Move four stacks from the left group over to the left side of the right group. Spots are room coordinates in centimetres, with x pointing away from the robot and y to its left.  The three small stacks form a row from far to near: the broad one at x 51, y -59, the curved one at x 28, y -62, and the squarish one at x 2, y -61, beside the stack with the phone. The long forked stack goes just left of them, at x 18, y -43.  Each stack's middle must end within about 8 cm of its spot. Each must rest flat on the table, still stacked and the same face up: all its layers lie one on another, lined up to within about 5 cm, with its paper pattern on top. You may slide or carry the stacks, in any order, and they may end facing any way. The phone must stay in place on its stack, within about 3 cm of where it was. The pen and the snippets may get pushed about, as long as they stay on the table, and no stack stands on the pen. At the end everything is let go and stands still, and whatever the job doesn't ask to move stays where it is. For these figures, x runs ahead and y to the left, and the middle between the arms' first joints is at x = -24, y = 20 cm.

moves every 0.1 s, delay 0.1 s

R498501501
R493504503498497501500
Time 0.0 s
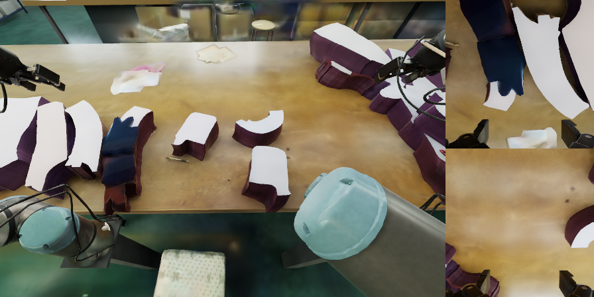C553 R630585376502588548400503499087 L363588373501589546400501500088

R485510507496494501500
R474517511493490502500
R462524515490486502500
R450531518487482502500
R437538520484479502500
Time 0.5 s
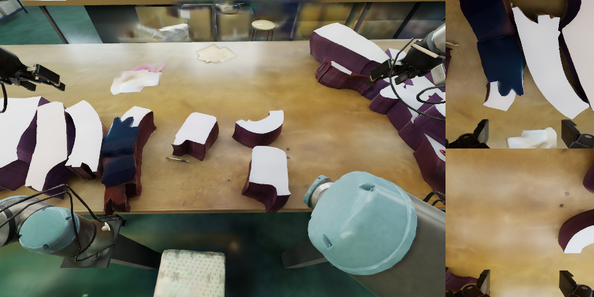C553 R624589378497590543400501492087 L363588373501589546400501500088

R424545519482475501500
R412551516480472499500
R400556511479469497500
R391561504478467494500
R383565495478465491500
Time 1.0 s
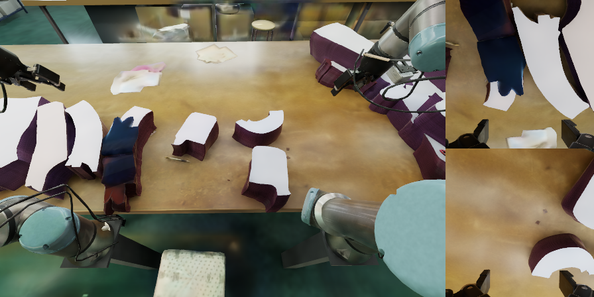C553 R601602384488597523406497466087 L363588373501589546400501500088

R409550493483473492500
R405552484484472490500
R402554475484470488500
R394560464484467486500
R416548469488474488500
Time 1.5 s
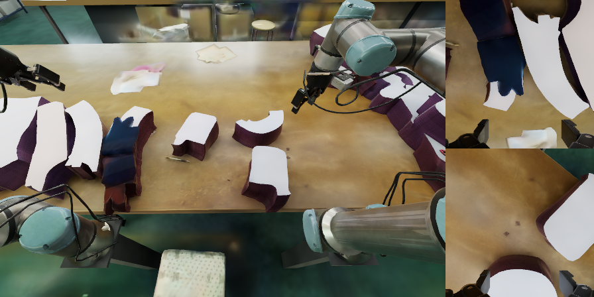C553 R571619381494600501421495439087 L363588373501589546400501500088

R414550460489472486500
R416551453490472485500
R413554444491470484500
R414556437492469483500
R421554434493470483500
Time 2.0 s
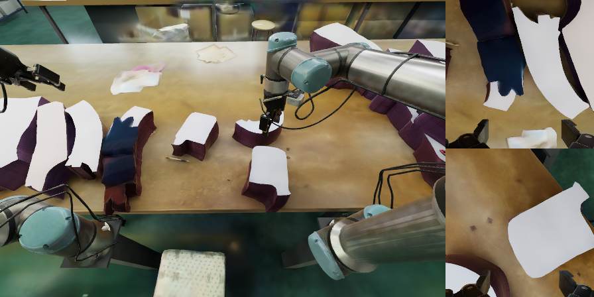C553 R544635368510599489442497419087 L363588373501589546400501500088

R431549436495472484500
R443542441496476486500
R456534451498480489500
R469525463499486492500
R480516476499491495500
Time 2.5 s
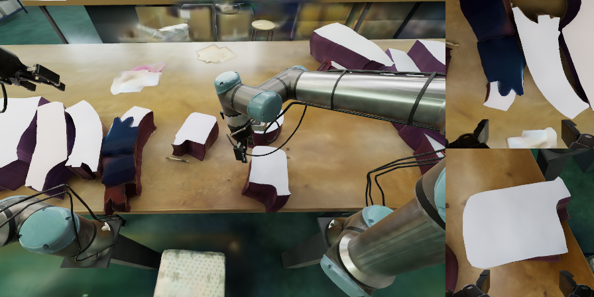C553 R524649350529595489466499406087 L363588373501589546400501500088

R489509486500495497500
R494505493500497498500
R497502497
R498501499
hold
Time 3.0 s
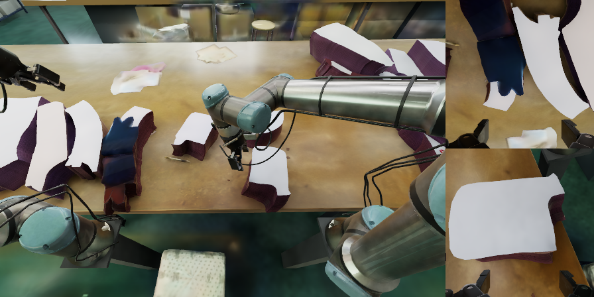C553 R521652345533594490472500404087 L363588373501589546400501500088

hold
hold
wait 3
R503505500500500500477
R505511499500499500477
R507515498500498500477
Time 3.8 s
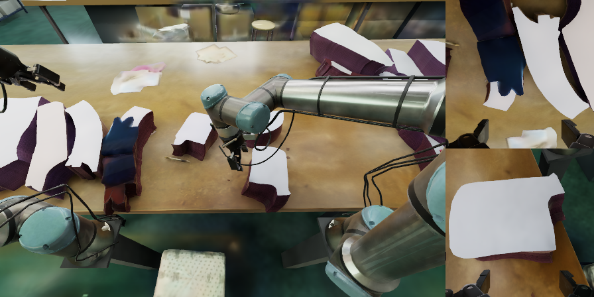C553 R520653345533594491472500404087 L363588373501589546400501500088

R507520498
R506522499500499500488
R504524499
R503525500
R502526500
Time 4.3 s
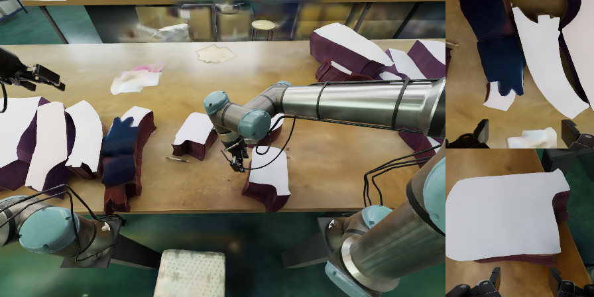C553 R522658345533594491474500404064 L363588373501589546400501500088

R501526500
R501526500
R501526499
R501521499
R501521499
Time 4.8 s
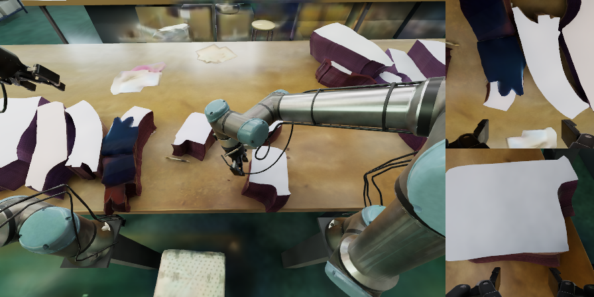C553 R522666345533594491474500404064 L363588373501589546400501500088

R501521499
R501522499
R503521499
R505519498
R510514497
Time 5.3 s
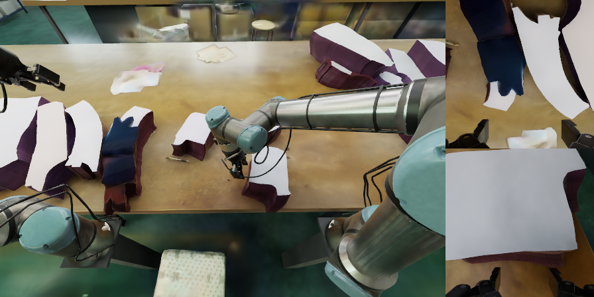C553 R522672344533594491474500404064 L363588373501589546400501500088

R514509496
R518506497500498500500
R521502497500497500500
R523501498500496500500
R525500498500495500500
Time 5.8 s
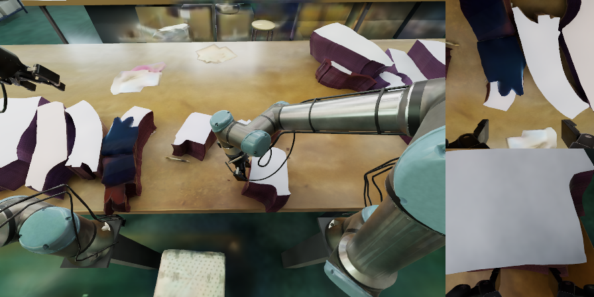C553 R526675344534594491475500403064 L363588373501589546400501500088

R525500499500495500500
R526500499500495500500
R526500499500494500500
R526500499500494500500
R522500499500495500500
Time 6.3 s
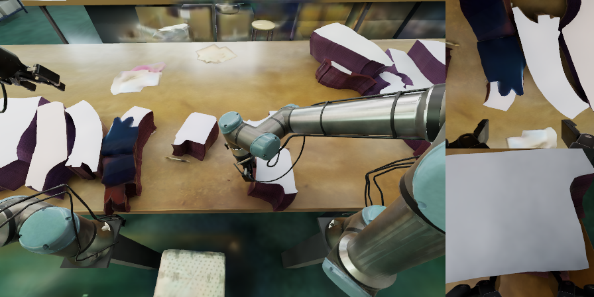C553 R533675343534594493480500402064 L363588373501589546400501500088

R522500499500495500500
R522500499500495500500
R523500500500495500500
R525500500500494500500
R525500500500494500500
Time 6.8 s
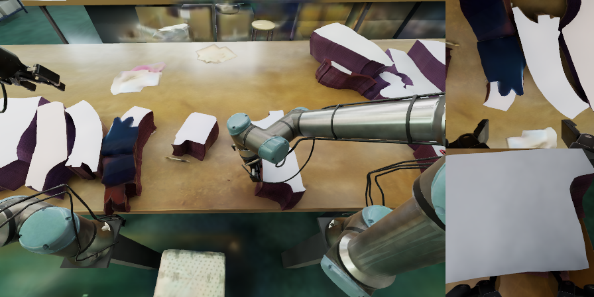C553 R540675343534594495485500401064 L363588373501589546400501500088

R526500500500494500500
R526500500500494500500
R526500500500493500500
R521500500500495500500
R521500500500495500500
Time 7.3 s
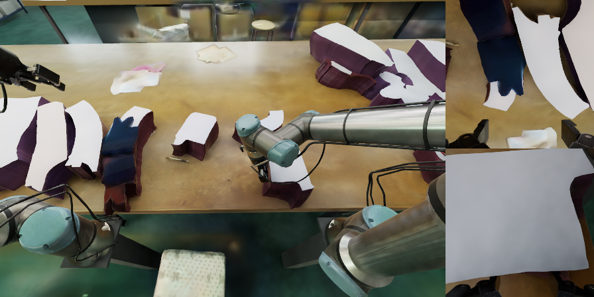C553 R547675343534594497492500400064 L363588373501589546400501500088

R521500501500495500500
R523500502500494500500
R525500502500494500500
R525500503500493500500
R526500503500493500500
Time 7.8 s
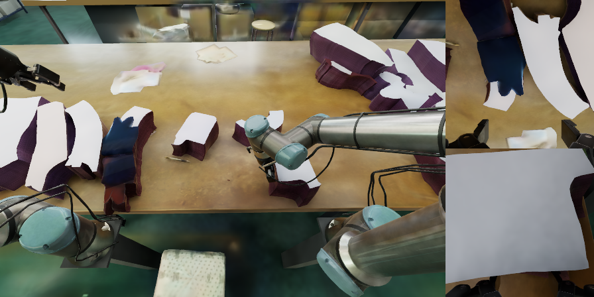C553 R553675344534594499497500400064 L363588373501589546400501500088

R526500503500493500500
R526500502500493500500
R521500502500495500500
R521500502500495500500
R521500504500495500500
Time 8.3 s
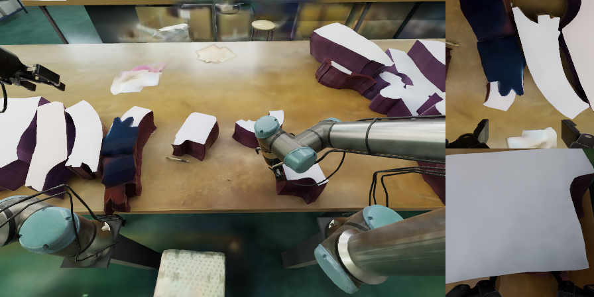C553 R560675345534594501504500400064 L363588373501589546400501500088

R522500505500494500500
R524500505500494500500
R524500506500494500500
R525500506500494500500
R525500506500494500500
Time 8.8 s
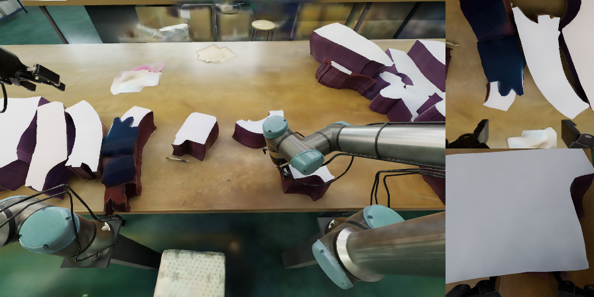C553 R567675346534594503510500401064 L363588373501589546400501500088

R525500506500494500500
R520500505500495500500
R520500505500495500500
R520500506500495500500
R522500507501495500500
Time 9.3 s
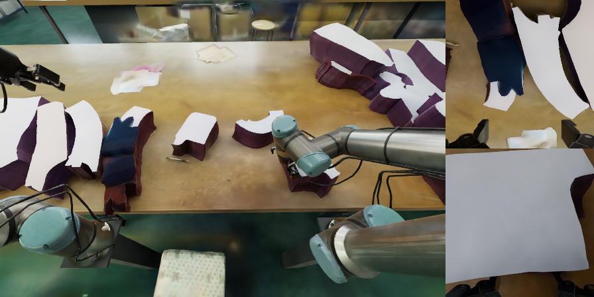C553 R573675348534594505516500401064 L363588373501589546400501500088

R523500508501494500500
R523500509501494500500
R524500509500494500500
R524500509500494500500
R524500509500494499500
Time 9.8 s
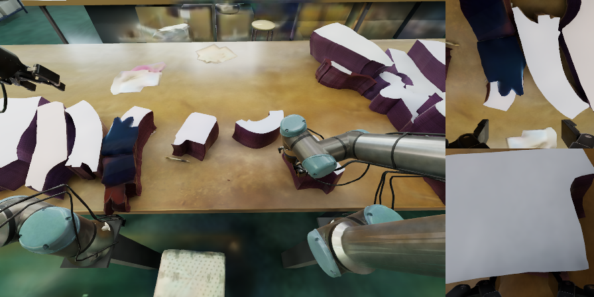C553 R580675351533594507522500402064 L363588373501589546400501500088

R519500507500496499500
R519500508500496499500
R519500509500496500500
R520500510500496500500
R521500511500495500500
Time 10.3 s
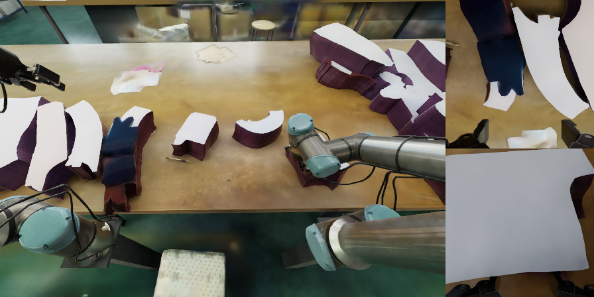C553 R586675354533594509527500404064 L363588373501589546400501500088

R522500511500495500500
R522500512500495500500
R522500512500495500500
R522500512500495500500
R518500509500496500500
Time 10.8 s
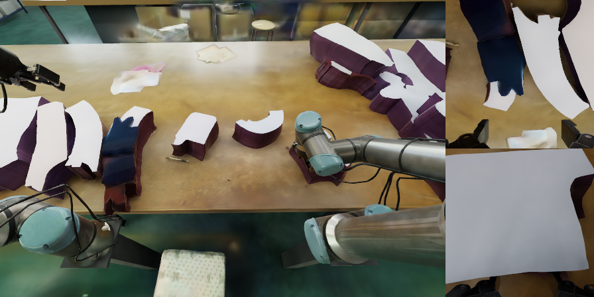C553 R592675357533594510531500405064 L363588373501589546400501500088

R517500510500496500500
R517500511500496500500
R518500512500496500500
R519500513500496500500
R520500513500496500500
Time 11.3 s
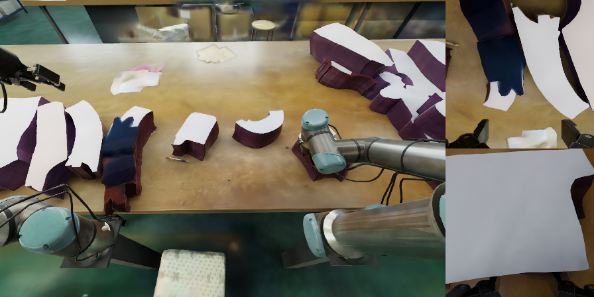C553 R597674361532594512536500407064 L363588373501589546400501500088

R520500514500496500500
R520501514500496500500
R521501514500496500500
R517501511500497500500
R516501512
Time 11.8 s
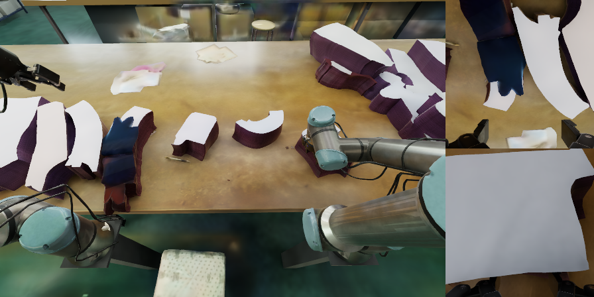C553 R603674365532594513539500408064 L363588373501589546400501500088

R516501512500497500500
R517500514
R518500516500497500500
R518500516500497500500
R518500517500497500500
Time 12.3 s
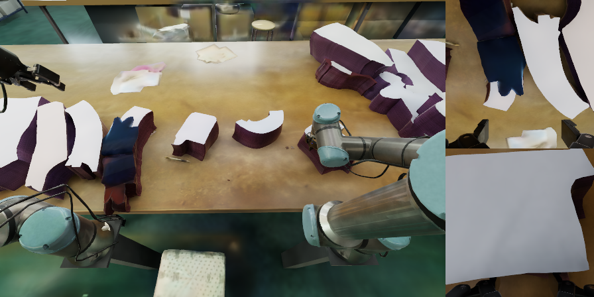C553 R608675369531594514542500409064 L363588373501589546400501500088

R518500517500497500500
R518500517500496500500
R515500514
R515500514
R515500514
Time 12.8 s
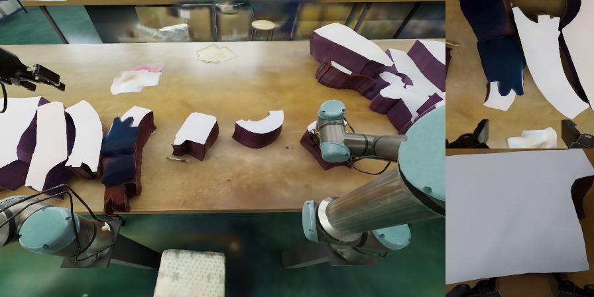C553 R613675374531594515545499411064 L363588373501589546400501500088

R515500516500498500500
R516500517
R517500518500498500500
R517500518500497500500
R517500519
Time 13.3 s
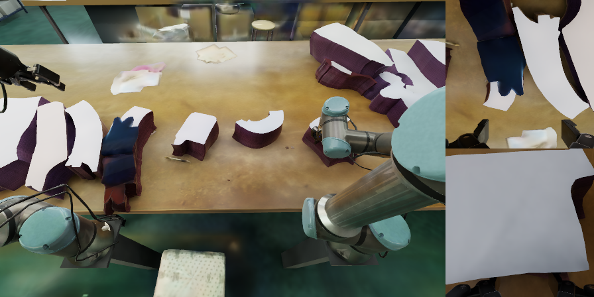C553 R618675379531594516547499412064 L363588373501589546400501500088

R517500519
R514500515
R514500515501498500500
R514500516
R514500517
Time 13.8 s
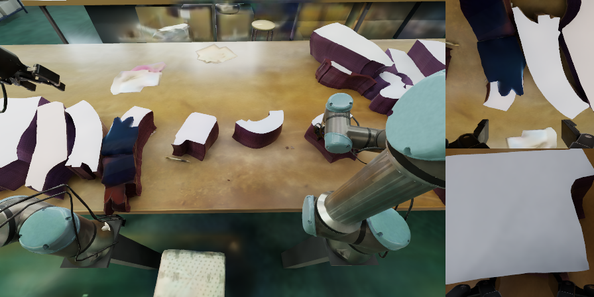C553 R622675384530594516549499413064 L363588373501589546400501500088

R515500518
R515500519500499500500
R515500519
R516500520500498500500
R516500520
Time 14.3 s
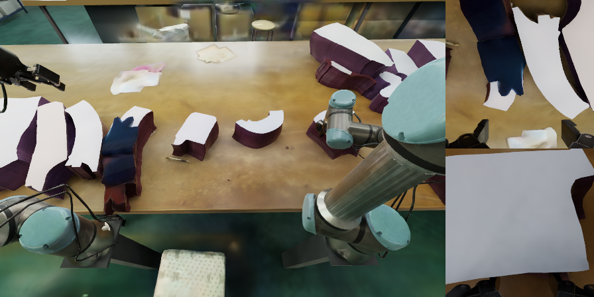C553 R626675389530594517550500413064 L363588373501589546400501500088

R513500516
R513500516
R512500516
R513500518
R514500519
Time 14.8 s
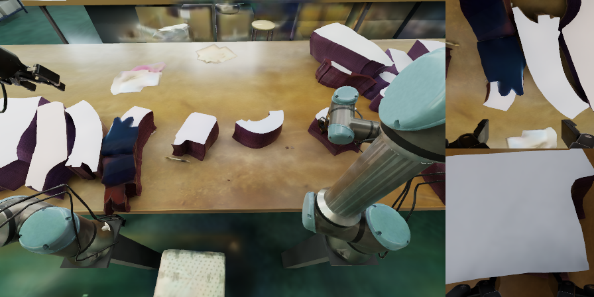C553 R630675394530594517551500414064 L363588373501589546400501500088

R514500520
R515500520
R515500521
R515500520
R512500516
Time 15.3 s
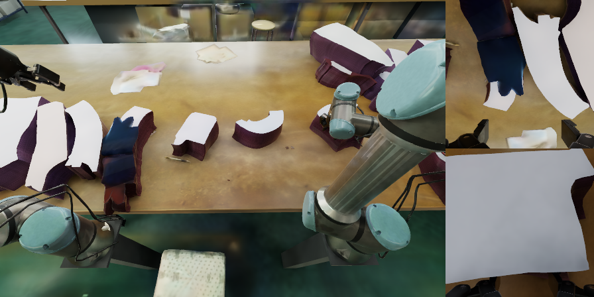C553 R635674400530594518551500414064 L363588373501589546400501500088

R512500516
R512500517
R512500518
R513500520
R513500520
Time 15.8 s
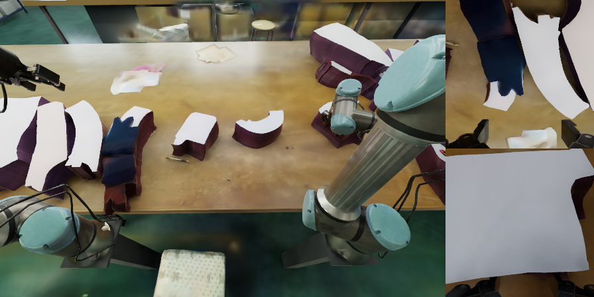C553 R638674406530594518551500414064 L363588373501589546400501500088

R514500521
R514500521500501501500
R514500521
R511500516
R511501516
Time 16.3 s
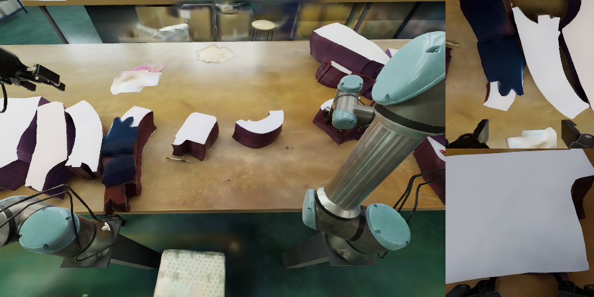C553 R642674412530594517551500414064 L363588373501589546400501500088

R512501517500501500500
R513500518
R513500520500502500500
R514500520
R514500520
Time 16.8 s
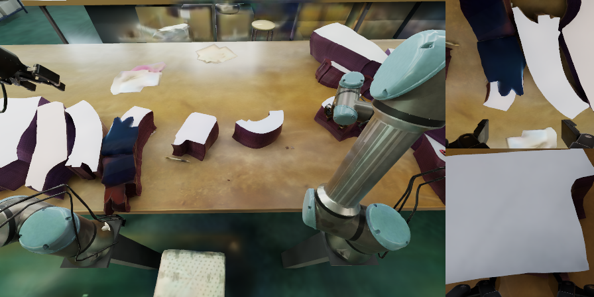C553 R645674417530594517550500413064 L363588373501589546400501500088

R514500520500502500500
R514500521
R511501517
R512501517500502500500
R512501517
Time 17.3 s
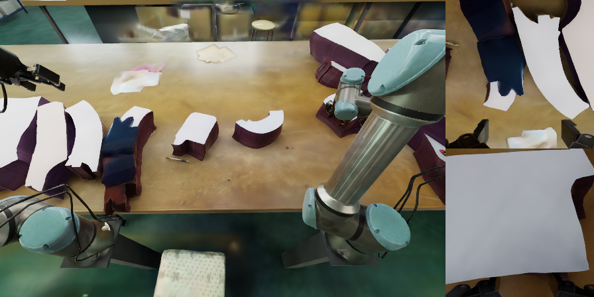C553 R649674423530594517548500412064 L363588373501589546400501500088

R513500518500503500500
R514500519
R514500519
R514500520500503500500
R514501520
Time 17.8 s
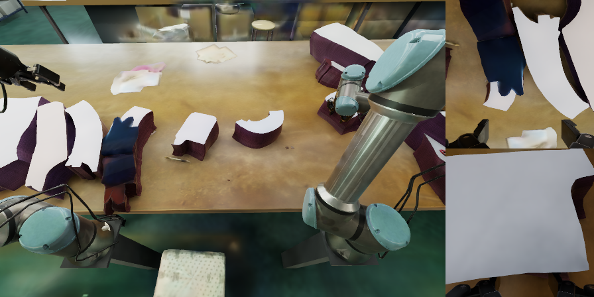C553 R653674429530594516546500411064 L363588373501589546400501500088

R514501520
R512501516
R512501516500502500500
R512500516
R513500517500503500500
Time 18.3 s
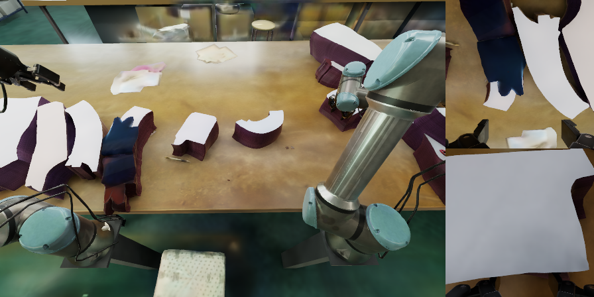C553 R657675435531594516545500411064 L363588373501589546400501500088

R514500518499503500500
R515500519500503500500
R516501520
R516501520500503500500
R516501520
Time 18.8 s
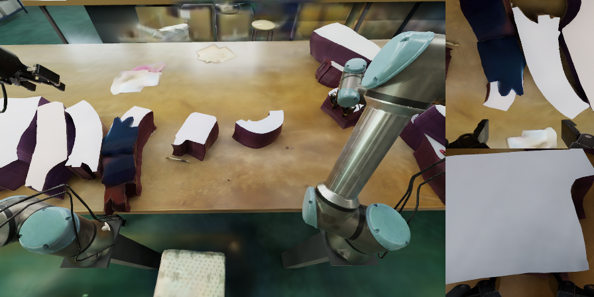C553 R660674440531594515542500409064 L363588373501589546400501500088

R513501516
R513501515500502500500
R513501515500502500500
R514500516500503500500
R515500518
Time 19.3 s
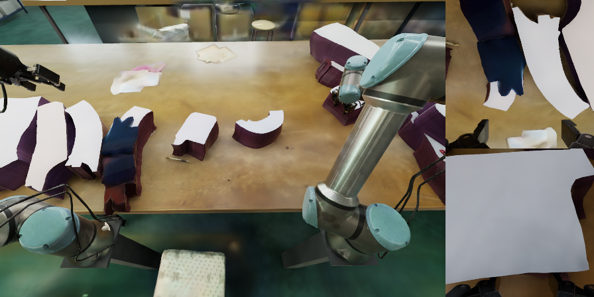C553 R664675445531594514540500408064 L363588373501589546400501500088

R516501518500503500500
R516501519
R516501519500503500500
R516501519
R513501515
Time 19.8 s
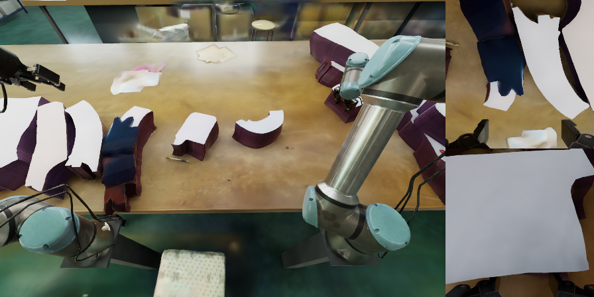C553 R669675451532594513538500407064 L363588373501589546400501500088

R513501515499502500500
R514501515499503500500
R515501516
R514501513
R512501509
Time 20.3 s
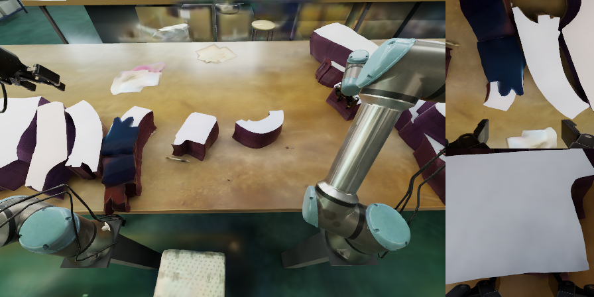C553 R673675456532594512536500407064 L363588373501589546400501500088

R503500503
R495499498
R489499496
R488493495
R489486496
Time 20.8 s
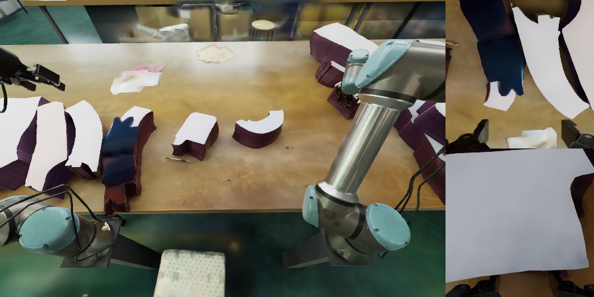C553 R673675457532594511535499406064 L363588373501589546400501500088

R492480497
R494477497
R495476497
R496474498
R496473499
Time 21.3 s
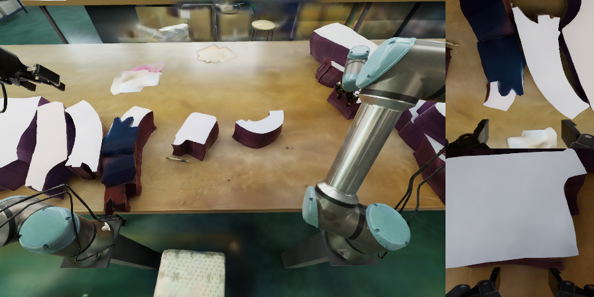C553 R671670456532594511535499406064 L363588373501589546400501500088

R496473499
R497478499
R497478499
R497477499
R497476499
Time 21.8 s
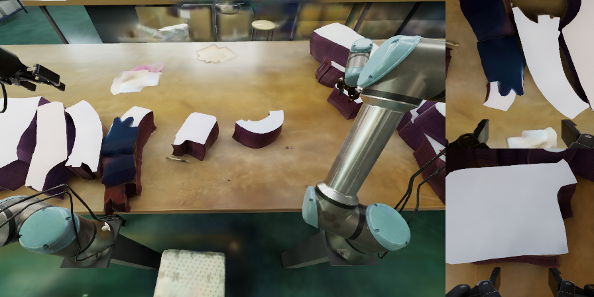C553 R670663456532594511535499406064 L363588373501589546400501500088

R496474499
R496474499
R496473499
R496473499
R496473499
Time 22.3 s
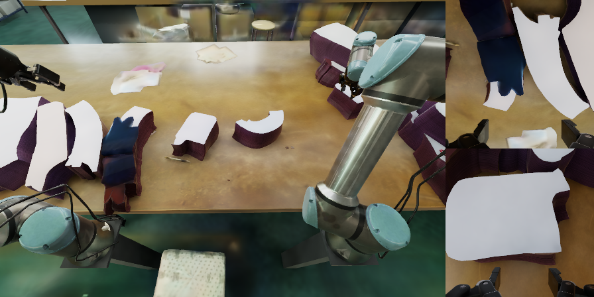C553 R669656456532594511535499406064 L363588373501589546400501500088

R497478499
R497478499501500500523
R497478499501500500523
R497479499501500500523
R498484499501500500523
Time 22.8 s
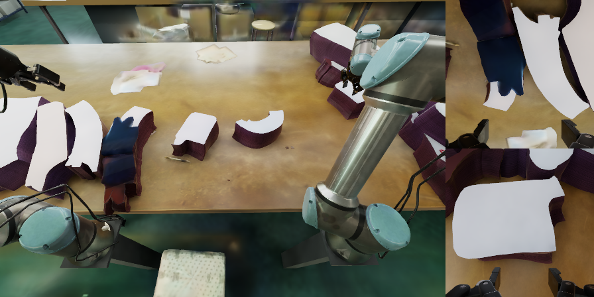C553 R668650455532594511535499406070 L363588373501589546400501500088

R498489499500500500512
R499493500
R499495500
R499496500
R500497500
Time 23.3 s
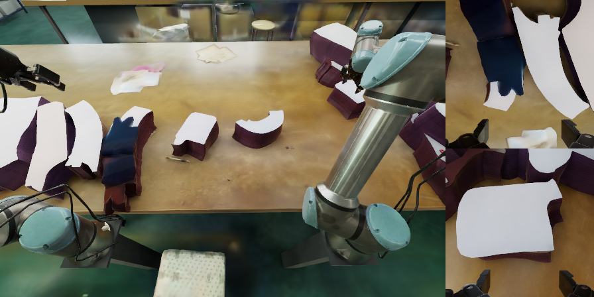C553 R667647455532594511535499406087 L363588373501589546400501500088

R500498500
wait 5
R499500500
R495501501501502501500
R488502502501504502500
R479503503501506503500
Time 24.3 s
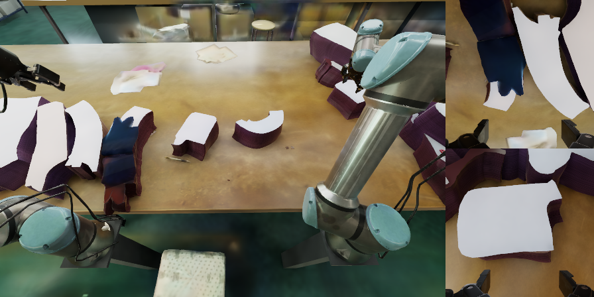C553 R667646455532594511534500406087 L363588373501589546400501500088

R470504503501508504500
R461504504501511505500
R453506505501513506500
R445507505501516507500
R438508504501518508500
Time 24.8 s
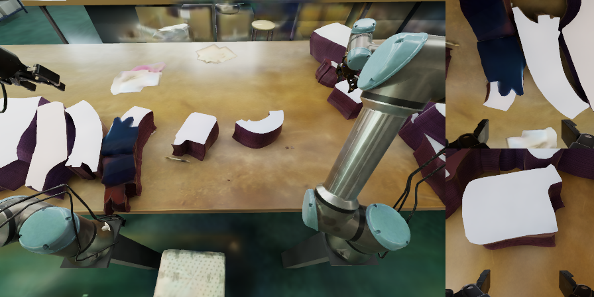C553 R658647456529595510525503403087 L363588373501589546400501500088

R431509502501521508500
R425509500500523508500
R419509498500525508500
R415508495499526508500
R411508492498528507500
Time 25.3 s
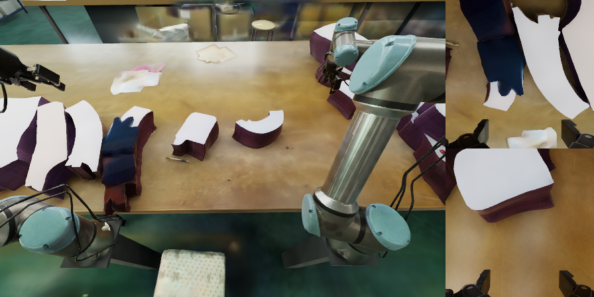C553 R637649457523597506503505400087 L363588373501589546400501500088

R408508488497529507500
R406507484497530506500
R406506480496531505500
R406505477495531504500
R406505473495531502500
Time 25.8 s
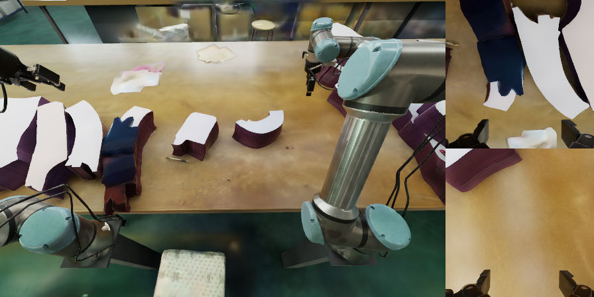C553 R609650453517599497473502404087 L363588373501589546400501500088

R408504470494532501500
R410503467494531500500
R413502464493531499500
R416501462493530497500
R420500461493529496500
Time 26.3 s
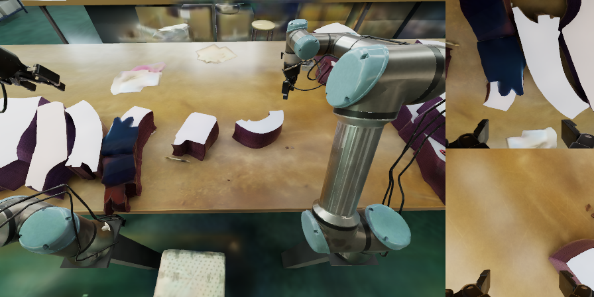C553 R582651444513598487444497418087 L363588373501589546400501500088

R425500460493528495500
R430499460494527494500
R436499460494525494500
R442498462495524494500
R448498464495521493500
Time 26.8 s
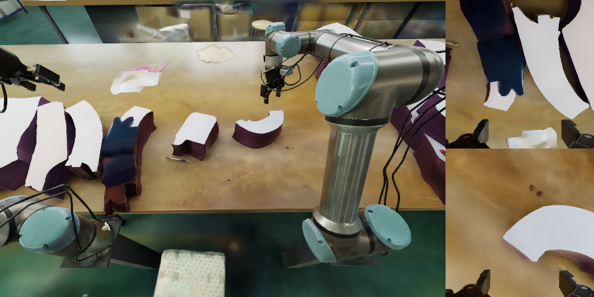C553 R560650432513597477422495437087 L363588373501589546400501500088

R454498467496519494500
R461499470496516494500
R467499474496514495500
R475500479497511496500
R482500485498508497500
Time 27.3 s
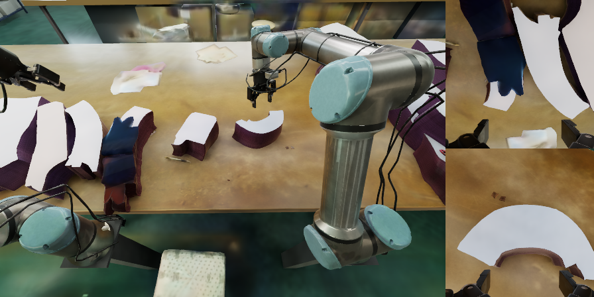C553 R547649423514595471411498454087 L363588373501589546400501500088

R489501491498505498500
R493501495499503498500
R496501497
R498502498
R499502499
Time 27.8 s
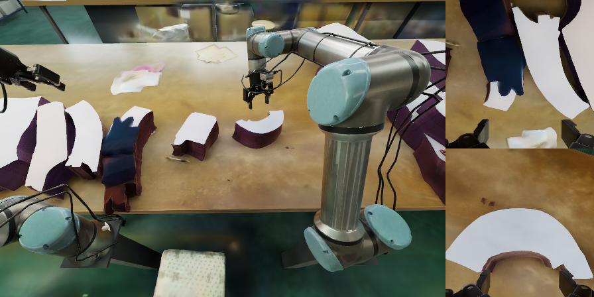C553 R543649420514594469409500459087 L363588373501589546400501500088

R500502499
hold
hold
hold
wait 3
R501506500500498501460
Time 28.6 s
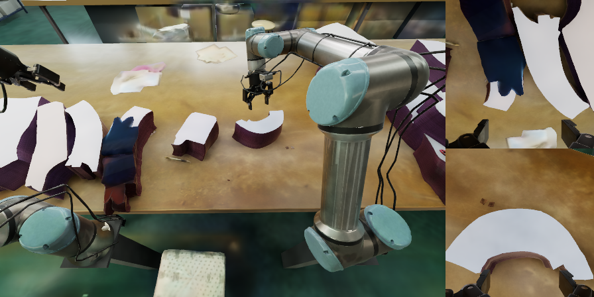C553 R543649420515594469409500459087 L363588373501589546400501500088

R501512499500496501460
R502518499500494500460
R502521498500493500490
R502522498500493500469
R501523498500494500483
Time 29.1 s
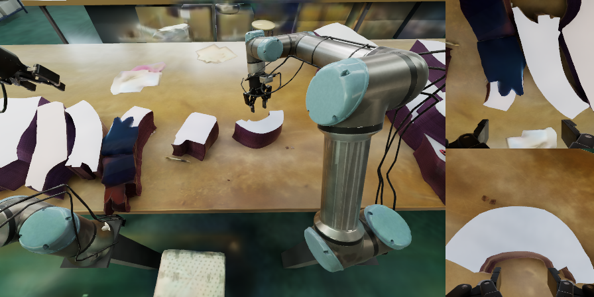C553 R543653419515594469411500455055 L363588373501589546400501500088

R501524499500496500500
R500524499
R500525499
R500525500
R500525500
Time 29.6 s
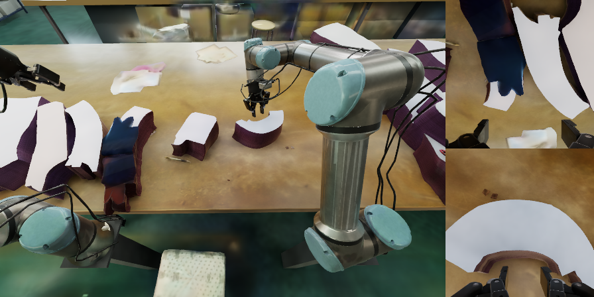C553 R544659419517594470413500452045 L363588373501589546400501500088

R500525500
R500526500
R500521499
R500521499
R500521499
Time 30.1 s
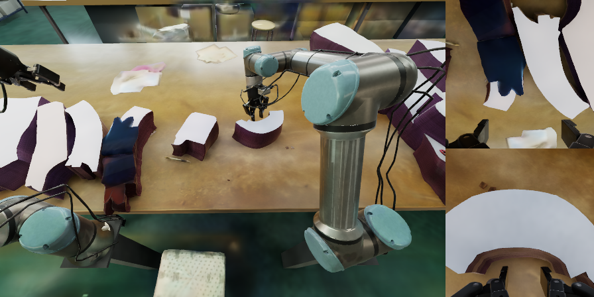C553 R544667419517594470413500451045 L363588373501589546400501500088

R500521499
R502520497
R503519494
R506514489
R508509485
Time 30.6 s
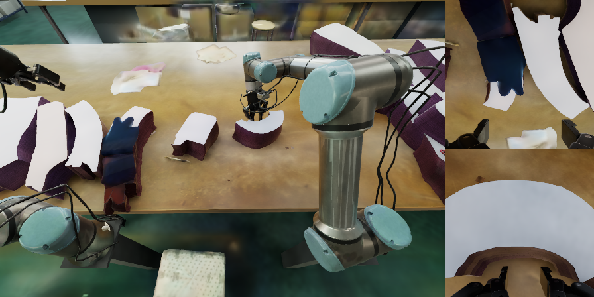C553 R544673419517594470413500451045 L363588373501589546400501500088

R509505484
R507500482500498500500
R504499480500496500500
R502499478500494500500
R500499476500493500500
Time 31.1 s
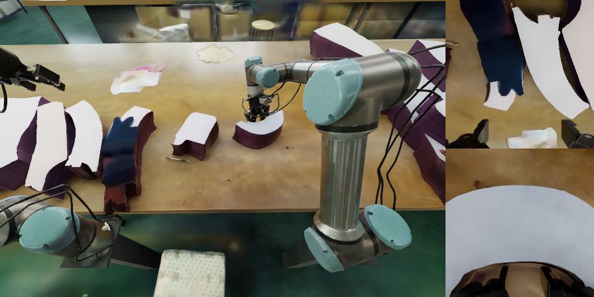C553 R546675414517594470413500450045 L363588373501589546400501500088

R498499475500492500500
R498499475500492500500
R497498475500492500500
R497498475500492500500
R498498480501493500500
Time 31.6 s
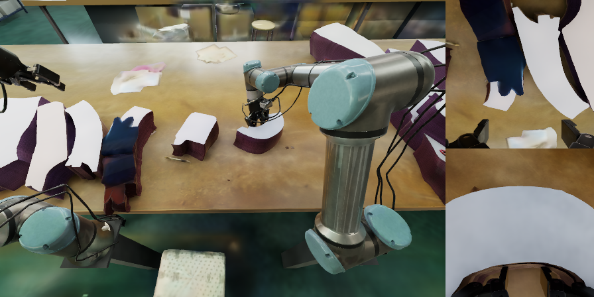C553 R546675407520594471417500444045 L363588373501589546400501500088

R499498480501493500500
R500499480501493500500
R500499478500492500500
R501499477500491500500
R501499475500491501500
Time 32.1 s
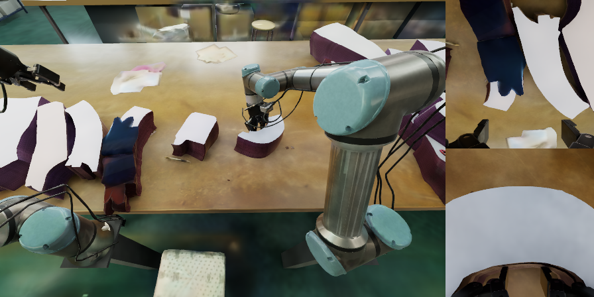C553 R545675400522594473422500437045 L363588373501589546400501500088

R501498475500491501500
R501498475500491501500
R501498476500492500500
R502499477500491500500
R503499477500491500500
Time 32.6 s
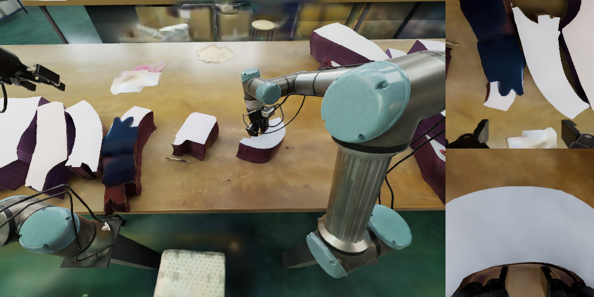C553 R546675393524594475428500431045 L363588373501589546400501500088

R504499476501491500500
R505499476501491500500
R505499476501491500500
R506498476500491500500
R506498476500491500500
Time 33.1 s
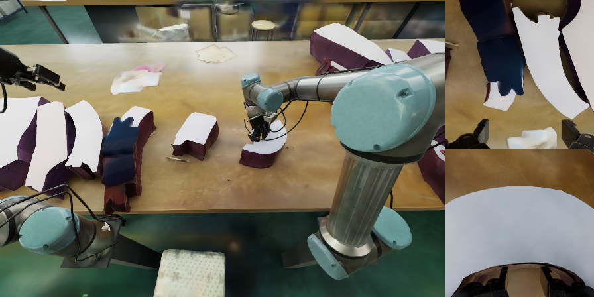C553 R547675386526594477435500424045 L363588373501589546400501500088

R505498478500492500500
R506499479500492500500
R508499479500492500500
R509499479500491500500
R510499478500491500500
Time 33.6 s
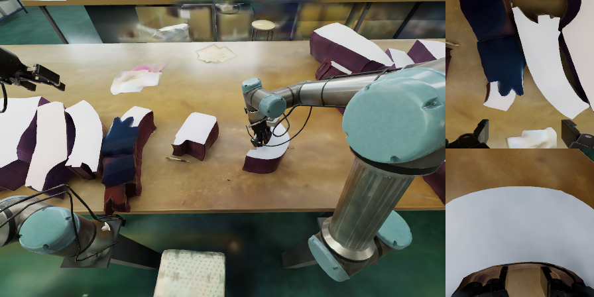C553 R549675379528594480442500419045 L363588373501589546400501500088

R511499478500491500500
R511499478501491500500
R511499478501491500500
R511499479501491500500
R512499480500491500500
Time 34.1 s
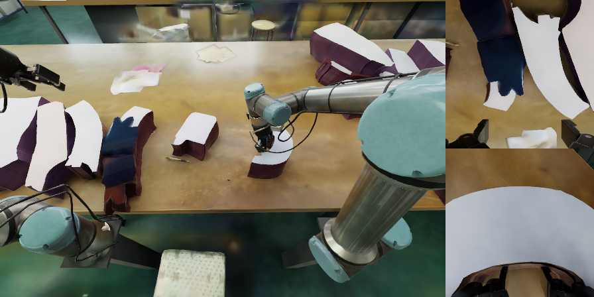C553 R552675373530594482449500414045 L363588373501589546400501500088

R513499481500491500500
R515499481500491500500
R516499482500491500500
R516499481500491500500
R517499482500492500500
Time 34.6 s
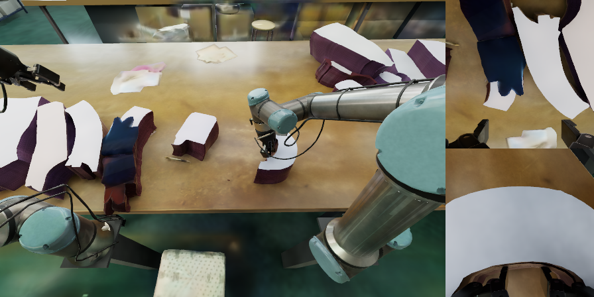C553 R556675367531594485458500409045 L363588373501589546400501500088

R517499482500492500500
R517499482500492500500
R518499483500492500500
R519499485501492500500
R520499486501492501500
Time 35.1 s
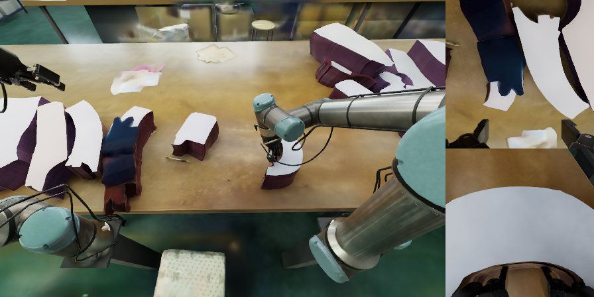C553 R561674362533594488466500406045 L363588373501589546400501500088

R521499486501492501500
R522499487500492500500
R522499487500491500500
R522499487500491500500
R522499487500491500500
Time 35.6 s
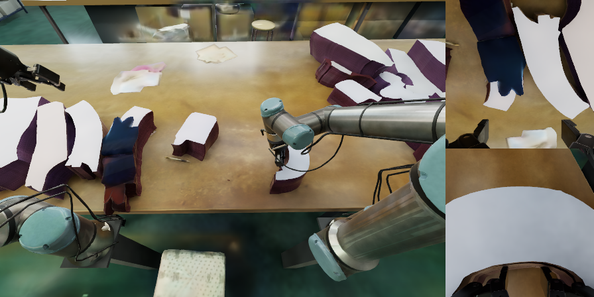C553 R567674358533594491474500403045 L363588373501589546400501500088

R517499490500493500500
R518500491500494500500
R519500493501494500500
R521500493501494500500
R523499493501494500500
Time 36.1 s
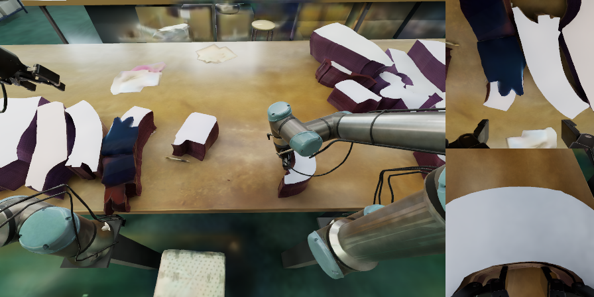C553 R573674355534594493482500402045 L363588373501589546400501500088

R524499493500494500500
R524499493500494500500
R524499493500493500500
R524500494500493500500
R520500495500495500500
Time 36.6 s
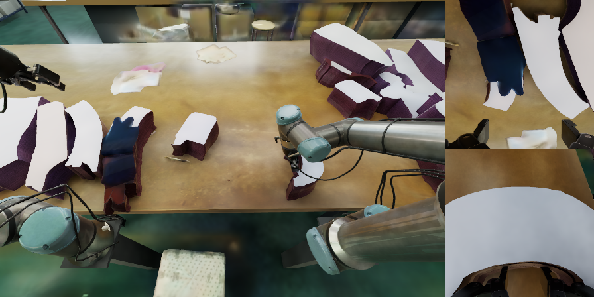C553 R579674352534594496488500401045 L363588373501589546400501500088

R520500497500495500500
R521499498500495500500
R522499499501495500500
R524499499501495500500
R524499500501495500500
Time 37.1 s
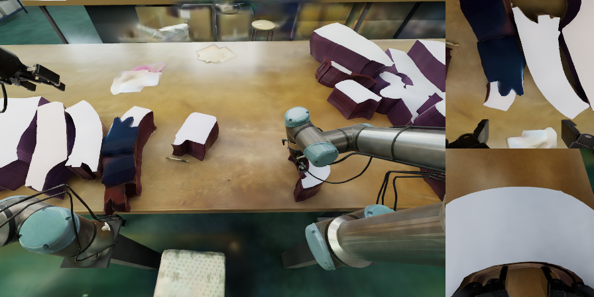C553 R586674352534594497494499400045 L363588373501589546400501500088

R525500500500495500500
R525500500500495500500
R526500500500495500500
R521500500500496500500
R520499501500496500500
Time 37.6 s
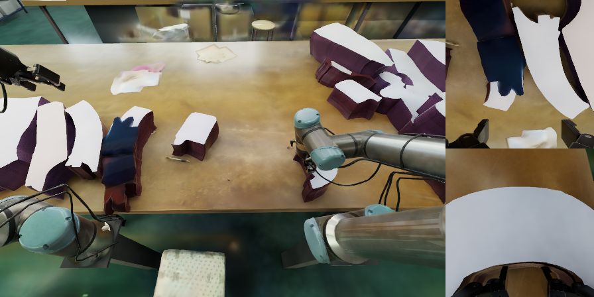C553 R593674352534594499499499400045 L363588373501589546400501500088

R520499502501497500500
R522499504501497500500
R523499505501497500500
R524500505500496500500
R525500505500496500500
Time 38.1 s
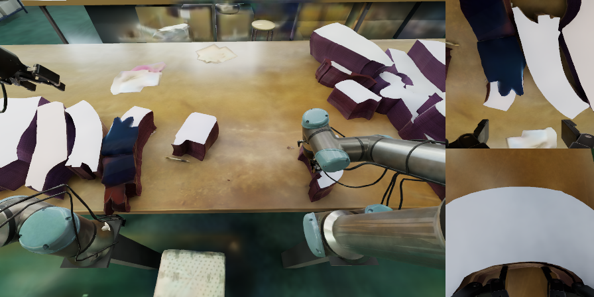C553 R599674352534594501503500400045 L363588373501589546400501500088

R525500506500496500500
R525499506500496500500
R520499505
R519499505
R519500506
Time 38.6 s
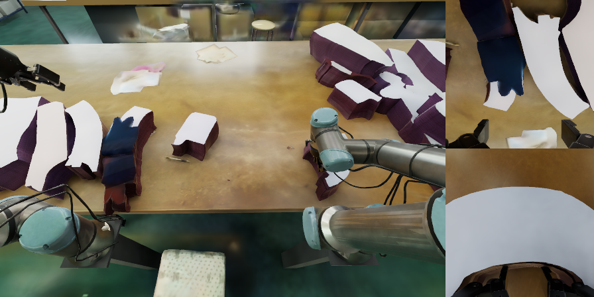C553 R606674354534594502507499400045 L363588373501589546400501500088

R520500508501498500500
R522500509
R523500510
R523500510500498500500
R523500510
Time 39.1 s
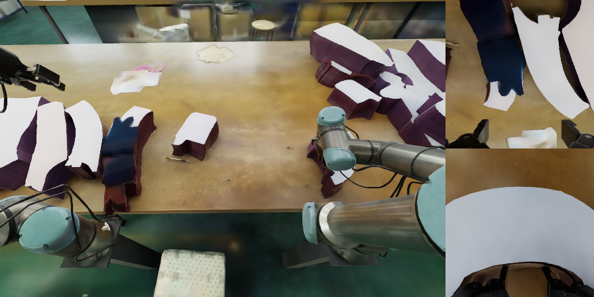C553 R612674356534594503509500400045 L363588373501589546400501500088

R523500510500498500500
R518500508
R518499509
R519499510500498500500
R520499511
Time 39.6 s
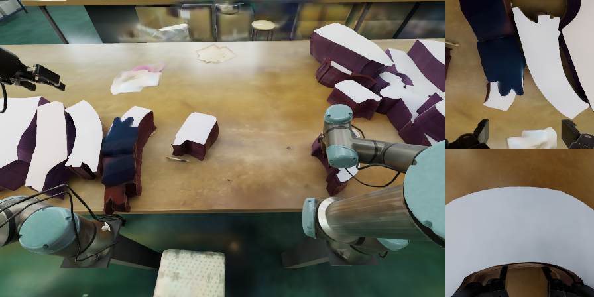C553 R618674359534594503510500401045 L363588373501589546400501500088

R521499512
R522499513
R522499513501499499500
R523499513
R523499513501499500500
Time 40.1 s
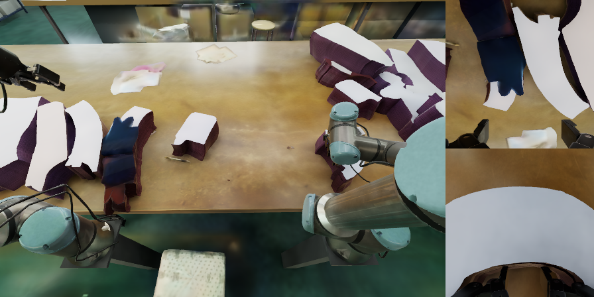C553 R624675362534594503512499401045 L363588373501589546400501500088

R518499510
R518499511
R518499511
R519499513500499500500
R521499513
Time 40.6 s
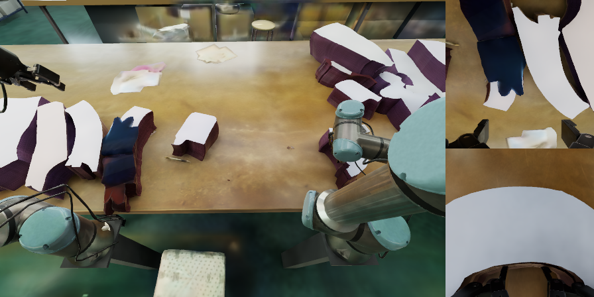C553 R630675365534594504513500401045 L363588373501589546400501500088

R521499514
R522499514
R522499514
R522499514
R518499512
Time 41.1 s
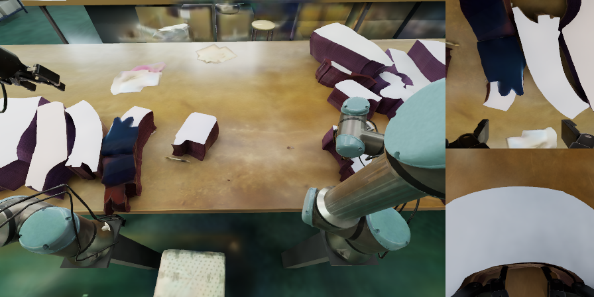C553 R636675369534594504513499401045 L363588373501589546400501500088

R518499512
R518499512
R519498513
R520498514
R521498515
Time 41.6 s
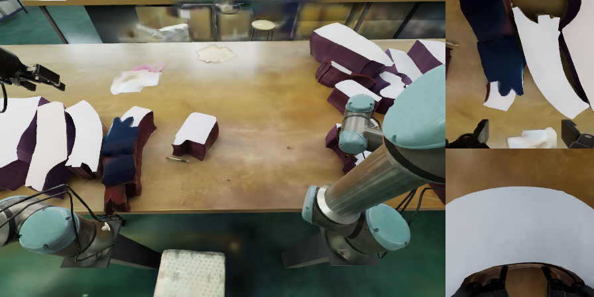C553 R642675373534594504513499401045 L363588373501589546400501500088

R521499515
R522499515
R522499515
R518499512
R517499513
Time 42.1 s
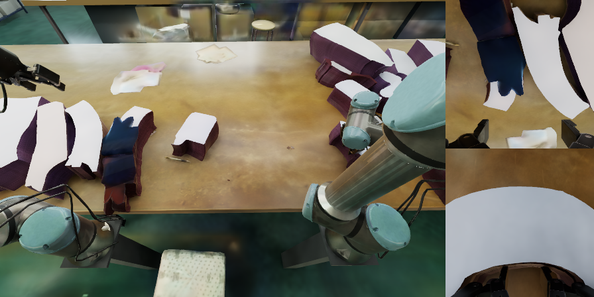C553 R648675377533594504513499401045 L363588373501589546400501500088

R517499513
R519499514
R520499515
R521499515
R521499515
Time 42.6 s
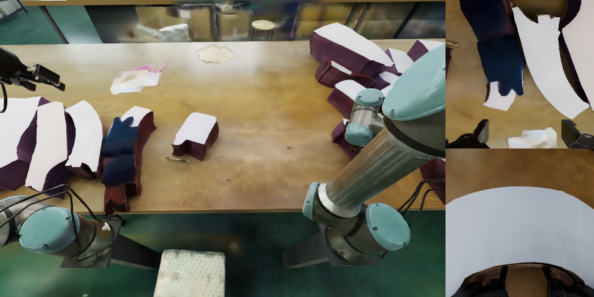C553 R653675381533594504513499401045 L363588373501589546400501500088

R521498515
R521498516
R517498513
R517499513501501499500
R518499513
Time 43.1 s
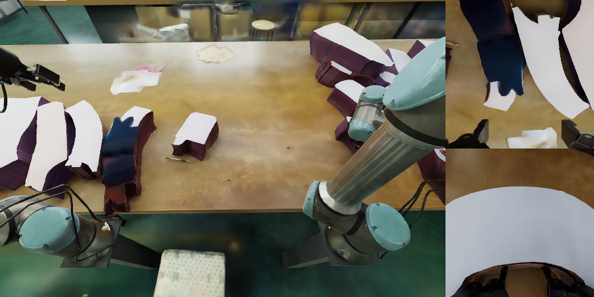C553 R658675385533594504513499401045 L363588373501589546400501500088

R519499514501502499500
R521499514
R521499515500502500500
R521499515
R521499515500502500500
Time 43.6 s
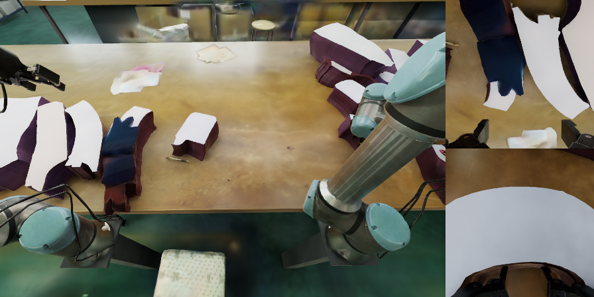C553 R664675389534594504512500401045 L363588373501589546400501500088

R521499515
R517499512
R518499512500502500500
R518499512
R519499513500503500500
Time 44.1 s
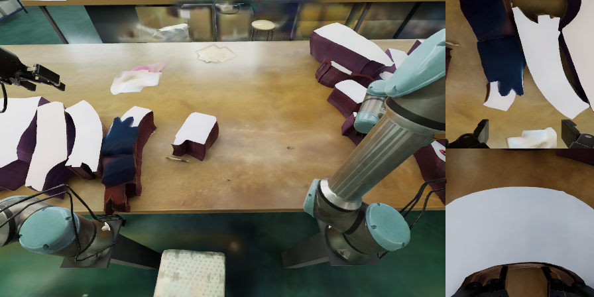C553 R669675393534594503510499401045 L363588373501589546400501500088

R520499513501503500500
R521499514501503500500
R522499514501503500500
R522499514500503500500
R522499514500503500500
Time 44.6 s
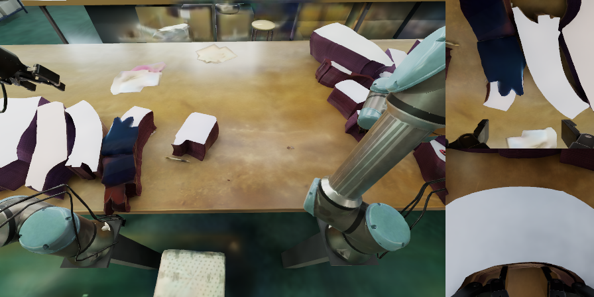C553 R675675397534594502507500400045 L363588373501589546400501500088

R518499511
R518499511500503500500
R518499511500503500500
R520499512500503500500
R521499512500504500500
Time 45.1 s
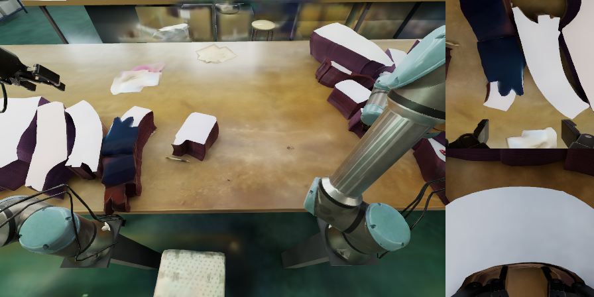C553 R681675400534594501505500400045 L363588373501589546400501500088

R522499513500504499500
R522499513500504499500
R522499513501504499500
R521499512501504500500
R518499509
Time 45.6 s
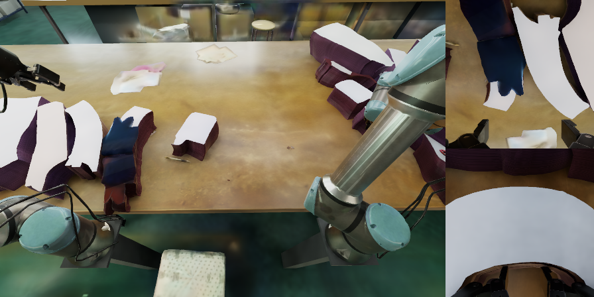C553 R687675404534594500501499400045 L363588373501589546400501500088

R515499506
R504498504
R495497502
R488497501
R488491501
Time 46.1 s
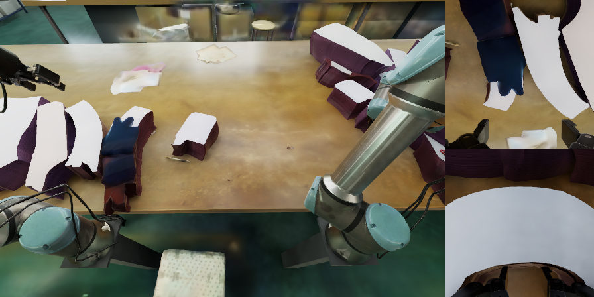C553 R689675406534594500499500400045 L363588373501589546400501500088

R489485500
R492481500
R493477500
R495475500
R496473501
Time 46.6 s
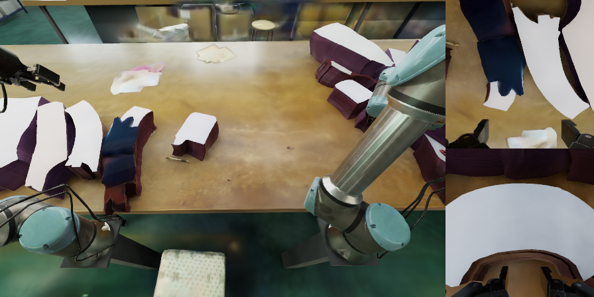C553 R686671406534594499499500400045 L363588373501589546400501500088

R496473501
R496473501
R497478501
R497478501
R497478501
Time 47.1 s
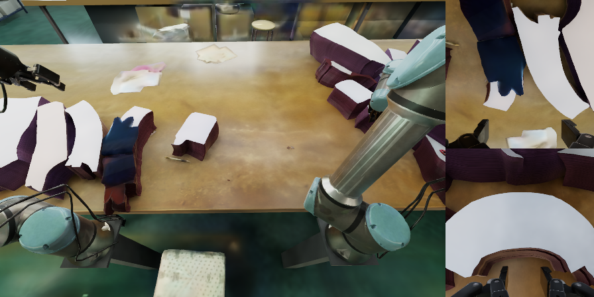C553 R685664406534594499499500400045 L363588373501589546400501500088

R497476501
R497474500
R496473500
R496473500
R496473501
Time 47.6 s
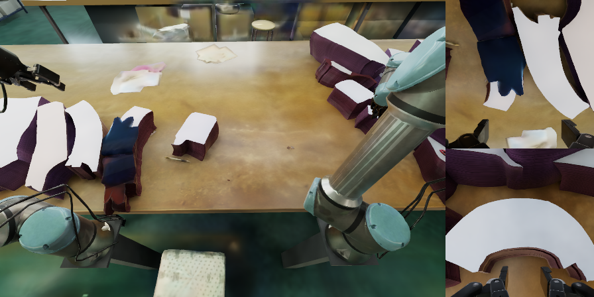C553 R684657406534594499499500400045 L363588373501589546400501500088

R496473501
R497478501
R497478501500500499540
R497478500500500499540
R497479500500500499540
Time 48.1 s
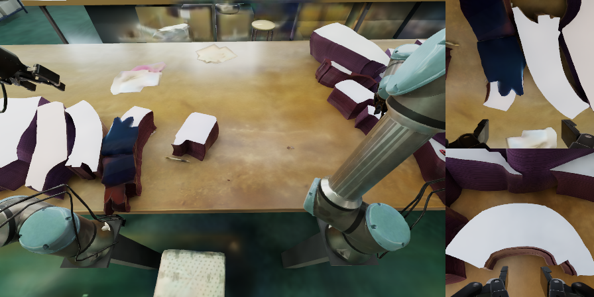C553 R683651406534594499499500400045 L363588373501589546400501500088

R498484500500500500540
R499489500500500500532
R500493501500500500517
R500495501
R500496501
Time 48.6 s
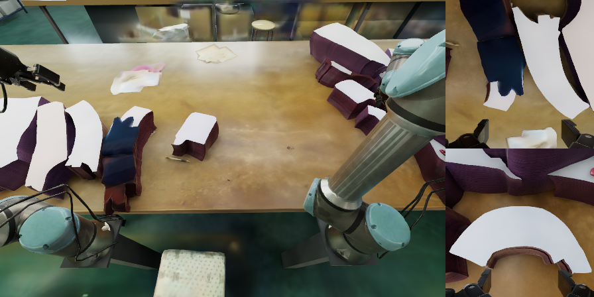C553 R682647406534594499499499400086 L363588373501589546400501500088

R500497501
R500498500
hold
hold
hold
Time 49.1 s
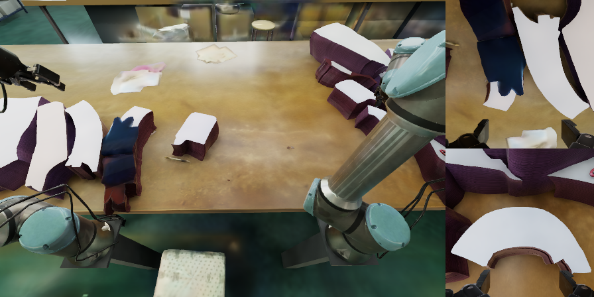C553 R682646406534594499499499400087 L363588373501589546400501500088

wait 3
R498501502
R492500510501500501500
R482499523502501501500
R469497539504501502500
R454496555505502503500
R436495570507503505500
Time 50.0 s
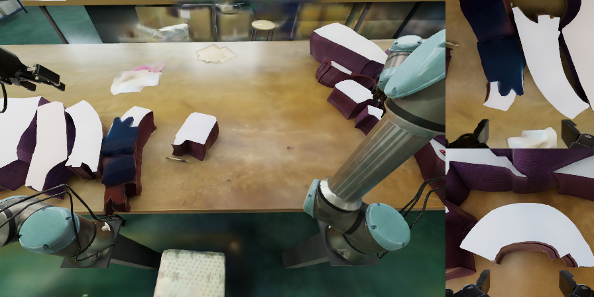C553 R679646411534594501498501400087 L363588373501589546400501500088

R418495581507504506500
R398495590508505507500
R415496571506504506500
R399497573506504507500
R380497573506505508500
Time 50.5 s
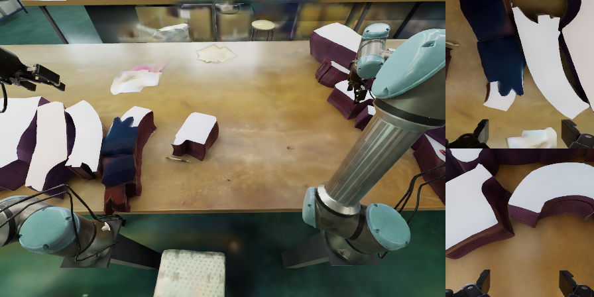C553 R655644433528596507494509401087 L363588373501589546400501500088

R401498558504504507500
R377499560504505508500
R407500542503504506500
R379500545503505507500
R351501544503506509500
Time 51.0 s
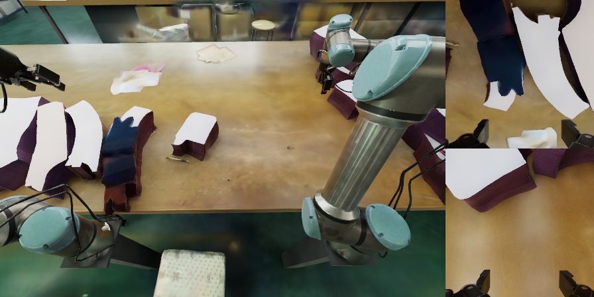C553 R623643451522597510488513402087 L363588373501589546400501500088

R374502534502505507500
R347503529502506509500
R385503518501504506500
R357504512500505507500
R390504506500504506500
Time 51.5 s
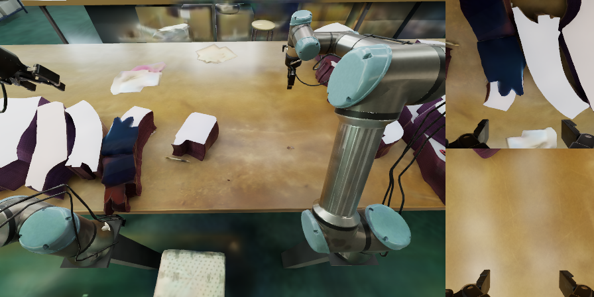C553 R583643461515598512482514403087 L363588373501589546400501500088

R359505498499505507500
R391505496499504505500
R360507485499505506500
R392506486499504505500
R363508473498505506500
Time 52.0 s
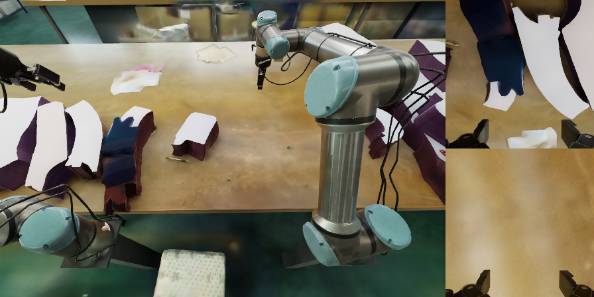C553 R546644461509599511477513404087 L363588373501589546400501500087

R395506476498504505500
R369508462497505505500
R400507468498504504500
R378509453497505504500
R407507462498504503500
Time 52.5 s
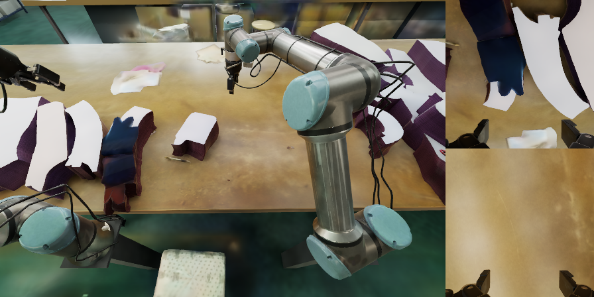C553 R511646453504600509471510405087 L363588373501589546400501500087

R388509446497505504500
R376510432496506504500
R399509443496505503500
R393510432496505503500
R396511427496505502500
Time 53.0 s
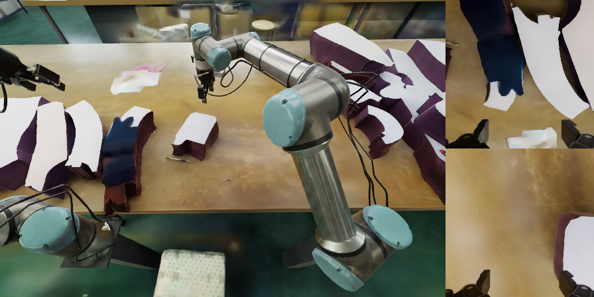C553 R477648437501600506466506406087 L363588373501589546400501500087

R398511422496505502500
R407511422496504502500
R423510431496504501500
R444508447497503501500
R464506465
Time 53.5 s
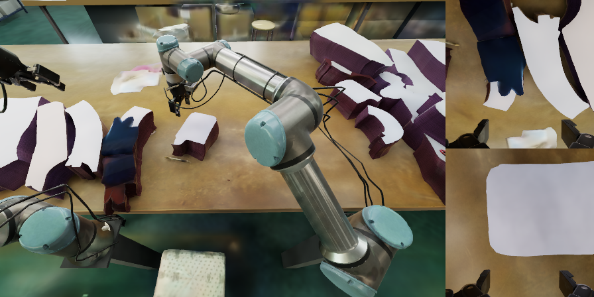C553 R449651415499600502461502408087 L363588373501589546400501500087

R480504480
R489503490
R495502495
R497502497
R499502499
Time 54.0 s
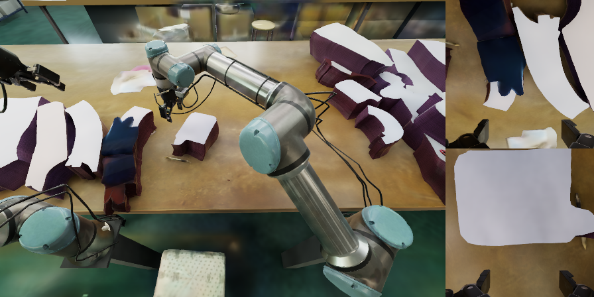C553 R442652409498600501460500408087 L363588373501589546400501500087

hold
hold
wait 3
R501505500500500499500
R501511500
R501517500499500498500
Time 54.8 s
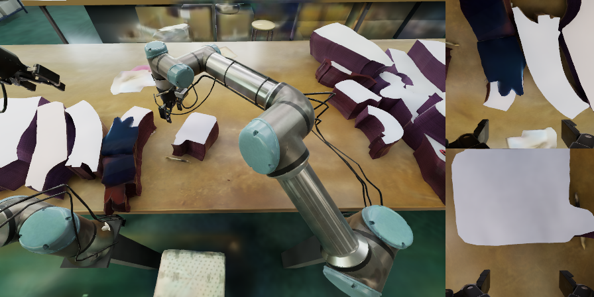C553 R442652408499600501460500408087 L363588373501589546400501500087

R501522500499500497500
R500525499498500497500
R500525499498500497500
R500525499499500497500
R500525499499500497500
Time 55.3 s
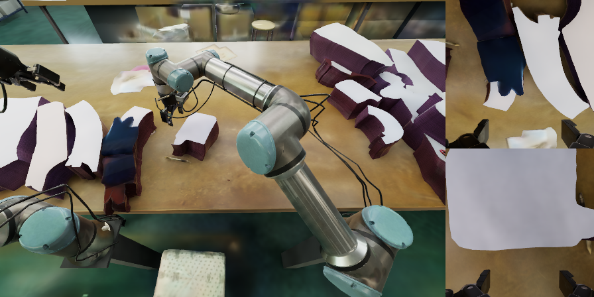C553 R443659408501600499460500408087 L363588373501589546400501500087

R500520499
R500520499499500498500
R500521498499500498500
R500523498499499497500
R500524498499499497500
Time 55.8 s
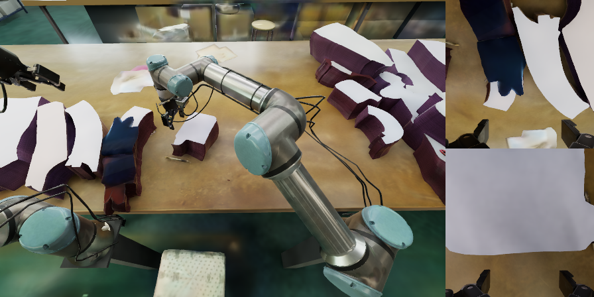C553 R443665408504600498460500408087 L363588373501589546400501500087

R500525498499500497500
R499525499499500497500
R499524499499500497500
R499523499
R502520498
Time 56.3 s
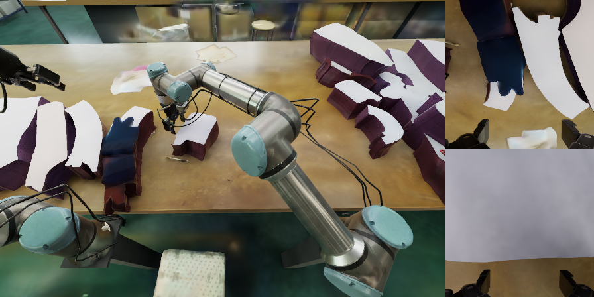C553 R443672408507600497461500408087 L363588373501589546400501500087

R505518497
R510513495
R515509492
R514502494
R517499495499500498500
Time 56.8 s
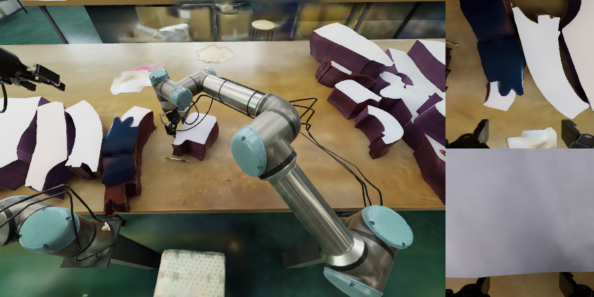C553 R445678407508600496461500408087 L363588373501589546400501500087

R520499495498500496500
R522498496497500494500
R524498496497500493500
R525498496497501492500
R526498496497501492500
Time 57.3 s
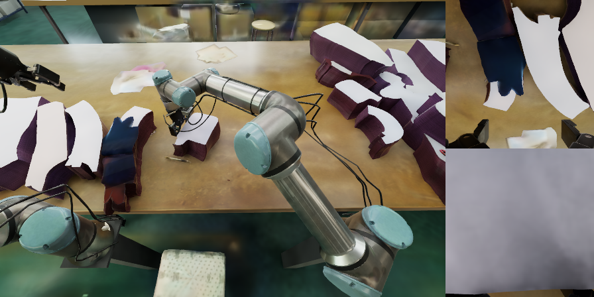C553 R450678405512599494461500408087 L363588373501589546400501500087

R526498496497501491500
R524498497497501492500
R524498497497501493500
R523498497497501493500
R524498497497501494500
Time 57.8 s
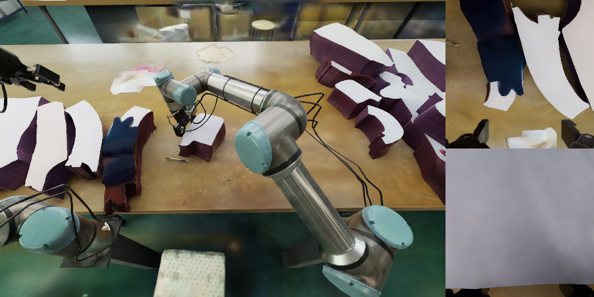C553 R458679404521597491460500408087 L363588373501589546400501500087

R525498496497500494500
R525498496498500494500
R526498495498500494500
R526498495498500493500
R525498495497501493500
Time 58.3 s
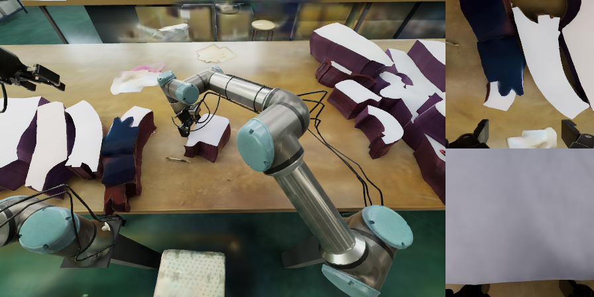C553 R465679403527596488460500409087 L363588373501589546400501500087

R525497495498501495500
R525497495499501497500
R525497495
R525497495
R525497495
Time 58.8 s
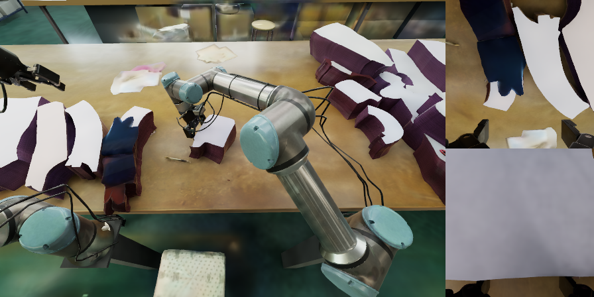C553 R472679402531594486459500409087 L363588373501589546400501500087

R525497495
R525497495
R525497495
R520497497
R520498496
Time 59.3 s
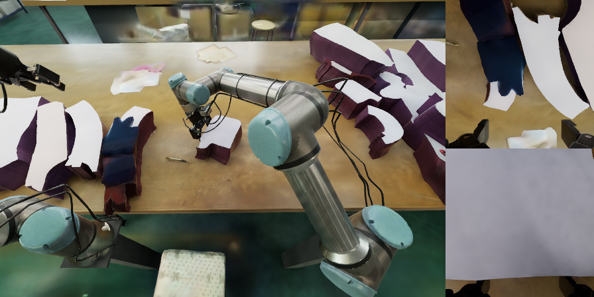C553 R480679400531594486459500409087 L363588373501589546400501500087

R520498496500501500500
R522498495
R523497495
R524497495
R524497495
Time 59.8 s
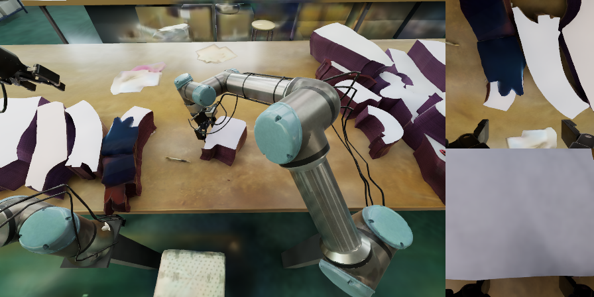C553 R486679399531594485458500409087 L363588373501589546400501500087

R525497494
R525498494
R520498495
R520498495
R520498495
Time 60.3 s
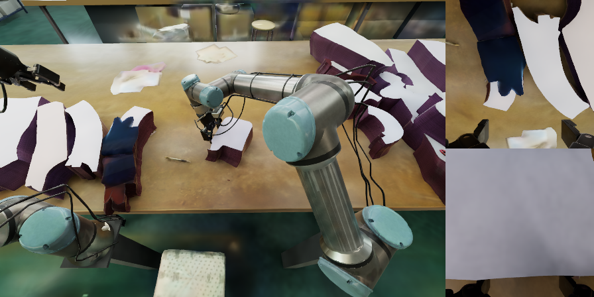C553 R493679397531594485458500409087 L363588373501589546400501500087

R522497495
R523497495500501500500
R524497494
R524498494
R524498494
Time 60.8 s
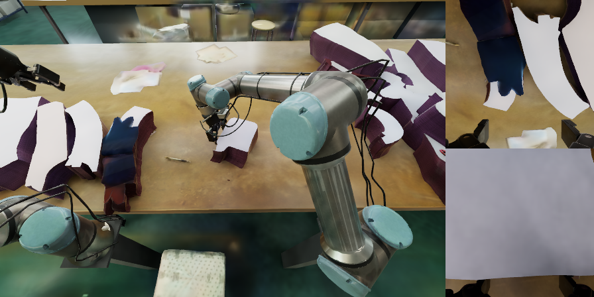C553 R499679395531594485458499409087 L363588373501589546400501500087

R524498494
R520498495
R520498495
R520498494
R522497494501501500500
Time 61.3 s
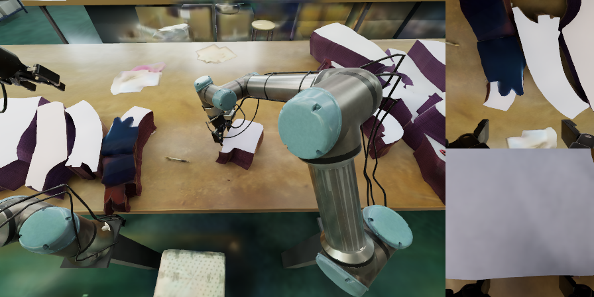C553 R506679394531594484457499410087 L363588373501589546400501500087

R523497494
R524497493
R524498493
R524498493
R524498493
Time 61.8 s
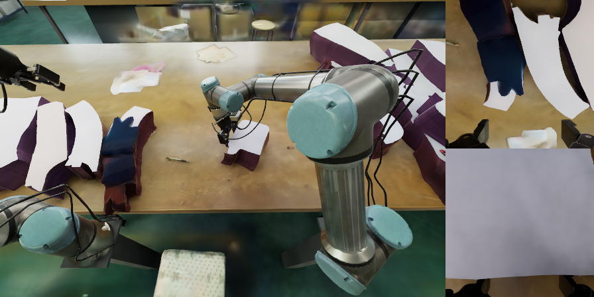C553 R512678392531594485457500410087 L363588373501589546400501500087

R520498495
R520498494
R520498494
R521498494
R523498493
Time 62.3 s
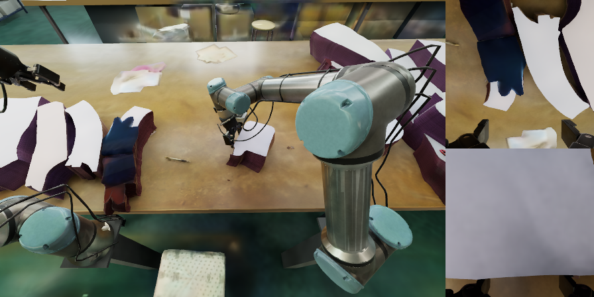C553 R519678390531594485457500410087 L363588373501589546400501500087

R524498493
R524498493500501500500
R524498493
R524498493
R519498494
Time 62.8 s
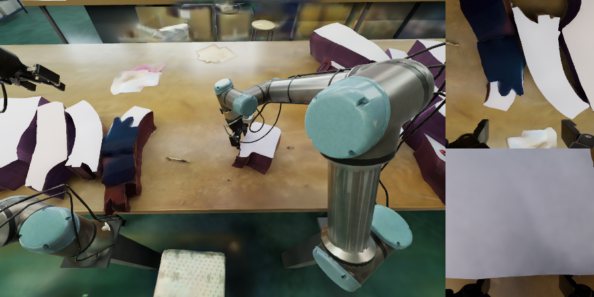C553 R525678388531594484456499410087 L363588373501589546400501500087

R520498494
R520498493
R522498493
R523499493
R523499492
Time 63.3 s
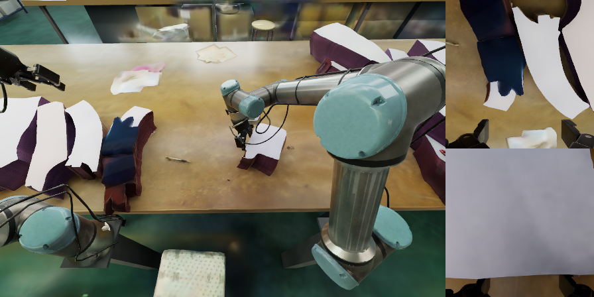C553 R532678386531594484456499410087 L363588373501589546400501500087

R524499492501501500500
R524498492
R524498492
R519498494
R519498494
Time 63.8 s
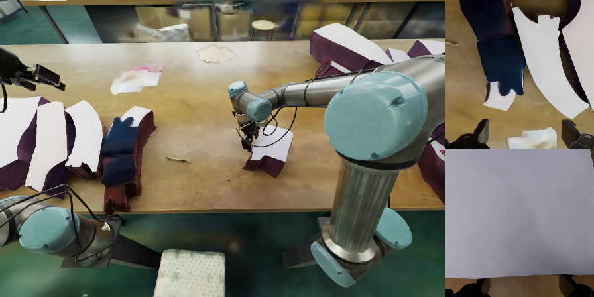C553 R539678384531594484455500411087 L363588373501589546400501500087

R520499494
R522499493
R523499492
R524499492
R524499492
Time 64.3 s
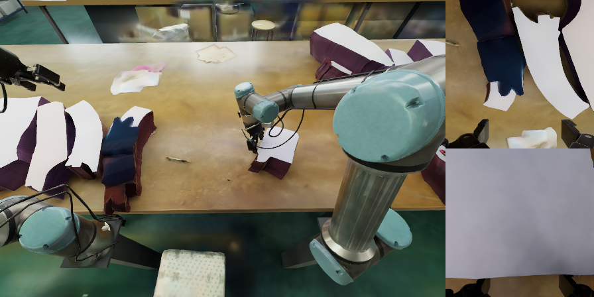C553 R545678382531594484455500411087 L363588373501589546400501500087

R524498492
R524498492500501500500
R519498493
R519499493
R520499493
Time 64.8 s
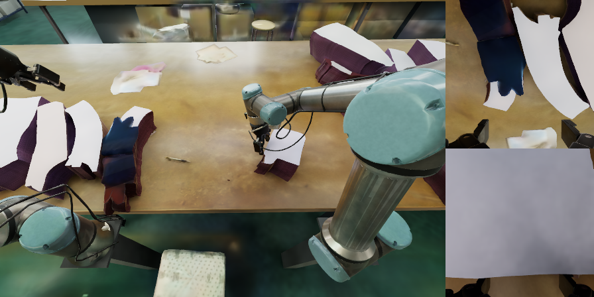C553 R551678379531594484455500411087 L363588373501589546400501500087

R521499493
R523499492
R523499492
R524499491
R524499491
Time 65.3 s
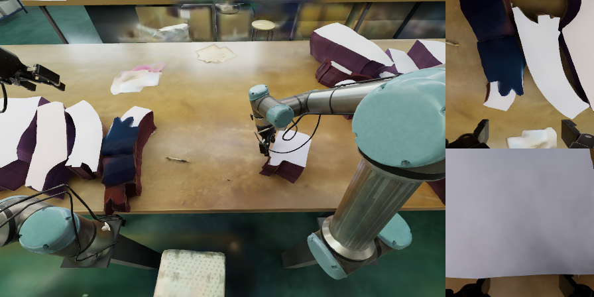C553 R557678377530594484454499411087 L363588373501589546400501500087

R524499491
R519499493
R519499493501501500500
R520499493
R521499492
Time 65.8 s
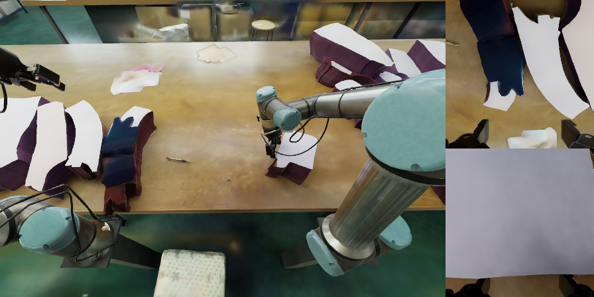C553 R564678375530594484454500411087 L363588373501589546400501500087

R523499492
R523499491
R524499491
R524499491
R524499491
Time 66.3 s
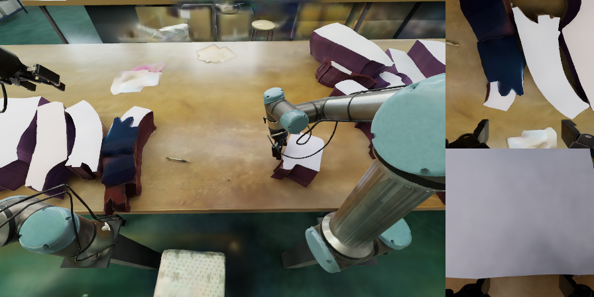C553 R570678373530594484454500411087 L363588373501589546400501500087

R519499493
R519499493
R519499493
R521499492
R522499491
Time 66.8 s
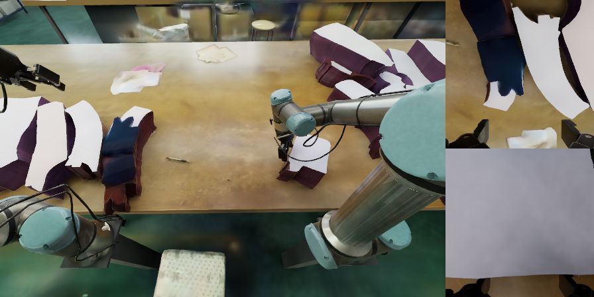C553 R576678370530594484453500411087 L363588373501589546400501500087

R523499491
R524499491
R524499491
R524499491
R519499492
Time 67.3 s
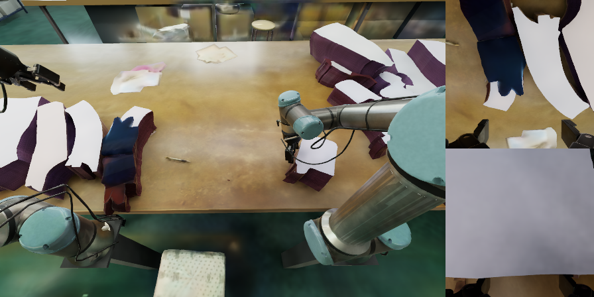C553 R583678368530594484453500411087 L363588373501589546400501500087

R519499492
R519499492
R521499491
R522499491
R523499491
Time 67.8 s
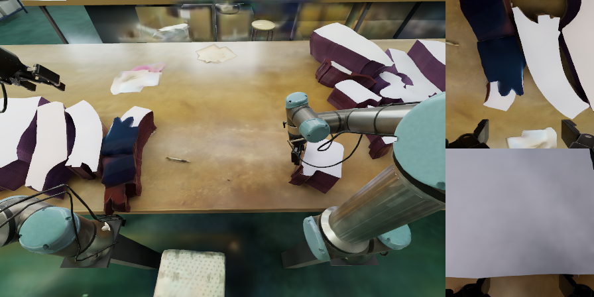C553 R589678365530594484453500411087 L363588373501589546400501500087

R523499490
R524499490
R524499490500499500500
R519499492
R519500492
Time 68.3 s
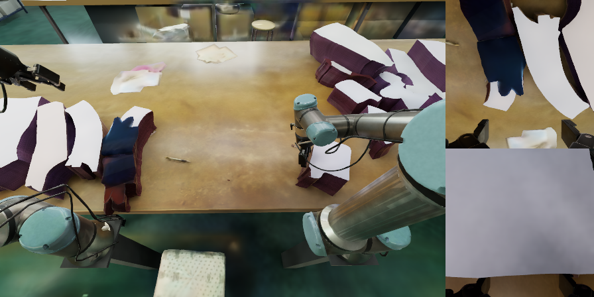C553 R596678363530594484454500411087 L363588373501589546400501500087

R519500492
R521500491500499499500
R522499491
R523499490500498499500
R523499490
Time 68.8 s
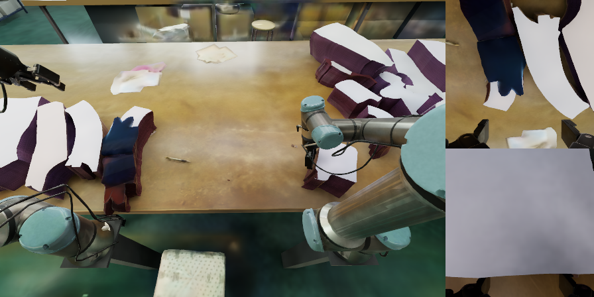C553 R602678360530594484455500411087 L363588373501589546400501500087

R523499490
R524500490500498500500
R519500492
R519500492
R519499492501498500500
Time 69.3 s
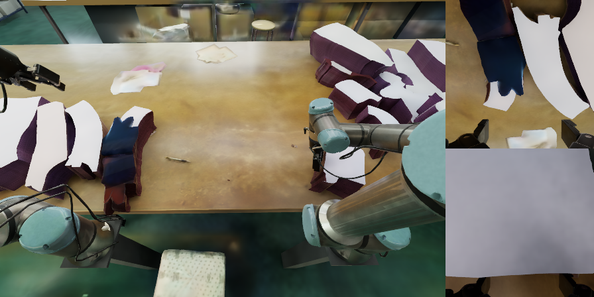C553 R609678358531594484456499410087 L363588373501589546400501500087

R521499492
R522499491
R523499491500498500500
R523500491
R524500490500497500500
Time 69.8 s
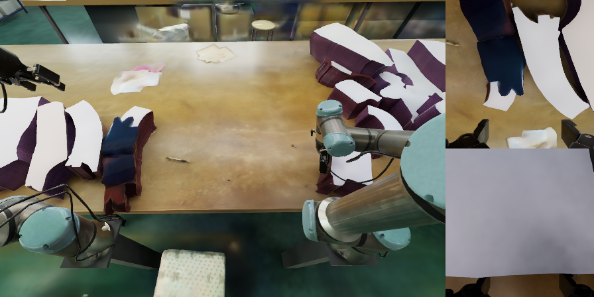C553 R615678355531594485458500409087 L363588373501589546400501500087

R524500490
R519500492
R519499492
R519499492500498499500
R521499492500497499500
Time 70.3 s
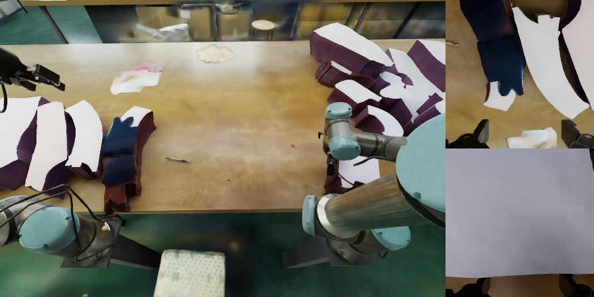C553 R621678353531594486460499408087 L363588373501589546400501500087

R522499492500497499500
R523500491500497500500
R524500491
R524500491501497500500
R524500491
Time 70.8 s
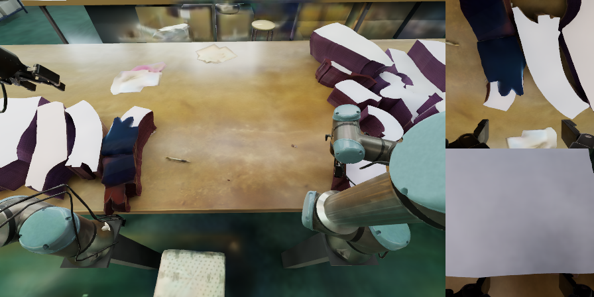C553 R628678350531594487463499407087 L363588373501589546400501500087

R519499493
R519499493500497500500
R519499494
R521500494500497500500
R522500493500497499500
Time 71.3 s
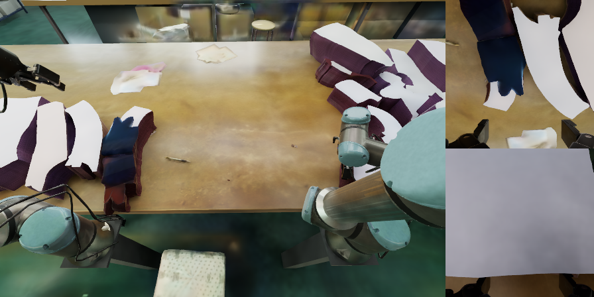C553 R634678348532594488465499406087 L363588373501589546400501500087

R523500493500497499500
R524500493500497499500
R524499493500497500500
R525499493500497500500
R519499494
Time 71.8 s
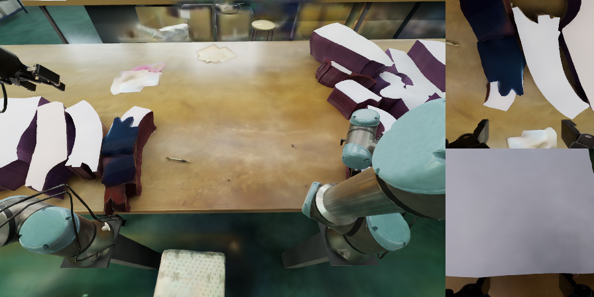C553 R641678346532594489468499405087 L363588373501589546400501500087

R519500495501497500500
R520500495501497500500
R522500495501497500500
R523499495500496499500
R524499495500496499500
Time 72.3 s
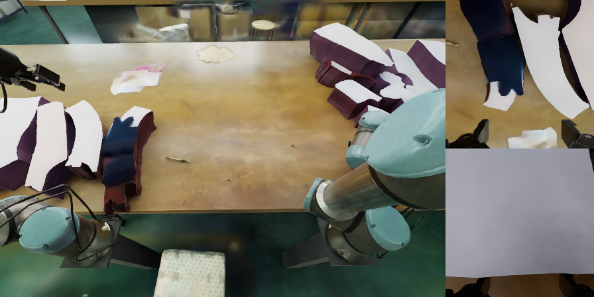C553 R647678345532594490471500404087 L363588373501589546400501500087

R524499495500496499500
R524500495500496500500
R525500495500497500500
R520500496
R520500497500497500500
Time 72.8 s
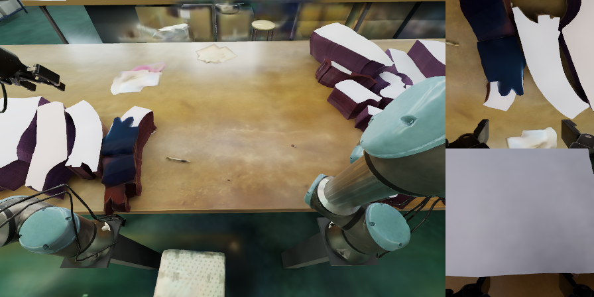C553 R654678343533594491475500403087 L363588373501589546400501500087

R520500498
R522500498500497500500
R523500498500496500500
R524499498500496500500
R525499498501496499500
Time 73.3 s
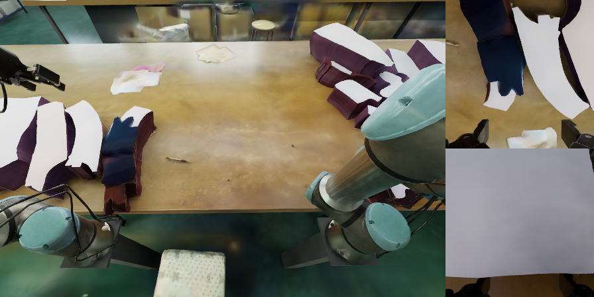C553 R660678343533594492478499402087 L363588373501589546400501500087

R526499498501496499500
R526499498501496499500
R521499499
R521499499
R521499500500497500500
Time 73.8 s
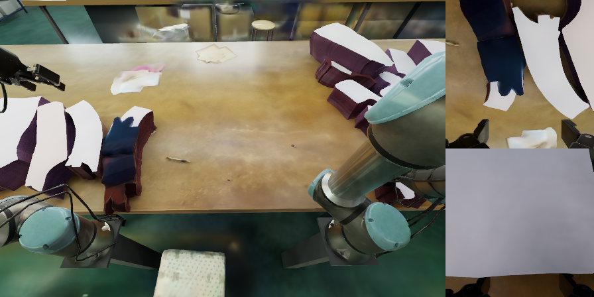C553 R667678342534594494482500402087 L363588373501589546400501500087

R523499500500497500500
R521499500500497500500
R518499500
R515499500
R504498501
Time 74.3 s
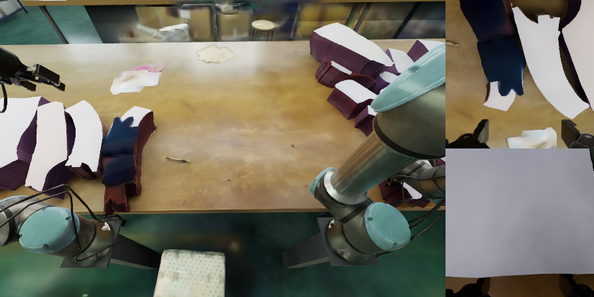C553 R673678342533594495485500401087 L363588373501589546400501500087

R495497502
R489497502
R488491502
R489486501
R491482501
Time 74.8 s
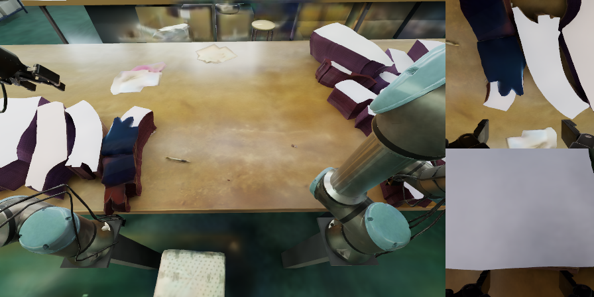C553 R672677342534594495485500401087 L363588373501589546400501500087

R493478501
R495476501
R496475501
R496475501
R496474501
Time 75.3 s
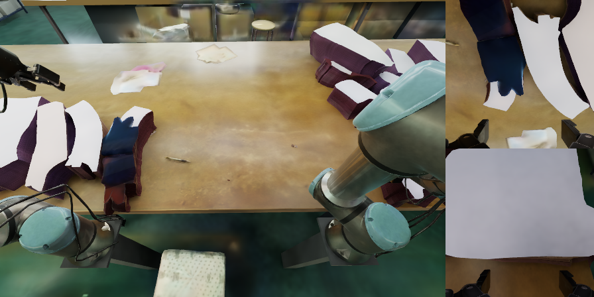C553 R670671343533594495485500401087 L363588373501589546400501500087

R497479501
R497479501
R497479501
R496477501
R496476501
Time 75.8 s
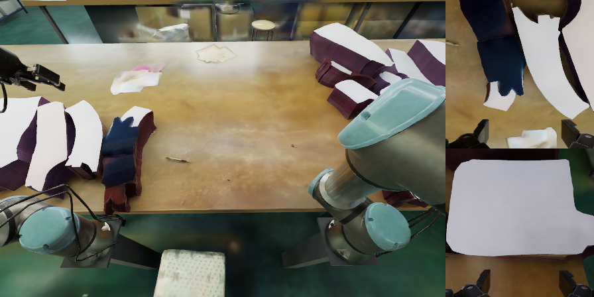C553 R669665343533594495485500401087 L363588373501589546400501500087

R496475501
R496474500
R496474500
R496474500
R497479501
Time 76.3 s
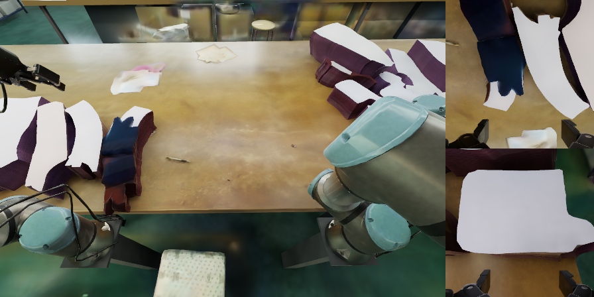C553 R668658343533594495485500401087 L363588373501589546400501500087

R497479501
R497479501
R497484501
R498488500
R499493500
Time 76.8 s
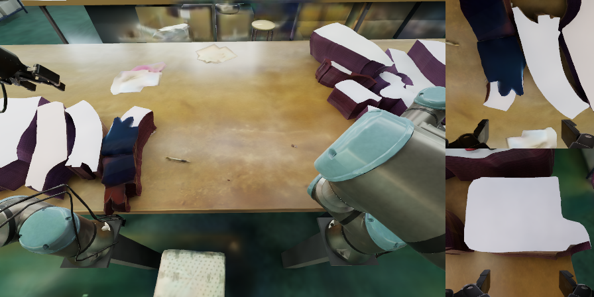C553 R667652343533594495485500401087 L363588373501589546400501500087

R499496500
R500498500
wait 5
R501498502
R503492507500499501500
R506482516501499502500
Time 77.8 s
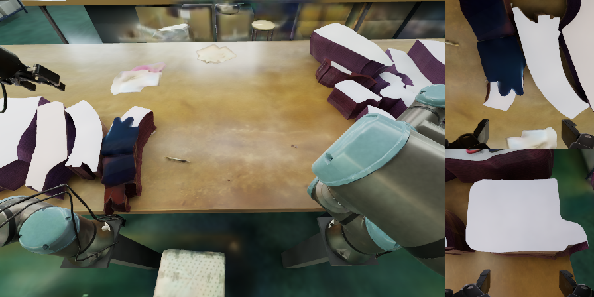C553 R667650343534594495485500401087 L363588373501589546400501500087

R509471526501498503500
R512459537501497505500
R515448547501497506500
R515438556501496507500
R515430563502496509500
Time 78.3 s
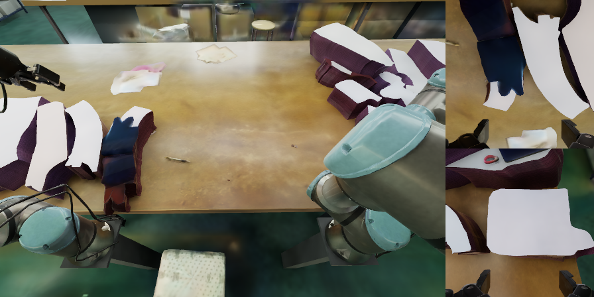C553 R670640352531595497487500401087 L363588373501589546400501500087

R513423569502495510500
R510419574502495510500
R505416576501495511500
R500416577501495511500
R495417576501495511500
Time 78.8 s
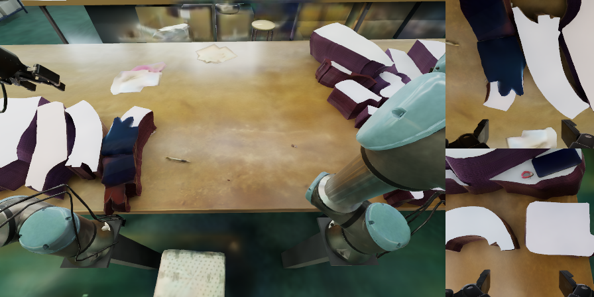C553 R674617372521598500492501400087 L363588373501589546400501500087

R490419574500495511500
R485424570500495511500
R481429565500496511500
R478436558499496510500
R477443551499497510500
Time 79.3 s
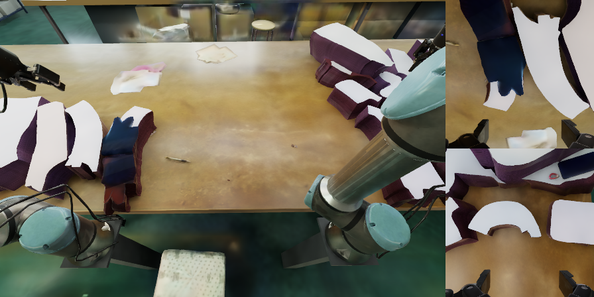C553 R671593394510599501497501400087 L363588373501589546400501500087

R477451544499497509500
R478460536499497507500
R481469528499498506500
R486479520499498504500
R491487513499499503500
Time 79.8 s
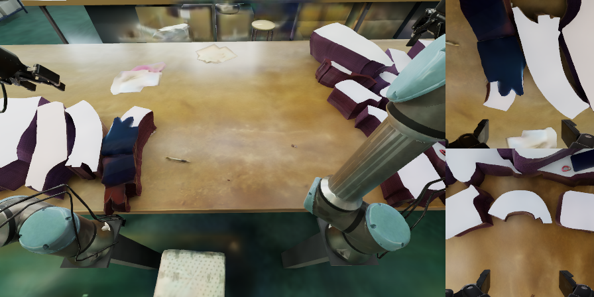C553 R664578407502600500500500400087 L363588373501589546400501500087

R495494507
R497497504
R499500502
hold
hold
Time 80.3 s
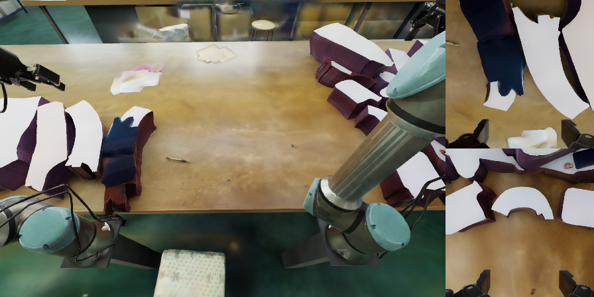C553 R663576409500600500501500400087 L363588373501589546400501500087

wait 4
L501501502499499499500
L504502508497497498500
L507505518494493495500
L512510530490488492500
L516516544486483489500
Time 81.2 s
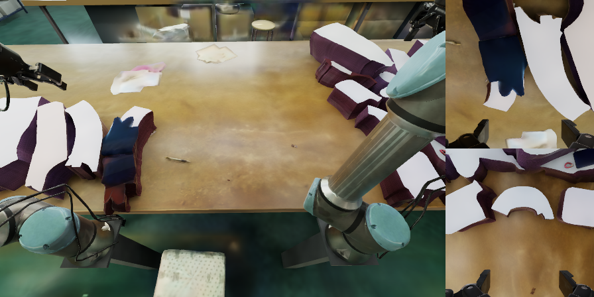C553 R663576409500600499501499400087 L364588375501590544400502498087

L519524556482478487500
L520534568478473485500
L519545578475468483500
L517557585473465482500
L514568589471462482500
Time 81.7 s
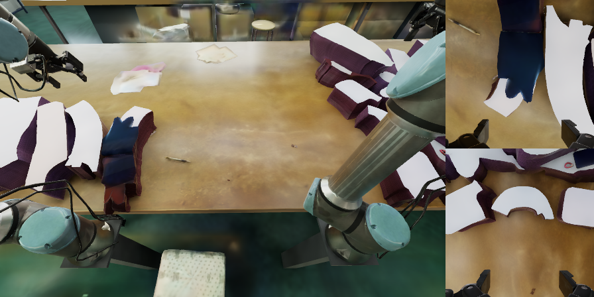C553 R663576409500600499501499400087 L370596392506596527405513473087

L510579590470460483500
L506588588470459484500
L501594583470460485500
L497596576472462487500
L494593566474465489500
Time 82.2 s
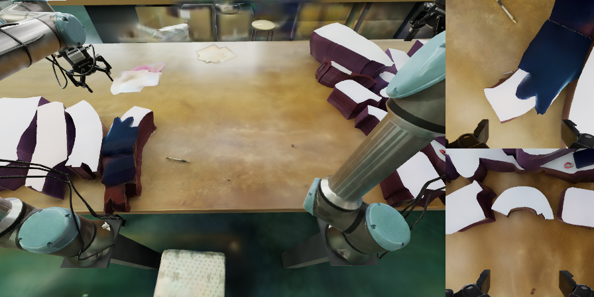C553 R663576409500600499501499400087 L373619419518598502427514433087

L493586555477469491500
L493573543480474493500
L494556530485481495500
L496537519490488497500
L497522510494493498500
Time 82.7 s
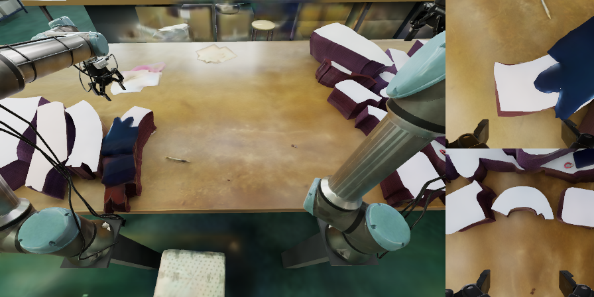C553 R663576409500600499501499400087 L371643435529595487451502413087

L498511505497496499500
L499505502
L499503501
hold
hold
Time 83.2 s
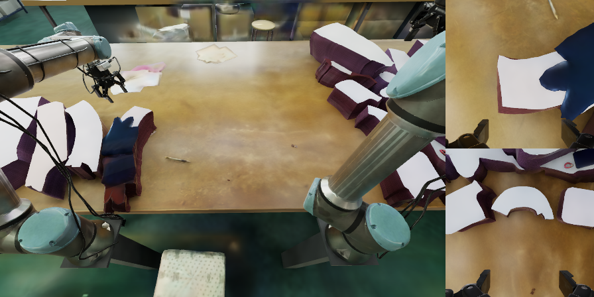C553 R663576409500600499501499400087 L370647436530594484455500411087

hold
hold
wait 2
L500505501500500500460
L499511501500500500460
L499517502500500500460
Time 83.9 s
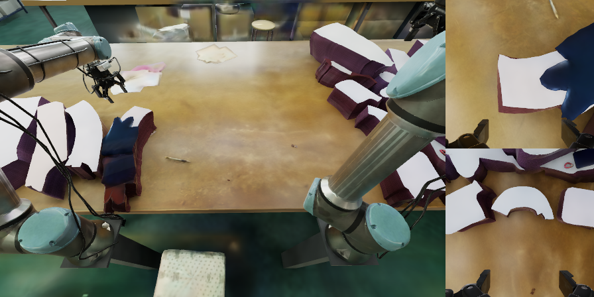C553 R663576409500600499501499400087 L370647437531594485456500410087

L498522502
L498524502500500500460
L498525502500500500460
L498524501500500500468
L499524501500500500473
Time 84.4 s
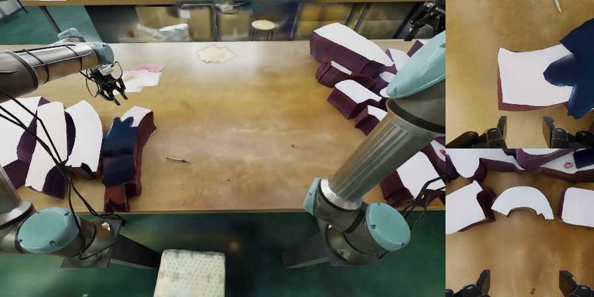C553 R663576409500600499501499400087 L370653438531594485456500410046

L499524500500500500475
L499525499500500500485
L500525499
L500526499
L500526499
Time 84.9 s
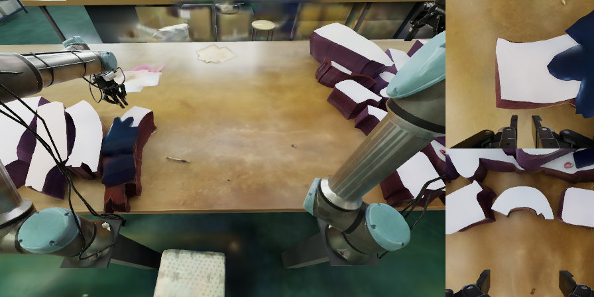C553 R663576409500600499501499400087 L369660438531594485456500410020

L500526499
L500526499
L500521499
L500521499
L500521499
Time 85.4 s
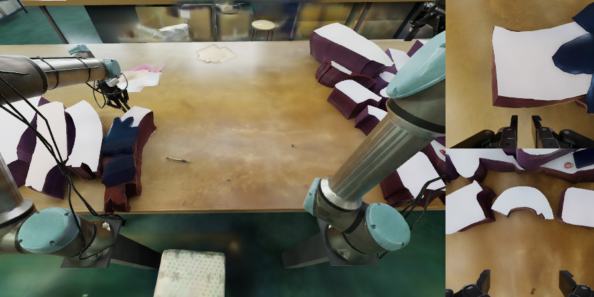C553 R663576409500600499501499400087 L369667438531594485456500410020

L500523498
L500522498
L502521497
L505519496
L510514494
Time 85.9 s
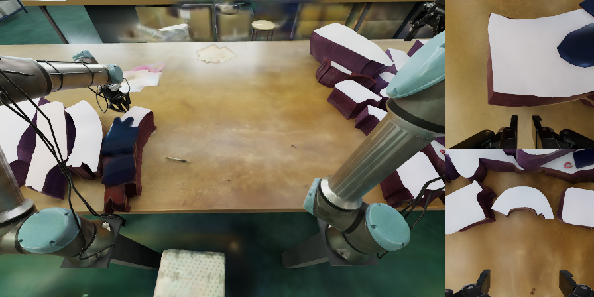C553 R663576409500600499501499400087 L369673438531594485456500410020

L516509492
L515505492
L518502494500502500500
L519500496500504500500
L522499498500506500500
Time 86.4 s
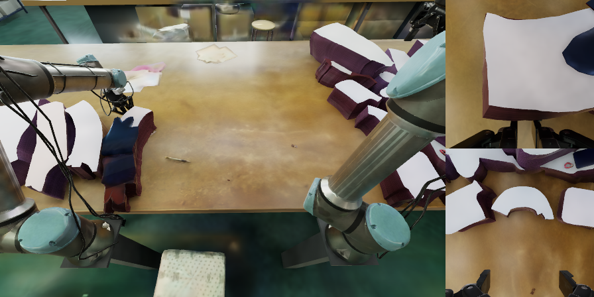C553 R663576409500600499501499400087 L373677436531594485456500410020

L524499499500507500500
L525499500500508500500
L525499500500508500500
L525499501500508500500
L525500501500508500500
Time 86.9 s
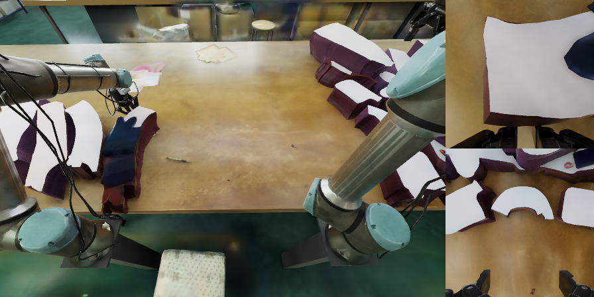C553 R663576409500600499501499400087 L380676436530594483450500413020

L521500500500506500500
L521500499500506500500
L521500499499506500500
L523500498499507500500
L524500498499508500500
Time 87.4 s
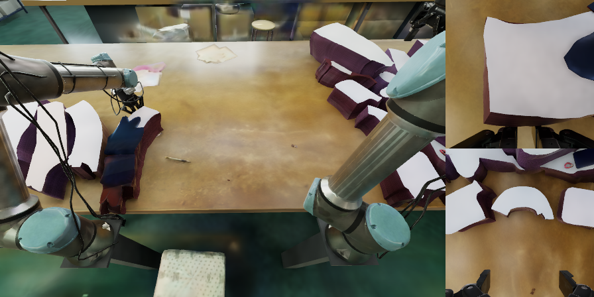C553 R663576409500600499501499400087 L386676436528594481444500417020

L525500497500508500500
L525500497500508500500
L525500497500508500500
L525500497500508500500
L521500498500507500500
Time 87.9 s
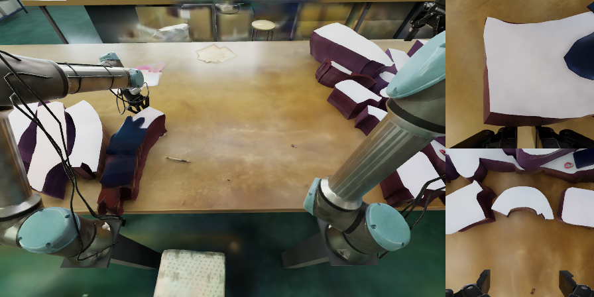C553 R663576409500600499501499400087 L393676436527594479438500422020

L521500497500507500500
L521500496500507500500
L522500495500507500500
L523500494500507500500
L524500494500507500500
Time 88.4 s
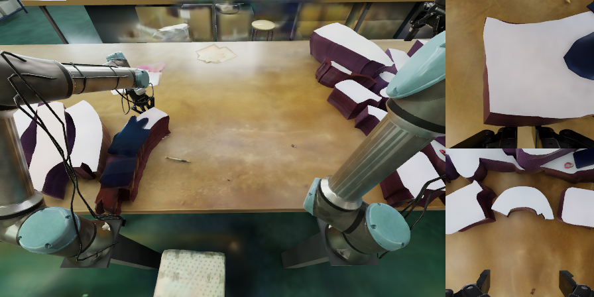C553 R663576409500600499501499400087 L400676435525594477433500426020

L524500493500508500500
L525500493499508500500
L525500493499508500500
L520499494499506500500
L520500494500506500500
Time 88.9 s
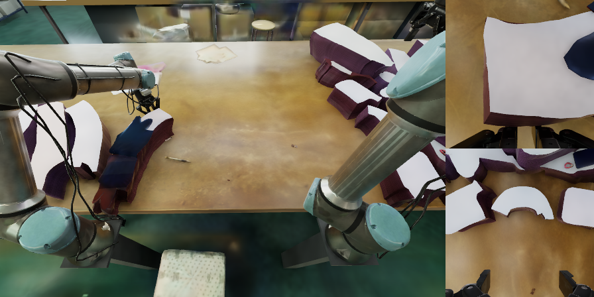C553 R663576409500600499501499400087 L407676433524594475427500432020

L520500493500506500500
L521500492500507500500
L522500491500507500500
L523499490500507500500
L520499491500506500500
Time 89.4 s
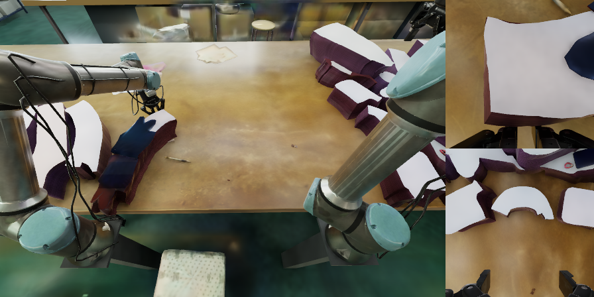C553 R663576409500600499501499400087 L413677432522594474423500436020

L516499491500505500500
L512499491500503500500
L504498497
L498498504
L492497510
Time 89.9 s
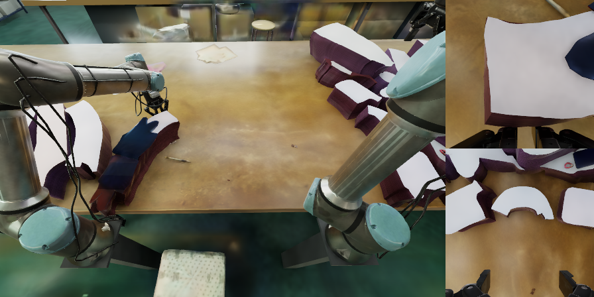C553 R663576409500600499501499400087 L417677430521594473420500440020

L492497511
L492493509
L494487506
L496482504
L497479503
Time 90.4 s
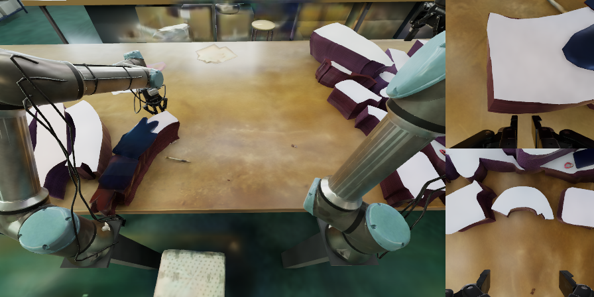C553 R663576409500600499501499400087 L415675432521594473420500440020

L497475503
L498474502
L498473502
L498473502
L498478501
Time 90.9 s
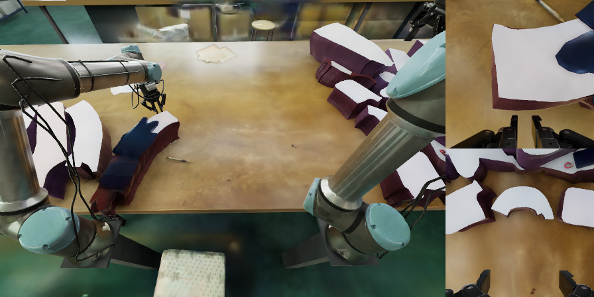C553 R663576409500600499501499400087 L415668433521594472420500440020

L498478501
L498478501
L498476502
L498475502
L498474502
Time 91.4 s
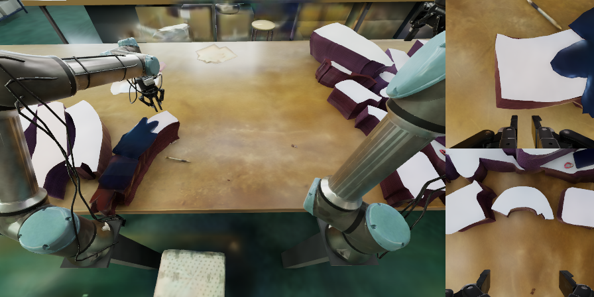C553 R663576409500600499501499400087 L414662434521594472420500440020

L498474502
L498473502
L498473502
L498478501
L498480501500500500540
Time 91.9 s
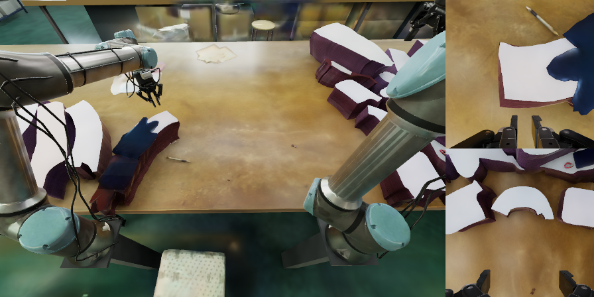C553 R663576409500600499501499400087 L414655435521594472420500440020

L498481501500500500540
L498485500500500500540
L499489500500500500540
L499493500500500500540
L500496500500500500540
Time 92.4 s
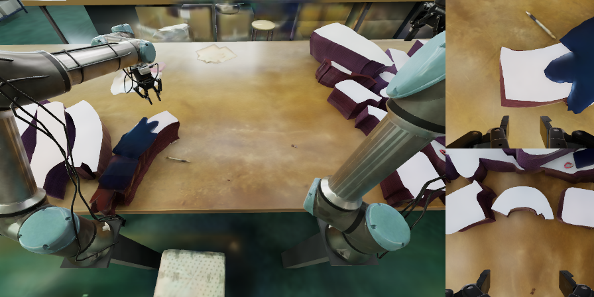C553 R663576409500600499501499400087 L413650435521594472420500440049

L500497500500501500532
L500498499500501500528
L500498499500501500525
L500499499500500500515
hold
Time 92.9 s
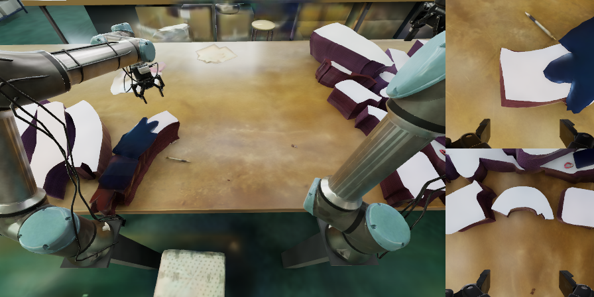C553 R663576409500600499501499400087 L413650435521594472420500440086

hold
hold
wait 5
L497498498501499501500
L491493491501495504500
L481486480503489507500
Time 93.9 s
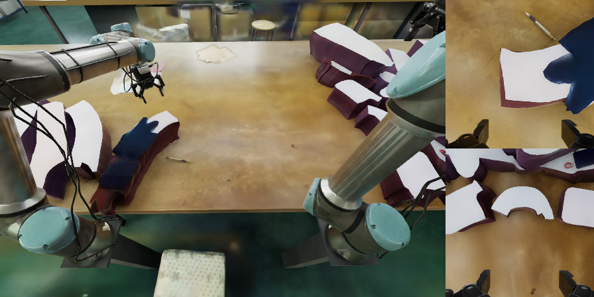C553 R663576409500600499501499400087 L413649435521594473420500439088

L470479467505483511500
L459475454507476514500
L449473443508470516500
L442474435510466517500
L439478430511463516500
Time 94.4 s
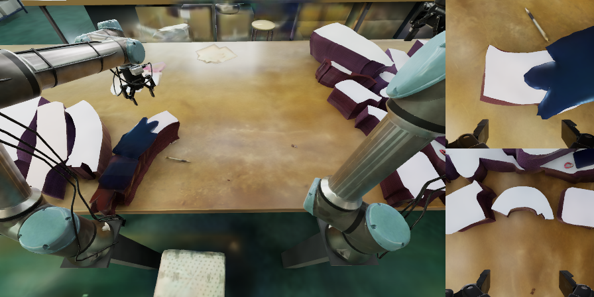C553 R663576409500600499501499400087 L404643424514597481434495425088

L439483430512463515500
L443488434512465513500
L451493443511470511500
L462497457509477508500
L475499471506485505500
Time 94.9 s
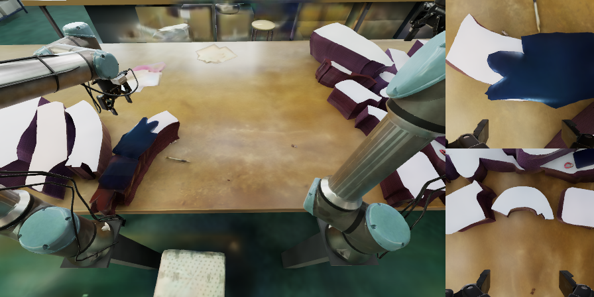C553 R663576409500600499501499400087 L387638404503600496466497406088

L485500483504492503500
L492500491502496501500
L496500496
L498500498
L499500500
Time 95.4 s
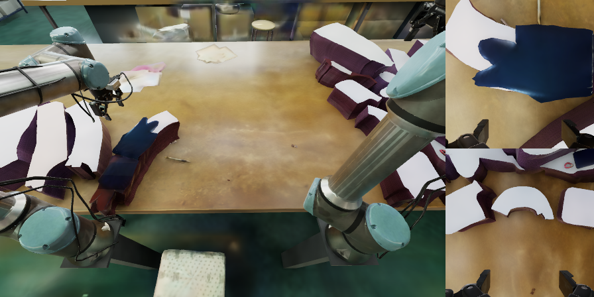C553 R663576409500600499501499400087 L382638399500600500475500403088

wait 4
L499505497
L498510494
L497514491499500499500
L495518489
L495519488499500498500
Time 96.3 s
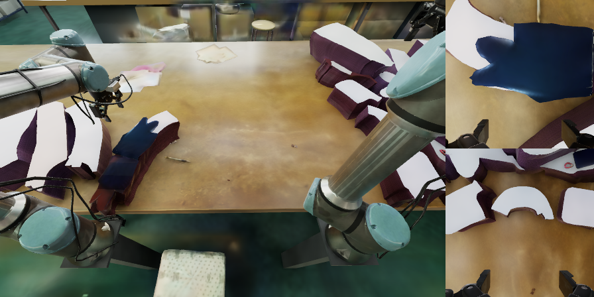C553 R663576409500600499501499400087 L381640398500600500475500403088

L495520487499500497500
L495520487
L495520486
L496516489
L495516489500501498500
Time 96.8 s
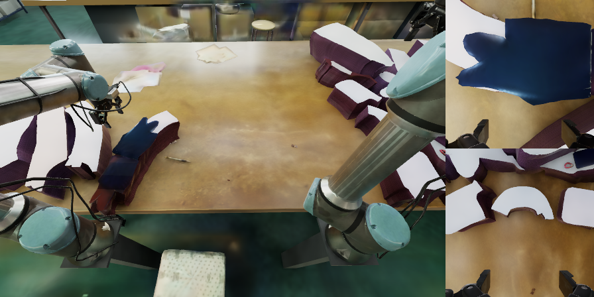C553 R663576409500600499501499400087 L380646394503600499476500403088

L495517489
L495518488500501497500
L495519487
L495520487499500497500
L495520487
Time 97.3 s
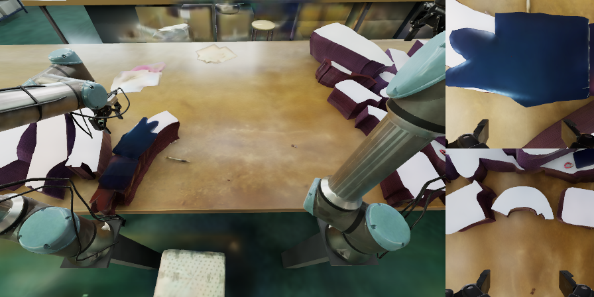C553 R663576409500600499501499400087 L378651391505600499475500403088

L494521487499500497500
L494521487
L495517489
L496515490
L497513492
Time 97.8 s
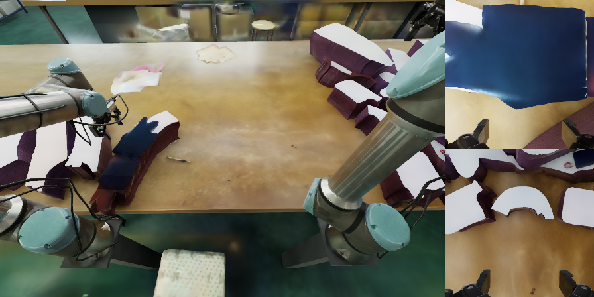C553 R663576409500600499501499400087 L377657387507600498475500403088

L498515494
L499518496
L500521497
L500524498
L500525499
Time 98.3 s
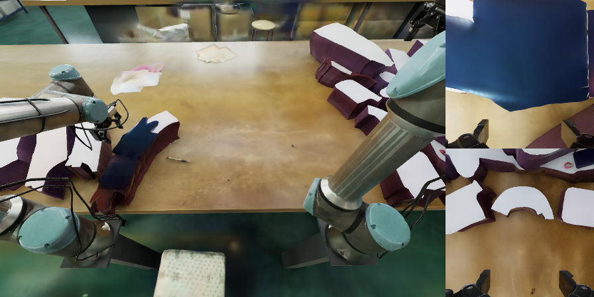C553 R663576409500600499501499400087 L376661386508600498475500403088

L500525499
L500526499
L500526499
L500521499
L500521499
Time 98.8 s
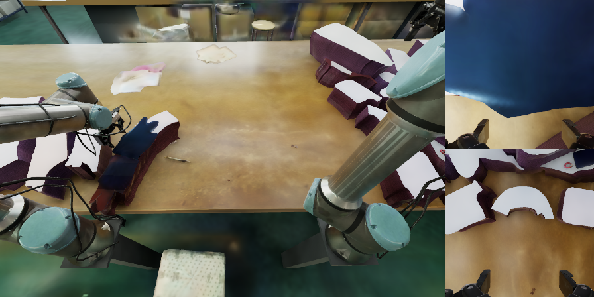C553 R663576409500600499501499400087 L376669385508600498475500403088

L501521499
L501523499
L501519499
L506516498499500498500
L512512496499500496500
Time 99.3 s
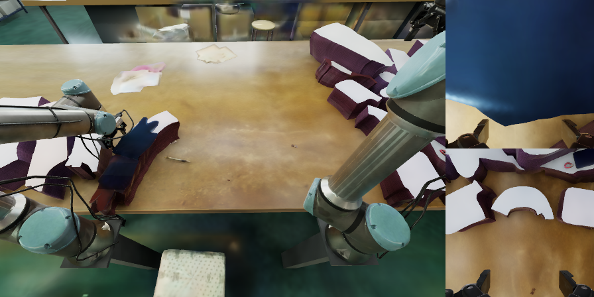C553 R663576409500600499501499400087 L376675385508600498475500403088

L517510495498500495500
L521509494498500494500
L517507495498500495500
L519507494497500490500
L520507494496500484500
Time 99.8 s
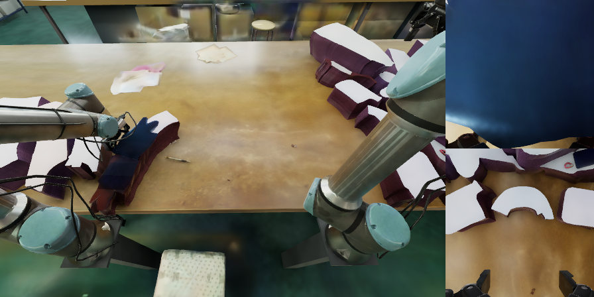C553 R663576409500600499501499400087 L380677384513599497475500403088

L517505495496500484500
L519504496496501483500
L520503497496501484500
L523502499496501484500
L522502499496500486500
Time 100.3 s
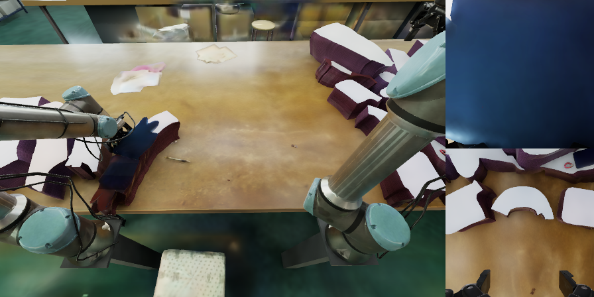C553 R663576409500600499501499400087 L386679383528596493475500403088

L523501499497500488500
L523501499497500490500
L525501499498500492500
L525501500498500493500
L527500500498500493500
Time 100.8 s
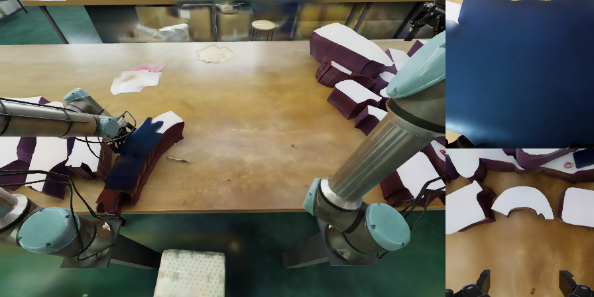C553 R663576409500600499501499400087 L392679383539591490475500403088

L527500499498500493500
L527500499498500493500
L523500499498500494500
L511501498499500496500
L499501496499500497500
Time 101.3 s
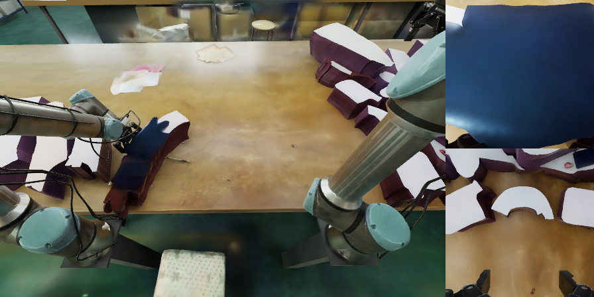C553 R663576409500600499501499400087 L399679383545588489475500403088

L494501496
L492501491499502499500
L492501486
L493500481500504500500
L493499478500504500500
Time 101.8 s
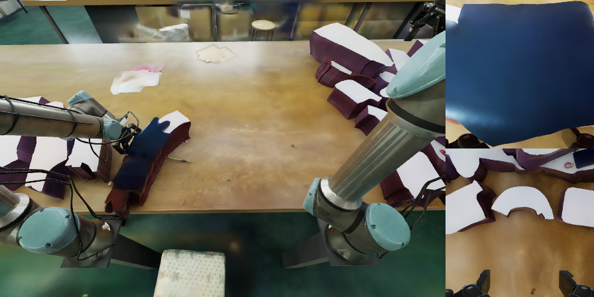C553 R663576409500600499501499400087 L398680381547587488474500403088

L493500476500505500500
L494500479500504500500
L502500485
L509500491
L516500495
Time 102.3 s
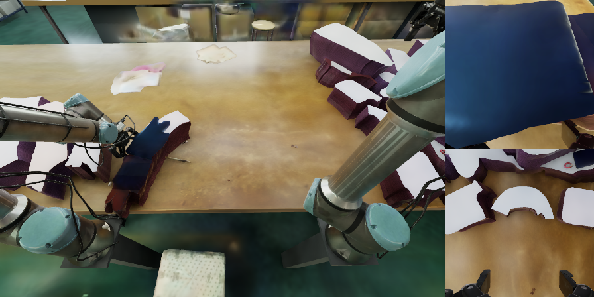C553 R663576409500600499501499400087 L397680375546587486471500404088

L521500499
L524500500
L525500501
L526500501
L526500501500499500500
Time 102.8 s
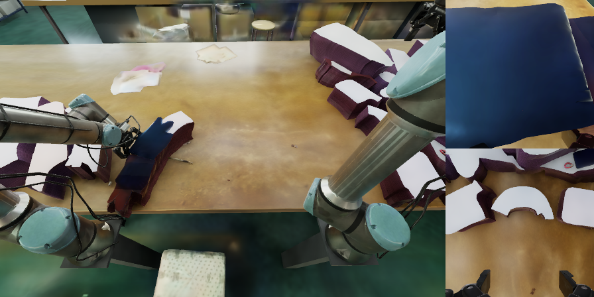C553 R663576409500600499501499400087 L403679375546588486470500405088

L521500501
L521500501
L521500501
L523500501
L525500501500499500500
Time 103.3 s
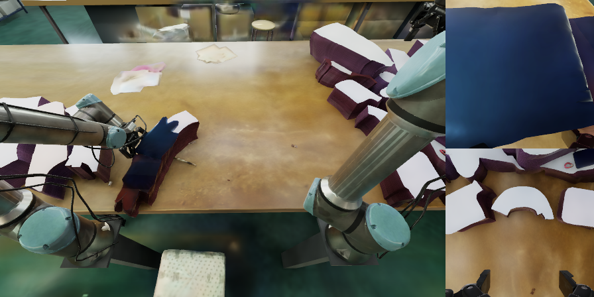C553 R663576409500600499501499400087 L409679375546588486471500404088

L525500502
L526500502
L526500502500499500500
L526500502
L521500502
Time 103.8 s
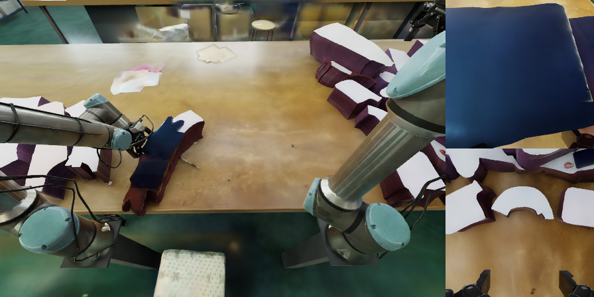C553 R663576409500600499501499400087 L416679376546588487472500404088

L521500502500499499500
L522500502
L523500502500498499500
L525500502
L526500502
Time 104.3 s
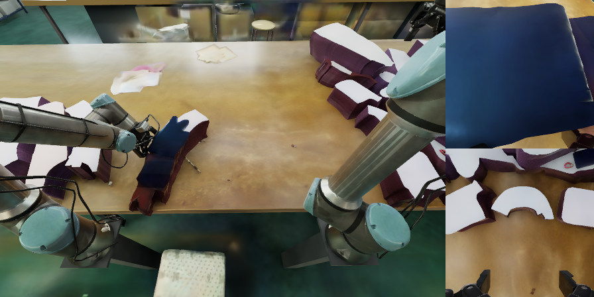C553 R663576409500600499501499400087 L422680377547588487473500404088

L526500502500498500500
L526500502
L526500502
L521500502
L521500502500499500500
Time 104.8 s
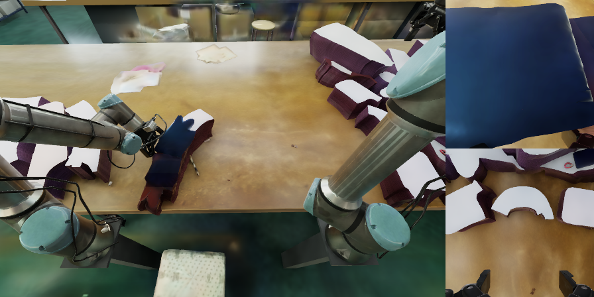C553 R663576409500600499501499400087 L430680377547588488475500403088

L522500502
L523500502500498500500
L525500502
L526500502
L526500502
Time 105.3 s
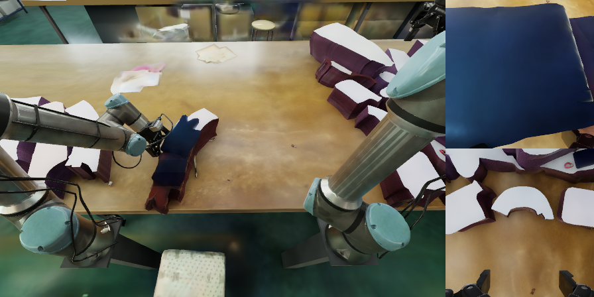C553 R663576409500600499501499400087 L436680378547588489476500403088

L526500501500498500500
L526500501
L521500501
L521500501
L522500501500499500500
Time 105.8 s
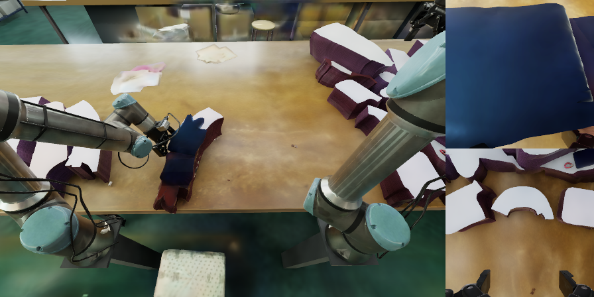C553 R663576409500600499501499400087 L443680378547588490478500402088

L523500502
L525500502500498500500
L526500502
L526500502
L526500502500498500500
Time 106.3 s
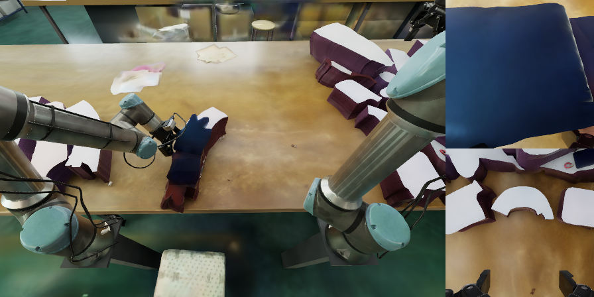C553 R663576409500600499501499400087 L450680379547588490480500402088

L526500502
L521500501
L521500501
L522500501500498500500
L524500501
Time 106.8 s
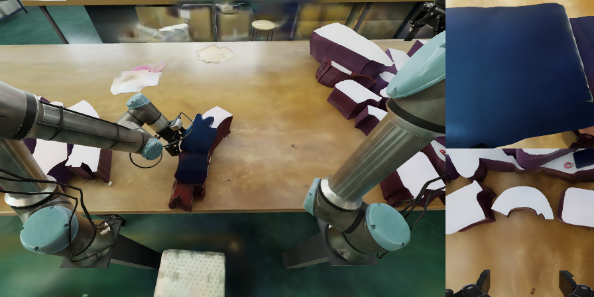C553 R663576409500600499501499400087 L457680380547588491481500402088

L525500501
L526500501500498499500
L526500501
L526500501
L526500502500498500500
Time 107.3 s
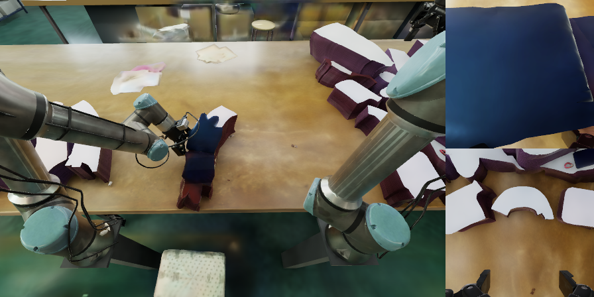C553 R663576409500600499501499400087 L464680380548588492483500401088

L521500501
L521500501
L522500501
L524500501500499500500
L525500501
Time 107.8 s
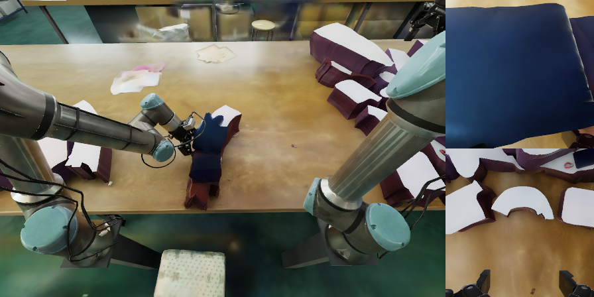C553 R663576409500600499501499400087 L470680381548588493485500401088

L526500501500498500500
L526500501
L526500502
L526500502500498500500
L521500501
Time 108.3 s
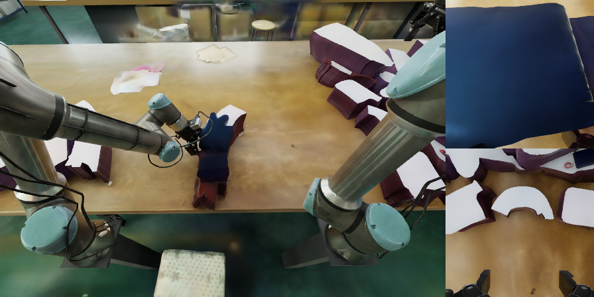C553 R663576409500600499501499400087 L477680381548588493486500401088

L521500501
L522500501
L524500501500499500500
L525500501
L526500501500498500500
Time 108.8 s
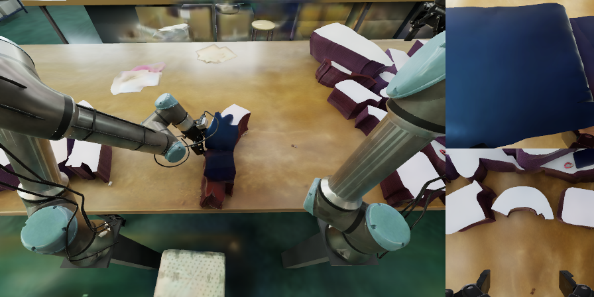C553 R663576409500600499501499400087 L484680382548588494488500401088

L526500501
L526500501
L526500501500498499500
L521500501
L521500501
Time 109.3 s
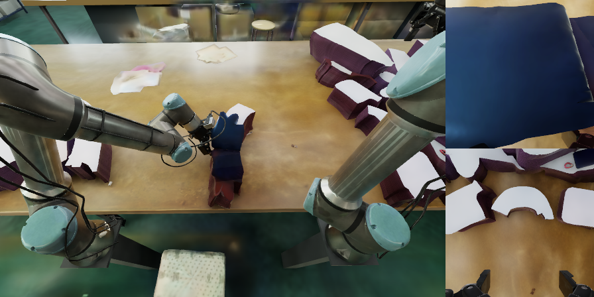C553 R663576409500600499501499400087 L491680382548588495490500401088

L522500501
L524500501500499500500
L525500501
L526501501500498500500
L526501501
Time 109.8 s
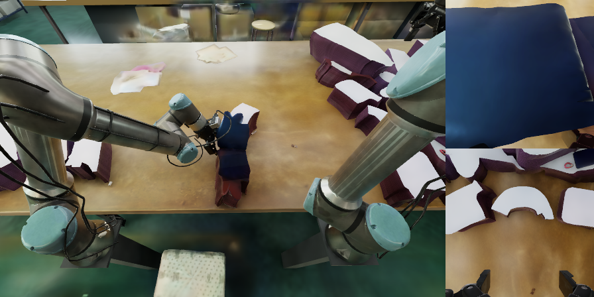C553 R663576409500600499501499400087 L497680383548587496491500400088

L526501501
L526500501
L521500501
L521500501500499500500
L521501501
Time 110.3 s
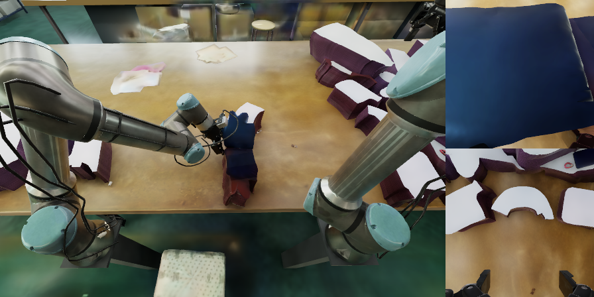C553 R663576409500600499501499400087 L504680383548587496492500400088

L523501501
L525501501500498500500
L525501501
L526500501
L526500501
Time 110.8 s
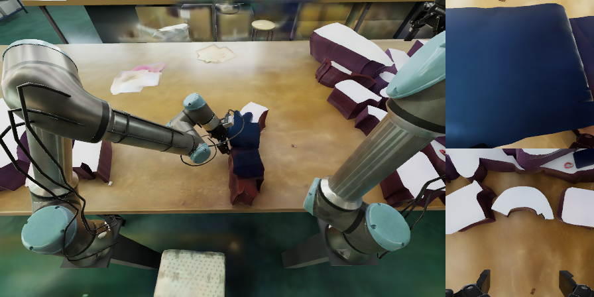C553 R663576409500600499501499400087 L511680384549587497494500400088

L526500501500499500500
L521501500
L521501500
L521501500500499500500
L523501500
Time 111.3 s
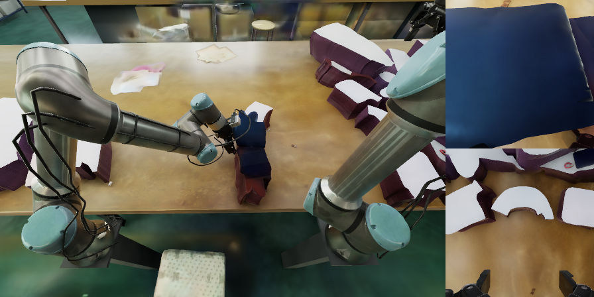C553 R663576409500600499501499400087 L518680385549587498495500400088

L525501501499498501500
L525501501
L526501501
L526500501
L526500500500499500500
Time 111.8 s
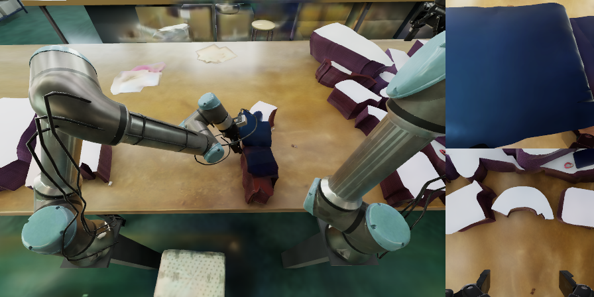C553 R663576409500600499501499400087 L525680385548588498497500400088

L521500500
L521500500
L522501500
L523501500500499500500
L525501500
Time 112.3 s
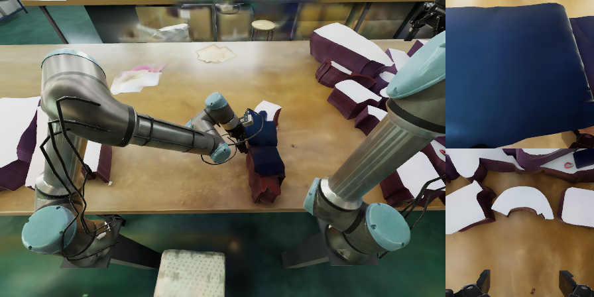C553 R663576409500600499501499400087 L531680386548588499497500400088

L525501500
L526500500
L526500500500499500500
L526500500
L521501500
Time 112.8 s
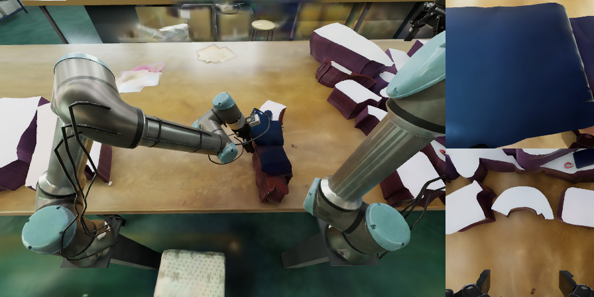C553 R663576409500600499501499400087 L538680386548588499498500400088

L521501500
L521501500500499500500
L523501500
L525501499
L525501499500499500500
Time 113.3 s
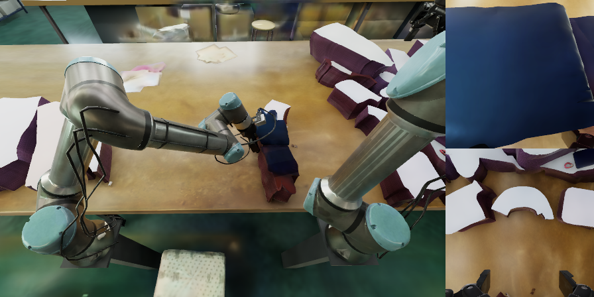C553 R663576409500600499501499400087 L545680387548587500499500400088

L526501499
L526501499500498500500
L526501499
L521501499
L521501499
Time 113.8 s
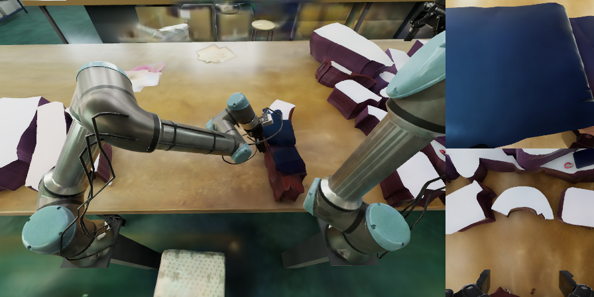C553 R663576409500600499501499400087 L552680387549587501501500400088

L522501499500499498500
L523501499
L525501499500499497500
L526501499500499496500
L526501499500499496500
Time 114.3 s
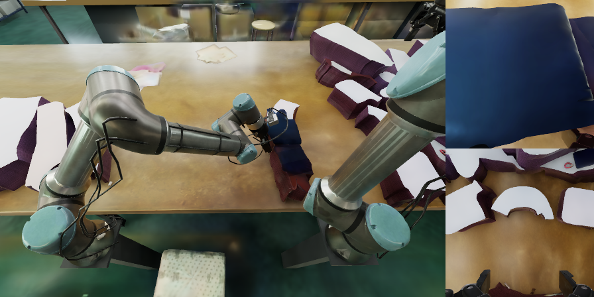C553 R663576409500600499501499400087 L558680387550587501502500400088

L526501499500500496500
L526501499500500496500
L522501498500500497500
L522501498500500496500
L522501498500499496500
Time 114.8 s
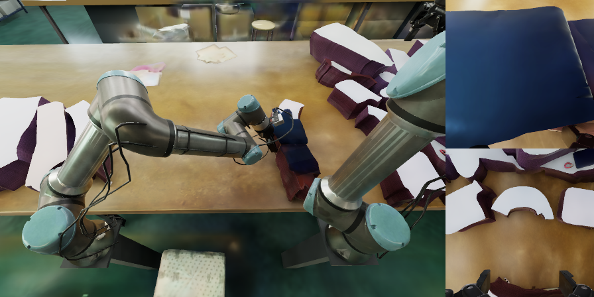C553 R663576409500600499501499400087 L566680388553585502503500400088

L524501498500499495500
L525501498500499495500
L526501497500500495500
L526501497500500495500
L526501497500500494500
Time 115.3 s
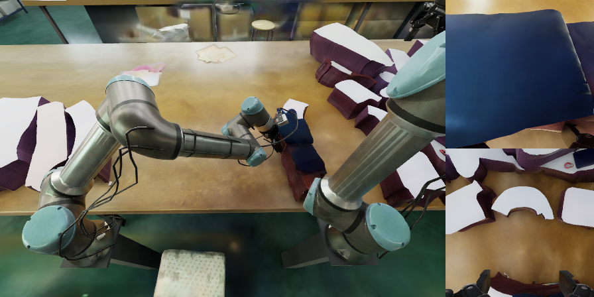C553 R663576409500600499501499400087 L572680388557582503504500400088

L527501497500500494500
L522501497500500495500
L522501497499499496500
L522501497499499496500
L523501497500499495500
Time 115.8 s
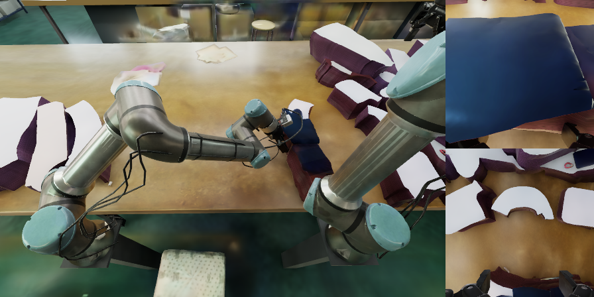C553 R663576409500600499501499400087 L579680388562579503505500400088

L525502497500499495500
L526502497500500494500
L526502497500500495500
L526502497500500495500
L526502496500500495500
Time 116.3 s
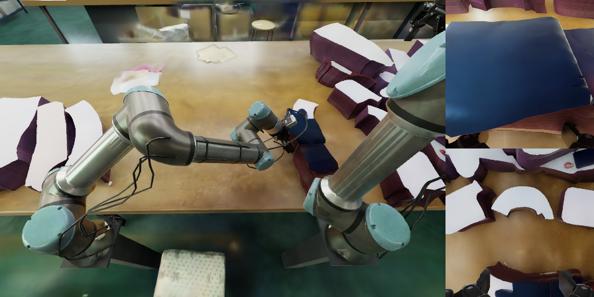C553 R663576409500600499501499400087 L586679388566575504506500400088

L521502496500500496500
L521502496500499495500
L522502496500499495500
L523502495500499495500
L525502495500499495500
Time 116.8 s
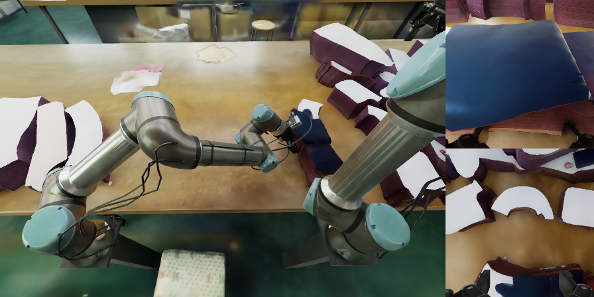C553 R663576409500600499501499400087 L593679387570572505506500400088

L525502495500499495500
L526502495500499495500
L526503496500499495500
L526503496500499495500
L521503496500500496500
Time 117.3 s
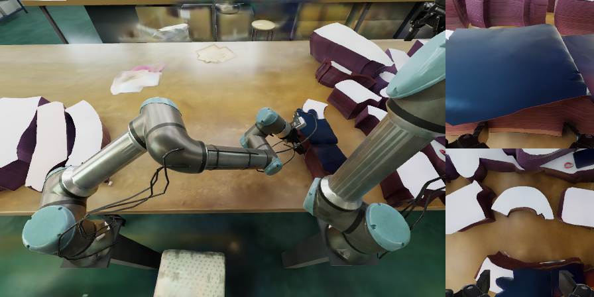C553 R663576409500600499501499400087 L600679387573568506508500400088

L521503496500499496500
L521503495500499496500
L523503495500499495500
L524503494500499495500
L525503494500499495500
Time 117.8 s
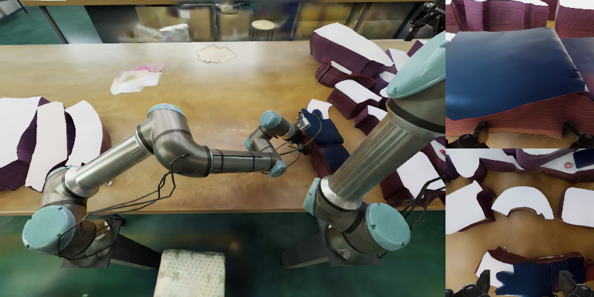C553 R663576409500600499501499400087 L607679386577564507509500400088

L525503494500499495500
L525503494500499495500
L525503494500499495500
L521503495500499496500
L521504494500499496500
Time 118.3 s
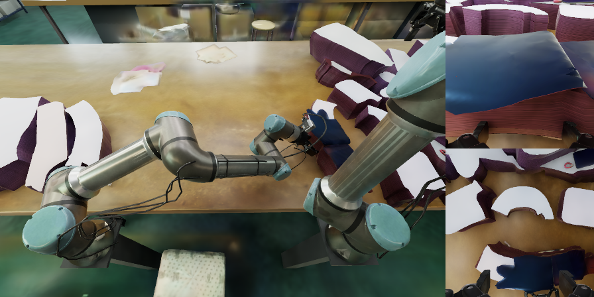C553 R663576409500600499501499400087 L614679385580559508510500401088

L521504494500499496500
L522504494501499496500
L524504493501499495500
L525504493501499495500
L525504493500499495500
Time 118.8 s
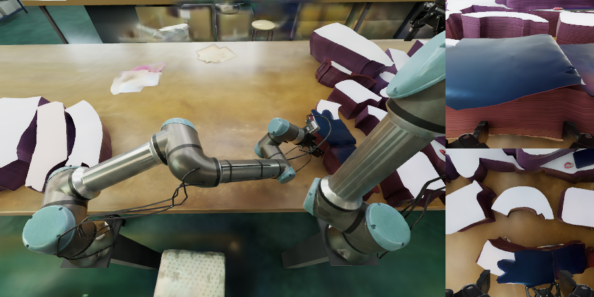C553 R663576409500600499501499400087 L621679385583555510512500401088

L525504493500499495500
L525504493500498495500
L520504494500499496500
L515504495
L509505495
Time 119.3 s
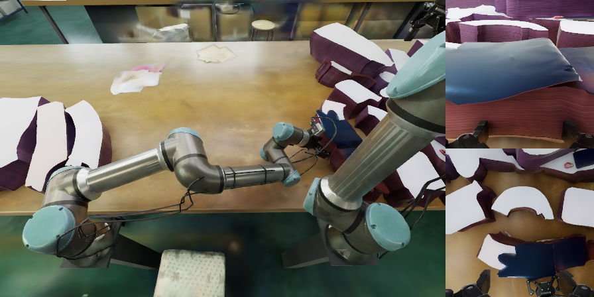C553 R663576409500600499501499400087 L628679384586550511513500401088

L507505496
L507505497
L500504496
L493503496
L487503495
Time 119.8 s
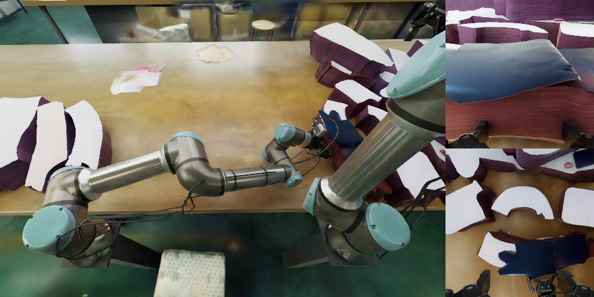C553 R663576409500600499501499400087 L630679383586549512513500401088

L485497495
L484487496
L485483496
L485481497
L485479497
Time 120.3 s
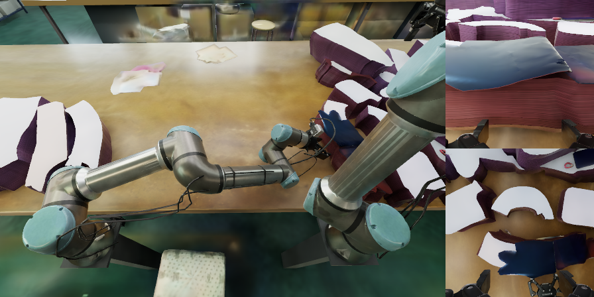C553 R663576409500600499501499400087 L625678382586550511513500401088

L485479497
L485478498
L485478498
L488482498
L488482498
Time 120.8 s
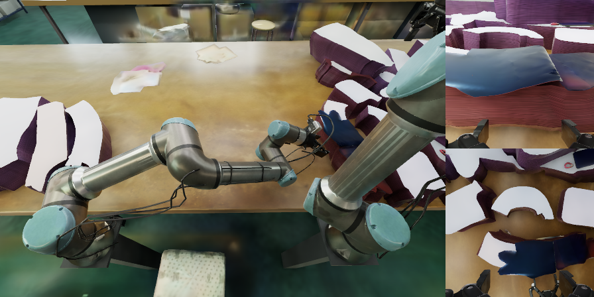C553 R663576409500600499501499400087 L621672382586550511513500401088

L488482497
L487481497
L486480497
L486479497
L486479498
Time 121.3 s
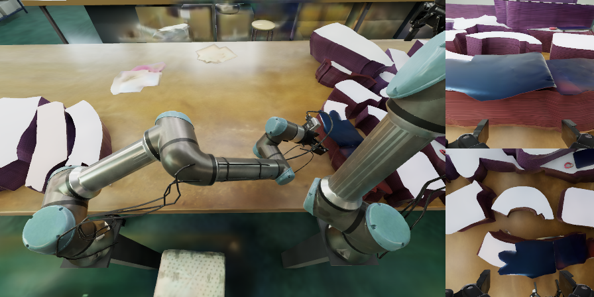C553 R663576409500600499501499400087 L617667381586550511513500401088

L485478498
L485478498
L488482498
L488482498
L488482497
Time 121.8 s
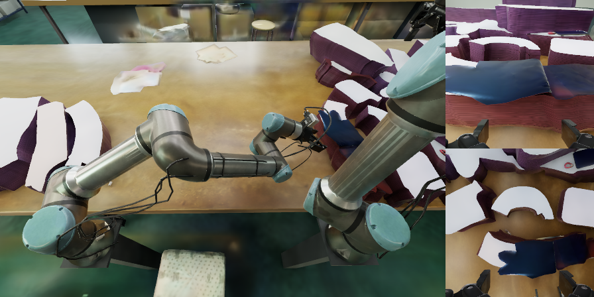C553 R663576409500600499501499400087 L613661380586550511513500401088

L487481497
L486480497
L486479497
L485479498
L486480498
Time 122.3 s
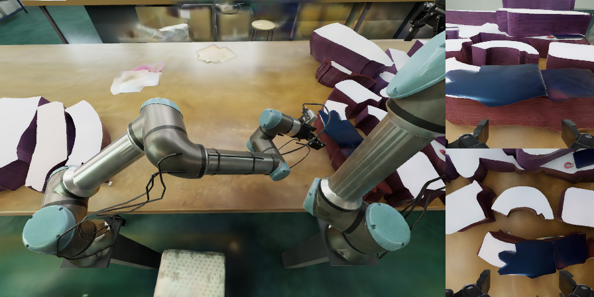C553 R663576409500600499501499400087 L609656380586550511513500401088

L490485498
L493489498
L496493499
L498496499
L499497499
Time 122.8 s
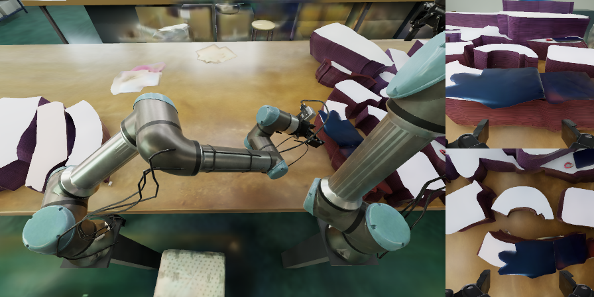C553 R663576409500600499501499400087 L606652380586550511513500401088

L500498499
hold
hold
hold
hold
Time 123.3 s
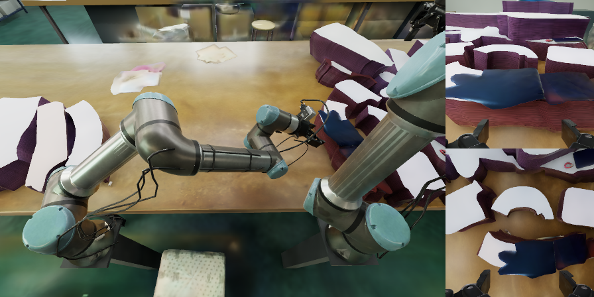C553 R663576409500600499501499400087 L606652379586550511513500401088

hold
hold
hold
hold
hold
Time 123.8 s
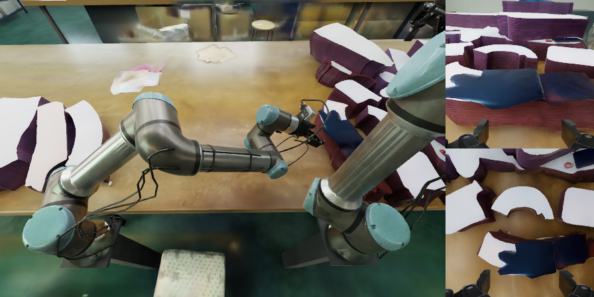C553 R663576409500600499501499400087 L606652379586550511513500401088

hold
hold
hold
hold
hold
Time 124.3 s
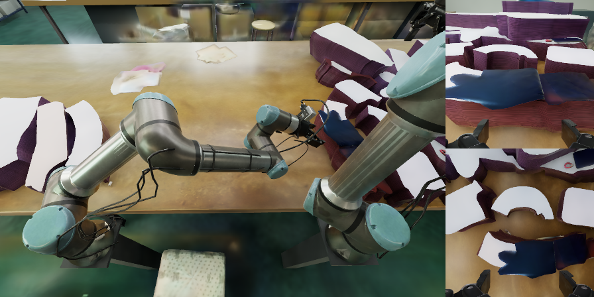C553 R663576409500600499501499400087 L606652379586550511513500401088

done
